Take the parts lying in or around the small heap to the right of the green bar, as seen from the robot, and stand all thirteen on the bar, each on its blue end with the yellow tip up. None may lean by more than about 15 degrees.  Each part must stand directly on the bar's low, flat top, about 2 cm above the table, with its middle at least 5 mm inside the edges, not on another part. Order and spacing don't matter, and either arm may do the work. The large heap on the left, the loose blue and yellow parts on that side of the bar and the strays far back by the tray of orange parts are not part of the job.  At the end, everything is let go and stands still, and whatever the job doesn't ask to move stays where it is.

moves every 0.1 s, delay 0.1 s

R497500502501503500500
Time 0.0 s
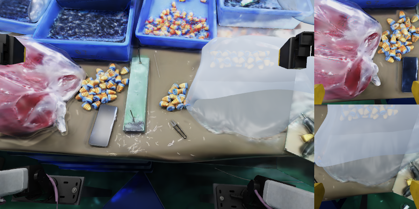C563 R580579317502588548600502493094 L405580325503588547600501492094

R493500504502506499500
R481506507502506500500
R470510507502505500500
R457518508502502501500
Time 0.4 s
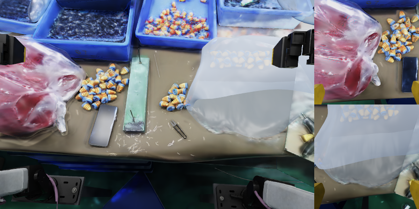C563 R576580318503588548600501492094 L405580325503588547600501492094

R450523509502500501500
R444528510502499502495
R442530511502499502495
R439531512503499502494
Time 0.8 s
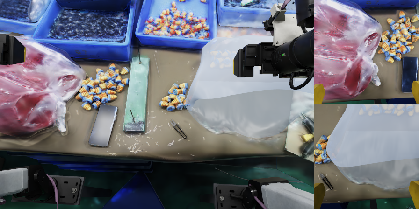C563 R557590320499589546600501500091 L405580325503588547600501492094

R438533513503500502494
R436537514502501503494
R435540514502502503494
R438539511502503502494
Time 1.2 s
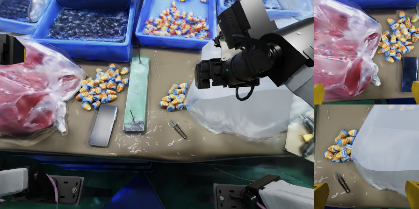C563 R532604321494590544600503509082 L405580325503588547600501492094

R441537509502503502494
R455532504500502500494
R467529499498500498494
R484518499499501498494
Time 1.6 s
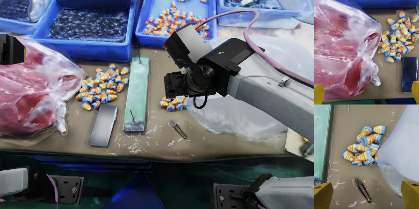C563 R516615322492590542599503512074 L405580325503588547600501492094

R494509500500502498494
R501503501501503498494
R502503500500502498494
R502503500
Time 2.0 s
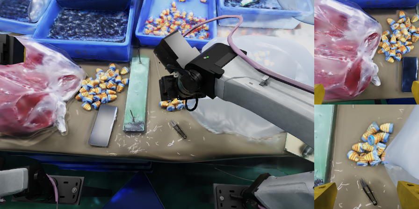C563 R513617322493591541599502512065 L405580325503588547600501492094

R502503499
R501503499
R501502499
R501502499
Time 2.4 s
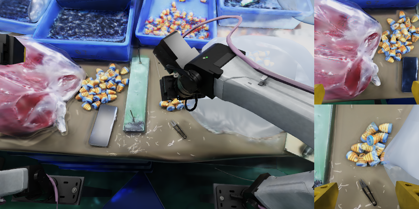C563 R513618322494591542599501511063 L405580325503588547600501492094

hold
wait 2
R500506495495490497500
R498511492489481495500
R499514489483465490500
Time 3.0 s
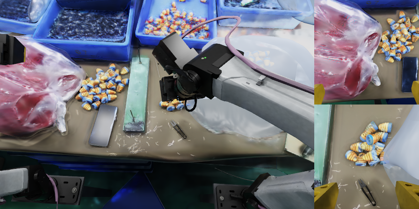C563 R513619321494592540599500514063 L405580325503588547600501492094

R500512489479454488500
R504508495479443483500
R507507498478436478500
R505509502482432473495
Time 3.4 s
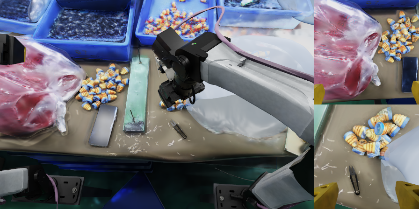C563 R512624321497598520585492553063 L405580325503588547600501492094

R505510505485430470495
R502511510492431469494
R496509515498431469494
R491510513503436473494
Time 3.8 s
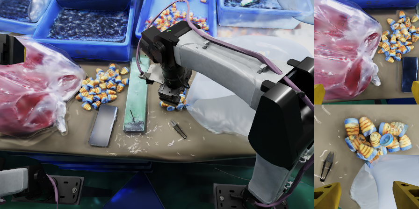C563 R511630324518597514524482595054 L405580325503588547600501492094

R490510513506442477494
R496514505503459485494
R502519497499473490494
R503511497499485496494
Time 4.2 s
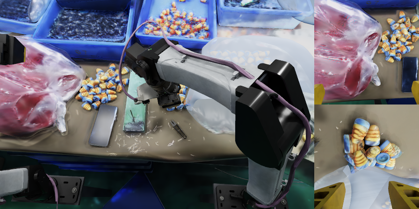C563 R510636325527593526479480596046 L405580325503588547600501492094

R501502499500491499494
R498495501501495501494
R498492501501496502500
R499492499500497501500
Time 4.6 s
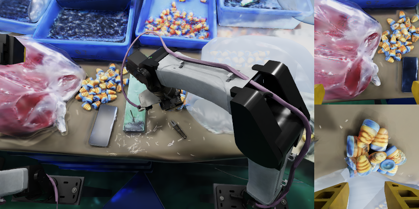C563 R511639324528592527471481594038 L405580325503588547600501492094

R500493498500497501500
R500493498
R500495498
R500498498
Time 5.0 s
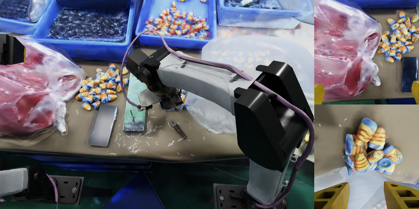C563 R511638325526592529469480593037 L405580325503588547600501492094

R500501498
R500502498
R500501498
R501501498
R501501498
R501501498
R501501499
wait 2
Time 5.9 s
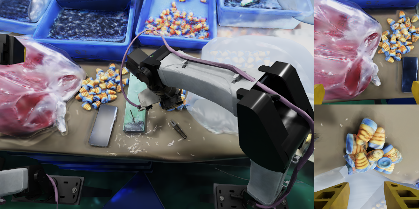C563 R511637324526592528468481593037 L405580325503588547600501492094

hold
R506502502504505493500
R512504505508509486500
R509516509510510483500
R505530514510509483500
R503535515507506489500
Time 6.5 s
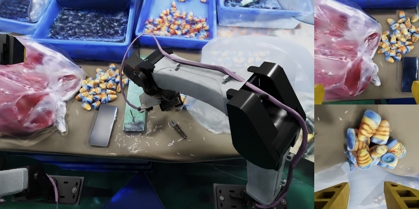C563 R512640324537588530470480593037 L405580325503588547600501492094

R503532514504503494500
R503521511503502498500
R507518507502502498500
R507515504501501497500
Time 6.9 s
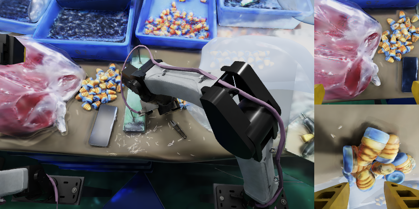C563 R513648325543585531471481594037 L405580325503588547600501492094

R506512505501501497500
R504509507501501497500
R504508507501501498500
R504508507501501498500
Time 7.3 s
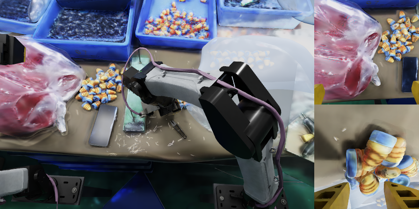C563 R513649325543585530471481594037 L405580325503588547600501492094

R504508507502502498500
R504507506501501498500
R502504504
R500500503
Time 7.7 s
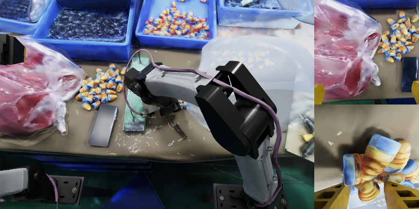C563 R514651326545584530471482594037 L405580325503588547600501492094

R500499502
R500499502
R499499502
hold
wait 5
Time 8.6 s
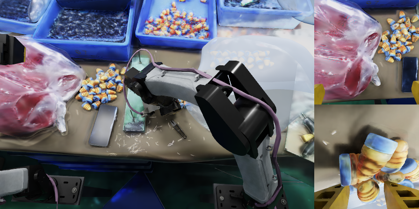C563 R514651326545584531471481594037 L405580325503588547600501492094

R500500500500500500495
R500500500500500500495
R500500499500500500494
R500500499500500500494
R500500499500500500494
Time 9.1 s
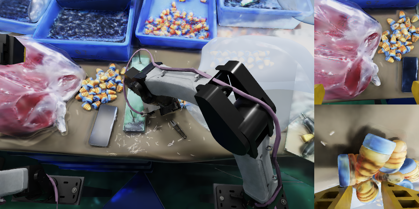C563 R514651327545584531471481594030 L405580325503588547600501492094

R500500499500500500494
R502491492498500498494
R504482486496501496494
R497472487497500498494
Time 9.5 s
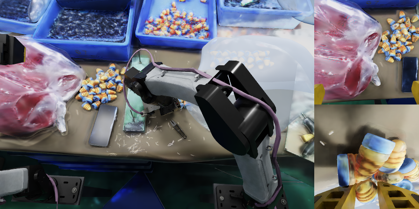C563 R515651327546584531471481594023 L405580325503588547600501492094

R491464492500500501495
R490471493501499502495
R494479492500499502507
R499485491
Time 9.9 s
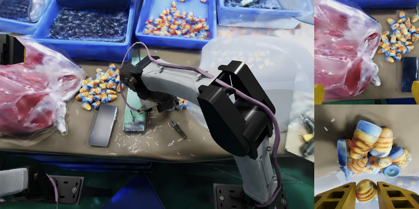C563 R513645326546583531471481594022 L405580325503588547600501492094

R500487492
R499487493
R499487494
R499488494
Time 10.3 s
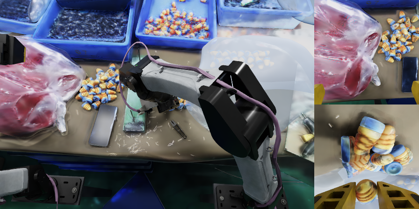C563 R513643326546583530471482594022 L405580325503588547600501492094

R499493495
R499499497
R500503498
R500503499
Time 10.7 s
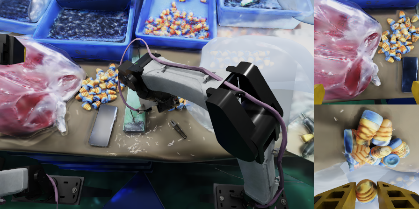C563 R512641325545584531471481594022 L405580325503588547600501492094

R500503500
R500503500
R500502500
R500502500
R500502500
R500502500
R500502500
R500502500
R493503498495503509500
R486505496490506518500
R476501503488511533500
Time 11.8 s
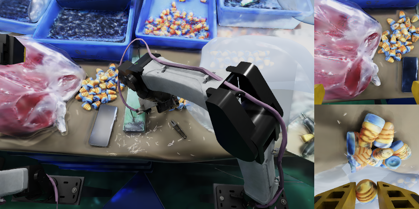C563 R511641323542586528472483595022 L405580325503588547600501492094

R466494513488516544500
R456481532493521557500
R446470545497525566500
R442461556504526569500
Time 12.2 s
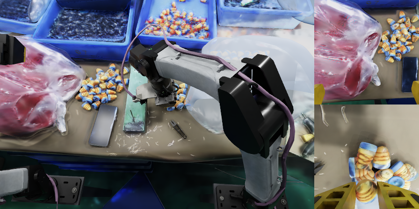C563 R504642328505599510500490600022 L405580325503588547600501492094

R440456563509526570500
R446458560513524565500
R451458558516523560500
R456456556520523554500
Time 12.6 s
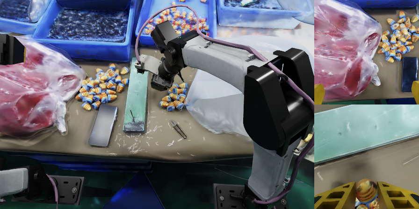C563 R493638343456587522535494594022 L405580325503588547600501492094

R461450557524523550500
R465446556527523547500
R469442555529523545500
R471449552530523542500
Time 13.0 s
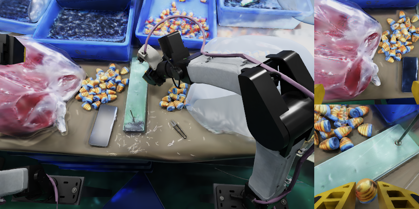C563 R485634355436561547558498581022 L405580325503588547600501492094

R474462548528523538500
R472485540522520529500
R472495536517517521500
R478499528513510513500
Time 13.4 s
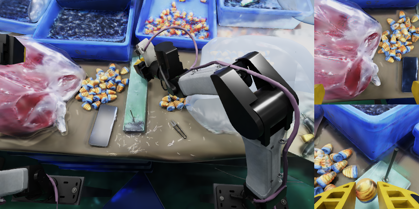C563 R476638364435539566572502569022 L405580325503588547600501492094

R483495523511504509500
R492485517510501507500
R495479513510501507500
R497477511509501507500
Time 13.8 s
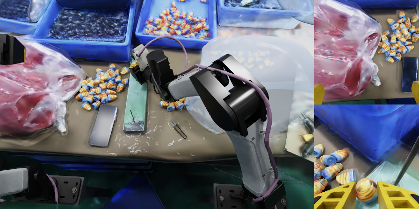C563 R472643367436537568574502568022 L405580325503588547600501492094

R497477511509501506500
R498478510509501506500
R498478510509501506500
R498481509508501506500
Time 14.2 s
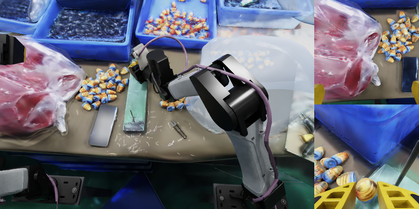C563 R472641368436534569574502568022 L405580325503588547600501492094

R499485507506501504500
R499490505504501503500
R500494503502500502500
R501498501
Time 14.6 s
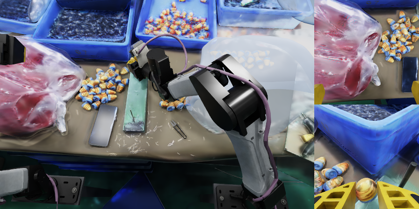C563 R471637369435528571574501568022 L405580325503588547600501492094

R501500500
R500502499
R501503499
R501503499
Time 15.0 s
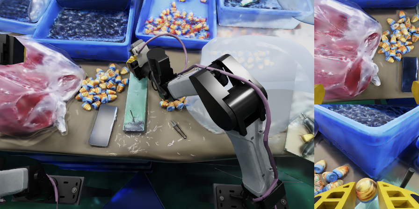C563 R471636370435527571574501567022 L405580325503588547600501492094

R501503499
R501503499
R501503500
R501503500
R501503500
R501502500
R501502500
R501502500
R501506500501501500500
R501510501502501501500
R501516501
R501518500
R501514500501500500500
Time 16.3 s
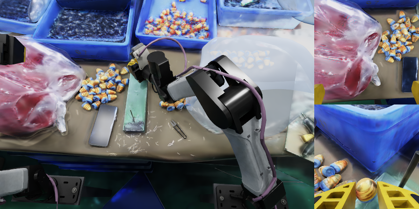C563 R471642370435528571574501567022 L405580325503588547600501492094

R501509499
R501504499
R501504499
R501504499500500499514
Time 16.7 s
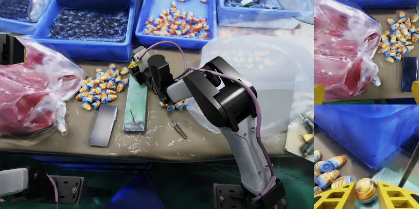C563 R471644370435527571574501567022 L405580325503588547600501492094

R501504499500500499509
R501504499
R501503499
hold
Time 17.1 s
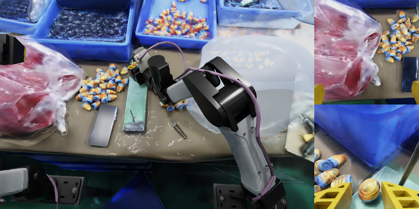C563 R471645370435527571574501567031 L405580325503588547600501492094

hold
hold
hold
hold
hold
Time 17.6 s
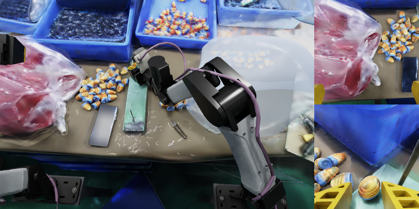C563 R471645369435528571574501567031 L405580325503588547600501492094

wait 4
R503501495497499497500
R507503489495497495500
R514503478488492488500
R520500469481488481500
R526496462476482475500
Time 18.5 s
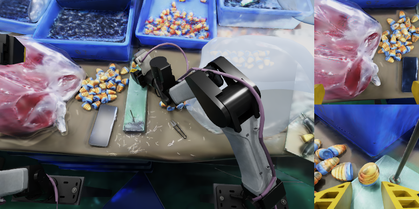C563 R474647366435535567572500569031 L405580325503588547600501492094

R530491457475477473500
R533490456475475472500
R534489456477474471500
R536489456478473469500
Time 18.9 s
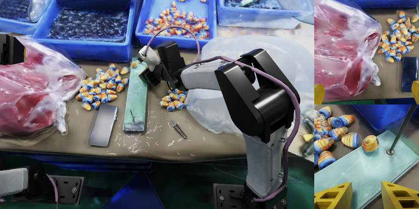C563 R485643358438566544557499582031 L405580325503588547600501492094

R540489454479472466500
R546487452481470462500
R552486450482468459500
R558490452486466454500
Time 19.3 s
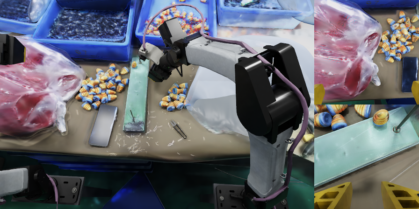C563 R493638353452584524536494593031 L405580325503588547600501492094

R562495453488463449500
R557501457493465452500
R551501462497467458500
R537503463496477473500
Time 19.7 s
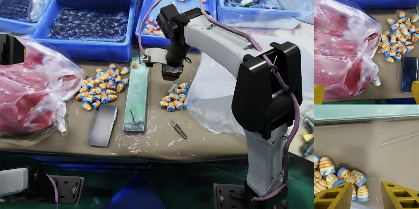C563 R509636346489599513499487599031 L405580325503588547600501492094

R527502465496488487500
R519494473496495495500
R509485484
R501481493
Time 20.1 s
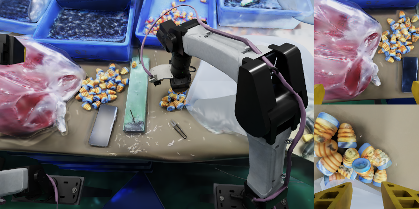C563 R515640338500600507488493599031 L405580325503588547600501492094

R502485492
R502486491
R503486491
R503487491
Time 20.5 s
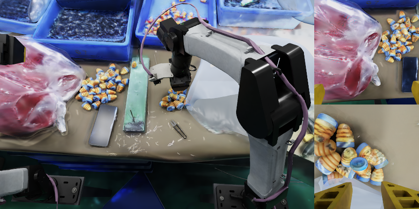C563 R515638339499600509487491599031 L405580325503588547600501492094

R503491492
R502496494
R500499497
hold
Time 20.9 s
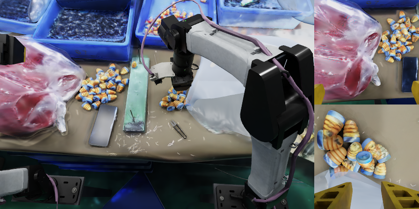C563 R516636337499600508487492599031 L405580325503588547600501492094

hold
R499500502
hold
hold
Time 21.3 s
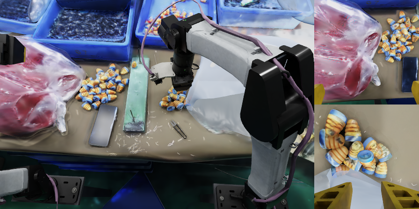C563 R516636337500600507487493599031 L405580325503588547600501492094

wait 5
R496507505502501502507
R494513510503503505507
R494525510503503505500
R496537506501503503500
R499539501499502501500
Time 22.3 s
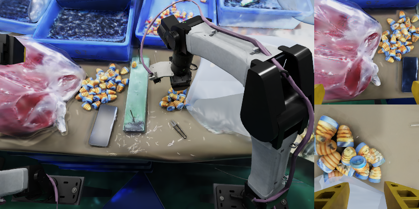C563 R514638339496599511487488598038 L405580325503588547600501492094

R500537499498502500500
R502531496496502499500
R504527493495502499500
R504521494496502499500
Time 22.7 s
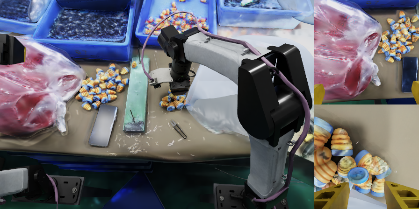C563 R514645339496599511487489599038 L405580325503588547600501492094

R504517493496502499500
R503515495496502499500
R503514495496502499500
R503514495496502499500
R503513495496502499500
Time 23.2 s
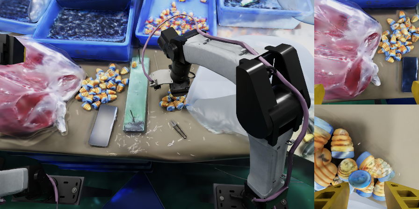C563 R514647339497599510487490599038 L405580325503588547600501492094

R503511496497502499500
R503508496
R502504498
hold
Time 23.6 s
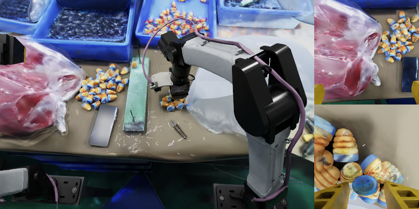C563 R515650337498600507489493599038 L405580325503588547600501492094

hold
hold
R500501500500500500495
R500501500500500500495
R500501500500500500494
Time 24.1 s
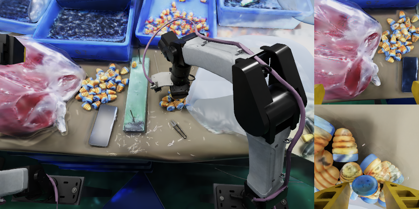C563 R515650338498600507489492599035 L405580325503588547600501492094

R500500499500500500494
R500501499500500500494
R500500499500500500494
R503492493497500498494
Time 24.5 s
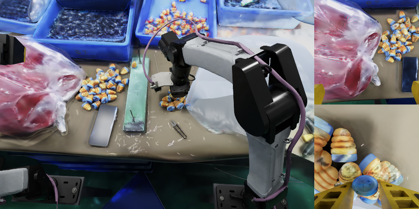C563 R515650338497600508489492599026 L405580325503588547600501492094

R506484489495500497494
R504471493498500498495
R500459501501500500495
R497463505503500501507
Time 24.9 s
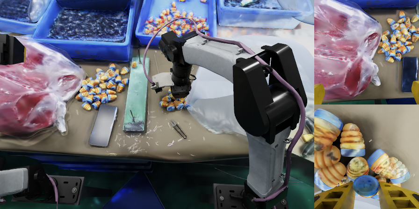C563 R516648336499600504489496599024 L405580325503588547600501492094

R497469505504500502500
R500478500503500501500
R500481499
R500481501503500501500
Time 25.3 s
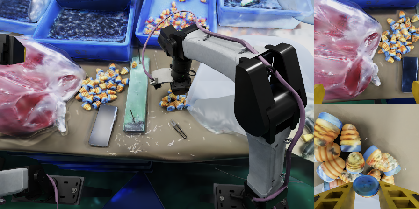C563 R515644337499600504490496599024 L405580325503588547600501492094

R499481501503500501500
R499482502504499501500
R498487503503499501500
R499493503
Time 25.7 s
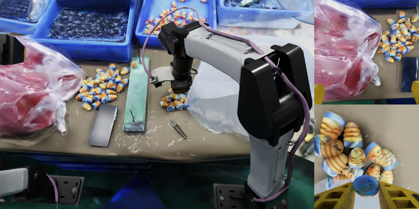C563 R515641336498600506490494599024 L405580325503588547600501492094

R499499502
hold
R501502500
R501502501
R501502501
R500502500
R500502500
R500502500
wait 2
R507496494499502496500
R514490487498504491500
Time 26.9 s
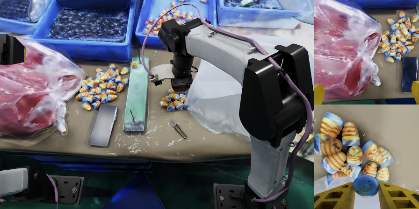C563 R515639337498600507489493599024 L405580325503588547600501492094

R522484475498508483500
R527478466500511478500
R526479453502511475500
R527485443503511473500
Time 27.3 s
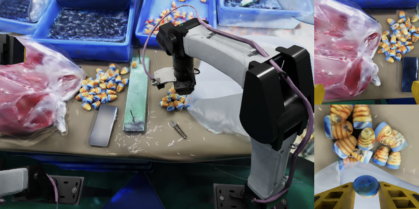C563 R520635330516599506494495600024 L405580325503588547600501492094

R525506443502509477500
R520523451502508483500
R515535466501506490500
R507540479502504497500
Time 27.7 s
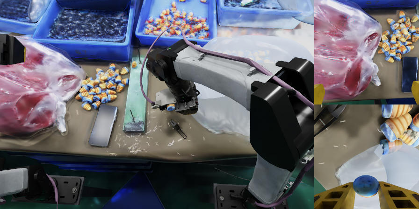C563 R526639313534594503497498600024 L405580325503588547600501492094

R503535491503502500500
R502532494
R500524497502501500500
R501521496
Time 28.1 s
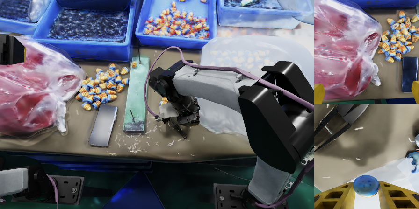C563 R528650308536593503498498600024 L405580325503588547600501492094

R502516495499501498500
R506515492497501496500
R506512492497501496500
R505510493498501496500
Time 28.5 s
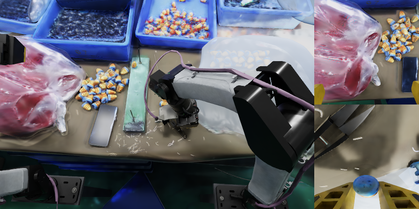C563 R528652309536593503498498600024 L405580325503588547600501492094

R505508493498501497514
R505508493498501497513
R505508493498501497508
R505508493498501497500
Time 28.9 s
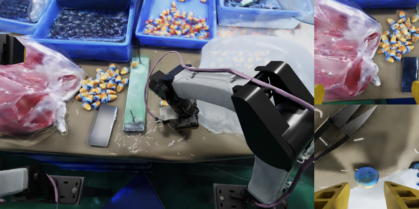C563 R528653308536593502498498600037 L405580325503588547600501492094

R504507494
R502504497
hold
hold
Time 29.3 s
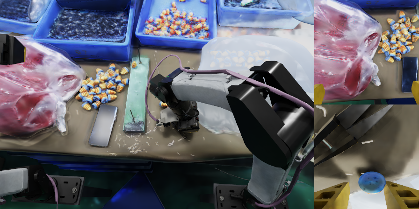C563 R529654307538592501499500600037 L405580325503588547600501492094

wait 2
R503490494498501498500
R507480488495502496500
R504462486494509496500
R500445488494515498500
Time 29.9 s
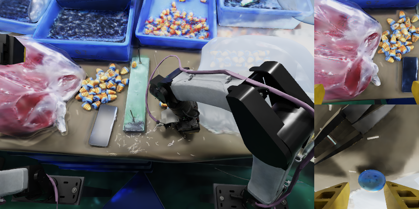C563 R530653305541591498500502600037 L405580325503588547600501492094

R489439499498536502500
R485440505500554505500
R484453514502567507500
R487470519501573506500
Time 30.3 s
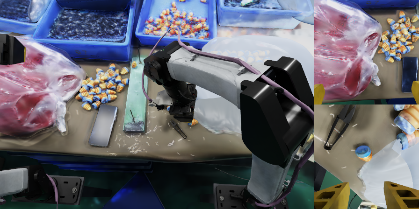C563 R522634313530595489540498592037 L405580325503588547600501492094

R487484521501575506500
R484489525503576506500
R482492530504576505500
R482493535505576505500
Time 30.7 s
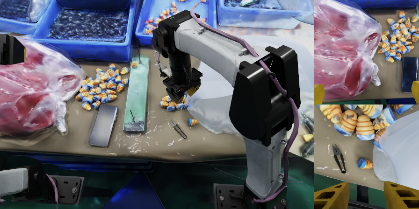C563 R518632325512597480591497542037 L405580325503588547600501492094

R483498538505576504500
R484501538504575503500
R484505540505567503500
R485508542506559503500
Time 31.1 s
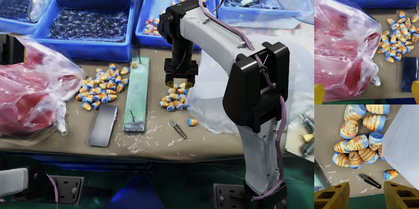C563 R515633335499598481598497481037 L405580325503588547600501492094

R490514532504538503500
R494518524502520502500
R497512516501508502500
R498504512502504502500
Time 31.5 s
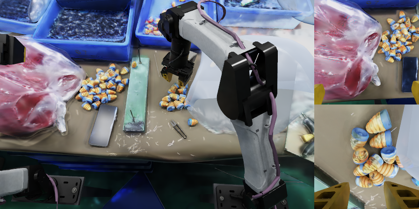C563 R513639343494599484585497448037 L405580325503588547600501492094

R498496511503503503500
R499492510504502503500
R499492509503502503500
R499493509503502503500
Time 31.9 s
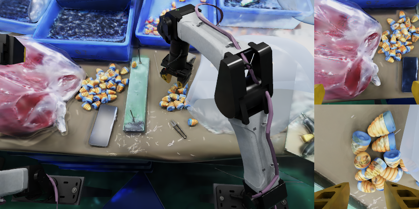C563 R512641343494599484584496446037 L405580325503588547600501492094

R499494508503501503500
R500497505
R500498502
R500498501
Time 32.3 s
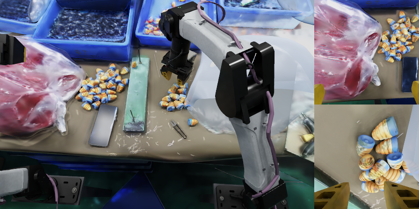C563 R512639346492599486583499445037 L405580325503588547600501492094

R500498500
R500498500
R500498500
R500498500
R500498500
R500498500
R500498500
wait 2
R500501494495500501500
R499504489490500502500
R500511490486500504500
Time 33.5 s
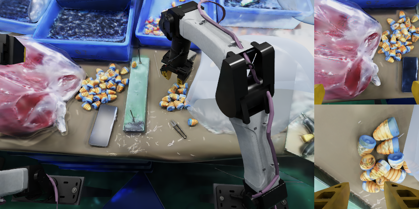C563 R512638346491599487583500445037 L405580325503588547600501492094

R502523490482501503500
R503529492484501500500
R503527493487500498500
R500522492491500498500
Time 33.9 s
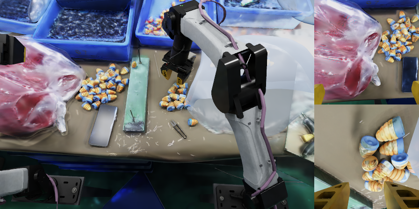C563 R512642347486597478583499444037 L405580325503588547600501492094

R498519493493500500500
R499522492492500500500
R499527492491500500500
R500530493492500499500
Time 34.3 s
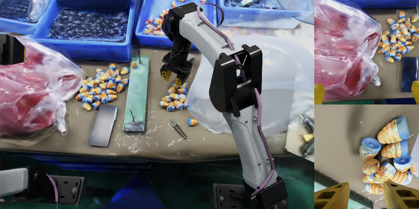C563 R511645346485596474582498443037 L405580325503588547600501492094

R500528495495500499500
R500523495496500499500
R501521493496499498500
R501517493496499498500
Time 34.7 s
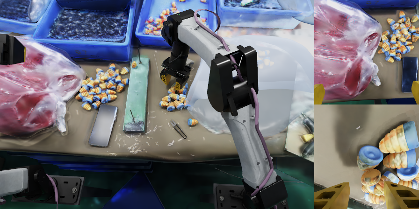C563 R511649346485595473582496443037 L405580325503588547600501492094

R502516491495499498500
R502515491495499498500
R502514491495499498500
R501513492495500498500
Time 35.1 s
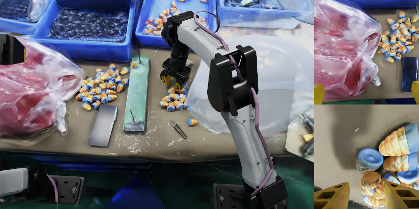C563 R511650346486595472582496444037 L405580325503588547600501492094

R501512492495500498500
R501512492495500498500
R501512492495500498500
R501512492496500498500
R502511493496500498500
R501506496
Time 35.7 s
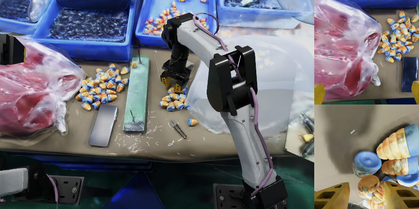C563 R512652344487594470582494444037 L405580325503588547600501492094

R500502500
hold
hold
R500499501500500500495
R500499501500500500495
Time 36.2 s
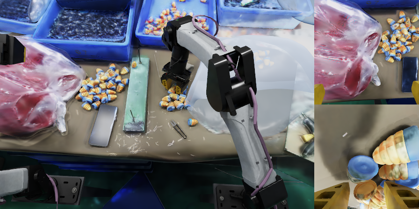C563 R512654344487594468582492444035 L405580325503588547600501492094

R500499500500500500494
R500498499500500500494
R500497499500500500494
R500497499500500500494
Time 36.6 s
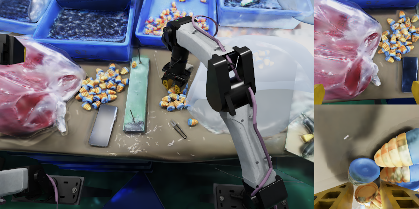C563 R512654344487594468582492444028 L405580325503588547600501492094

R503493497499500499494
R505490495497500499494
R504486500499500500494
R501484505502500501495
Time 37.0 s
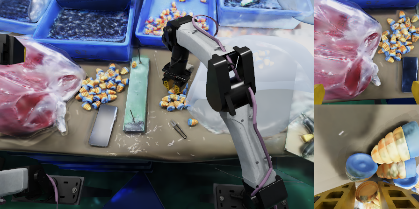C563 R512653343488594467582491444024 L405580325503588547600501492094

R500489504502500500507
R501495502
R502498500
R502500500
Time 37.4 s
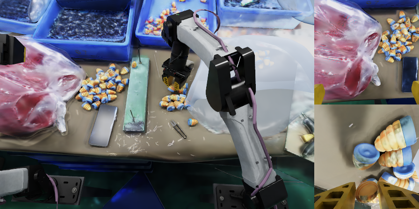C563 R511649345487594469582493444024 L405580325503588547600501492094

R503501499
R502501499
R502501499
R502501499
R502501499
R502500498
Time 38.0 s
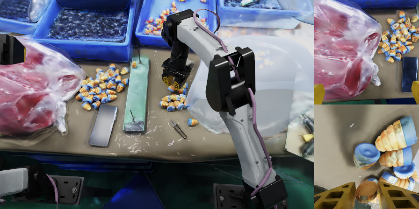C563 R511649345487594469582493444024 L405580325503588547600501492094

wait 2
R501500499
R501500506506493497500
R502501513513486494500
R495497523524476491500
R486493531532468491500
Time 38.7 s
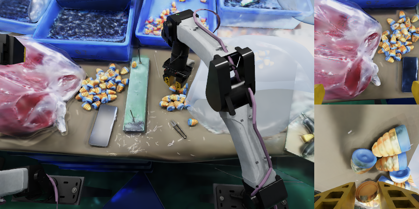C563 R514650345493595471585491448024 L405580325503588547600501492094

R465481539543459494500
R451468549552453498500
R440459553557450504500
R434453555558450509500
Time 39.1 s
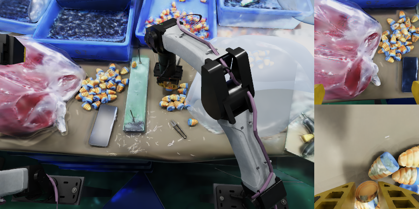C563 R506650347508600498598492484024 L405580325503588547600501492094

R429450552556451515500
R424448549554452520500
R425449542549453523500
R425447537546454525500
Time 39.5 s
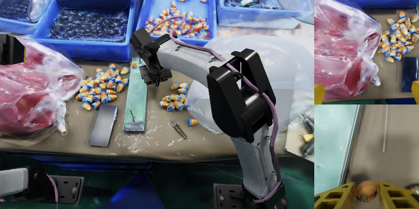C563 R492646352491593535595498530024 L405580325503588547600501492094

R433451532538461525500
R441455528531467524500
R454464523522479518500
R464475519515489513500
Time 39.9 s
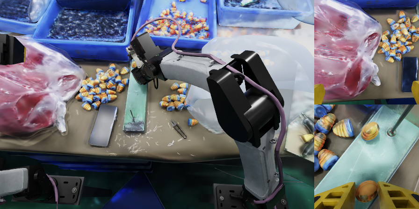C563 R477642357461579547578501563024 L405580325503588547600501492094

R474482515511495509500
R478484514509497508500
R481480513509497508500
R481475514510497509500
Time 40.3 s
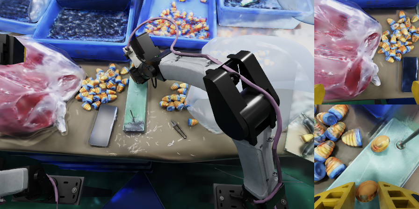C563 R476644358460579546577501564024 L405580325503588547600501492094

R482475513510497509500
R482476513510498509500
R484477513509498508500
R485479511508499507500
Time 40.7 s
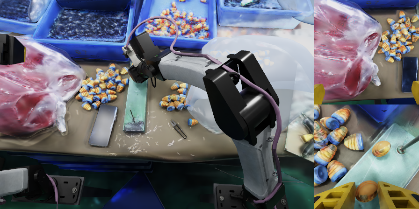C563 R475642359458577548576501565024 L405580325503588547600501492094

R488484508507499506500
R492490505505499504500
R495495502503499502500
R498498499
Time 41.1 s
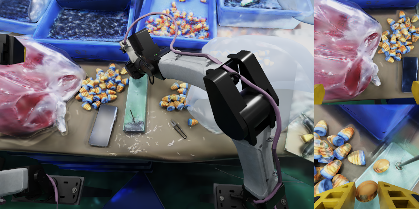C563 R472638362453572552575501566024 L405580325503588547600501492094

hold
R501501498
R502502498
R503502498
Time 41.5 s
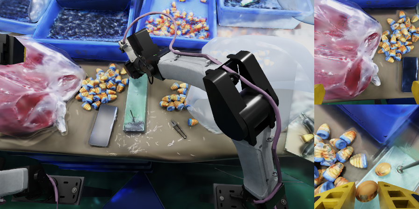C563 R471638362452571552575501567024 L405580325503588547600501492094

R503502498
R503501499
R502500499
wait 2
R501498500
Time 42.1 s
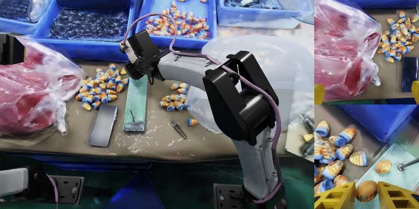C563 R471639361453571552575501567024 L405580325503588547600501492094

R501497501
R501497501
R499503503501501501500
R497508505502501502500
R497514504
R498520503
R499524501499501500500
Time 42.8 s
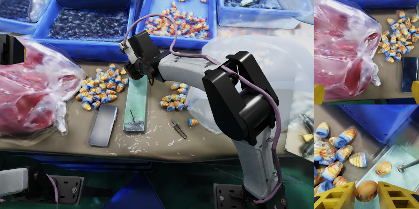C563 R471639361452570553575501567024 L405580325503588547600501492094

R500526499498501498500
R500524499498501498500
R500522499497500498500
R499521499497500498514
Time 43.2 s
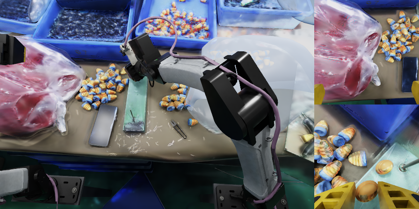C563 R471641361452570553575501567024 L405580325503588547600501492094

R499519499498500499512
R500519500498501499507
R500518500
R500517499
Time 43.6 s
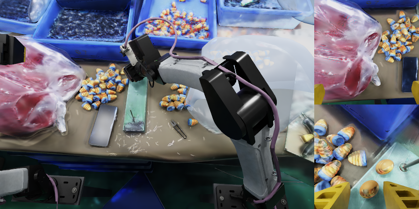C563 R471643361452570553575501567036 L405580325503588547600501492094

R500511499
R500504499
hold
R499498500
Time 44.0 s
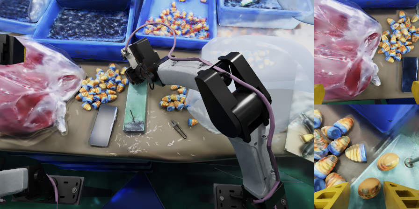C563 R471646361453571552575501567036 L405580325503588547600501492094

R499498500
R499498500
R500498501
hold
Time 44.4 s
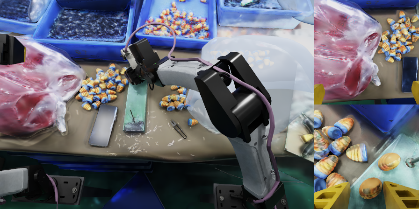C563 R471646361453571552575502566036 L405580325503588547600501492094

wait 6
R502495495499497499500
R503491490498494498500
R511483477497482497500
R519475466496471496500
R533471455493459494500
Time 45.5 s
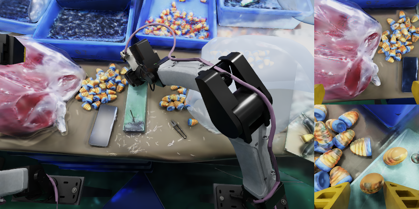C563 R472646355449574544567502574036 L405580325503588547600501492094

R547472454490453492500
R556484455486456484500
R558493455483460476500
R554494456483463469500
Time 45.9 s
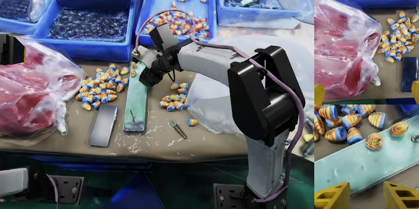C563 R486638349447582522541502591036 L405580325503588547600501492094

R556498455482465463500
R562507455481469453500
R569509455482473445500
R561507460485482446500
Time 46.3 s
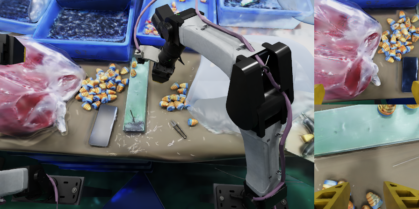C563 R498634345472596504514500599036 L405580325503588547600501492094

R551504465489490449500
R535507471491494465500
R524510476492496478500
R519508481492498487500
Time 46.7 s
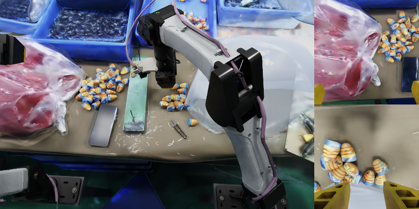C563 R506637339512599498502501600036 L405580325503588547600501492094

R516506484493500491500
R514504485493500493500
R512504484492500494500
R511502485493500495500
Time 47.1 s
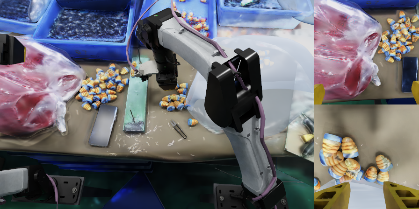C563 R508638339515599499502501600036 L405580325503588547600501492094

R510502485493500495500
R510502486493500495500
R507500490495500497500
R505501493496500498500
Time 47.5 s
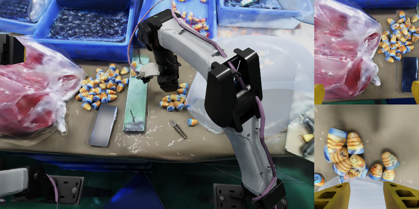C563 R510638336519598494502506600036 L405580325503588547600501492094

R502501497
R501501498
hold
R499501502
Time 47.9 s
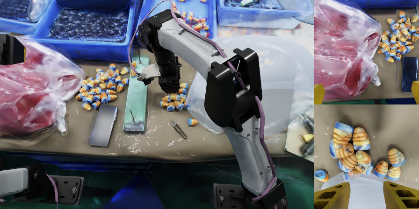C563 R511638335520598492502508600036 L405580325503588547600501492094

R499501502
R499501502
R499499502
R499498502
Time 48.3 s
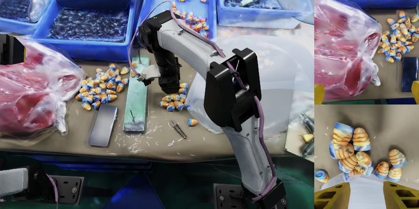C563 R511638335520598492502508600036 L405580325503588547600501492094

R499498502
R499498502
R499498502
R498506501498498502500
R497514500495496503500
R498527500494495503500
R498536499494496503500
R501535499496498502500
R503531498
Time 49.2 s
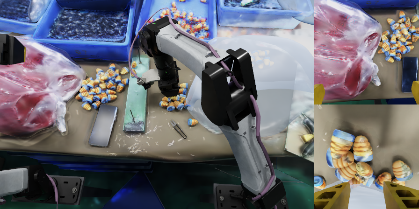C563 R510645334520597487499513599036 L405580325503588547600501492094

R504523497498500501500
R504516495498500500500
R503509497
R502506498
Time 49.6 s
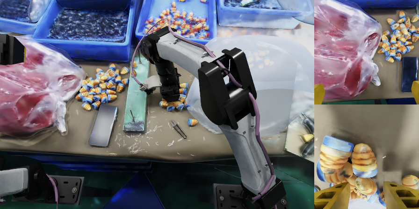C563 R512651332521596485499516599036 L405580325503588547600501492094

R502504499
R501503499
R502503499
R502503498
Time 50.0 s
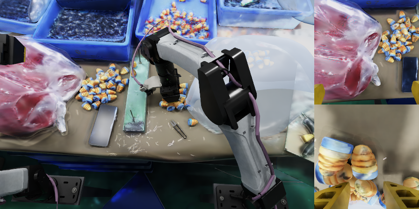C563 R512652332521597485499516599036 L405580325503588547600501492094

R502502499
R500501499
hold
hold
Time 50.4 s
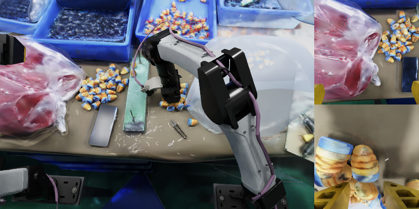C563 R512653332521596484499517599036 L405580325503588547600501492094

hold
hold
R499498500
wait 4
R499499500500500501495
R499499500500500501495
R500498500500500500494
R501498501500500500494
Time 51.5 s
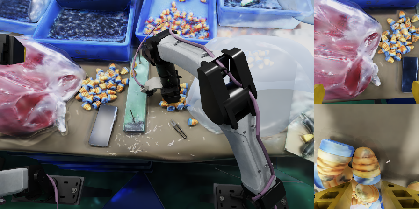C563 R512653332520596483499517598030 L405580325503588547600501492094

R501498501500500500494
R501498501501500500494
R503488496498500497494
R506478492496500495494
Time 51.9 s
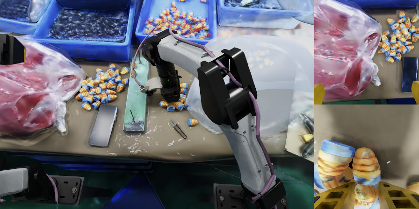C563 R512653331520596483499517598023 L405580325503588547600501492094

R501468498499500497495
R496465504502500499495
R497475503501500499507
R501486500
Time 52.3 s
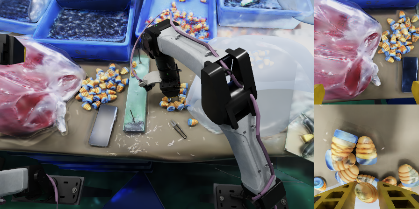C563 R510643334518597486498514599023 L405580325503588547600501492094

R504497495498500497500
R504501494497500497500
R503502495498500497500
R503502496498500497500
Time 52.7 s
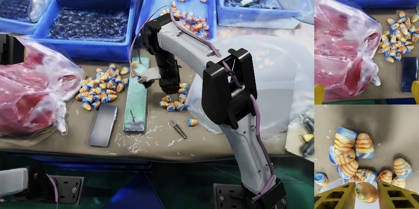C563 R510642334519597485498515599023 L405580325503588547600501492094

R502502497499500497500
R502502498
R501503500
R501503500
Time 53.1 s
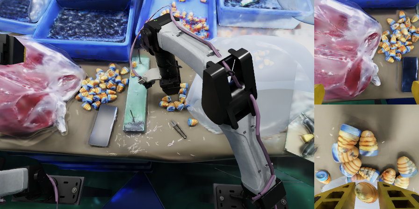C563 R511642333520597484499517599023 L405580325503588547600501492094

R500503500
R500503500
R499503500
R499503500
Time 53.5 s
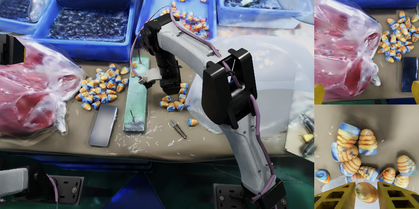C563 R511642333520597484499516599023 L405580325503588547600501492094

R499503500
R499502500
hold
hold
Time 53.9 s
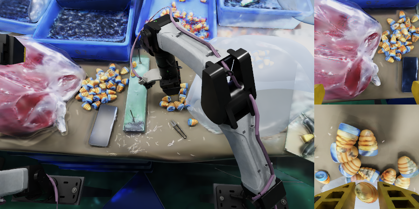C563 R512642333521596484499517599023 L405580325503588547600501492094

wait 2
R488499506502507511500
R477499513505514521500
R465494523510523534500
R457484531514530543500
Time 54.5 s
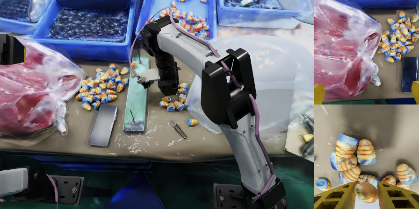C563 R508645333513598483504517599023 L405580325503588547600501492094

R452466541520535551500
R446454549526537555500
R444452547528535553500
R444453546530532549500
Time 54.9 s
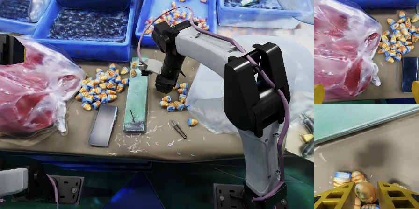C563 R500642338473596499532510594023 L405580325503588547600501492094

R448454546531531544500
R451451546533530542500
R450449542535528539500
R453446540536528537500
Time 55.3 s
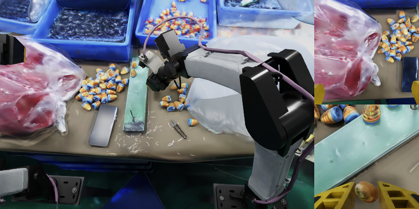C563 R489641345450581530558506581023 L405580325503588547600501492094

R456452535533525531500
R459459530529522527500
R466475522520514518500
R474497513511506510500
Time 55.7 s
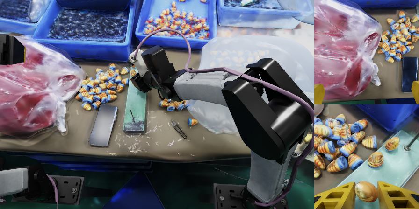C563 R475637349443560556571502570023 L405580325503588547600501492094

R487498510507503506500
R493488512507502506500
R493475513509502507500
R492471513509502508500
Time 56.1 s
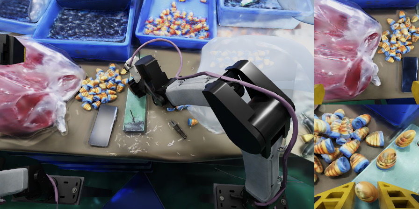C563 R472644349445561557573502568023 L405580325503588547600501492094

R492471513509502508500
R492471513509501508500
R492474511509501508500
R494477509507501506500
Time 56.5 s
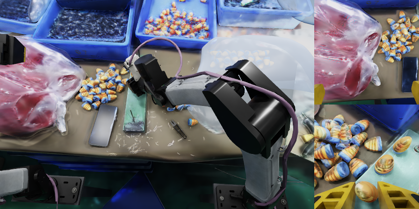C563 R471641350444557560574501567023 L405580325503588547600501492094

R496482506505501505500
R498487504503500503500
R499490502502500502500
R500493501
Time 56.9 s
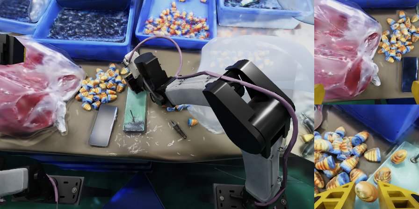C563 R470639352443553562574501567023 L405580325503588547600501492094

R500494500
R500496500
hold
hold
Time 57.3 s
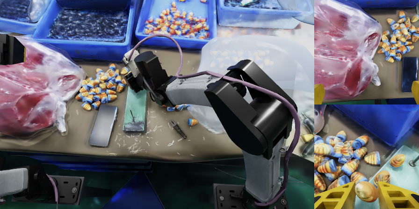C563 R470637352442552563574501567023 L405580325503588547600501492094

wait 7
R499505501501500501500
R498509503502500502500
R499516503
R500526501
R503536498497500497500
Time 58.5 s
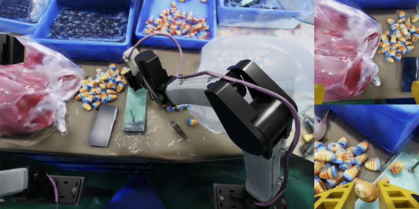C563 R469634354440547565574501567023 L405580325503588547600501492094

R506542495495500495500
R506536494495500495500
R506530494496500496500
R506527495496500497515
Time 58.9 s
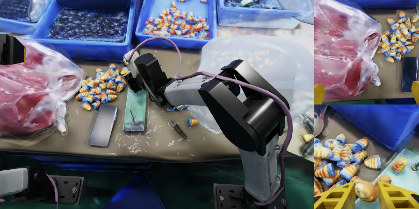C563 R469638354441548565574501567023 L405580325503588547600501492094

R506527495496500497515
R506527495496500496509
R506527494496500496500
R505525495496500496500
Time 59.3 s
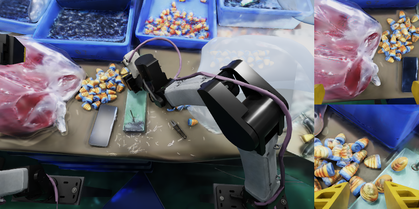C563 R469641353441549564574501567037 L405580325503588547600501492094

R504516497498500498500
R501505499
hold
R499497501
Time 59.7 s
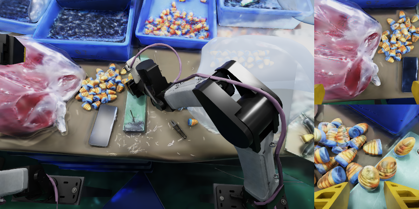C563 R470645352442552563574501567037 L405580325503588547600501492094

R500497501
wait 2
R505498497498501498500
R510497494496502496500
R523491487491508493500
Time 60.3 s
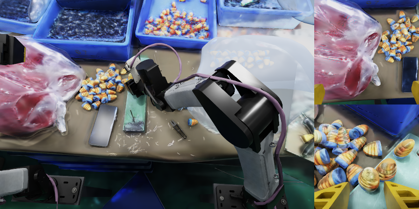C563 R471646352442552563574501567037 L405580325503588547600501492094

R534482481487513490500
R547471475483526486500
R555468471480537483500
R555476464477544483500
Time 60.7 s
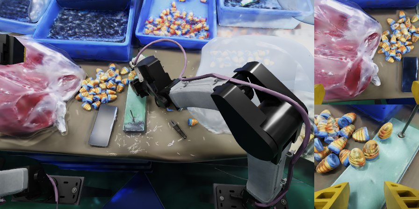C563 R479641348457564563583502555037 L405580325503588547600501492094

R553480462475546484500
R554485460473548487500
R556485457471550489500
R555485455469553493500
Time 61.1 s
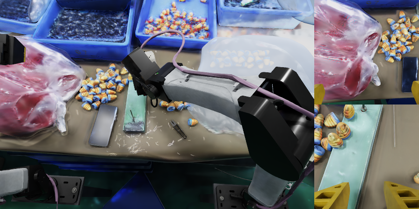C563 R489633340488581558598502518037 L405580325503588547600501492094

R552489452466555496500
R550498453464557501500
R547502452463558505500
R546502459465559512500
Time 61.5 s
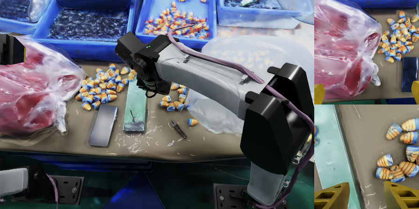C563 R498627333505594534594506468037 L405580325503588547600501492094

R541499463468558517500
R536498467473557522500
R534495469478556525500
R537493469484555527500
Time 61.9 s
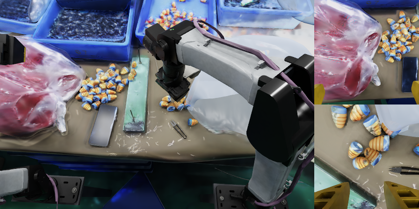C563 R512631327498600505559505420037 L405580325503588547600501492094

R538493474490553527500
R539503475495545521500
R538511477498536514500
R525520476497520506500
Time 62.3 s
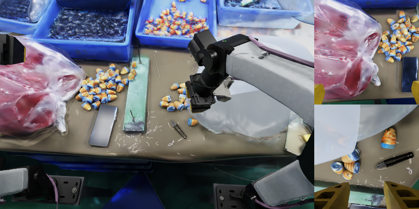C563 R530634317476597504505505400037 L405580325503588547600501492094

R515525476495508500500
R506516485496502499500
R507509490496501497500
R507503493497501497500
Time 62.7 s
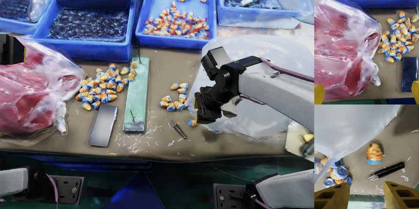C563 R532640313472596503499503400037 L405580325503588547600501492094

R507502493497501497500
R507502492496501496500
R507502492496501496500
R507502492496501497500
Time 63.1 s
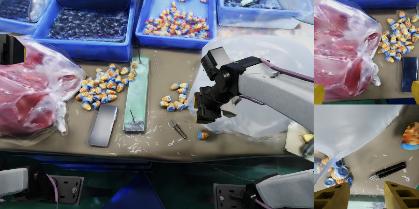C563 R532640313472596504499504400037 L405580325503588547600501492094

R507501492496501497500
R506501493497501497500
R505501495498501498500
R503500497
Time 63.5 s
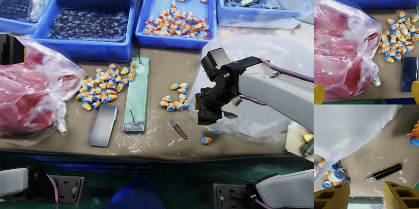C563 R533640311474597502499501400037 L405580325503588547600501492094

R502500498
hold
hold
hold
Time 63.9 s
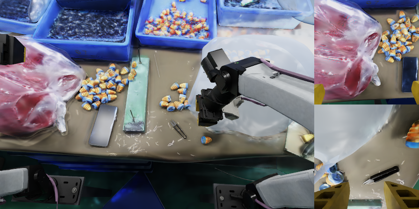C563 R534641310475597500499500400037 L405580325503588547600501492094

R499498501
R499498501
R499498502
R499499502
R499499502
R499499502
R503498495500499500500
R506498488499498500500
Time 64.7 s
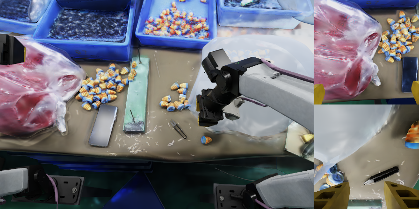C563 R534641310475597501498500400037 L405580325503588547600501492094

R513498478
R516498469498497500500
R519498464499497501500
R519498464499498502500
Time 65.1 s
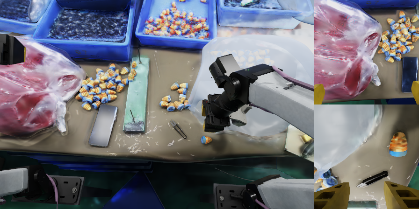C563 R540640303476597501496501400037 L405580325503588547600501492094

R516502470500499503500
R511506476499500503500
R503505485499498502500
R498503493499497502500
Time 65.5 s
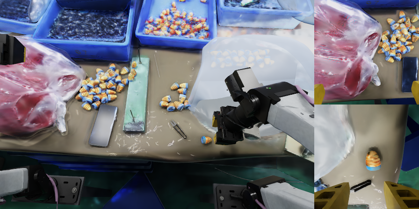C563 R546640295476597503493502400037 L405580325503588547600501492094

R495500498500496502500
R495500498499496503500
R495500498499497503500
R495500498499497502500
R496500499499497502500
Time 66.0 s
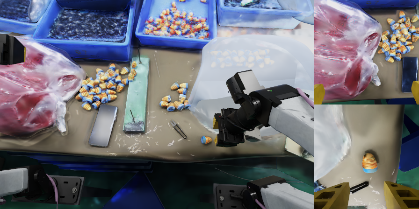C563 R546641294475597503493501400037 L405580325503588547600501492094

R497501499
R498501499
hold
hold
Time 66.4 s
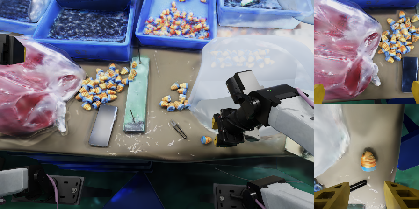C563 R545641294474596502496501400037 L405580325503588547600501492094

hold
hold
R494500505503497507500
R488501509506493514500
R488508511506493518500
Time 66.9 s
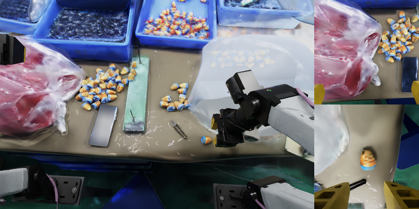C563 R544641294471596502497501400037 L405580325503588547600501492094

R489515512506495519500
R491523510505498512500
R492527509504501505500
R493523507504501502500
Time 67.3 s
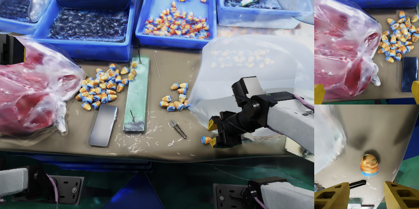C563 R543648295458591501500501400037 L405580325503588547600501492094

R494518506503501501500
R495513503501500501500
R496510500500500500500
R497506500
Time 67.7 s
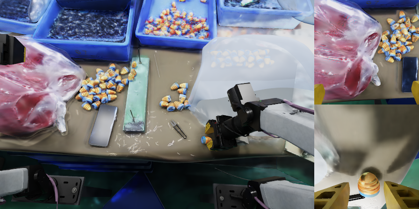C563 R542654294458591500500500400037 L405580325503588547600501492094

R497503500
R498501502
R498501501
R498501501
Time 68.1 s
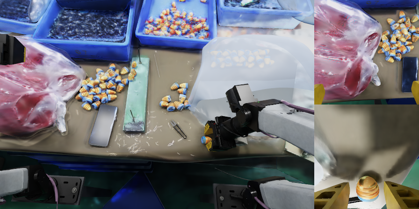C563 R541655294458591500501501400037 L405580325503588547600501492094

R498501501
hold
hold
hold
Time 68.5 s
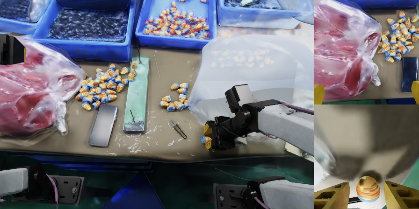C563 R541655294458591501500501400037 L405580325503588547600501492094

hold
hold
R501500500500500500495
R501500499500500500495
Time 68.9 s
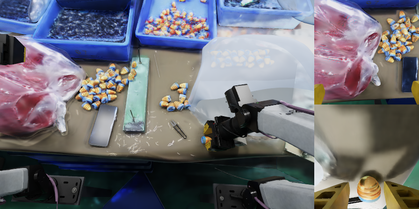C563 R541655294458591501500501400036 L405580325503588547600501492094

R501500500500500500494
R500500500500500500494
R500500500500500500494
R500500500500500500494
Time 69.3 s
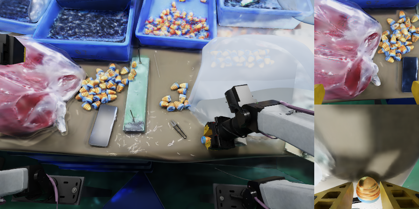C563 R541655294458591501500501400028 L405580325503588547600501492094

R503493493497499499494
R506487485493499499494
R511472487493499496495
R514459493494498494495
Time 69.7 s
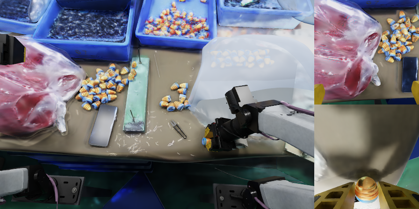C563 R542653291459591496500496400024 L405580325503588547600501492094

R511451512499489486507
R508451523501480478500
R497460536504466471500
R491471542506455467500
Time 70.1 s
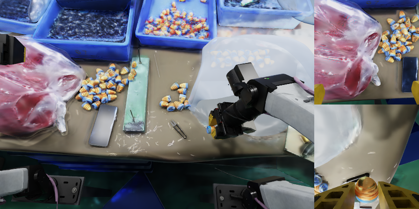C563 R542638300470595497511500401024 L405580325503588547600501492094

R485482549511450466500
R483486554515447468500
R478487559521446471500
R474487563525446474500
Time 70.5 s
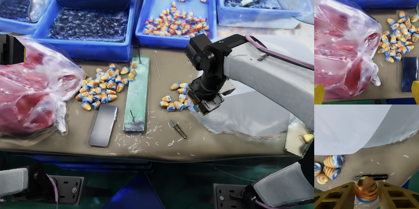C563 R530632318498600502558503418024 L405580325503588547600501492094

R468488566529445478500
R461487570533444481500
R454485571537444487500
R448483571539443492500
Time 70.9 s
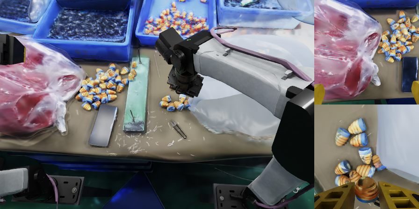C563 R518630333508595529592504462024 L405580325503588547600501492094

R447482567540443497500
R448482562541443500500
R447480556541441505500
R445476552541439510500
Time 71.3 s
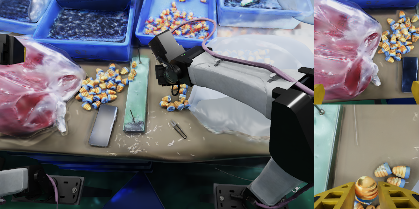C563 R504631346486583555598504519024 L405580325503588547600501492094

R449479549538439515500
R450485542535438518500
R455494532529439521500
R458496525524440524500
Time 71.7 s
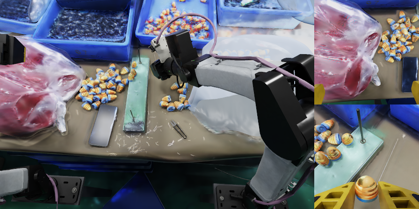C563 R494634358446564555574504567024 L405580325503588547600501492094

R462491527519445526500
R468488527515449527500
R475488525512459522500
R483494519508469517500
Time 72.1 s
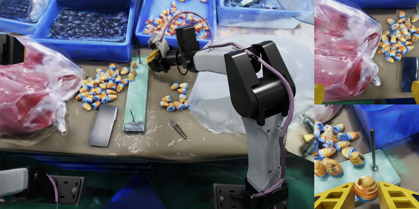C563 R486638372412541524529506595024 L405580325503588547600501492094

R488499513505481510500
R491502513505489506500
R496501508504494504500
R498499505503496503500
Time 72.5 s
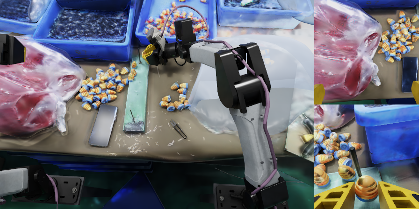C563 R482639377407534514516504599024 L405580325503588547600501492094

R500497502502497502500
R500496502502497502500
R500497503503498502500
R500497502503498502500
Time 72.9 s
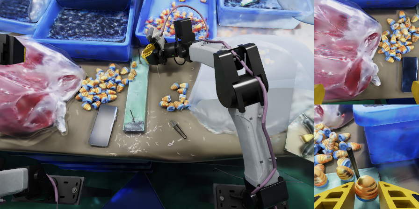C563 R482639376407534513515504599024 L405580325503588547600501492094

R501498502502498502500
R501498503502499502500
R501498503
R501498502
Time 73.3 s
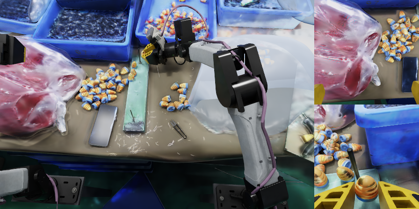C563 R482639377406533512514503599024 L405580325503588547600501492094

R500498501
hold
hold
hold
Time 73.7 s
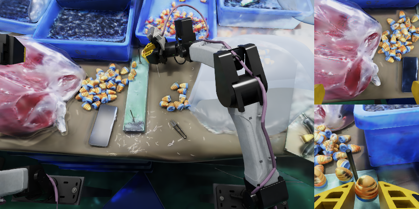C563 R482638377406532512514502599024 L405580325503588547600501492094

hold
hold
R500507501501500500500
R500513502
R501519502
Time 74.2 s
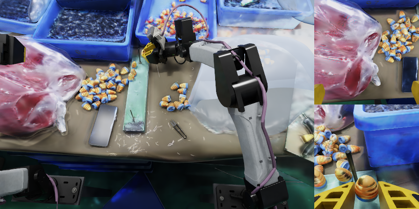C563 R482639377406531513514501599024 L405580325503588547600501492094

R501524501
R501520500
R501515499499500500500
R501509499
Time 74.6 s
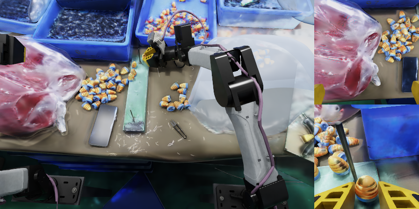C563 R482645378406532513514502599024 L405580325503588547600501492094

R501506499
R501506498499500499515
R501506498499500499515
R501506498499500499509
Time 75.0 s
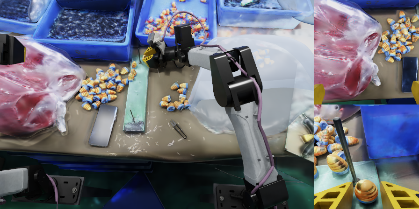C563 R482645378406531513514501599038 L405580325503588547600501492094

R501506498
R501506498
R501506498
R501506498
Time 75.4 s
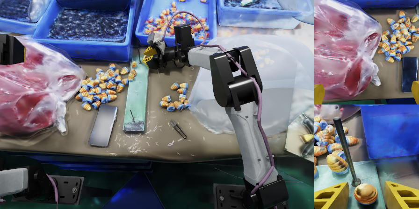C563 R482645378406531513514501599038 L405580325503588547600501492094

R501505499
R501503499
hold
hold
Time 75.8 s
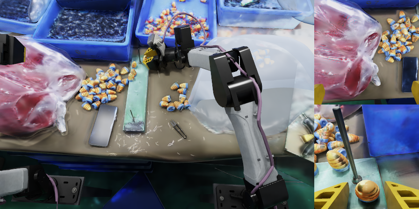C563 R483647377406532512513502599038 L405580325503588547600501492094

hold
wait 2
R504499498498500498500
R508498495497500495500
R513499491497501487500
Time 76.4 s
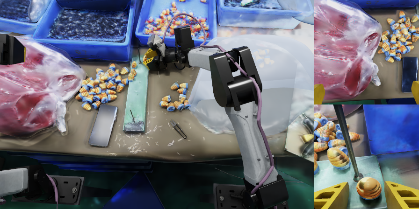C563 R483648377406533512513503599038 L405580325503588547600501492094

R517498489496501480500
R525497484498502466500
R532495481500502455500
R540489473505499443500
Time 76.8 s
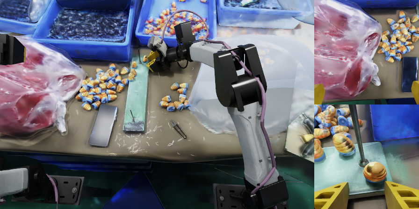C563 R488649374414551511514503599038 L405580325503588547600501492094

R546479469509495435500
R541467466511490433500
R539460467512488432500
R534462471514485436500
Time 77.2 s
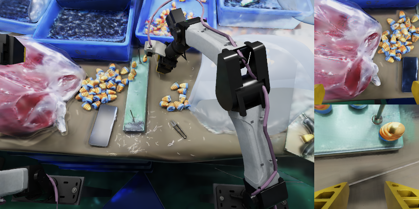C563 R497647368456589514508489599038 L405580325503588547600501492094

R532465474516482440500
R532476466511474450495
R531483458506468458495
R530483453495465471495
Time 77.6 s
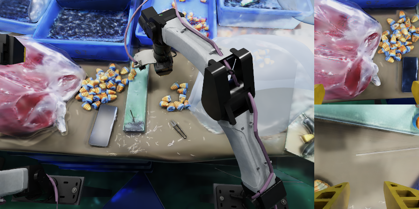C563 R502643358503598520477481595035 L405580325503588547600501492094

R526479456488466480500
R518480472490478490500
R515488479494488493500
R511489486497495496500
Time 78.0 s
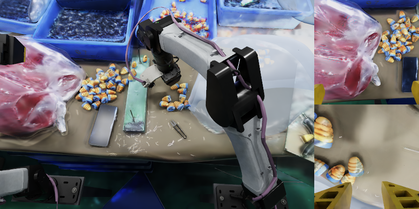C563 R510643346517598513449498586032 L405580325503588547600501492094

R505486491500497498500
R502481496
R501481496
R501481497
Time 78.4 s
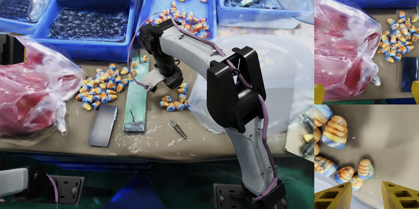C563 R511644344519598510447502585032 L405580325503588547600501492094

R501481497
R502484498
R502490498
R502498497
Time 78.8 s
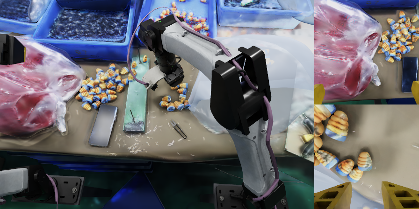C563 R512640344518598513446499584032 L405580325503588547600501492094

R501502498
R500502499
R499502499
R499502500
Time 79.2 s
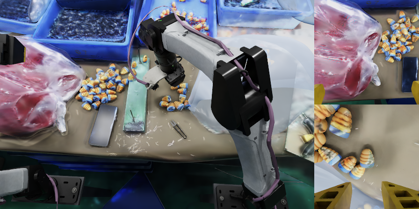C563 R512639344519597512446500584032 L405580325503588547600501492094

R499502500
R498502500
R498502500
R499502500
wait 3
R502504507507503494500
R505507512513506487500
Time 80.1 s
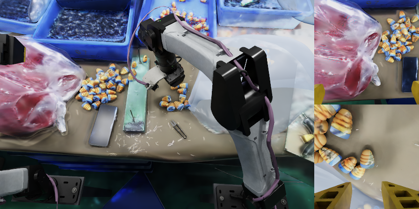C563 R512639343520597513446500584032 L405580325503588547600501492094

R504516512514505486500
R503525509512505487500
R504530506506503492500
R504528506503502497500
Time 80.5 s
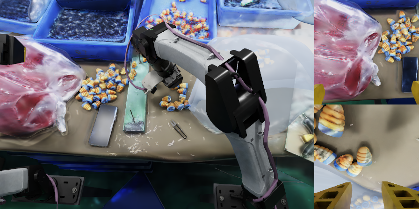C563 R513644344533592522447499585032 L405580325503588547600501492094

R503523507
R503520507502502500500
R503518507
R504519506
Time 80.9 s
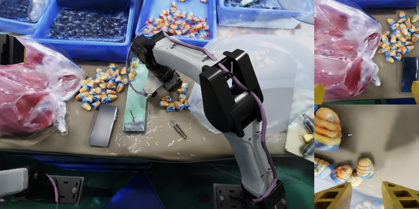C563 R513648345533592523447498585032 L405580325503588547600501492094

R505518504500502499500
R505517503
R506515503
R507513502499502499500
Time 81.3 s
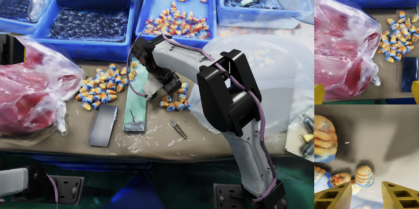C563 R513650345533592522447499585032 L405580325503588547600501492094

R506511503
R506509503
R506509503499502499517
R506509503500502499517
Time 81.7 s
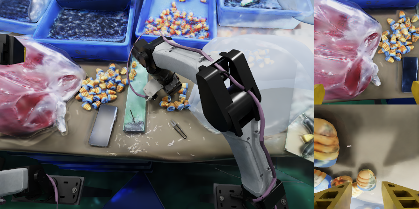C563 R513651344533592522447499585036 L405580325503588547600501492094

R506509503500502499509
R506508503
R505508503
R504505502
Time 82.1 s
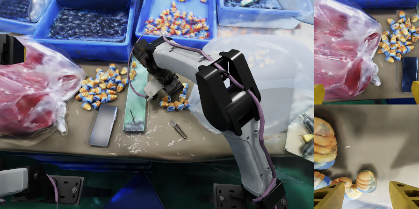C563 R514653345534592521447500585048 L405580325503588547600501492094

R501502502
hold
R499502502501500500495
R499504502501500500495
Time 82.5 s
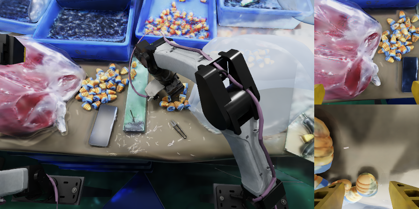C563 R515654345535591521448500585047 L405580325503588547600501492094

R500505501500500500494
R502505499499500500494
R502504499499500500494
R501503499499500500494
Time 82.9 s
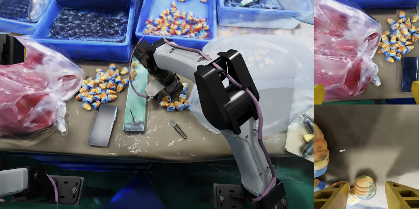C563 R514654346534591522448499585039 L405580325503588547600501492094

R501503499499500500495
R501502499
hold
hold
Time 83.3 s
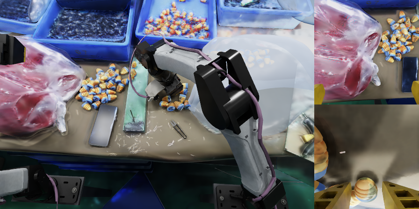C563 R515655346535591522448500585033 L405580325503588547600501492094

hold
R500501499500500500495
R500501499500500500495
R500500499500500500494
R499499500500500500494
R499499500500500500494
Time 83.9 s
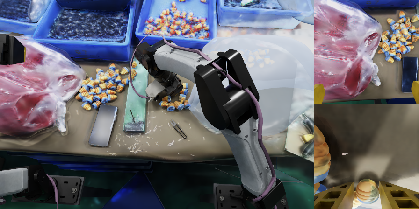C563 R515655345535591521448500585025 L405580325503588547600501492094

R499499500500500500494
R496493492496502502495
R493487483492503504495
R481480481486512516507
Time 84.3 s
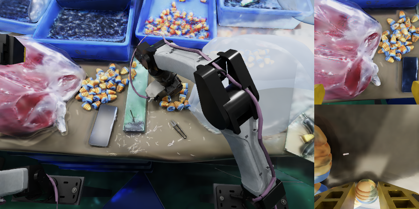C563 R515655345535592520448501586024 L405580325503588547600501492094

R470475481481521527500
R456470495483530542500
R449470504483537551500
R447470510487539556500
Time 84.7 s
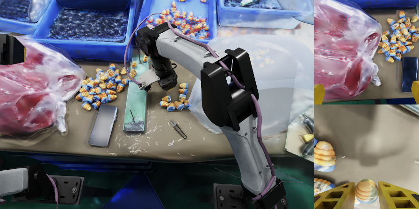C563 R506647345510599506465498594024 L405580325503588547600501492094

R443466517492539560500
R445461516499536558500
R446446520507535557500
R449438523514532553500
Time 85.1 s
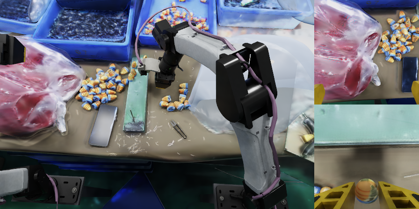C563 R496647346465594500507503600024 L405580325503588547600501492094

R453437524518529549500
R459440525520528544500
R463443525521527541500
R464440524523527540500
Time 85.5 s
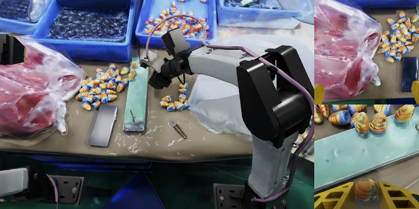C563 R489642347439575524539502592024 L405580325503588547600501492094

R466437522526527539500
R469438519527529537500
R472440517528531536500
R469450512525528530500
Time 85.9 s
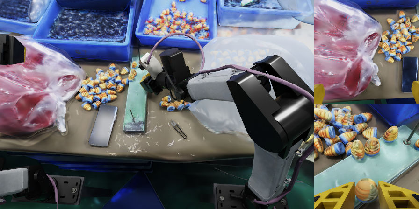C563 R482640348433555550561502579024 L405580325503588547600501492094

R467463507521524524500
R472486502513514515500
R480504498506505507500
R489498501505501505500
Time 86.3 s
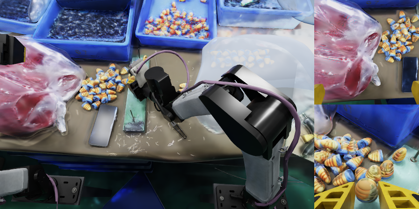C563 R472640346437538567573501569024 L405580325503588547600501492094

R493487504505501506500
R493476506507501508500
R493474506507501508500
R493474506507501508500
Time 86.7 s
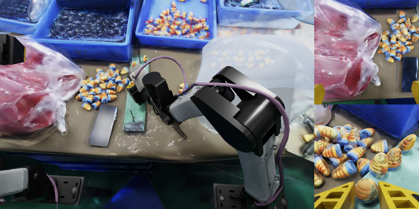C563 R472644346437540567573500568024 L405580325503588547600501492094

R493476505506501507500
R494477505506501507500
R495481505505500506500
R496484504504500504500
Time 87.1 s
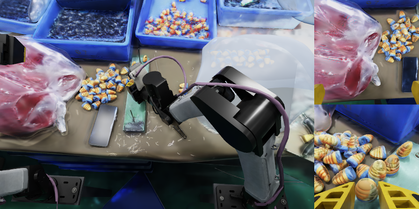C563 R471641347437535569574501567024 L405580325503588547600501492094

R497489502502500503500
R498492501
R499495501
R499496500
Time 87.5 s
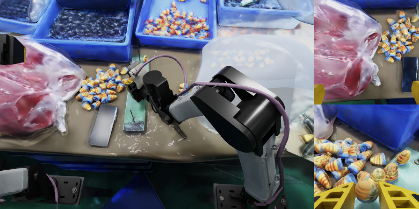C563 R471639347436533570574502567024 L405580325503588547600501492094

R499496500
R500497500
R500497500
R500498500
hold
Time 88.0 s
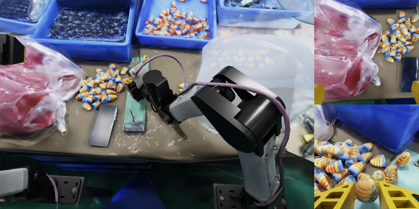C563 R470638348436532570574502567024 L405580325503588547600501492094

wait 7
R499505500501500500500
R498508501503500501500
R499515501
R499523501501500500500
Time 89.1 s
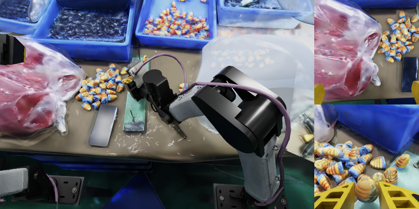C563 R470637348435530570574502567024 L405580325503588547600501492094

R501531499
R501532498498500497500
R501523499
R501516499
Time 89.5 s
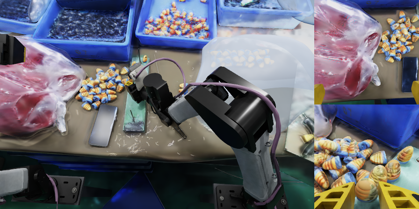C563 R470643348436532570574502567024 L405580325503588547600501492094

R501513499500500499515
R501513499500500499515
R501513499500500499509
R501514499
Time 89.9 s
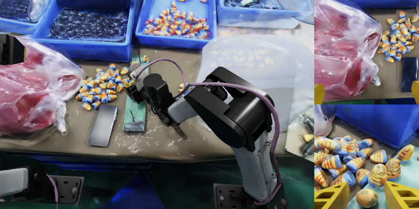C563 R470642348436531570574502567038 L405580325503588547600501492094

R501513499
R501509499
R501503499
hold
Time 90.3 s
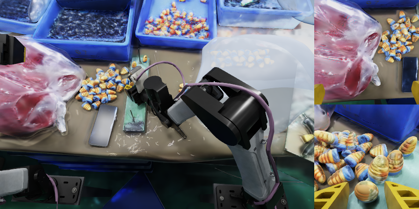C563 R470645348436532570574502567038 L405580325503588547600501492094

hold
R501502499
R501503499
R501502499
R501502499
R501502499
R501502499
R500502499
R500502499
R501502499
R500502499
R502501496498499497500
R504500493497498495500
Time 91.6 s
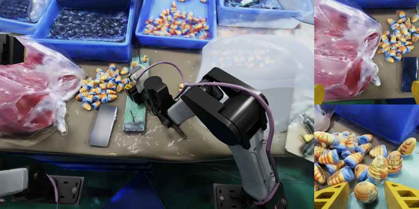C563 R470645348436532570574501567038 L405580325503588547600501492094

R512499484494495489500
R517492478492491485500
R528490469489485476500
R534489464488479471500
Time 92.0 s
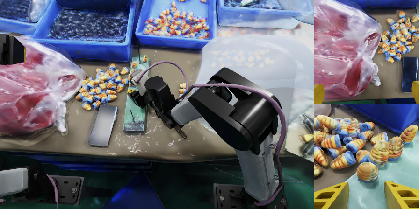C563 R474646343437543565571497570038 L405580325503588547600501492094

R545491463489477466500
R551496461489476463500
R556502460492476460500
R558500461495475459500
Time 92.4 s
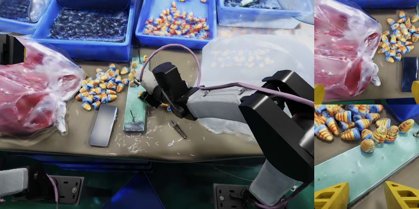C563 R486641334443565551553482583038 L405580325503588547600501492094

R552494468500477465500
R547488474504479471500
R536490481504487483500
R528495486502493493500
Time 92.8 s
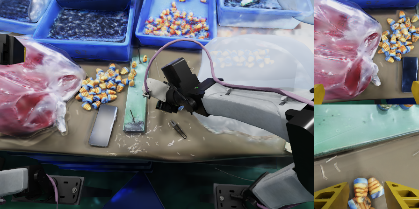C563 R499640325457581541527468591038 L405580325503588547600501492094

R520500490500498497500
R512500494
R504495497
R503493498
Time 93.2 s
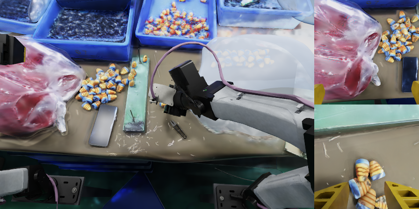C563 R505641323460583540522466591038 L405580325503588547600501492094

R503493498
R503493498
R503494498
R502497498
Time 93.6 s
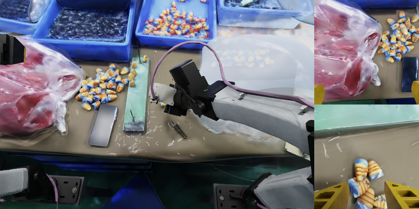C563 R505639323460582541522465591038 L405580325503588547600501492094

R501500497
R500502498
hold
hold
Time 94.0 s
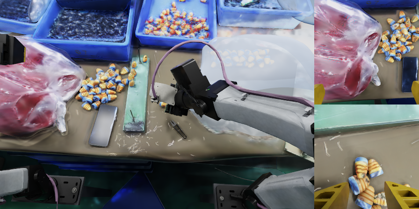C563 R506639322460582540522466591038 L405580325503588547600501492094

hold
R496503505502502502500
R492507511504504503500
R489517513504504503500
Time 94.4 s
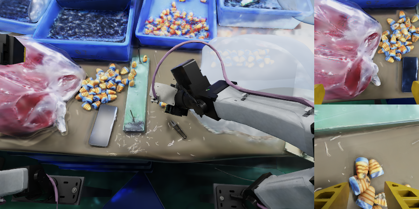C563 R505639322459582540522466591038 L405580325503588547600501492094

R487527515503503502500
R491531512501502500500
R492527508
R494519505501502500500
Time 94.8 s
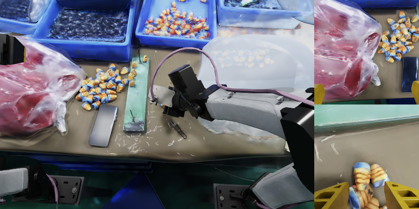C563 R504648325460582541524467591038 L405580325503588547600501492094

R496516503500502499500
R496511503
R496508502
R496505502
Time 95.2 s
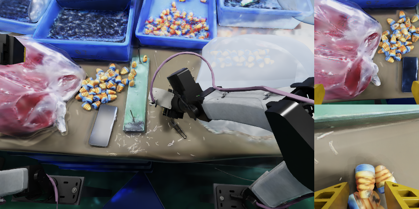C563 R504651325461583540524467591038 L405580325503588547600501492094

R496504502
R496504502
R496504502
R497503502
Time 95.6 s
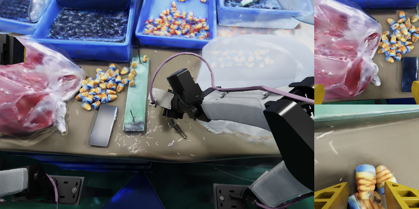C563 R504652325461583540524467591038 L405580325503588547600501492094

R498501503
R498499503
R498499502
R499499501
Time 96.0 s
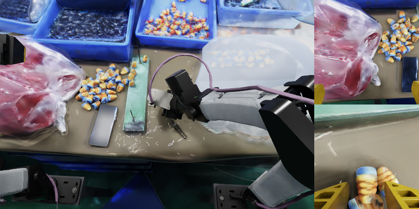C563 R503653325462583541525467591038 L405580325503588547600501492094

hold
hold
R499499501500499501495
R499499501500499501495
R499499501500499500494
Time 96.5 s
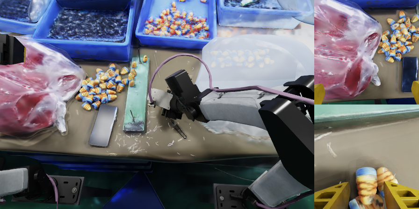C563 R503653325462583541525466591034 L405580325503588547600501492094

R499499501500499500494
R499499500500499500494
R500500499500499500494
R506496493497500498494
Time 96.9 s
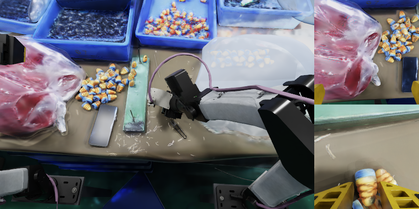C563 R503653326461583541525466591027 L405580325503588547600501492094

R512492487495500496494
R511476489498501498494
R508460494502500501494
R504465498503500502495
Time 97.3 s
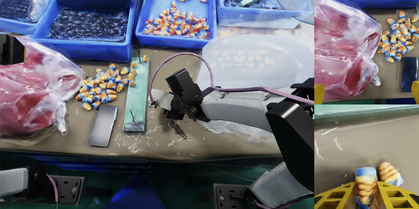C563 R505648323463584539525468592021 L405580325503588547600501492094

R503478499502500501495
R504493497500500499507
R505499495
R504498497
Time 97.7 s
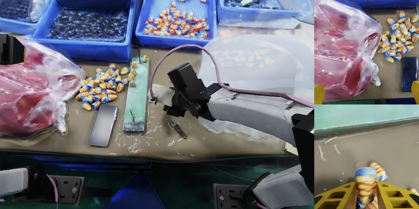C563 R504644323461583541525467591021 L405580325503588547600501492094

R503497498
R503497498
R502496499
R502497500
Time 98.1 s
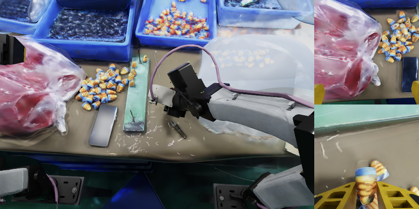C563 R505643323461583541525467591021 L405580325503588547600501492094

hold
R502502500
R502502500
R501502500
R501502500
R501502500
R501502499
R501502499
hold
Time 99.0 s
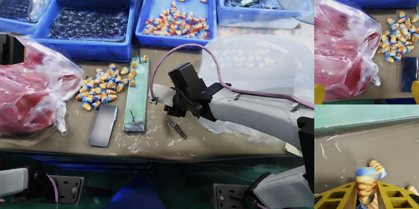C563 R505642323462583541525466591021 L405580325503588547600501492094

hold
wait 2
R508504497496511495500
R517507493491523490500
R520506488486535485500
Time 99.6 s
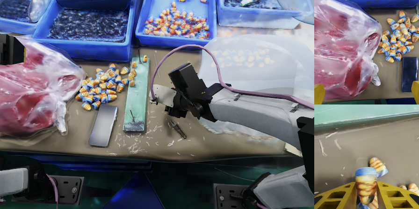C563 R507644322466584542528467590021 L405580325503588547600501492094

R516501485484543483500
R508497483481550481500
R508497478478556479500
R500496475474559481500
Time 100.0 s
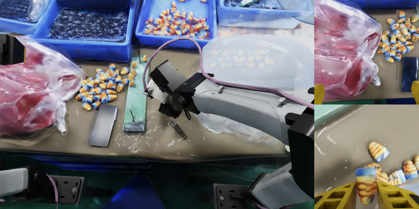C563 R506642321492593536556474579021 L405580325503588547600501492094

R496495471472560484500
R489494471469562490500
R483492469467563495500
R474491470464563501500
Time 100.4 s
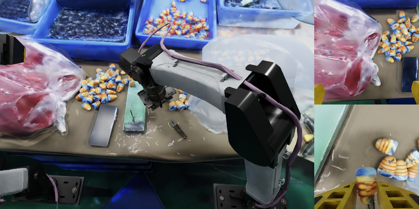C563 R497639322511599512589485543021 L405580325503588547600501492094

R467490471461562507500
R462491479460561513500
R456491487459560518500
R456492491460557518500
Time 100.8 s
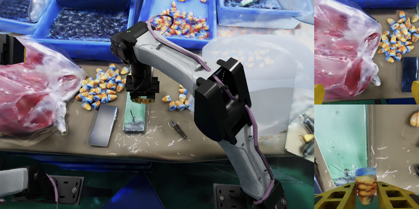C563 R483636323492598481599506489021 L405580325503588547600501492094

R456492491461554519500
R465497486466544509500
R471502485471535501500
R479504490482519498500
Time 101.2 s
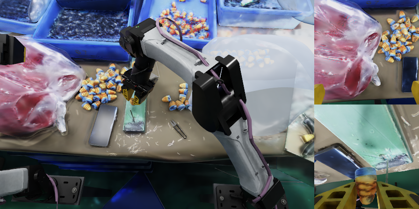C563 R474636323463585464580509441021 L405580325503588547600501492094

R487512494490508496500
R492513494493502497500
R496510491494500497500
R497506491495500497500
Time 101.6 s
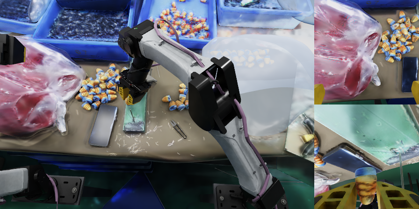C563 R471637324459583462573504432021 L405580325503588547600501492094

R497504491495500497500
R498504490495500497500
R499506489494500497500
R500507489494500497500
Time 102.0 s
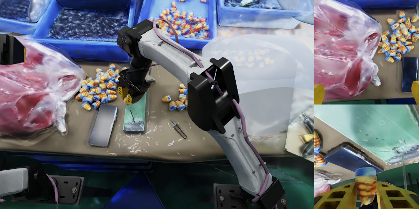C563 R470637323459583462573504432021 L405580325503588547600501492094

R501504493496500498500
R501501497
hold
R499498500
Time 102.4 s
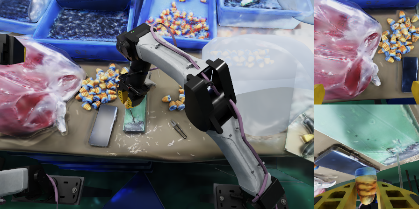C563 R470639321462582458573499432021 L405580325503588547600501492094

R499498501
hold
hold
hold
hold
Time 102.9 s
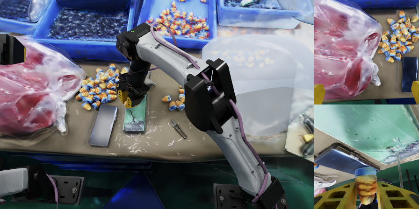C563 R470639321461582458573499432021 L405580325503588547600501492094

hold
R497507503502500501500
R494514506503500503500
R495520505503500502500
R497523503
R499519500500500500500
R501515498499500499500
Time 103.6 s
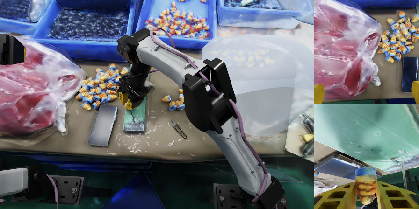C563 R470643322461582459573500431021 L405580325503588547600501492094

R501510498
R501509498
R501508498499500499515
R500507499500500500515
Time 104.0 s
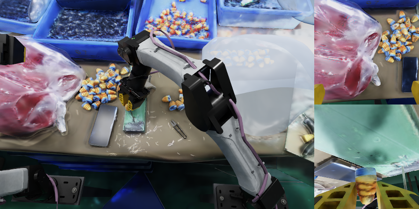C563 R470644321461582458573500431023 L405580325503588547600501492094

R500507499500500500509
R500507499
R500504500
hold
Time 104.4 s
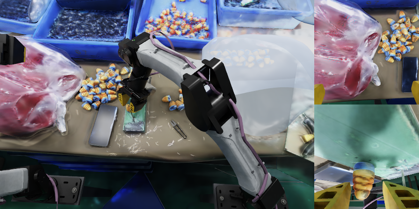C563 R470646321461582458573500431035 L405580325503588547600501492094

hold
hold
hold
hold
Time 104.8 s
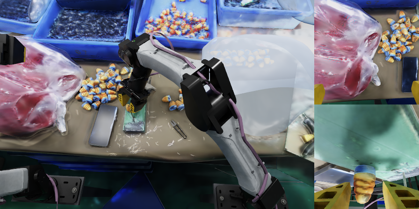C563 R470647321461582458573500431035 L405580325503588547600501492094

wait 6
R505493503501499498500
R510488506503499496500
R522479511513493494500
R533475516523487492500
R542473514529465492500
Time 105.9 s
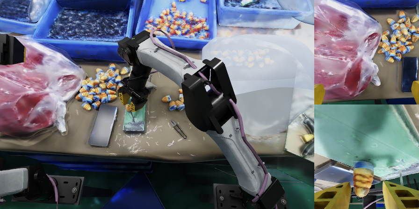C563 R472645322464585461575500433035 L405580325503588547600501492094

R545471513531445492500
R540480517530432493500
R536489518527427492500
R529497518524425492500
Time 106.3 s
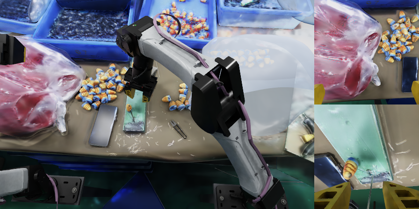C563 R481635326484596478598512483035 L405580325503588547600501492094

R524502520522423492500
R524505519518423492500
R525505518515422492500
R526503517511422491500
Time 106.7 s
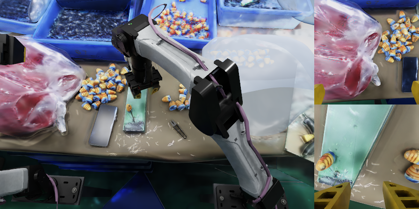C563 R486637328500599488589505546035 L405580325503588547600501492094

R524494519509422493500
R520489521507424494500
R520490520505425494500
R518494519503433494500
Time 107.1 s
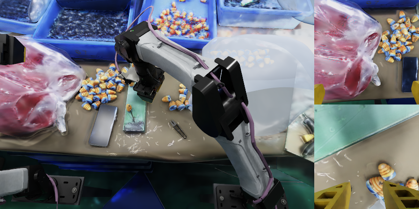C563 R494640328513599496536499593035 L405580325503588547600501492094

R517496518502440494500
R517498514501459496500
R519499510500476498500
R515496509501488499500
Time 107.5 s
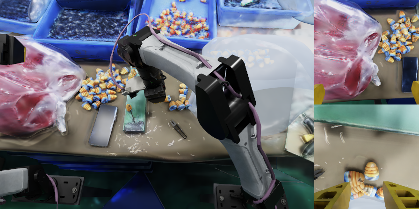C563 R499642328519598501484502599035 L405580325503588547600501492094

R510493510502494500500
R505491510503496501500
R504491508503497501500
R504491508503498501500
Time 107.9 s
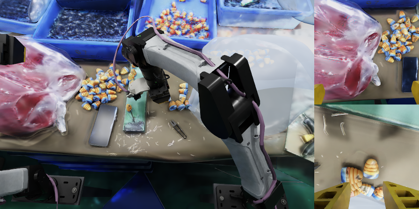C563 R501642329519598501478503597035 L405580325503588547600501492094

R505491507503499500500
R505492506
R504495504
R502498502
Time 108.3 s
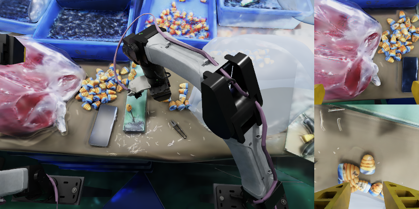C563 R502641330519598504477501597035 L405580325503588547600501492094

hold
hold
hold
R502505501503503494500
R504510503505506489500
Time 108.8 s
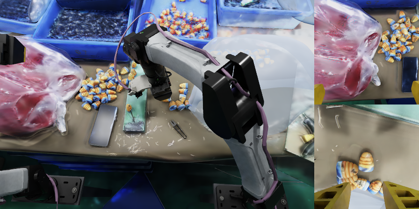C563 R502640331519598505477500597035 L405580325503588547600501492094

R501524504506506487500
R497539504505506487500
R496546499501503490500
R496545499499501495500
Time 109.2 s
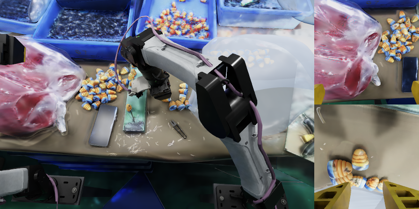C563 R503646333530595509481497598035 L405580325503588547600501492094

R499533498498501498500
R502527496498501498500
R502523495497501497500
R503520494496501496500
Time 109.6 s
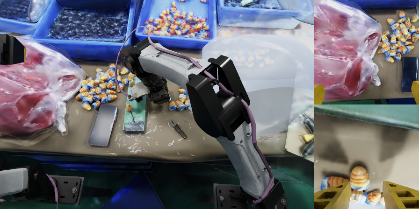C563 R503651333530595509481497598035 L405580325503588547600501492094

R503517495497501497500
R504517496497500497500
R504516495497500497500
R504515495497501497500
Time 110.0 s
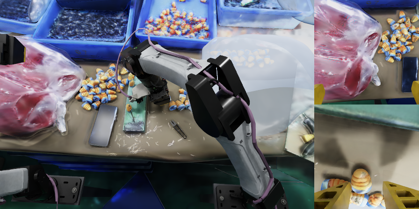C563 R503652332531595509481497598035 L405580325503588547600501492094

R504514496497501497500
R503513496497501497500
R503513496497501497500
R503513496497501497500
R503513496497501497500
R503513496497500497500
R503510497498501498500
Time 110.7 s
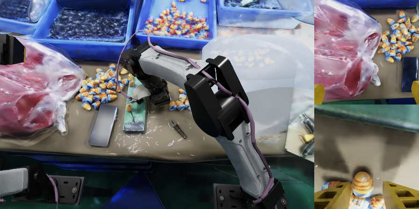C563 R504653332532595508481498598035 L405580325503588547600501492094

R502505498
hold
hold
hold
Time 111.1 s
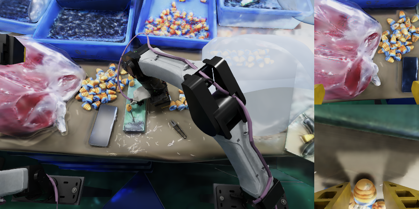C563 R504655331533594506481500598035 L405580325503588547600501492094

R501500499500500500495
R500500499500500500495
R500499500500500500494
R499498501500500500494
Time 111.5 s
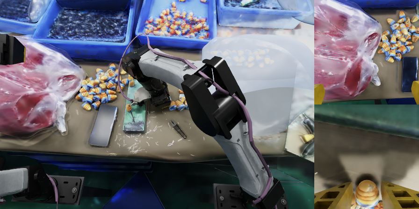C563 R505656331533594506481501598030 L405580325503588547600501492094

R499498501500500500494
R499498501500500500494
R493492499498500504494
R488486497496501507495
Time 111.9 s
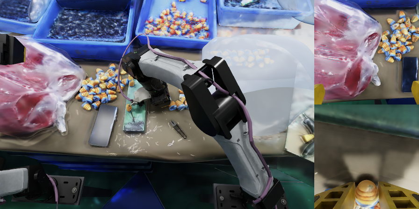C563 R505655331533594506481500598024 L405580325503588547600501492094

R473478505495508523495
R462474512495514538507
R458465526498522553500
R454453539503528564500
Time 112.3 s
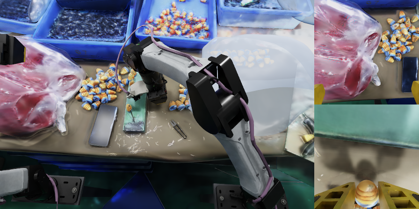C563 R499652333515599499490502599024 L405580325503588547600501492094

R455443546509530567500
R455439549514529567500
R458444544518526561500
R462447541520523556500
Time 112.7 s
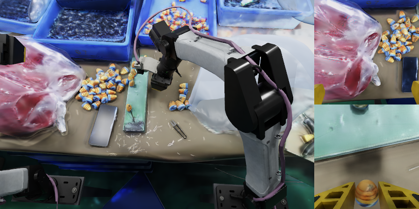C563 R495643344463593509525501597024 L405580325503588547600501492094

R467447540524522550500
R471443542527522546500
R474439541529522543500
R477435541531522542500
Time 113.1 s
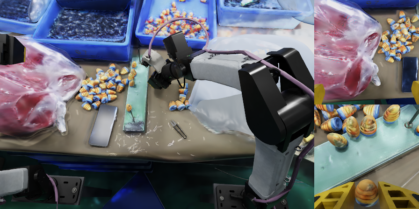C563 R490641349438572532549503587024 L405580325503588547600501492094

R481437538532522539500
R484440535532523536500
R481456530528521529500
R478476524523518523500
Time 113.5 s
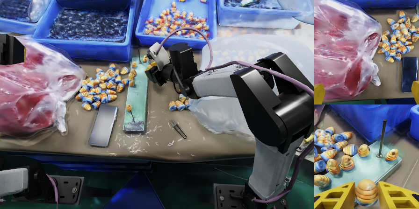C563 R487635358433544560568502573024 L405580325503588547600501492094

R481497514514510514500
R485507507508503507500
R491494506507500505500
R491481507509499506500
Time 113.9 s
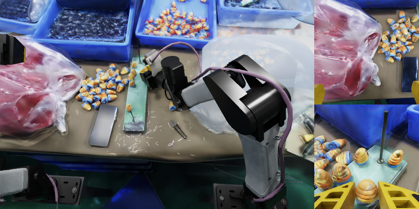C563 R483643361437536568574503567024 L405580325503588547600501492094

R491473507510499507500
R491472507510499507500
R491474506510499506500
R492475506509499506500
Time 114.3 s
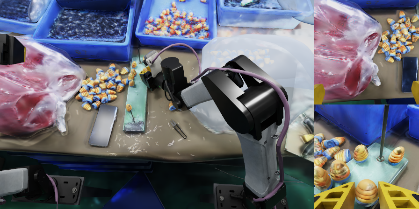C563 R483643361436535569574503567024 L405580325503588547600501492094

R492477505508499505500
R494482503507499504500
R495488501505499503500
R497493500503499502500
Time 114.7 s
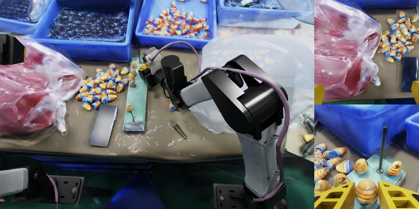C563 R482638363435529570574502567024 L405580325503588547600501492094

R498497500
hold
hold
R500502500
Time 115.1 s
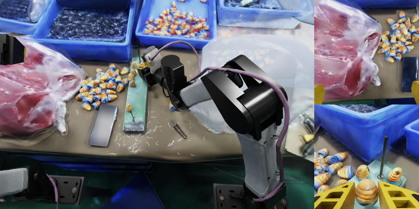C563 R481637363434526571574501568024 L405580325503588547600501492094

R501502500
R501502500
R501502500
R501502500
R501502500
R500502500
R501502500
R500506501501500500500
R499510502502501501500
R499516501
R500517501501500501500
R499512500501500500500
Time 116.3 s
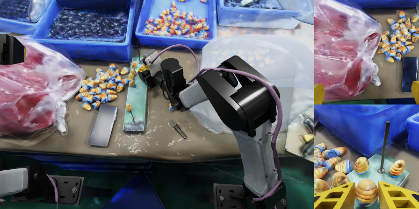C563 R481643363435528570574502568024 L405580325503588547600501492094

R499508500501500500500
R500503500
R500503499
R500503499500500500515
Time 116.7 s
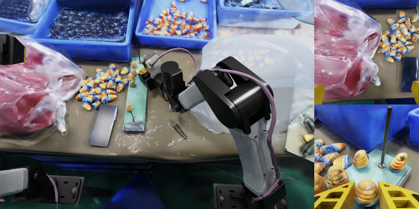C563 R481644363435527571574502568024 L405580325503588547600501492094

R500503499500500500515
R500503499500500500509
hold
hold
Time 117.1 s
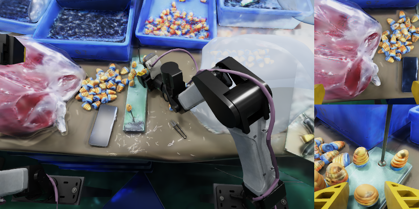C563 R481645363435527571574502568038 L405580325503588547600501492094

hold
hold
hold
hold
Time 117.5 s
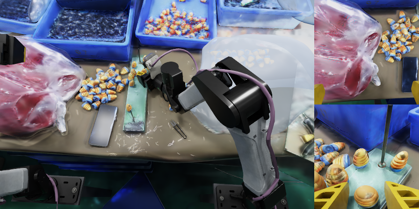C563 R481645363434527571574502568038 L405580325503588547600501492094

hold
R503501496498499498500
R505500493496499497500
R510499483491496492500
R515495475487493488500
R519487467482487483500
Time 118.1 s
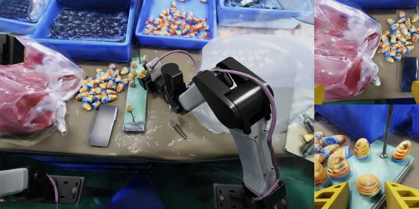C563 R482647360435533568573502569038 L405580325503588547600501492094

R522487463478483480500
R527492461477480477500
R531499461476480475500
R532501460477479473500
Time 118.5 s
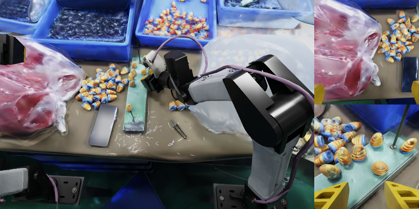C563 R486640352433553552562502578038 L405580325503588547600501492094

R532500458478478472500
R536498457479476469500
R540496456480476467500
R544495453481473463508
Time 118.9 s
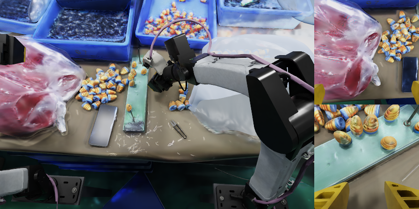C563 R493638344444579526543500590038 L405580325503588547600501492094

R548499451481471459508
R551505451483468454508
R553510452485466450500
R544513452490467454500
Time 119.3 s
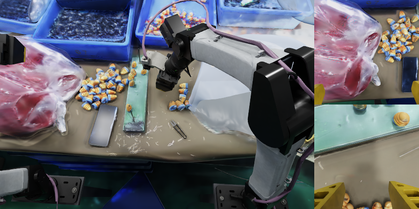C563 R502636339472596510517495598049 L405580325503588547600501492094

R535510457495469461500
R529510462495479475500
R524511467494489487500
R522508474493496493500
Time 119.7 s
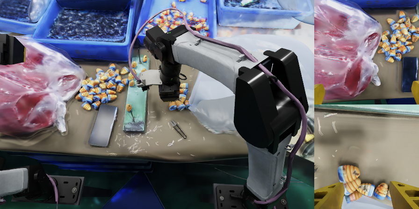C563 R506642328498600503491497600049 L405580325503588547600501492094

R515498483496499497500
R509487493
R509486493
R510487491
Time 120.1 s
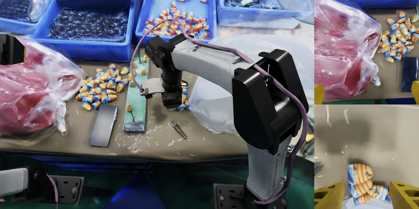C563 R508644326499600502490498599049 L405580325503588547600501492094

R511489491498500498500
R510491491497499498500
R509495491497500498500
R507499493497500498500
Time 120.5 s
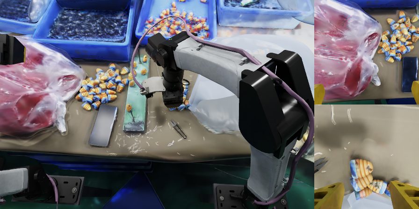C563 R509641325499600502489498599049 L405580325503588547600501492094

R505501496497500498500
R503500499
hold
R499500502
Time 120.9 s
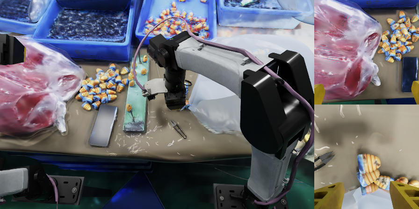C563 R511641323501600499489501599049 L405580325503588547600501492094

R498500503
R497500503
R497500503
R498501502
R499502501
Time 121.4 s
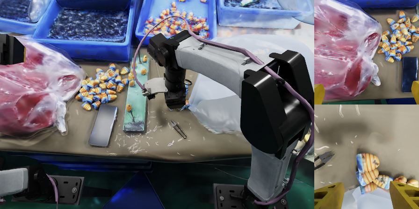C563 R510640324501600500489500599049 L405580325503588547600501492094

R499503500
R499503500
R496508505502498501500
R493514510504495503500
R493526510504496503500
R496538506503497502500
R500540500500499500500
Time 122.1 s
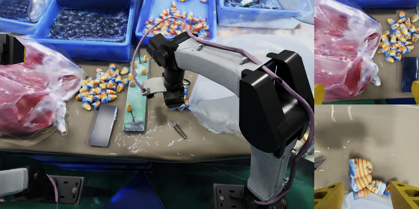C563 R509643326499600503486497599049 L405580325503588547600501492094

R501535499499500499500
R502525498499500499500
R503519496498500499500
R504514495
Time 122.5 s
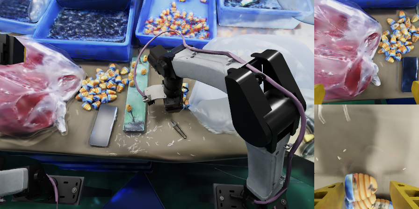C563 R509653325500600501486499599049 L405580325503588547600501492094

R503511496
R503509496
R503508496
R503508496
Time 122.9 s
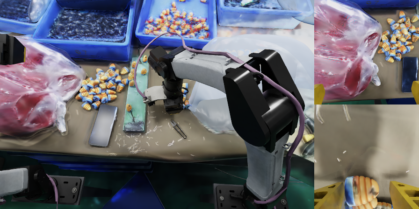C563 R510654325500600501486499599049 L405580325503588547600501492094

R503506497
R501504499
hold
hold
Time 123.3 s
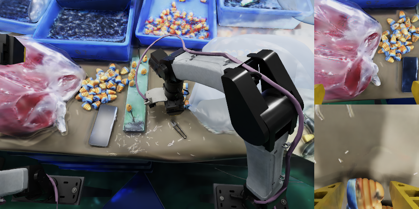C563 R510655324501600500486500599049 L405580325503588547600501492094

hold
hold
R500500499500500500495
R500500499500500500495
R500500499500500500494
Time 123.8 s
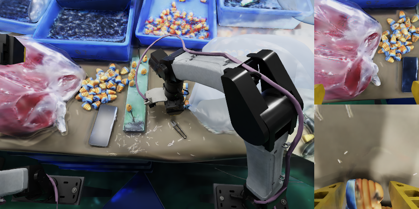C563 R510655324501600500486500599047 L405580325503588547600501492094

R500499500500500500494
R499499500500500500494
R500499500500500500494
R501492496499503499494
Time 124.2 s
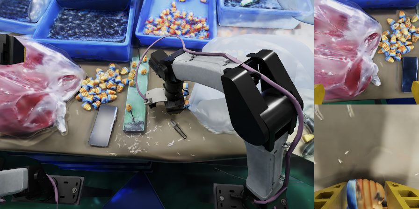C563 R510655324501600500486501599037 L405580325503588547600501492094

R502484492497505498494
R490477489498511499494
R478470489501516500495
R469480493504514503495
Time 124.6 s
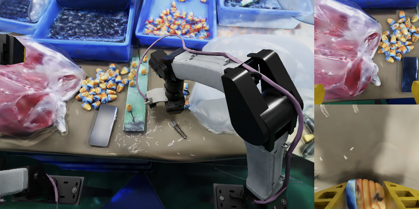C563 R510654323502600497491503600035 L405580325503588547600501492094

R467493493505509504507
R479502496504505503500
R488507500503502502500
R496509498501501501500
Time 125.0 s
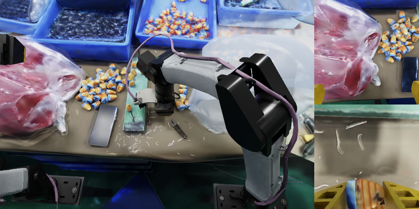C563 R502652321500600500497500600035 L405580325503588547600501492094

R500509496499501499500
R499506496
R498504498
R497502498500501500514
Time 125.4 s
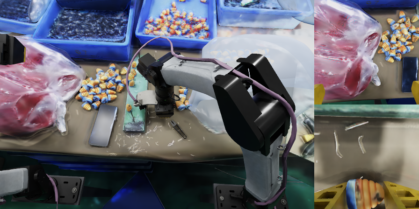C563 R503654320501600500498500600035 L405580325503588547600501492094

R497501499500501500514
R497501499500501500508
R497501498
R497501499
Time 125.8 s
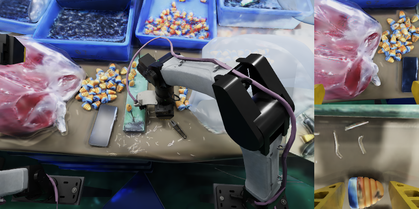C563 R503655320501600500498500600048 L405580325503588547600501492094

R497500499
hold
hold
hold
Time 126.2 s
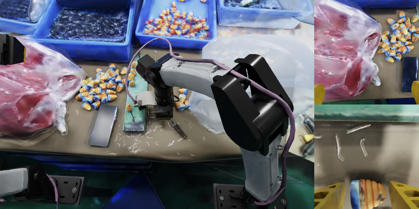C563 R502655319501600499499501600048 L405580325503588547600501492094

hold
R504492496498503498500
R509486492496506495500
R511474491496519493500
R511464492497530491500
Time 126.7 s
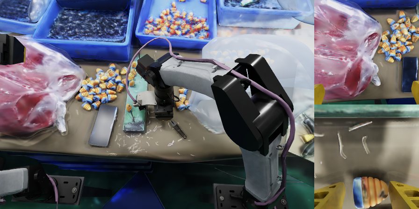C563 R503653318503600497505503600048 L405580325503588547600501492094

R509462494498547490500
R508464495498559488500
R507472495496566488500
R508481495493570488500
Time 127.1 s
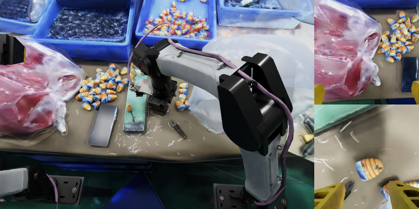C563 R501642321506600495551502586048 L405580325503588547600501492094

R508488495490570489495
R506490497489570491495
R504492503491564494494
R504493507493557496500
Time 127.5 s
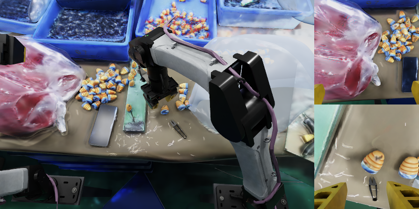C563 R499641322506599485590502544042 L405580325503588547600501492094

R506498505495540497500
R508501504497526498500
R508501502498514498500
R507501501499508498500
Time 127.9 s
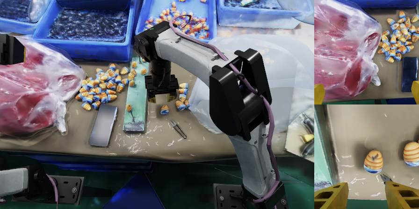C563 R500641325500598480600501507040 L405580325503588547600501492094

R507500501499504498500
R507500501499503498500
R507500501
R507501501
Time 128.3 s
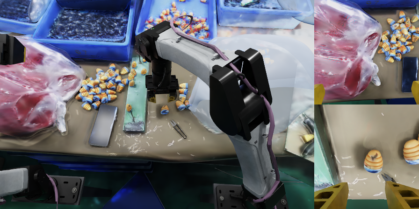C563 R500641325500598479600501503040 L405580325503588547600501492094

R507500501
R506500500
R504500499
R502500498
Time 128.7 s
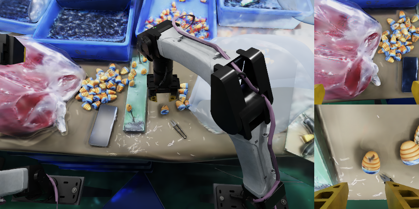C563 R501641326499598479600501501040 L405580325503588547600501492094

R501500498
hold
hold
hold
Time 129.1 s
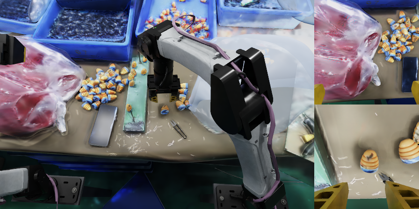C563 R501641325500598478600500501040 L405580325503588547600501492094

hold
R500501493492500501500
R501503486484500501500
R500514490480501502500
R499523496480501503500
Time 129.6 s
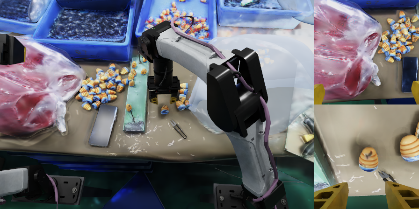C563 R502643323501596470600499500040 L405580325503588547600501492094

R498527501488501503500
R497528503496500503500
R498516498499499502500
R499510496500498502500
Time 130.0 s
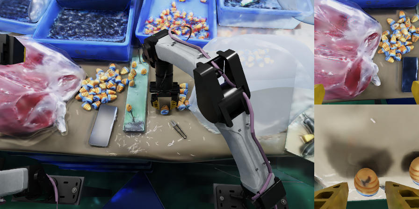C563 R503653323501591458600498498040 L405580325503588547600501492094

R498505497
R497502499501498503500
R496499501502498503500
R496498502502498503500
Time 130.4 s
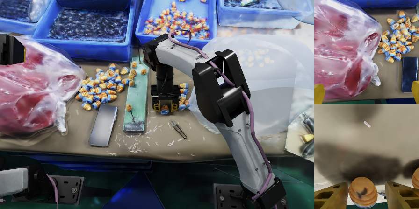C563 R504655322502590456600497498040 L405580325503588547600501492094

R496497501501498503500
R496497502501499503500
R496497501501499503500
R497497501
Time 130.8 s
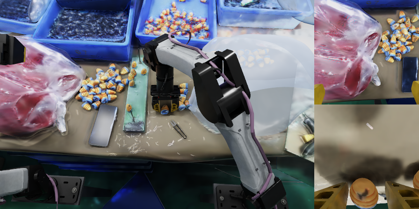C563 R503655322501590457600498498040 L405580325503588547600501492094

R498497501
R499497501
R499497501
R499497500
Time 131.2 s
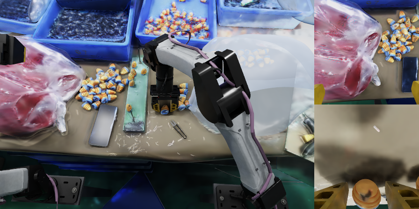C563 R503656322500590457600499499040 L405580325503588547600501492094

R500497500
R500497501
R500497501
R500497501
R500497501
R500498500
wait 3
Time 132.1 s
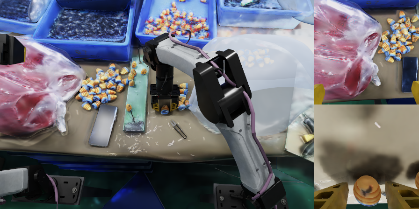C563 R503655322500590457600500499040 L405580325503588547600501492094

hold
R500501500500500499495
R500501500500500500495
R500501500500500500494
R501501500500500500494
R500501500500500500494
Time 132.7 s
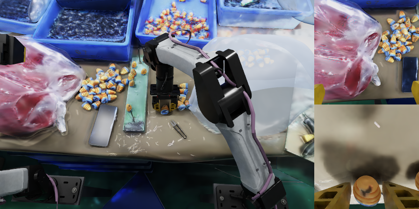C563 R503655322500590457600500499032 L405580325503588547600501492094

R500500500500500500494
R500495508504500500494
R500490516507499499494
R492483534524494501495
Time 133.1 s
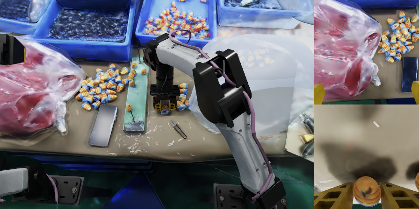C563 R503655322500591457600500499028 L405580325503588547600501492094

R483476548540490503495
R476467553554485507507
R466460555563480510500
R462461552563478513500
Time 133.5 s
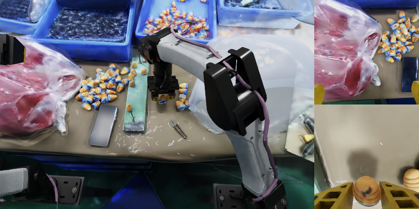C563 R499645331498600497599502512028 L405580325503588547600501492094

R461463553562479515500
R465466550557481517500
R465465547554482518500
R464461544551482521500
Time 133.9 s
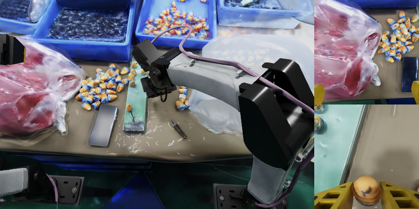C563 R494640336484591537594503533028 L405580325503588547600501492094

R463455541549481524500
R464453537547481526500
R465450533546481527500
R467454530543481527500
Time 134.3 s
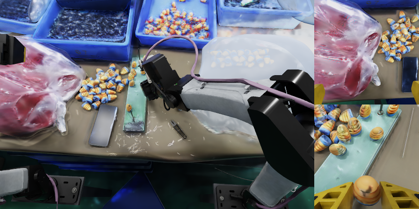C563 R488637341461569562586502552028 L405580325503588547600501492094

R472458528540481527500
R476477530531484522500
R480496527522486517500
R486510521513492510500
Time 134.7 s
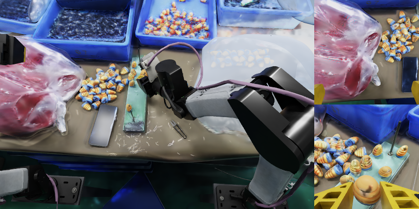C563 R483633348440541569576502565028 L405580325503588547600501492094

R492515517507498505500
R492502514506500504500
R493492513507500505500
R494487512507500505500
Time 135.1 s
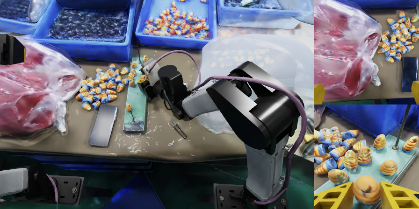C563 R482641350437539567574502568028 L405580325503588547600501492094

R494489510507500505500
R495491510506500504500
R495491510506500504500
R496492508505500504500
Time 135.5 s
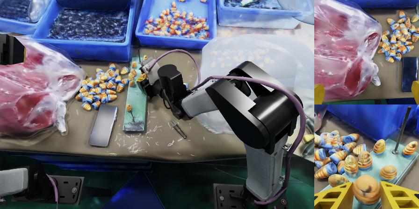C563 R481640351437537568574502568028 L405580325503588547600501492094

R498494506504500503500
R499495503503500502500
R499497502
hold
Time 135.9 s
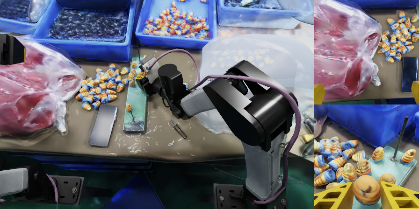C563 R480638353436532569574501568028 L405580325503588547600501492094

hold
R500502499
R501502499
R500502499
R501502499
R501502499
R501502499
R501502499
R501502499
R499506499500500500500
R498510499501500501500
R498516499
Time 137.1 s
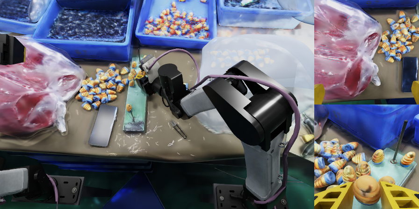C563 R480639353435531570574501568028 L405580325503588547600501492094

R498518499
R499515498501500501500
R499511498500500500500
R499504498
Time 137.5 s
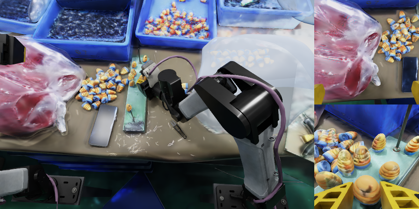C563 R480646353436533569574501568028 L405580325503588547600501492094

R499501498
R499501498500500501514
R499501498500500501512
R499502498500500500507
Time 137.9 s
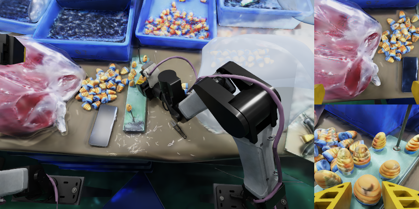C563 R480646353436533569574501568036 L405580325503588547600501492094

R499502498
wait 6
R506503497497501497500
R511503496495503495500
R522503490489508488500
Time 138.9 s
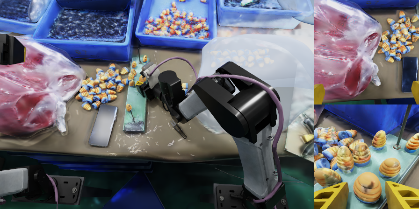C563 R481647352436534569574502568040 L405580325503588547600501492094

R530499486485512482500
R539496481479519475500
R542495478477523471500
R542494475475526471500
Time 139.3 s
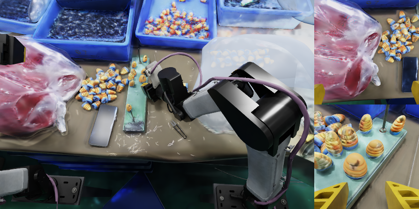C563 R488646349450551570581498559040 L405580325503588547600501492094

R542493476474529472500
R543492475473530474500
R545491473473531475500
R546489469471532477500
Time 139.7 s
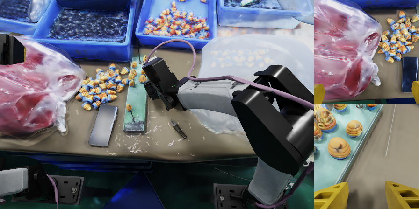C563 R496642345485577562592488537040 L405580325503588547600501492094

R546489467470533478500
R545495464466535479495
R547500458463536479495
R548499456460538481494
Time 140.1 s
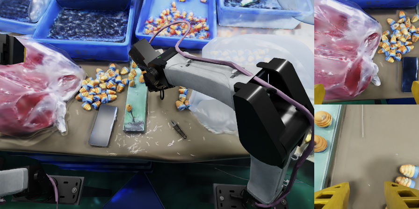C563 R501638343508589545598484515037 L405580325503588547600501492094

R548494456459540483500
R545493467463541489500
R543494475467541492500
R538498480478528494500
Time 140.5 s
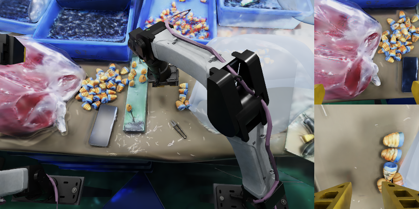C563 R508640341524597510596478485032 L405580325503588547600501492094

R533501484487516495500
R524497482492507495500
R515493485495503497500
R508486490497502498500
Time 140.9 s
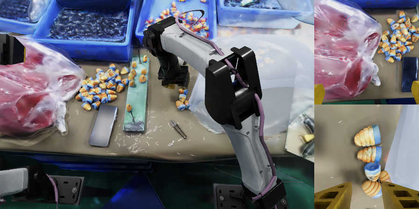C563 R517644340527596494592472472032 L405580325503588547600501492094

R507484491498502499500
R506483491
R506483491
R506483491
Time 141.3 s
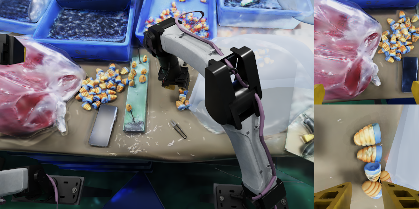C563 R517644340527596493592472471032 L405580325503588547600501492094

R506485492
R505490493
R503496496
R501500498
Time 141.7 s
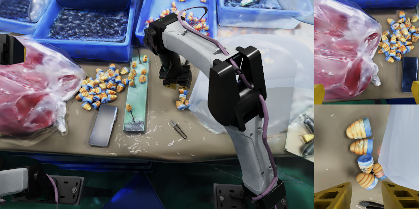C563 R518640338528596492591471471032 L405580325503588547600501492094

hold
hold
R499502502
R499502502
R499502501
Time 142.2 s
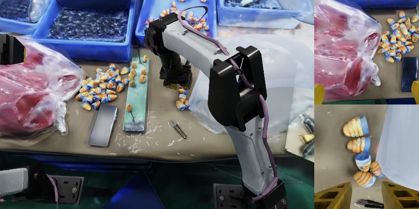C563 R518640338528596491591471471032 L405580325503588547600501492094

R500502501
R500502501
R500502501
R499502500
R502507498495499498500
R504511495491498497500
R505520496489498496500
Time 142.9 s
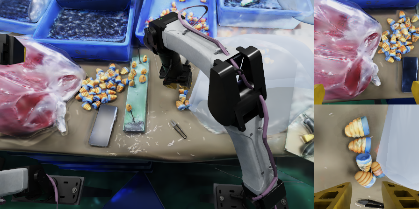C563 R517639339528596491591471471032 L405580325503588547600501492094

R507528496488499496500
R508529497490499496500
R507526499493499497500
R505521500495499498500
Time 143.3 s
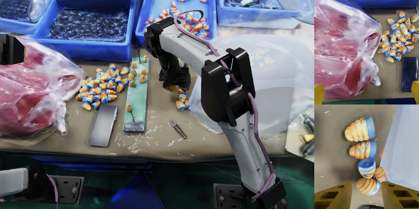C563 R518646338530594484590466473032 L405580325503588547600501492094

R504521500497499499500
R504521500
R505522499
R506520498497499499500
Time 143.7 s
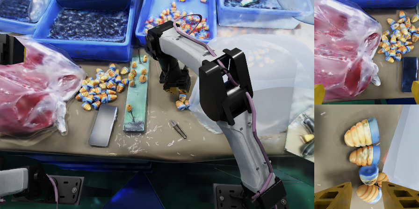C563 R519649338531594483590466473032 L405580325503588547600501492094

R506518498497499499500
R506515497496499499500
R507514495495499498500
R506513495496499498500
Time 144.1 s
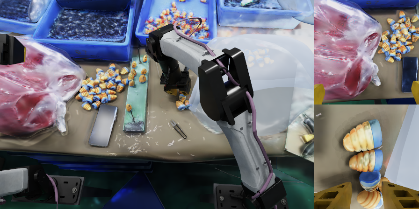C563 R519651338531594483590466473032 L405580325503588547600501492094

R506513495496499498500
R506512495496499498500
R505511496496499499500
R505511496496499499500
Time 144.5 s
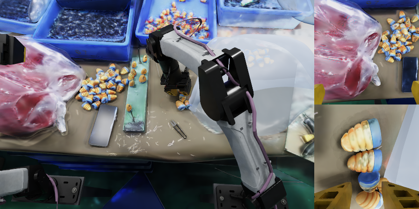C563 R519652338531593482590465473032 L405580325503588547600501492094

R504510497497499499500
R503508498
R501504499
hold
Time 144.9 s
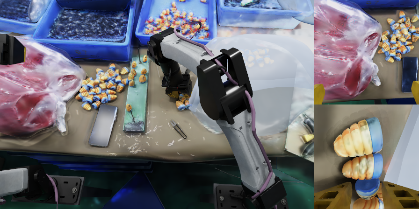C563 R521655337532592480590463475032 L405580325503588547600501492094

hold
hold
R500500500500500500495
R500500500500500500495
R500500500500500500494
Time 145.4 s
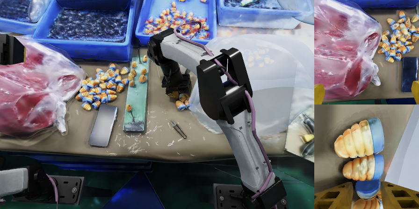C563 R521655337532593480590463476028 L405580325503588547600501492094

R500499500500500500494
R500499500500500500494
R500499500500500500494
R501495497498500499495
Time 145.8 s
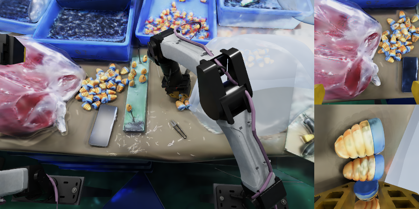C563 R521655337532593480590464476023 L405580325503588547600501492094

R501491494497500498495
R498487497498500499507
R496484501500500500500
R496486502
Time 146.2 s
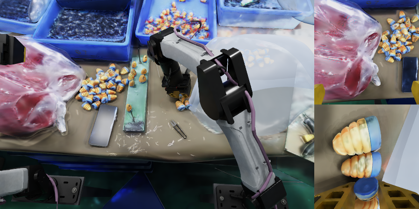C563 R520653337532592480590463476023 L405580325503588547600501492094

R498491499
R499494496
R499496496
R499496497
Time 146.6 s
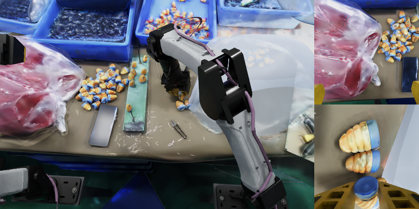C563 R520652338532593481590464475023 L405580325503588547600501492094

R499496497
R499497497
R499498498
hold
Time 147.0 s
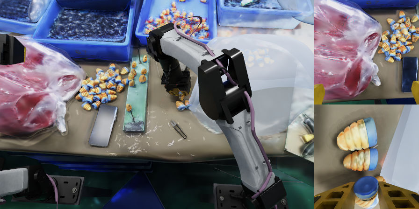C563 R520651337532592480590463476023 L405580325503588547600501492094

hold
hold
hold
hold
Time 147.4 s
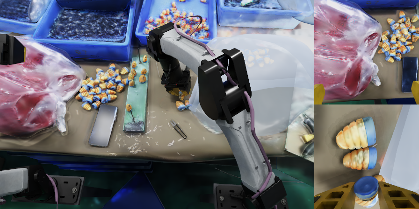C563 R520651337532592479590463476023 L405580325503588547600501492094

hold
hold
hold
hold
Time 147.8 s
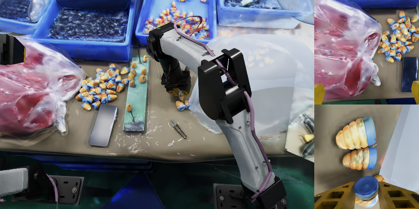C563 R520651337532592479590463476023 L405580325503588547600501492094

hold
hold
hold
hold
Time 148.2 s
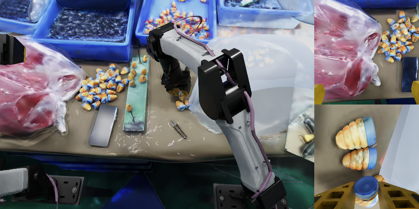C563 R520651337532592479590463475023 L405580325503588547600501492094

hold
hold
hold
hold
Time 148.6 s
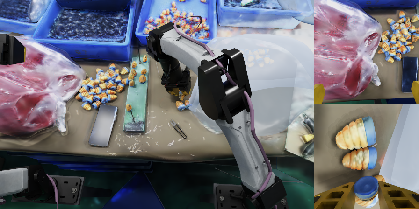C563 R520651337532592479590463475023 L405580325503588547600501492094

hold
hold
hold
hold
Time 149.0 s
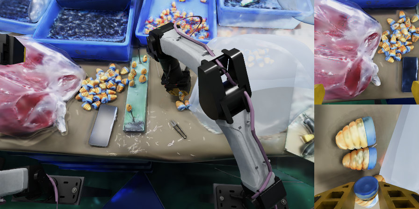C563 R520651337532592479590463475023 L405580325503588547600501492094

hold
hold
hold
hold
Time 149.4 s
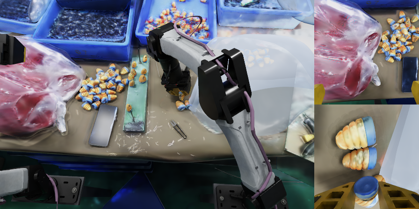C563 R520651337532592479590463475023 L405580325503588547600501492094

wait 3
R491499502501507507500
R483498504503514513500
R473496510506524522500
R467492516510532529500
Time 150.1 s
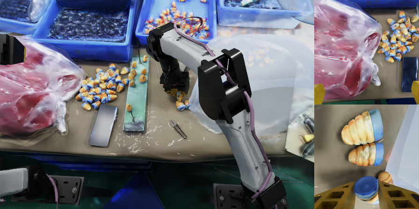C563 R517652337526594477590468470023 L405580325503588547600501492094

R470488517512536530500
R473481519515538530500
R478485517515530522500
R482494512512522515500
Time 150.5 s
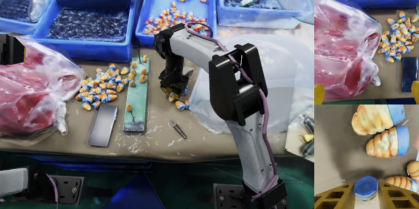C563 R511651337494598481577492437023 L405580325503588547600501492094

R489502510508511509500
R496507506505504504500
R499502505504501503500
R501501503503500502500
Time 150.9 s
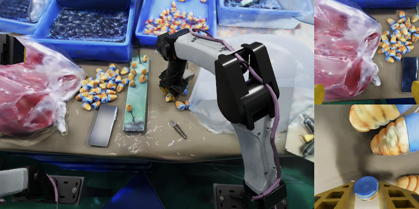C563 R509654338489598485572498431023 L405580325503588547600501492094

R502499502
R502499502
R502499502502501501514
R502499502502501501514
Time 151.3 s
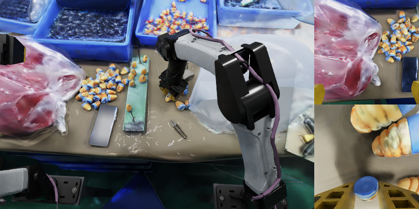C563 R509654338489598485572498431026 L405580325503588547600501492094

R502498502502501501509
R501496504
R499494504503500502500
R499494503
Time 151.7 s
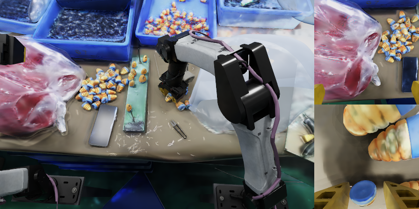C563 R509656338489598486572498431036 L405580325503588547600501492094

R499494502
R499495502
R500497501
hold
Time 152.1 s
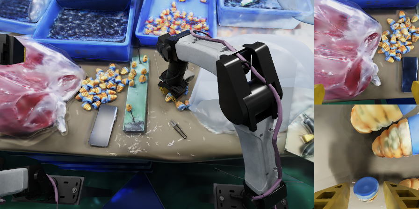C563 R509654338488598487572500431036 L405580325503588547600501492094

hold
R504492495498497499500
R509484490496494498500
R510475487495477498500
R510468488495461499500
R508470492496444500500
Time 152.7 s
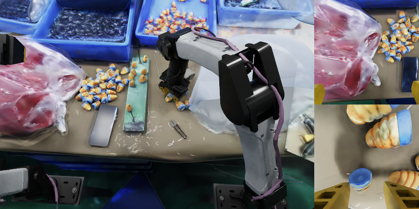C563 R510650337489598485579499439036 L405580325503588547600501492094

R509478491495432499500
R510491490493426496500
R509503488492424494500
R507509488492422493500
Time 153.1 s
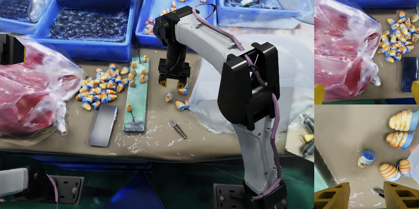C563 R509638339496599485600503493036 L405580325503588547600501492094

R505508491493422493500
R502507498496422494500
R499508502497423494500
R498510503498423493500
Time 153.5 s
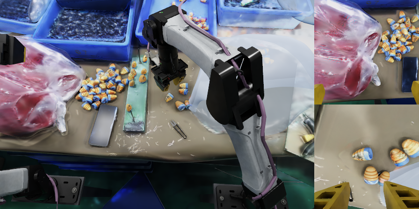C563 R508637336510599488579500562036 L405580325503588547600501492094

R496510504499423493500
R495510505500423493500
R493505505501423493500
R491497507503424496500
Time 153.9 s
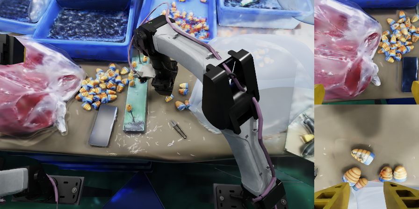C563 R507641334522598498508500600036 L405580325503588547600501492094

R489494507504424497500
R490496504504431497500
R490500502503438497500
R494505497501456497500
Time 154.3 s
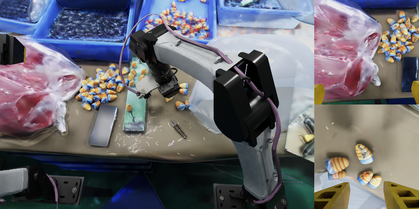C563 R507639333519597513451498587036 L405580325503588547600501492094

R499509493499471497500
R500509495499484497500
R498506497499491498500
R497503499500494499500
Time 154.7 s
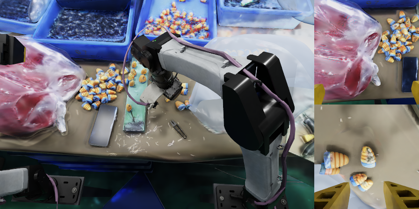C563 R508640331516597517428499570036 L405580325503588547600501492094

R497503498500496499500
R498503498499497499500
R499503497499497499500
R499502497
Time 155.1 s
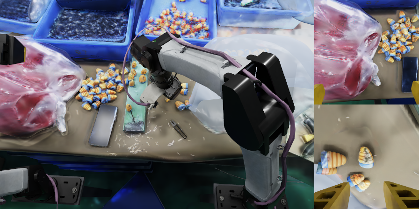C563 R508640332516597518427499568036 L405580325503588547600501492094

R500502498
R500502499
hold
hold
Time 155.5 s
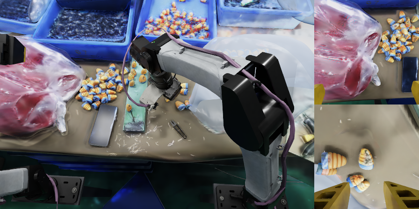C563 R508641331516597518425500567036 L405580325503588547600501492094

hold
R501500507508500496500
R501499514515499492500
R498506514519497490500
R496509513521496490500
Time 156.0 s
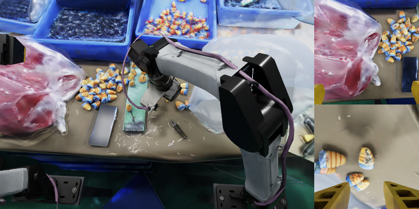C563 R508642332520595524424500565036 L405580325503588547600501492094

R498520510514497495500
R500525510507499499500
R501523511504501502500
R502522509502501501500
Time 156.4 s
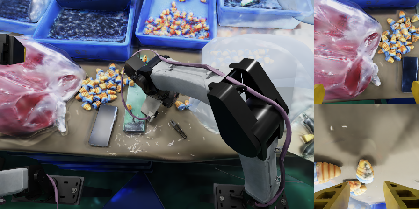C563 R507649332524590535421498561036 L405580325503588547600501492094

R506522506500502499500
R509521504498502497500
R509518503498502497500
R508515502498502497500
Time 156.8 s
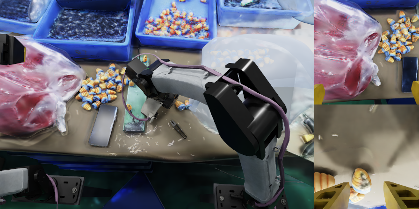C563 R507652332524590535421497561036 L405580325503588547600501492094

R507512502498502497500
R507511503499502498500
R507511503499502498500
R506510503
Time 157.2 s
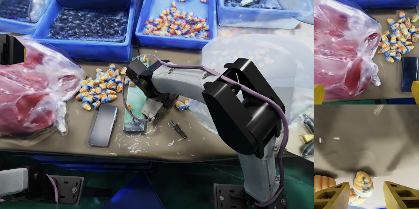C563 R508653332524590535421498561036 L405580325503588547600501492094

R506509502
R504506501
R501501501
hold
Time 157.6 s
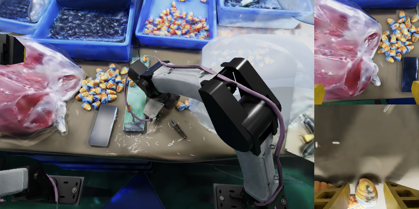C563 R509655333526590533422500562036 L405580325503588547600501492094

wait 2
R500500501500500500495
R500500500500500500495
R500500500500500500494
R500500500500500500494
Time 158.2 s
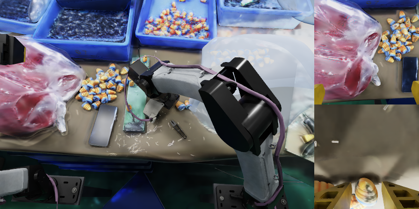C563 R509655333527590534422500562031 L405580325503588547600501492094

R500500500500500500494
R500500500500500500494
R500495489495501500494
R499490478490502500494
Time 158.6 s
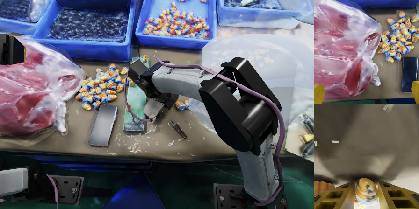C563 R509655333527590534422500562024 L405580325503588547600501492094

R489482471478509509494
R477474468469517518495
R459468479465528533495
R452470484461536541507
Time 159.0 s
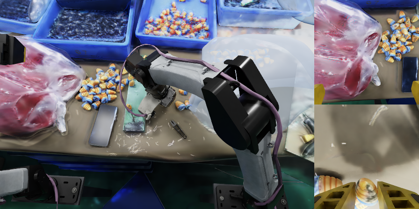C563 R504649330518597518427501569023 L405580325503588547600501492094

R446473496463539549500
R438472506468539555500
R438469510475537558500
R438464516481535561500
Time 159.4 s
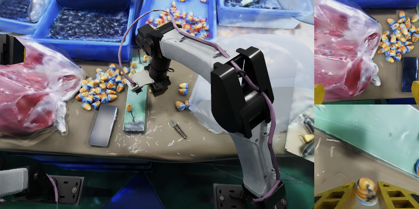C563 R491643334474596492460497592023 L405580325503588547600501492094

R447463513488531556500
R453450515496528552500
R456441517504524548500
R460440517508521545500
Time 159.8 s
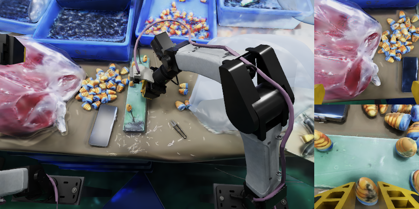C563 R481644335432573498500503600023 L405580325503588547600501492094

R465443517510520541500
R469447516511519539500
R473448514512518537500
R473447510514518536500
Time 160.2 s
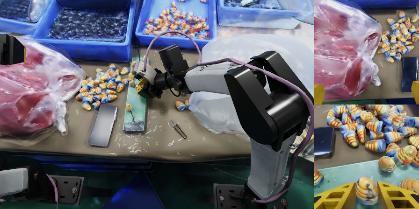C563 R478642338418555516521503598023 L405580325503588547600501492094

R475452507514516531500
R478460505513514527500
R482478500509509519500
R486499494504504511500
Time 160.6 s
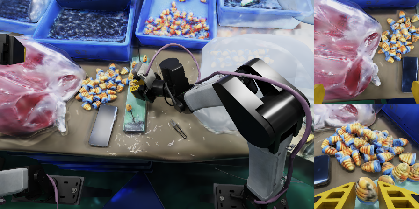C563 R472638338413533535538502592023 L405580325503588547600501492094

R489499494503501507500
R490491496504499506500
R491482499505499506500
R491481499505498506500
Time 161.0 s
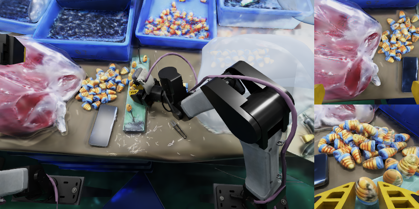C563 R472642337413533537540503591023 L405580325503588547600501492094

R491482498505498506500
R491483498504498506500
R492484498504498505500
R495488498503498503500
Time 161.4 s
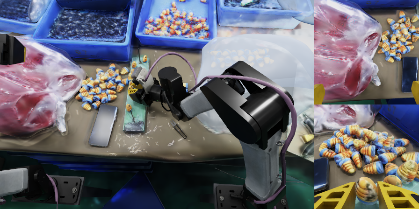C563 R471640337412530537540503592023 L405580325503588547600501492094

R497491499502499502500
R498494499
R499495499
R499496499
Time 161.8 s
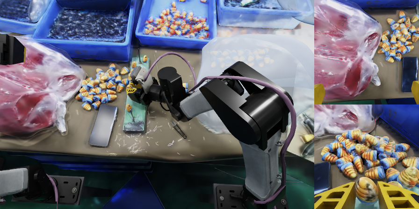C563 R470638337412528537539502592023 L405580325503588547600501492094

R500497500
R500497500
R500497500
R500497500
R500497500
R500498500
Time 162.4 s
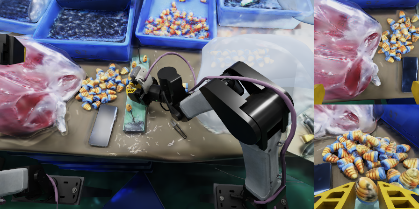C563 R470638337411527537539502592023 L405580325503588547600501492094

hold
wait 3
R501505501501500501500
R501510502502500502500
R501516502
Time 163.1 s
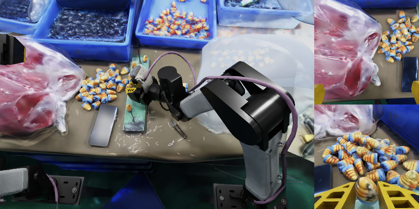C563 R470637337411526537539501592023 L405580325503588547600501492094

R502526501
R503533500497500498500
R504531499496500497500
R503522500497501498500
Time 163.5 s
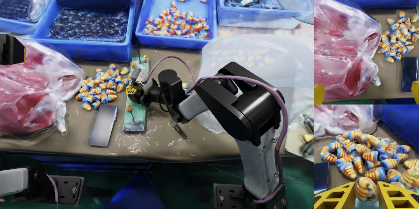C563 R469641337411525537538500592023 L405580325503588547600501492094

R503517501
R503516501498501498514
R503516501498501498512
R503516501498501498507
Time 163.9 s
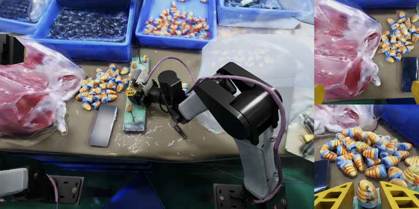C563 R469641337411525537538501592031 L405580325503588547600501492094

R503516501
R503514501
R503509501
R502502502
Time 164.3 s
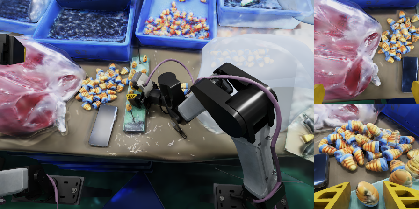C563 R470645336411528536538502592035 L405580325503588547600501492094

hold
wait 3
R505502498498500497500
R509504495496500494500
R519505491492502486500
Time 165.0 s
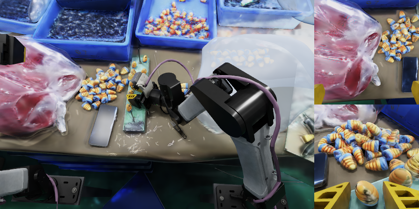C563 R470646336411529536539502592035 L405580325503588547600501492094

R528503490490504479500
R535499488488507471500
R540500486487509465500
R545503482484511461500
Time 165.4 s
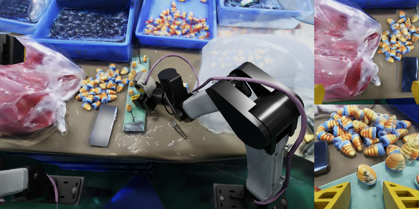C563 R476644334419546538543502590035 L405580325503588547600501492094

R547504481482512458500
R549501479481514457500
R550499475479515456500
R554497472477516456500
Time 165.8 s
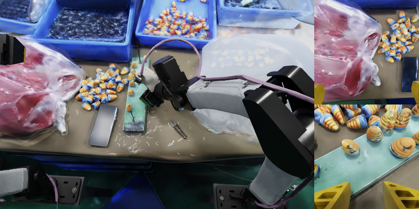C563 R487642333450578538556495583035 L405580325503588547600501492094

R557494470475518455500
R559492468473520455500
R560496466470521454500
R561500464467522455500
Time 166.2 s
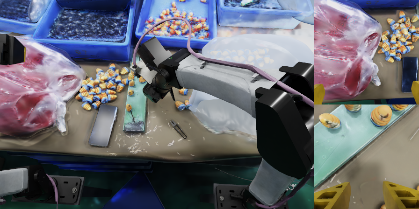C563 R494637332481594530565489575035 L405580325503588547600501492094

R562498463466523456500
R555497471470522463500
R548497478473521469500
R542501484481515479500
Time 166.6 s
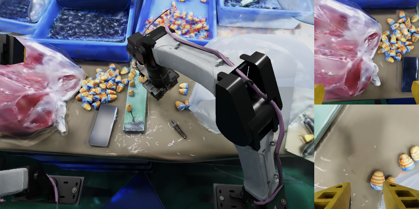C563 R503639331516598506575484564035 L405580325503588547600501492094

R537504488488510488500
R530499486492505492500
R520495487494502494500
R512490490497501496500
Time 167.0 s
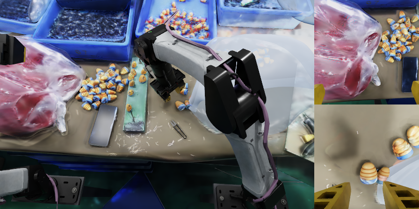C563 R510643330526596493579482558035 L405580325503588547600501492094

R510489490497501496500
R510489490497501496500
R510489490497501497500
R510489490497501497500
R509490491497500497500
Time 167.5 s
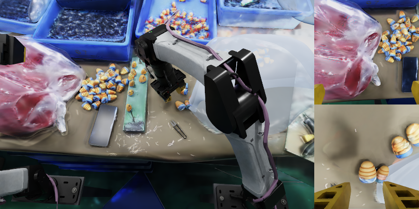C563 R511643330527596493579482558035 L405580325503588547600501492094

R507491493
R504494496
R502498498
hold
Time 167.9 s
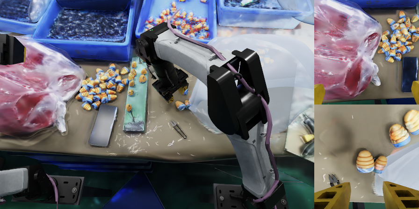C563 R513641328530595490579481558035 L405580325503588547600501492094

hold
hold
R501502498497501498500
R503504494494503496500
R503511496492504495500
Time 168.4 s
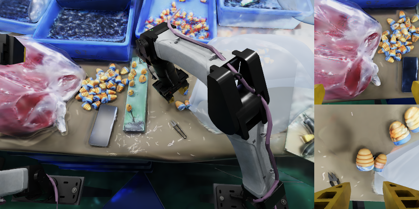C563 R514640327530595490579481558035 L405580325503588547600501492094

R503520499491504494500
R503528500491504494500
R502528500492503495500
R499525501494502497500
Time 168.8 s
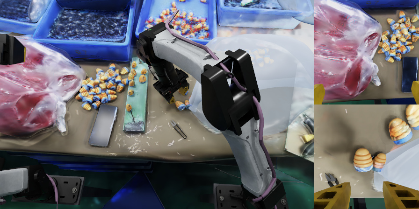C563 R515643327534593484580480557035 L405580325503588547600501492094

R497524504497502499500
R497525503
R498527502
R499528501
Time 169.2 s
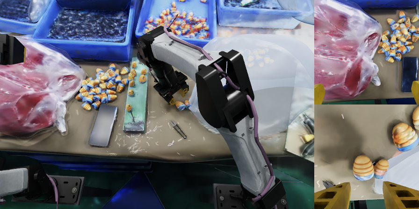C563 R515647328535592482580480556035 L405580325503588547600501492094

R500528499
R500526498
R500524499497500500500
R499521499
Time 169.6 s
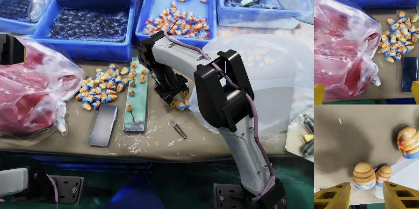C563 R516650327536591481580480556035 L405580325503588547600501492094

R500519499
R500518498497500499500
R499517498497500500500
R499515498
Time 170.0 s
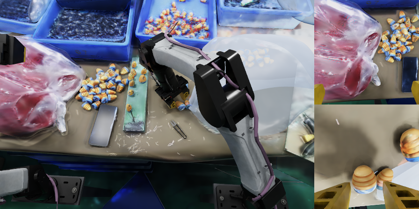C563 R516651327536591480580480556035 L405580325503588547600501492094

R499515498
R500515497
R500513497
R500512497
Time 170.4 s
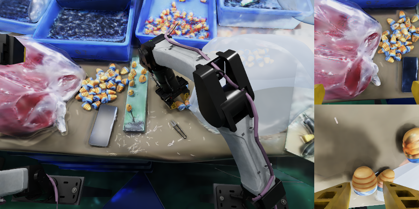C563 R517652327537591480580480556035 L405580325503588547600501492094

R498510499
R497508501
R497507501
R497507501
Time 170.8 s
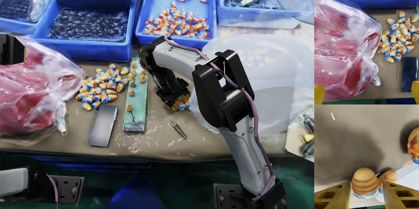C563 R517653326537590479580480556035 L405580325503588547600501492094

R497507501
R497507500
R498506500
R499505499
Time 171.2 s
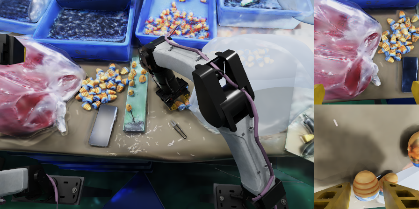C563 R517654326536591480581481556035 L405580325503588547600501492094

R500505499
R501505499
R501504499
R501503499
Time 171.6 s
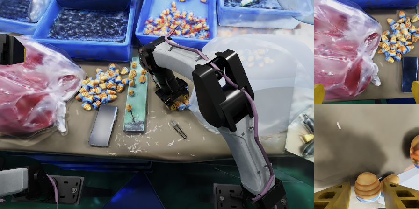C563 R516654326535591479581482556035 L405580325503588547600501492094

R501502499
hold
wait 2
R500500500500500499495
R500500500500500499495
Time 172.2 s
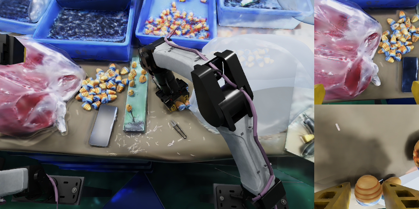C563 R517655326536591478581482556034 L405580325503588547600501492094

R500500500500500499494
R500499500500500499494
R500499500500500499494
R500499500500500499494
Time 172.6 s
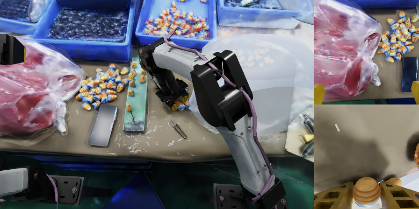C563 R517655326536591478581482556028 L405580325503588547600501492094

R494493505502499502495
R487488510505498505507
R474483521515493515500
R464479529525490524500
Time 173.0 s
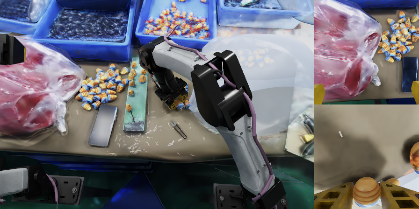C563 R515655328534592481581482556028 L405580325503588547600501492094

R455467532535485535500
R444453538544482543500
R440446538547480548500
R439445539548480549500
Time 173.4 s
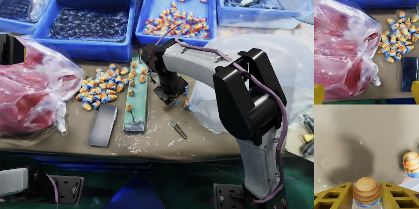C563 R509649331511599507578487561028 L405580325503588547600501492094

R442448535545481548500
R443447532544482547500
R445444530542483548500
R448438527542485548500
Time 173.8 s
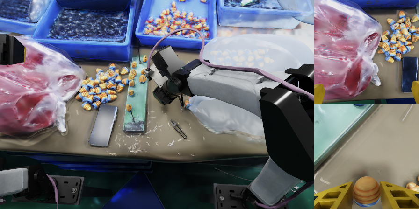C563 R500643333472588538571493570028 L405580325503588547600501492094

R453435526540486548500
R457431524539487547500
R461435521536488545500
R464444516532489542500
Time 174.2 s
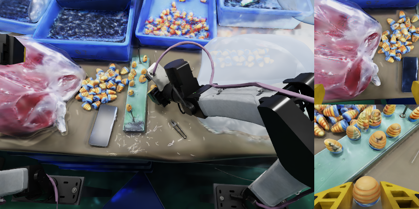C563 R490637337436555554564499577028 L405580325503588547600501492094

R467465512524491534500
R469477510519492527500
R476486508513495518500
R482493506509497511500
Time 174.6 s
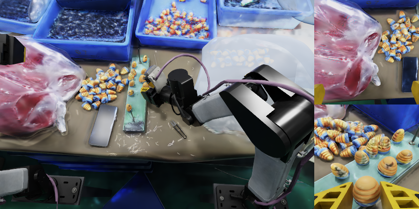C563 R484641339426538555560503580028 L405580325503588547600501492094

R487482507509498509500
R488474506510498509500
R490474503508498508500
R490474502508498508500
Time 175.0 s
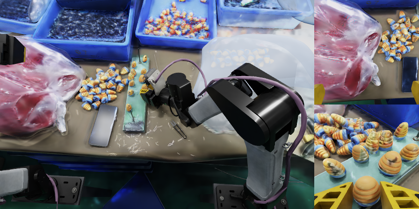C563 R483645341425536555560503580028 L405580325503588547600501492094

R490474502508498507500
R490474502508498507500
R491476502507498507500
R493478502506498506500
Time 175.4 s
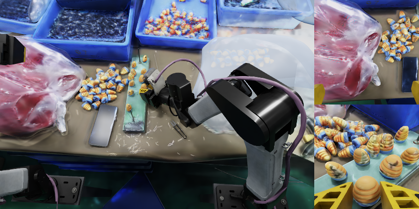C563 R482643341424533555559502580028 L405580325503588547600501492094

R495482502505499505500
R497488502503499503500
R499492501
R500495500
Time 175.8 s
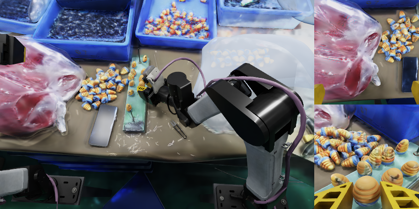C563 R480639341422528556558502581028 L405580325503588547600501492094

R501497500
R501497500
R501497500
hold
hold
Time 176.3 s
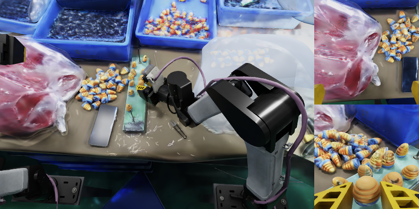C563 R480638341421527556558501581028 L405580325503588547600501492094

R501503500
R501504500
R501504500
R501504500
R501504500
R501505501501501500500
R500505503502501501500
R500512503
R501520503
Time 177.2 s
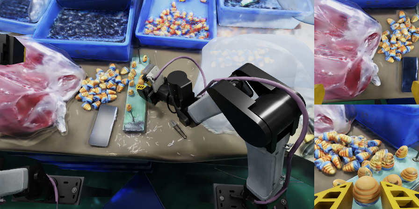C563 R480637341421525556558501581028 L405580325503588547600501492094

R501524502
R501521502500501500500
R501515502500501500500
R501512502500501500500
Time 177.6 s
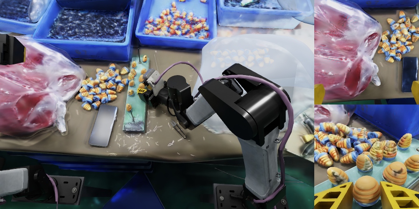C563 R480644341421527555558502581028 L405580325503588547600501492094

R501509502
R501508502
R501507502500501500515
R501507502500501500515
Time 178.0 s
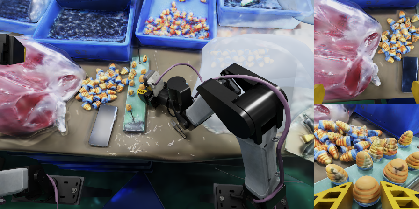C563 R480645341421527555558502581033 L405580325503588547600501492094

R501507502500501500509
R501507502
R501506502
R501502502
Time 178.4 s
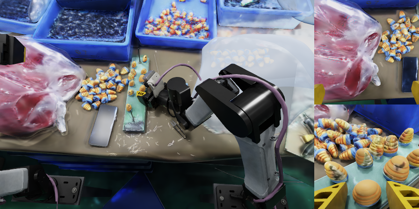C563 R480646341421528555558502581042 L405580325503588547600501492094

R500499502
hold
hold
hold
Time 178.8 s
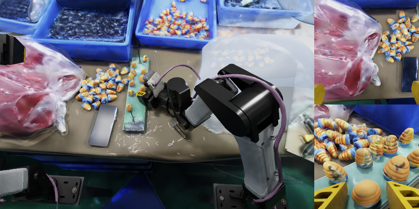C563 R480646341421527556558502581042 L405580325503588547600501492094

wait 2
R504503495497499497500
R507505491495498495500
R514506485489496488500
R520503480485494483500
R526499479483490478500
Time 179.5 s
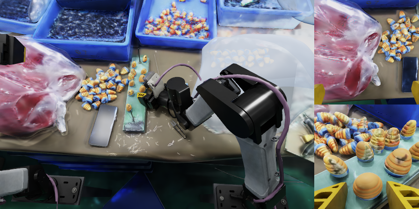C563 R481647340422534553557503582042 L405580325503588547600501492094

R530500478481488475500
R532504479479487472500
R532504478479486470500
R534503477479485469500
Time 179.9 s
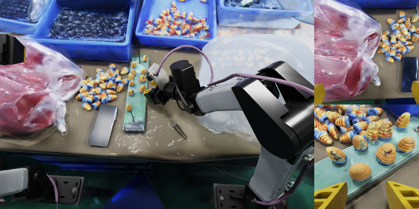C563 R489642340429558541552503585042 L405580325503588547600501492094

R538503476479484467500
R542501475479483465500
R546499474478482463500
R552502474477481458495
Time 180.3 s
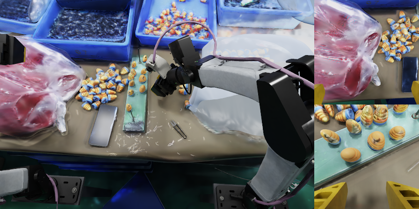C563 R496636342445579526542500591042 L405580325503588547600501492094

R558508473475480454495
R562509474476479450495
R564504477477477449500
R558501486482478453500
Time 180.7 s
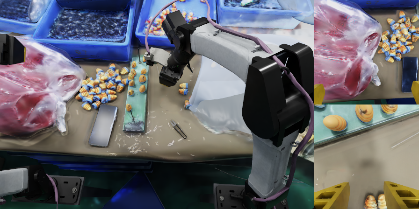C563 R505636345473596511529497596036 L405580325503588547600501492094

R551499494486478457500
R543504495489485471500
R536508497492491483500
R527506488491494490500
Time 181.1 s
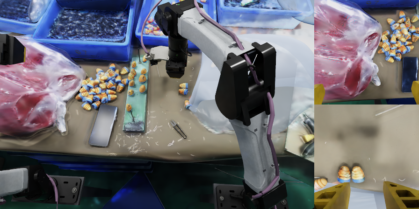C563 R515638351506600505512494599036 L405580325503588547600501492094

R519502488492496494500
R514502486492497495500
R510502485492497496500
R509501485492497496500
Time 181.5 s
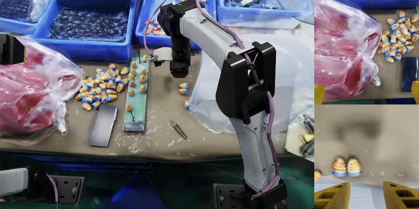C563 R518638352508600505511494599036 L405580325503588547600501492094

R509501484492498496500
R508501486493498497500
R507500488494499498500
R505500492496499498500
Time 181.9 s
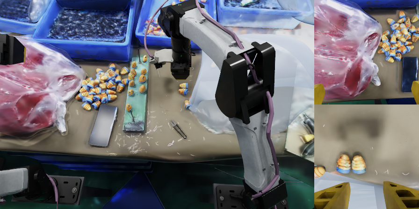C563 R519638350510600501509498600036 L405580325503588547600501492094

R504500495
R502500498
hold
hold
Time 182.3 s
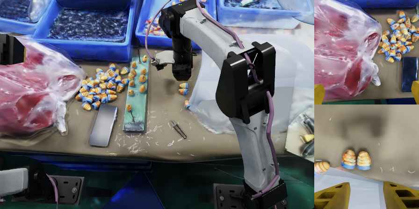C563 R520638348511599498508501600036 L405580325503588547600501492094

hold
R505505500501502492500
R510509499501503483500
R506521502501503480500
R501530506503503482500
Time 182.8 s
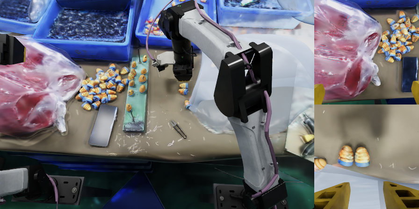C563 R523641349521598498510500599036 L405580325503588547600501492094

R496528503502501489500
R495522502502500496500
R497512503
R498510501502501501500
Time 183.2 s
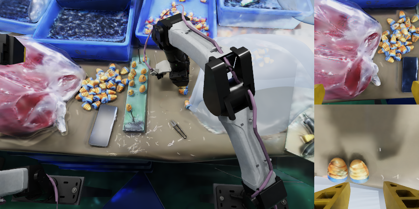C563 R523649349530595496509501600036 L405580325503588547600501492094

R498507501
R497503502
R498503500502501500500
R498501498501500500500
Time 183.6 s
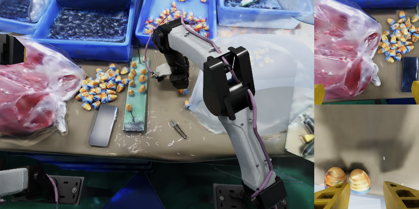C563 R523653348530595496509502600036 L405580325503588547600501492094

R498498500501500500500
R500497500500500499500
R500497503
R500497506
R501499508
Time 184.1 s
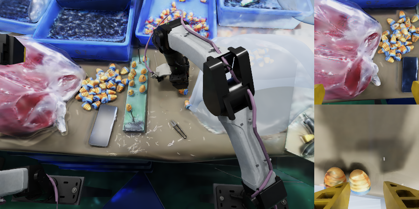C563 R523652349530595496509501600036 L405580325503588547600501492094

R503500508
R502501509500500499500
R500502510502500500500
R499503505
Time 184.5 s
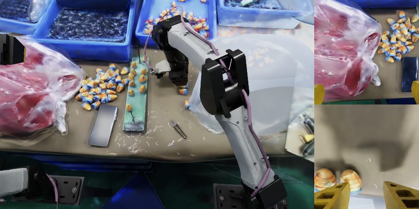C563 R522652352530595497510500600036 L405580325503588547600501492094

R497504502502500500500
R498506501
R498508500
R499509498
R500511497
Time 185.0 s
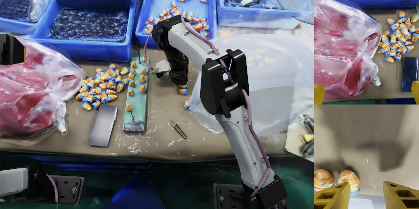C563 R522652353529596498510499600036 L405580325503588547600501492094

R501512497500500499500
R502512496498500498500
R502512496
R502512496
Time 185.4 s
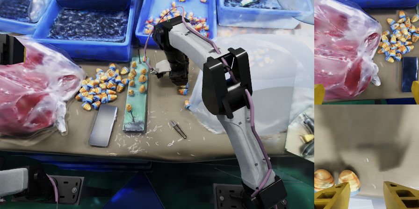C563 R522652353529596499510498600036 L405580325503588547600501492094

R502512496
R502512496
R502512496
R502512496
R502512496
R502512496
R502512496
R502511496
R502511496
R502512496
R502512496
R501499497499502499500
R501487498500503499500
R497480497505507501500
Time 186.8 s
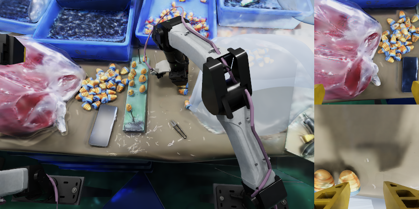C563 R522652353529596499510498600036 L405580325503588547600501492094

R493474496509511503500
R491470491513514504500
R490467489515515505500
R486467488517515506500
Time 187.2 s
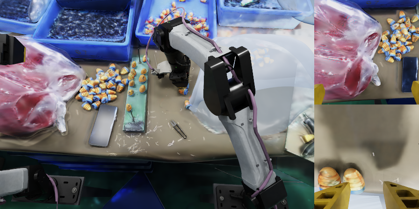C563 R524652349531595498519496598036 L405580325503588547600501492094

R482466491520515507500
R484468488518511506500
R486471485514508505500
R488473493511505505500
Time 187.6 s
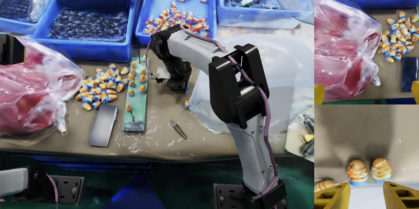C563 R522650341532595501529489595036 L405580325503588547600501492094

R489474502510504505500
R490475508510503505500
R491475508509502505500
R491475508509501505500
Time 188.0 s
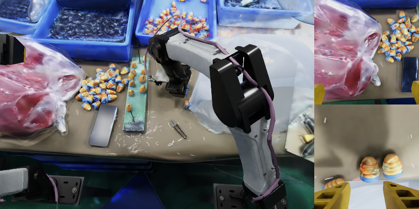C563 R522649339532595502532487594036 L405580325503588547600501492094

R492475507509501505500
R492477507508501505500
R494483504506500504500
R497493502503500502500
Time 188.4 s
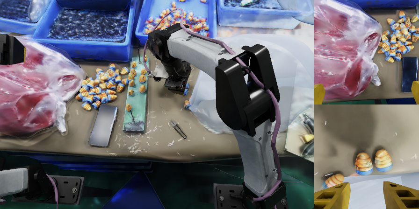C563 R520643341528596509533482592036 L405580325503588547600501492094

hold
R500504499
R501503499
R501503499
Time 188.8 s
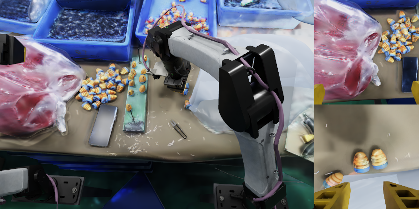C563 R519642341527596510534481592036 L405580325503588547600501492094

R500503499
R500502499
R500502499
R500502499
R500502499
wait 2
R502502497498499494500
R505503495497497489500
R501508496497497489500
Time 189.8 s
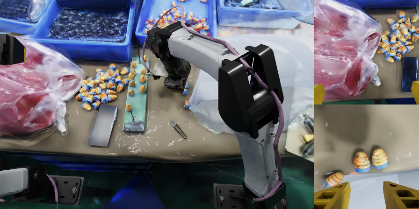C563 R519643340529595510532480593036 L405580325503588547600501492094

R498513499497497490500
R499516503498498495500
R501516505500500498500
R504515505
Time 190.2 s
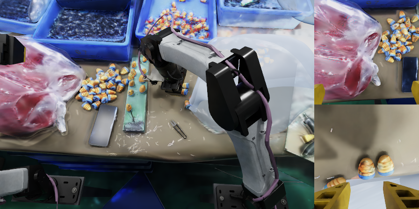C563 R518647340536593509528480594036 L405580325503588547600501492094

R505516504
R506516503499500499500
R506515503
R506514502
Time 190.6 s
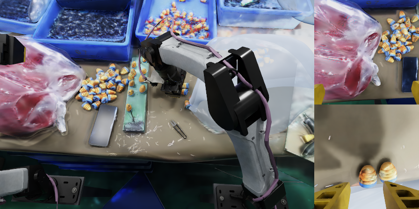C563 R518650340535593510528479594036 L405580325503588547600501492094

R507515500498500498500
R507513500497500498500
R507511500497500498500
R507509500497500498500
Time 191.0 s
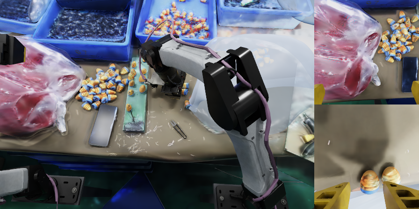C563 R518652340535593510528480594036 L405580325503588547600501492094

R507508500497500498500
R507508500497500498520
R507508500497500498520
R507507500498500498511
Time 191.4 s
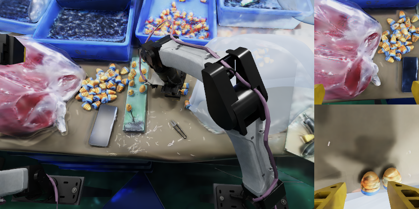C563 R518652340535593510528480594055 L405580325503588547600501492094

R507507500498500498500
R506506500
R505504501
R503502501
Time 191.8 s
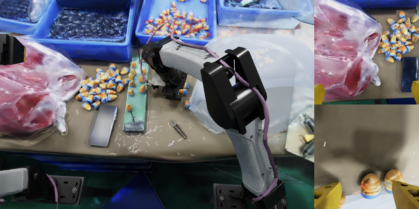C563 R520654340537593508528481594055 L405580325503588547600501492094

R501500501
R501501501500500500495
R501502502500500500495
R501502502500500500494
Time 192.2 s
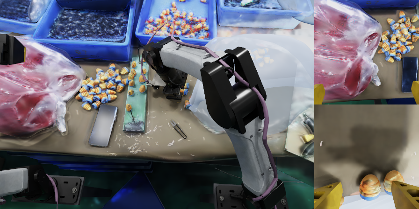C563 R520654340537593508527481594051 L405580325503588547600501492094

R501503501500500500494
R501503500499501500494
R501503499499501500494
R500503498499501500494
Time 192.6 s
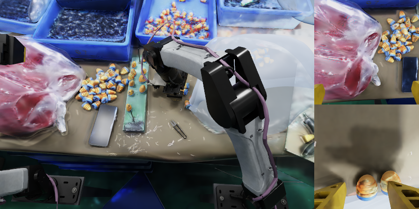C563 R520654341537592509527480594043 L405580325503588547600501492094

R500503498498501500494
R500503498498501501495
R500503498
R500503498
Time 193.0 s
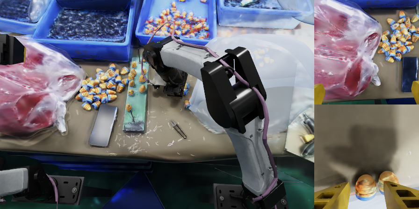C563 R520654341538592509527479594036 L405580325503588547600501492094

R500503498
R500502498
R500502498
R500502498
R500502498
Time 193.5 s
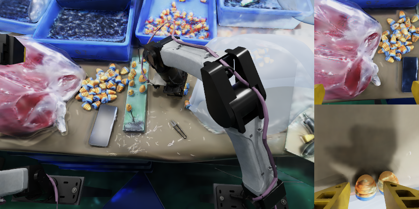C563 R520654341538592509527480594036 L405580325503588547600501492094

R500502498
R499501498
R497500497500500500500
R497501496
R497502496
R497502495
R498503495
R498503495
R498503495
R498503495
R498503495
R498503495500500500495
R498503495500500500495
R498503495500500500494
R498502497501500500494
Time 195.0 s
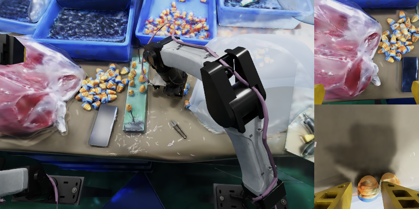C563 R520655340537593507528482594030 L405580325503588547600501492094

R498499501503499499494
R498498502503499499494
R500489497501500498494
R501479493500500496494
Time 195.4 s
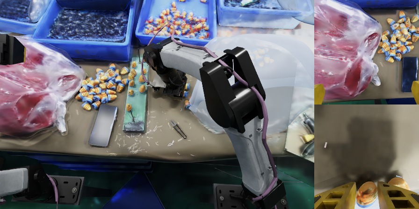C563 R520656338536593505528484595022 L405580325503588547600501492094

R496468497502500498494
R490457505505499500495
R489461511508499501495
R491469508508499501507
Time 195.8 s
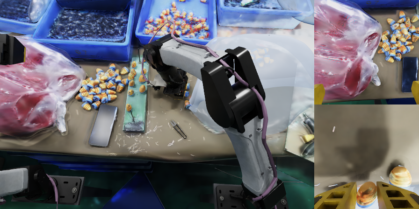C563 R520652338537593502529486595021 L405580325503588547600501492094

R495478503505499499500
R495479503505498499500
R494480504506498500500
R493481505507498500500
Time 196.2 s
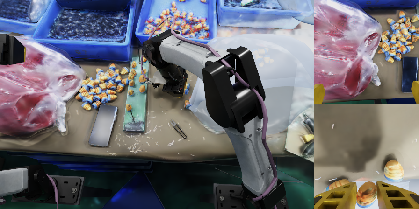C563 R520650338537593502529486595021 L405580325503588547600501492094

R494482506507498500500
R496482507506499501500
R499484506505500501500
R501487504504500501500
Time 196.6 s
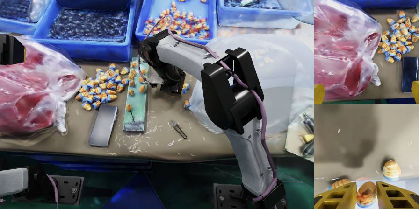C563 R518648338538592505528483595021 L405580325503588547600501492094

R502493502
R502499501
R502503500
R501504499
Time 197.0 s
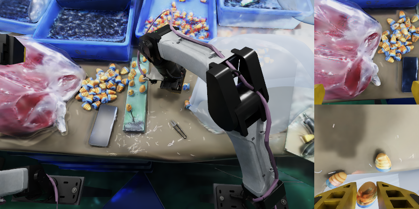C563 R518644339537593509528480594021 L405580325503588547600501492094

R501504499
R501504499
R501504499
R500504499
R500504499
R500504499
R500503499
R499503500
R499502501
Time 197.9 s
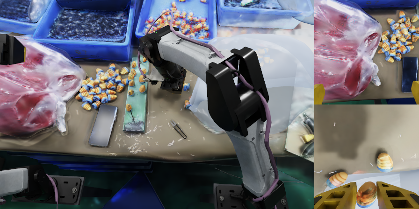C563 R518645339537592508528481594021 L405580325503588547600501492094

R499502501
R499502501
R499502501
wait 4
R490501504502503510500
R481502508504506520500
R471494512509510533500
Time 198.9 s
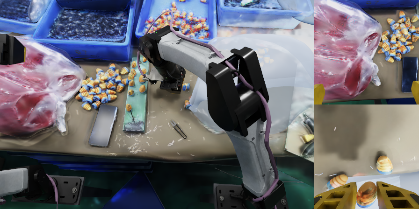C563 R517646339534594508529481594021 L405580325503588547600501492094

R466481516514514543500
R459459520522519552500
R452445524528522559500
R451442521532523557500
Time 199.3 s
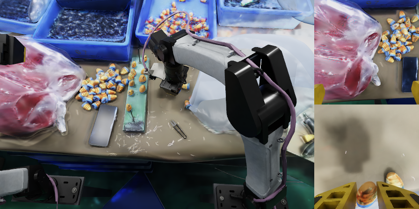C563 R510643340497598518550486585021 L405580325503588547600501492094

R452443520533524555500
R455445520535524550500
R459443521536525546500
R459440518538524544500
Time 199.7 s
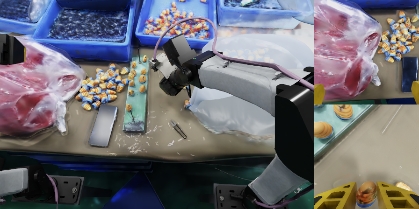C563 R504637339469585542571491570021 L405580325503588547600501492094

R462435517540525542500
R467435515541526540500
R471434512541527539500
R471446507538525535500
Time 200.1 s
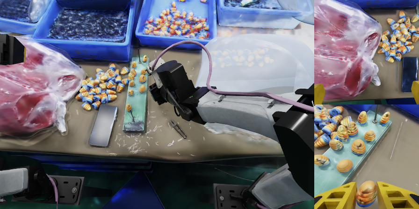C563 R492630337459554574586495551021 L405580325503588547600501492094

R472462502533524531500
R475490499522517522500
R479507498513510514500
R489510501507506509500
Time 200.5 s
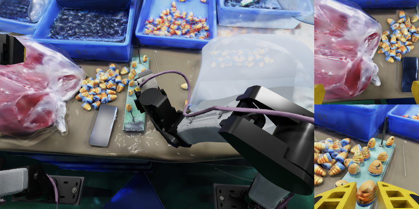C563 R482633335463533587592497540021 L405580325503588547600501492094

R494509502504503506500
R495495503505502508500
R494486503505502509500
R494481503506502509500
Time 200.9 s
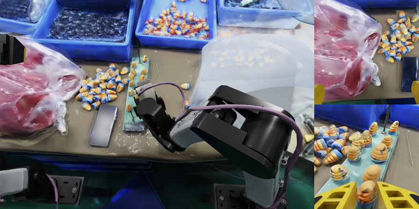C563 R482641334466534587592495538021 L405580325503588547600501492094

R494481503505502508500
R495482503505501508500
R495483503505501508500
R495484502504501507500
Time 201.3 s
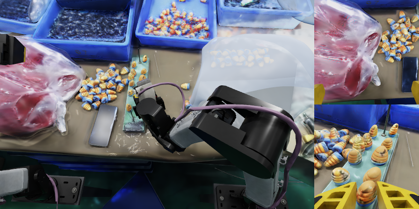C563 R481639335465531588593497538021 L405580325503588547600501492094

R496489501503501505500
R498493501502501503500
R499495501
R500497502
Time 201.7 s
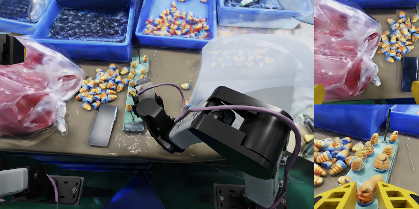C563 R481637335465527590593500537021 L405580325503588547600501492094

R499499501
hold
hold
hold
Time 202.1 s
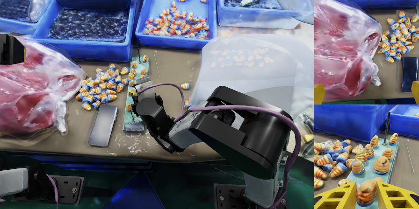C563 R480636335465526590593501537021 L405580325503588547600501492094

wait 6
R500506499500499501500
R500510498501499503500
R500516498
R501520498500499501500
R502518497
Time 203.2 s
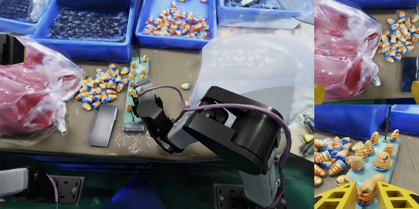C563 R480641335465526590593501536021 L405580325503588547600501492094

R503515497499500499500
R502509497
R502505497
R502503498500499500514
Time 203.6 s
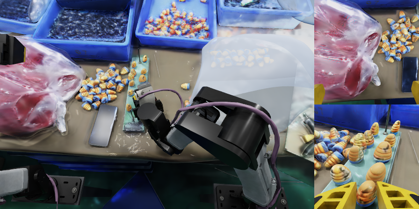C563 R480644335465527590593500536021 L405580325503588547600501492094

R502503498500499500509
R502503498
R502504497
R502504497
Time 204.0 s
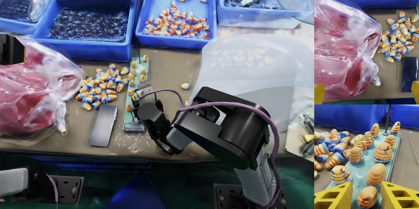C563 R480644335465527590593501537030 L405580325503588547600501492094

R501503498
hold
hold
hold
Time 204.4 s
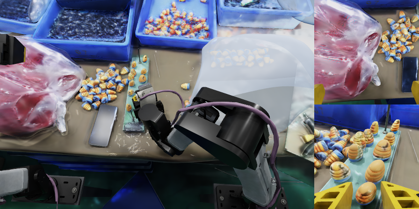C563 R481644335464527589593501537030 L405580325503588547600501492094

hold
hold
R502503496497499498500
R503505492495498495500
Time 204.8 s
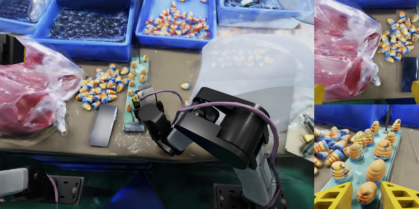C563 R481645334464527589593501537030 L405580325503588547600501492094

R507505487488495491500
R509501484483491489500
R514498481475485485500
R519501480470480483500
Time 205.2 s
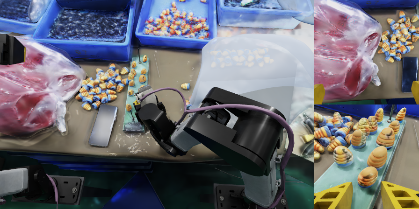C563 R482645330459541581589498546030 L405580325503588547600501492094

R528504483466478480500
R529504483465476479500
R528501484466474478500
R530498483468473477500
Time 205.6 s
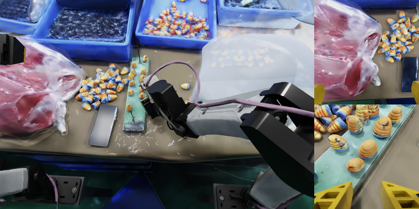C563 R490642330455568558579500561030 L405580325503588547600501492094

R534497483469472475500
R537495482470472473500
R541497484471471470500
R546503483471471466500
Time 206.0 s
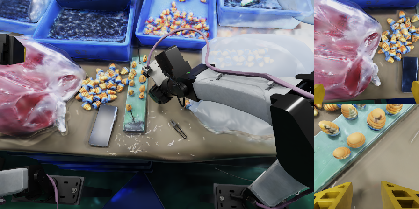C563 R497637334462587532564499577030 L405580325503588547600501492094

R552504484471470462500
R555500486472468461500
R556497493476467459505
R558494497479466458505
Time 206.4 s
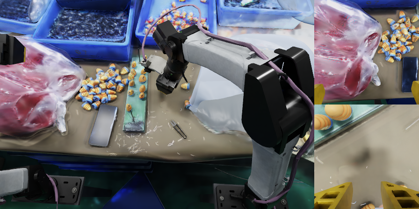C563 R505639339484598510543498590031 L405580325503588547600501492094

R553496503484468461500
R549498509488469465500
R542502507491480477500
R536504505493490487500
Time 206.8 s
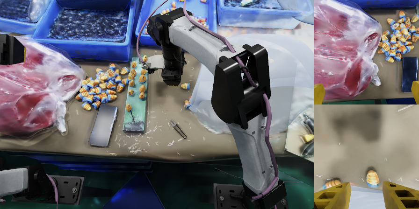C563 R513641346513599502515496599035 L405580325503588547600501492094

R529500498494496493500
R520497495495498495500
R513497492495498496500
R510497490495499496500
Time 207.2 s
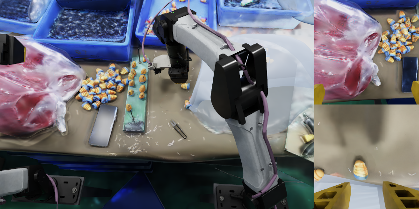C563 R519642349519598502510496599035 L405580325503588547600501492094

R510497490495499496500
R509497490495499496500
R509497490495499496500
R507497491495499497500
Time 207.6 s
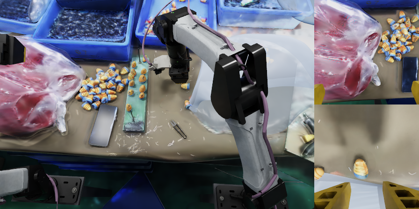C563 R520642348520598500509498600035 L405580325503588547600501492094

R505497494497500498500
R503498497
R501498500
R500499502
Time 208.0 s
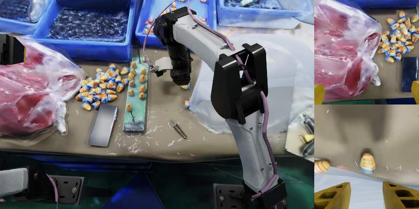C563 R521642346522597497508501600035 L405580325503588547600501492094

R500499502
R500499502
R500499502
R500499502
R499499502
R499499502
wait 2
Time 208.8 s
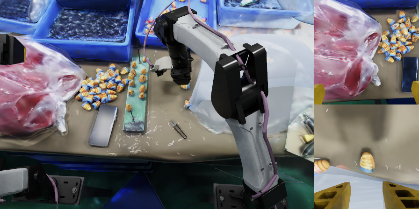C563 R522641346522597497509501600035 L405580325503588547600501492094

hold
R504503500500501492500
R509506499500501484500
R508521501501501480500
R507535500501500480500
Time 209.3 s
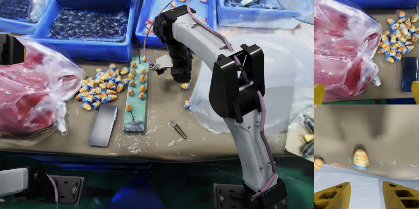C563 R524643349531595500510497599035 L405580325503588547600501492094

R503537497499499487500
R500532498499499494500
R503522496499500497500
R504517493498500498500
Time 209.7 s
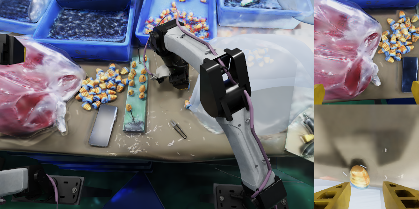C563 R524652348539592498509498600035 L405580325503588547600501492094

R503513492497500498500
R501508495
R499504497
R499504497
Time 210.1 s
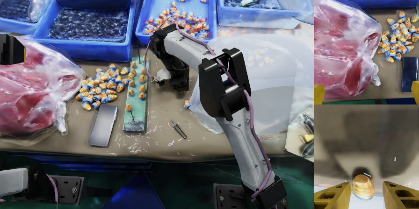C563 R525654347540591497509500600035 L405580325503588547600501492094

R499504497
R499504497
R500504497
R500504497
R501504497
R501503498
R501502499
hold
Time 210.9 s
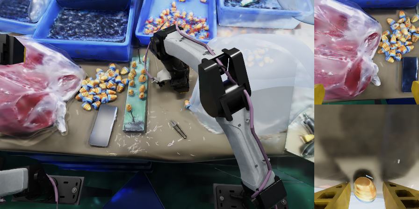C563 R525655346541591496509500600035 L405580325503588547600501492094

hold
R500501500500500499495
R500501500500500499495
R500500500500500500494
R500498500501500500494
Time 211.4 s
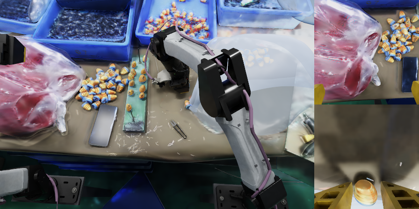C563 R526656346541591496509501600030 L405580325503588547600501492094

R499498500501500500494
R499498500501500500494
R491493499500501504494
R483488498499501508494
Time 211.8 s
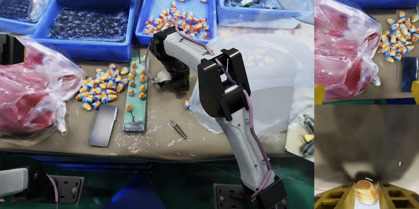C563 R526656346542591496509500600023 L405580325503588547600501492094

R467481501503506523495
R454474503506510537495
R447465503511515549507
R440452507516519559500
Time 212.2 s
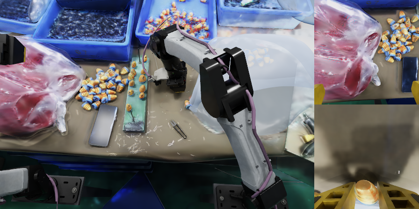C563 R519655345526597494515502599023 L405580325503588547600501492094

R443447511521521561500
R445446515523522560500
R448450513524520555500
R448451512525519552500
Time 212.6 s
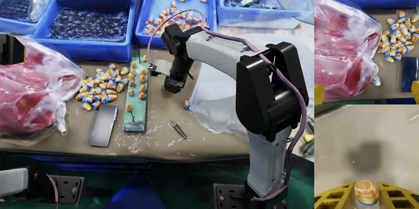C563 R508645340478597508536501593023 L405580325503588547600501492094

R452451511527518548500
R456447513529518545500
R456443513531517543500
R458439513532517541500
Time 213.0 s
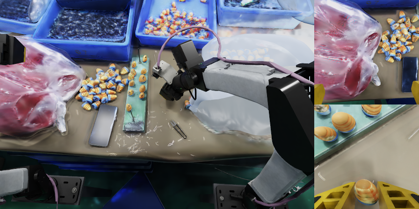C563 R501642335450581531555502584023 L405580325503588547600501492094

R462438512532517540500
R466437511533518539500
R469442507532519536500
R471445503531519534500
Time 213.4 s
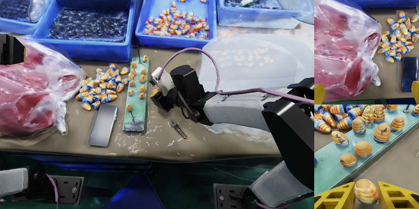C563 R493639331439558553566502575023 L405580325503588547600501492094

R469459498525516527500
R469475493518513520500
R476488494512507513500
R482498496507501508500
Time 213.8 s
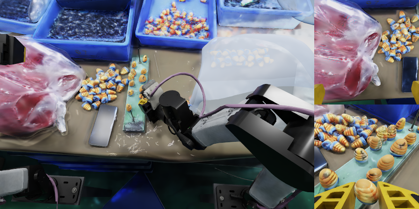C563 R482640324437539567573501568023 L405580325503588547600501492094

R492493502506501506500
R494485505506501507500
R495477507507501508500
R495476507507501508500
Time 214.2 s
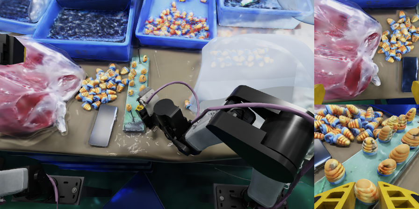C563 R481644323438540567573500568023 L405580325503588547600501492094

R495478507506501508500
R495479506506501507500
R496480506505500507500
R496484505504500505500
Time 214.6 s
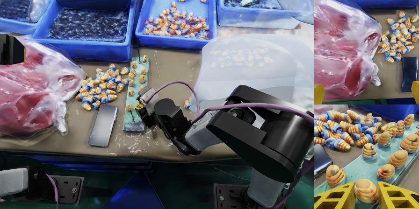C563 R480642324437537568573500568023 L405580325503588547600501492094

R497488503503500504500
R497491501502500503500
R498493501
R499496501
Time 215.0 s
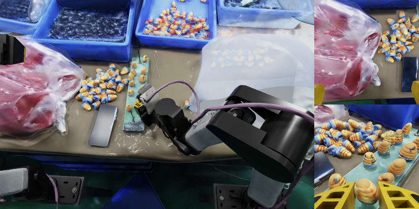C563 R480639325436533569574501568023 L405580325503588547600501492094

R499497501
R499497501
R499497501
R499498501
R499498501
hold
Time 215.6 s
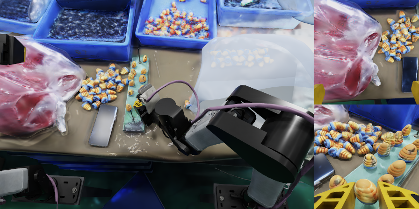C563 R480639325436532569574501568023 L405580325503588547600501492094

hold
hold
hold
hold
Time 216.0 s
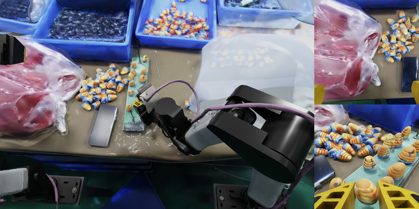C563 R479638325436532570574501568023 L405580325503588547600501492094

hold
R500503501501500501500
R499504502502500502500
R499510502
R499519502
R500524500
R501522499499499499500
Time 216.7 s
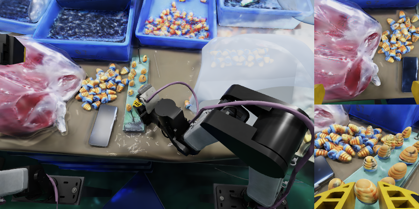C563 R479641325435530570574502568023 L405580325503588547600501492094

R501516499499499499500
R501514499499499498500
R501514499
R501513499
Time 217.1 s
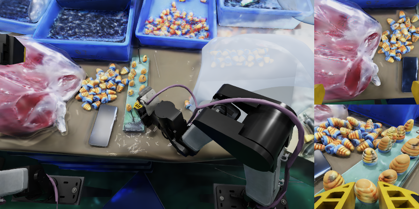C563 R479643325435531570574502568023 L405580325503588547600501492094

R501512499499499499514
R501510499499499499509
R501510499
R501511499
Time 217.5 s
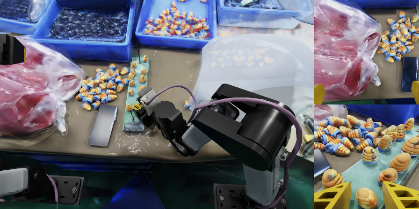C563 R479644325435531570574502568032 L405580325503588547600501492094

R501509499
R501506499
hold
hold
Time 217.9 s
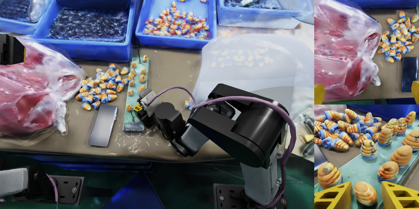C563 R479646325436532570574501568032 L405580325503588547600501492094

hold
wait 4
R503504495497499496500
R505506490494497494500
R512508482489493487500
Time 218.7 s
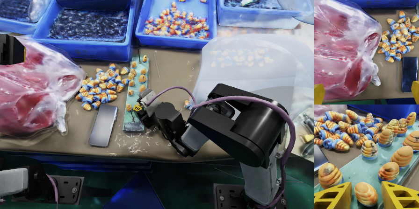C563 R479647325435533569573502568032 L405580325503588547600501492094

R517505476484489483500
R523500474480483479500
R528504471476479476500
R531507471475476473500
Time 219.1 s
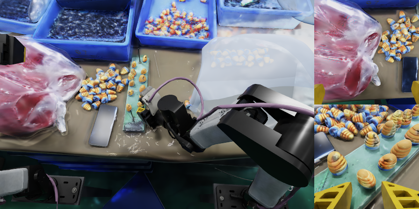C563 R484644322434548558567502574032 L405580325503588547600501492094

R530506471475474472500
R532505470477472470500
R535503469478470469500
R542502470479469465505
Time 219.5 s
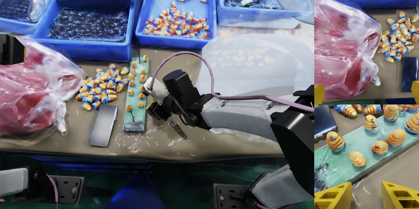C563 R491641321439571535551502586032 L405580325503588547600501492094

R548500471480468461505
R554502474481464455508
R561504474482461449506
R564503482487457444510
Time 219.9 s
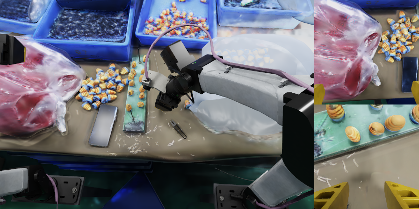C563 R499637323460591513526497597040 L405580325503588547600501492094

R566499490492454442507
R557499497499456447506
R550500500503459453500
R541504492500471469500
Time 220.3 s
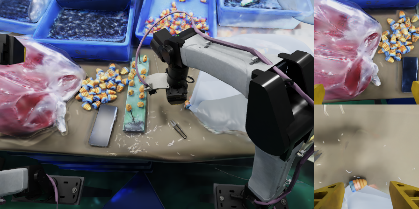C563 R514639328508599508481493598050 L405580325503588547600501492094

R535506489497483482500
R527505487495491489500
R519501487495495493500
R511494491497496495500
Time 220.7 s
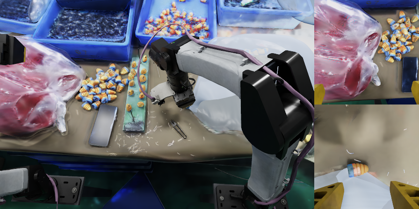C563 R520643327518598509468497595050 L405580325503588547600501492094

R509493490497497496500
R509493489497498496500
R509493489497498496500
R509494488497499496500
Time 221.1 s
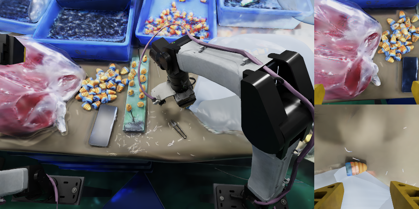C563 R520643327519598510466497594050 L405580325503588547600501492094

R508494489497499497500
R506495492498499498500
R503497495
R501500497
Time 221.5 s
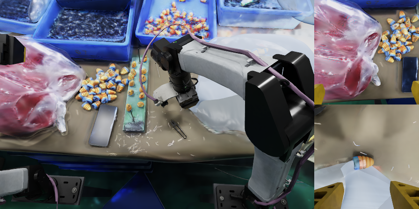C563 R522641325521597508465499594050 L405580325503588547600501492094

hold
hold
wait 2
R505501498499503493500
R511501496498505486500
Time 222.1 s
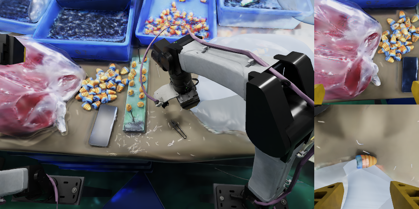C563 R523641324522597508465500594050 L405580325503588547600501492094

R512506498497505481500
R507512501497505478500
R502520503497503483500
R498522505499502488500
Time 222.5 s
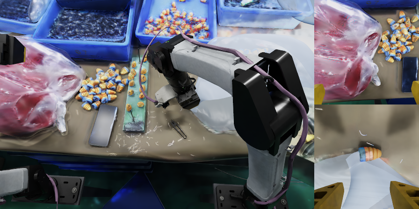C563 R525642325537593505468507595050 L405580325503588547600501492094

R499520506500502494500
R498519508501502498500
R498519506
R499521506
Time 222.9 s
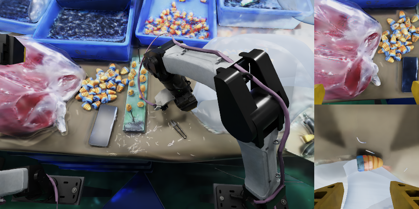C563 R525646325542591504469511595050 L405580325503588547600501492094

R500523504
R502523502
R502522502499501498500
R502520501
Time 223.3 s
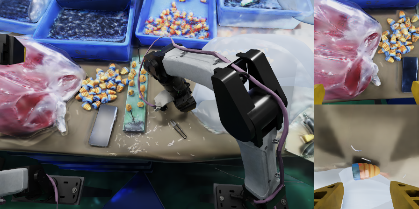C563 R525650325542591504469509595050 L405580325503588547600501492094

R503517501498501498500
R504516499498501498500
R504514500498501498500
R503513500498501498500
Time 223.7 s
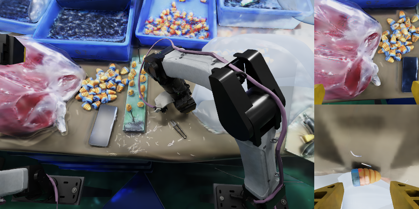C563 R525651325542591504469510595050 L405580325503588547600501492094

R503512501
R502512501
R502512501
R502510501
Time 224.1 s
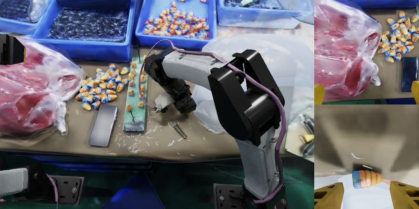C563 R526653325543590503470512595050 L405580325503588547600501492094

R501505502
R500500502
hold
hold
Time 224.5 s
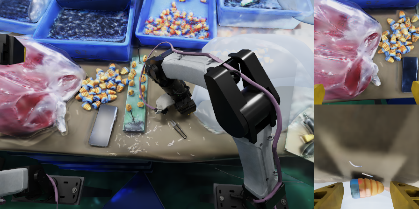C563 R526655325544590502470513595050 L405580325503588547600501492094

hold
R499499501501500500495
R499499501501500500495
R499499501500500500494
R499499500500500500494
R499499500500500500494
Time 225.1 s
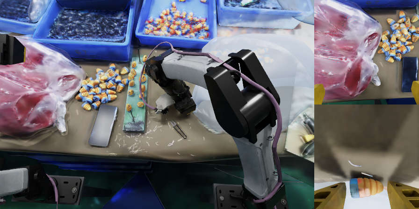C563 R526655325544590502470512595043 L405580325503588547600501492094

R500500500500500500494
R501491494498501499494
R501481488495501497494
R496471492497500499494
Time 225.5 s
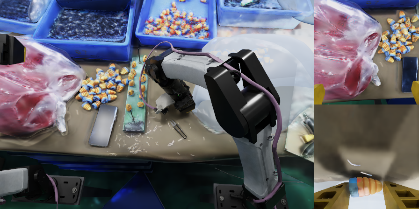C563 R526654325544590502470512595035 L405580325503588547600501492094

R492465496500500501494
R493473496500499501495
R495480493500499501495
R498486492499499500507
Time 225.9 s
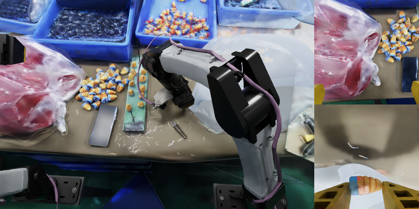C563 R525648327544590502471512595033 L405580325503588547600501492094

R499487493
R499488494
R498488495
R498489496
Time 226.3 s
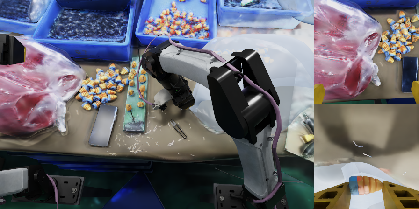C563 R525647325545589501471513595033 L405580325503588547600501492094

R498492497
R499497498
hold
hold
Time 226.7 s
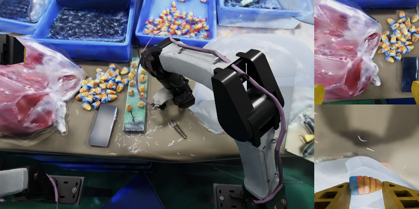C563 R524644325544590502470513595033 L405580325503588547600501492094

hold
R492500506505495502500
R484499512510489504500
R475503509514483506500
R471509504516478507500
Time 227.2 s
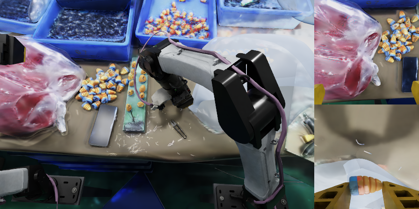C563 R522644325542591507466509594033 L405580325503588547600501492094

R477518500512481505500
R484524500507487504500
R492524504505493502500
R498522504503497500500
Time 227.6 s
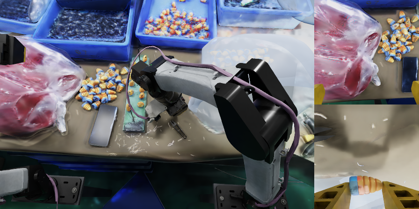C563 R516649321535591520451500587033 L405580325503588547600501492094

R500517503
R501515502500498498500
R503514502500498497500
R503513502500498497500
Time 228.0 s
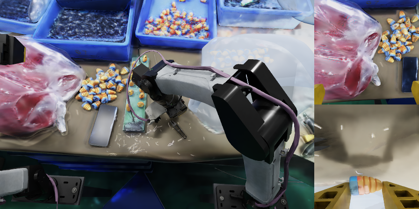C563 R516651321534591521450498587033 L405580325503588547600501492094

R503513502500498497514
R503513502500498497512
R503513502500498497507
R502513502500498497500
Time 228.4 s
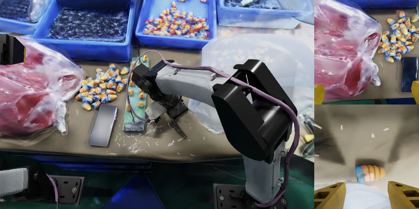C563 R516651321534591521450498587046 L405580325503588547600501492094

R502512501
R502508501
R501503500
hold
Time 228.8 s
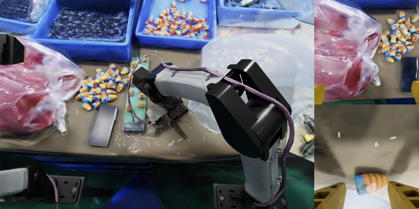C563 R517654322536591522449500586046 L405580325503588547600501492094

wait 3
R503492493497503499500
R507485486495506497500
R507473483494519498500
R505463482495532501500
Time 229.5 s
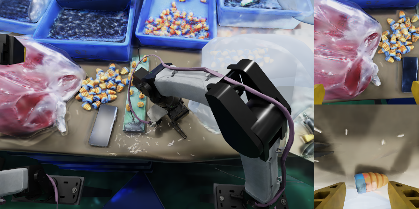C563 R518652320539590518452503588046 L405580325503588547600501492094

R499462486497550504500
R500470486496564504500
R500482489496572505500
R502487492496575505500
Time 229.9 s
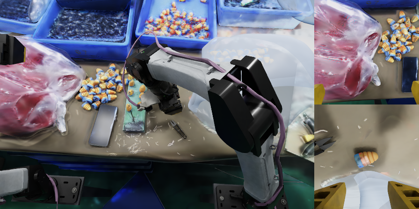C563 R513642321537593505490499599046 L405580325503588547600501492094

R500490494498575505495
R496491498500574506495
R495494501501567506494
R494496505502561506495
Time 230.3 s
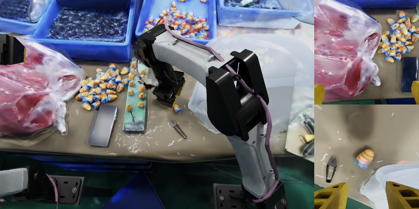C563 R512640324526595485555498583040 L405580325503588547600501492094

R498500504501544504500
R502503503500530502500
R501503502499518502500
R501502502499511501500
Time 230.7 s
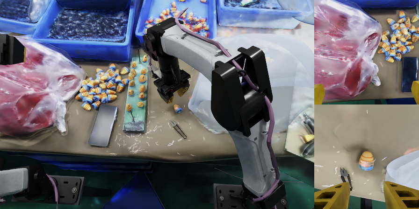C563 R512641326516596479584498555036 L405580325503588547600501492094

R500501501499507502500
R500501501499506502500
R500501501499505502500
R501501501499505501500
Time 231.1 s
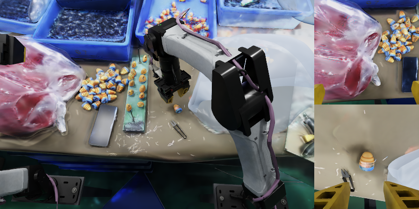C563 R512641326515596478585498553036 L405580325503588547600501492094

R501501501499504501500
hold
hold
hold
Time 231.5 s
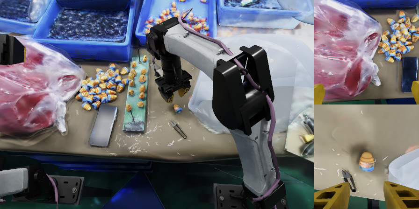C563 R512641326514596477587500549036 L405580325503588547600501492094

hold
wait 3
R500504499498499498500
R500510497495498497500
R501523498494498497500
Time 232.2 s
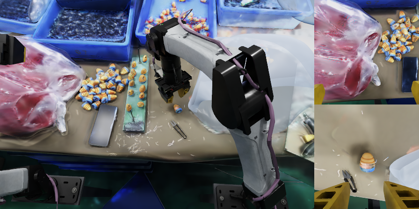C563 R512643326514596475587500549036 L405580325503588547600501492094

R501532497494498497500
R502529497496498498500
R502526496
R504517494498498499500
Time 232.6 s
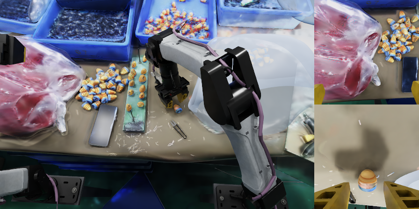C563 R512652325518594470587499549036 L405580325503588547600501492094

R504511493498498499500
R503505496
R502503497
R501501498
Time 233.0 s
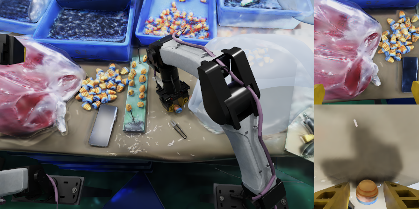C563 R513655324518593468587499549036 L405580325503588547600501492094

R501501498
R501501498
R501500498
hold
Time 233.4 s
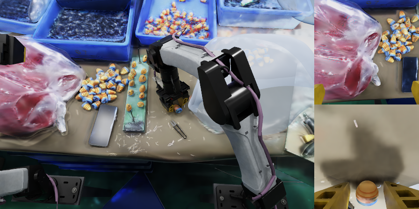C563 R514655324519593468587499549036 L405580325503588547600501492094

hold
hold
hold
hold
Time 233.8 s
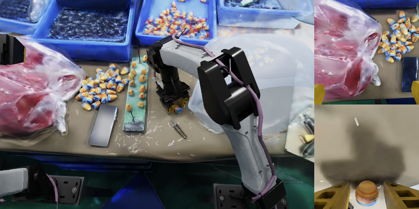C563 R514656323519593468586500550036 L405580325503588547600501492094

R500499500500500500495
R500499500500500500495
R500499500500500500494
R500499500500500500494
R500500500500500500494
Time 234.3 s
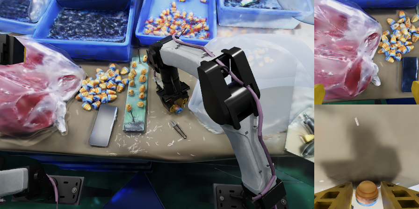C563 R514656323519593468586500550029 L405580325503588547600501492094

R500500500500500500494
R496494503501501501494
R492489506503502502494
R481483514513502508495
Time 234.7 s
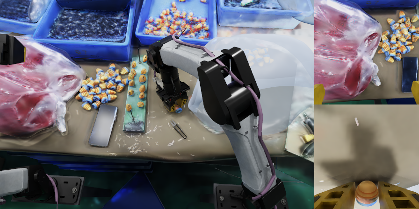C563 R514655324519593468586500550024 L405580325503588547600501492094

R472479519522502513495
R462471519534501521507
R453461520543500527500
R447455518549499532500
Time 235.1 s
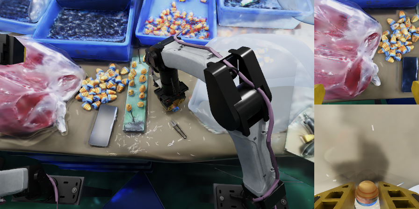C563 R509653324510598483586500551024 L405580325503588547600501492094

R444454519552500535500
R445457516551500536500
R446456515550500537500
R448453514548500537500
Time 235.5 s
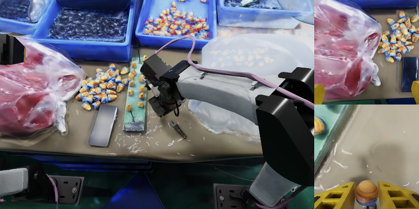C563 R499644318481595527582500557024 L405580325503588547600501492094

R449448513547500538500
R452445512545500539500
R455444509543500539500
R460443508539500539500
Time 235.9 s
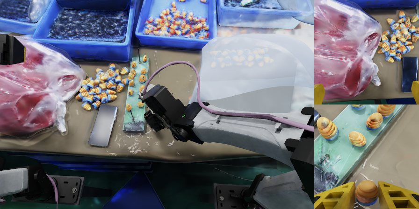C563 R491642313461576552579499562024 L405580325503588547600501492094

R463441506538499538500
R467444504534499536500
R471452501531499533500
R477464499525499528500
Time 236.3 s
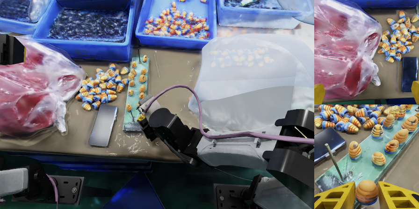C563 R484639310443549566576499565024 L405580325503588547600501492094

R481470499520499524500
R485479499514499518500
R487488498508499512500
R490485500506500510500
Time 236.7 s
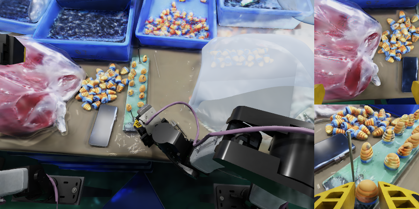C563 R480642308437536569573499568024 L405580325503588547600501492094

R492481501505501510500
R493477503506501510500
R494477503506501510500
R494479503505501509500
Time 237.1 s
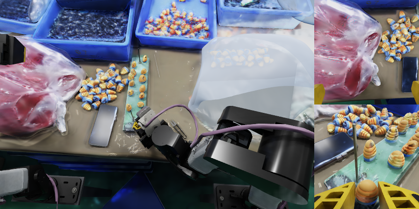C563 R480643307436535569573499568024 L405580325503588547600501492094

R494481503505501509500
R495483502504501508500
R496486502503501506500
R497489501502501505500
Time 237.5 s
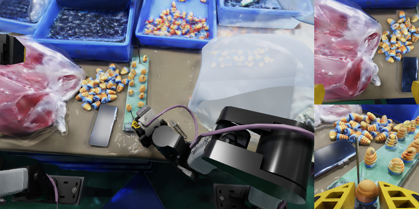C563 R479640308436530570574500568024 L405580325503588547600501492094

R498493501501500503500
R499495501
R499498500
R500499500
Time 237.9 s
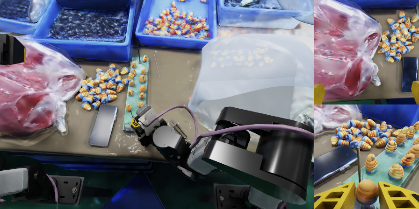C563 R478638308435527571574501567024 L405580325503588547600501492094

hold
R498499501501500503500
R497499501502500505500
R497507501501500504500
R499516500
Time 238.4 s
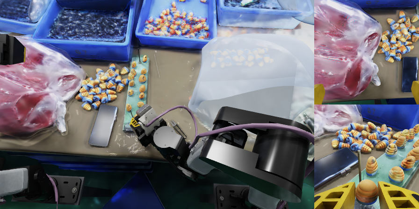C563 R478638308434525571574502567024 L405580325503588547600501492094

R500517499500500500500
R500516499
R500511500499500500500
R500511499499500499500
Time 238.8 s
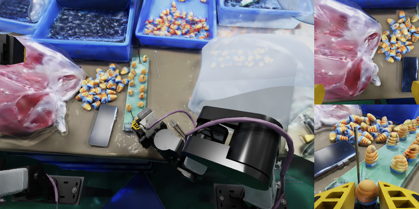C563 R478644308435526571574501567024 L405580325503588547600501492094

R499507500
R499506500
R499505500499500499515
R499505500499500499515
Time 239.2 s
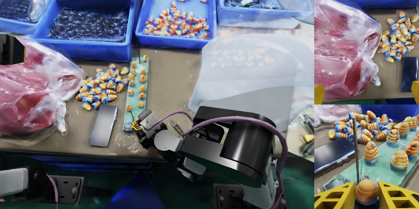C563 R479645308435526571574501567029 L405580325503588547600501492094

R499505500499500499509
R499505500
R499503500
hold
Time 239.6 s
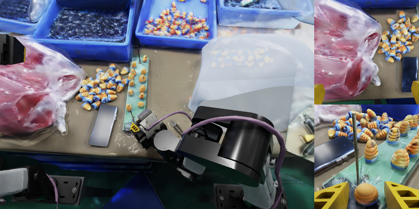C563 R478645308435526571574501567038 L405580325503588547600501492094

hold
hold
hold
hold
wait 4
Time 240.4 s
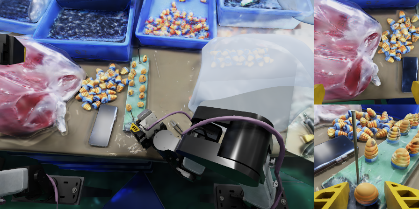C563 R478646308435527571574501567038 L405580325503588547600501492094

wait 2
R503501498498500498500
R506503496496501495500
R513503492492500490500
R519501489489500487500
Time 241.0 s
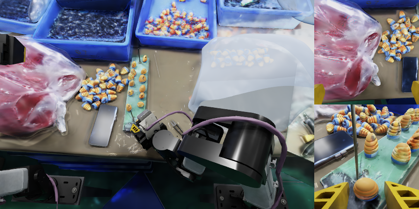C563 R479647307436532570574500567038 L405580325503588547600501492094

R527499486485500483500
R533502483481499479500
R538503483479499477500
R541504482478499476500
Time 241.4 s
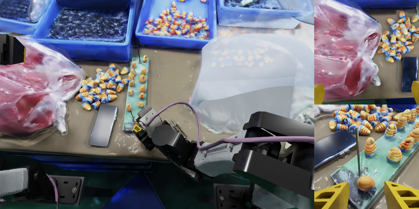C563 R483640304439544566573501568038 L405580325503588547600501492094

R542501485477499476500
R541495486477499476500
R539487489479498479500
R537482491481498482500
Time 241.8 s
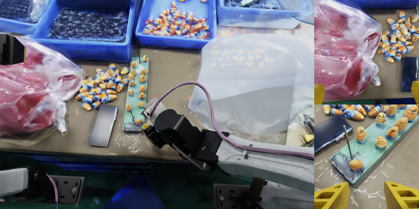C563 R491632302447563557573501568038 L405580325503588547600501492094

R532479498489500490500
R526474504496501497500
R518484502
R510490501
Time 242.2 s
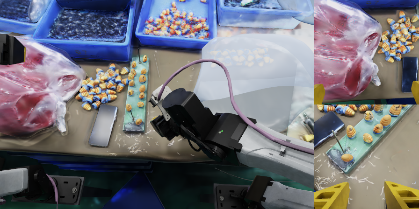C563 R499624304453571552575502566038 L405580325503588547600501492094

R504495500
R503496501
R502494502
R502494503
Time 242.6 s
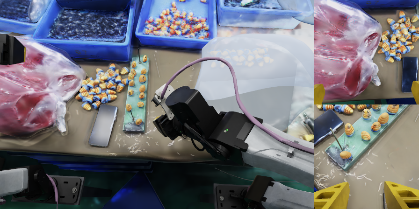C563 R500623303453572551575503566038 L405580325503588547600501492094

R501494502
R500495501
R500496501
R500498501
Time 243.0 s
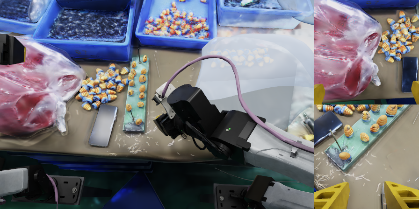C563 R501622304453572551575502567038 L405580325503588547600501492094

hold
hold
hold
hold
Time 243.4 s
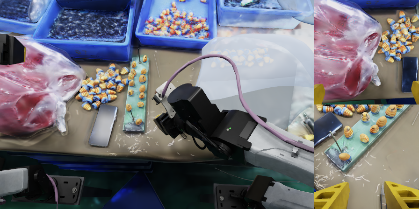C563 R501622304453572551575502567038 L405580325503588547600501492094

hold
hold
hold
hold
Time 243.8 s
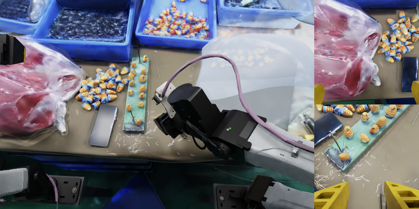C563 R501622304453572551575502567038 L405580325503588547600501492094

hold
hold
hold
hold
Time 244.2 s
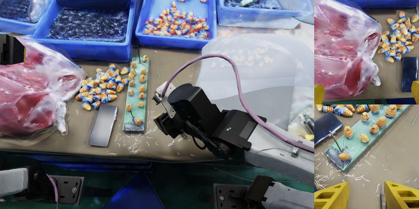C563 R501622304453572551575502567038 L405580325503588547600501492094

hold
hold
hold
hold
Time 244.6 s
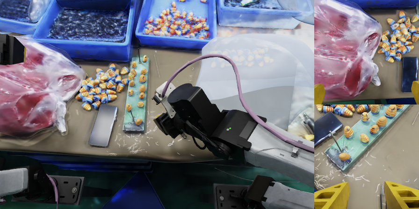C563 R501622304453572551575502567038 L405580325503588547600501492094

done
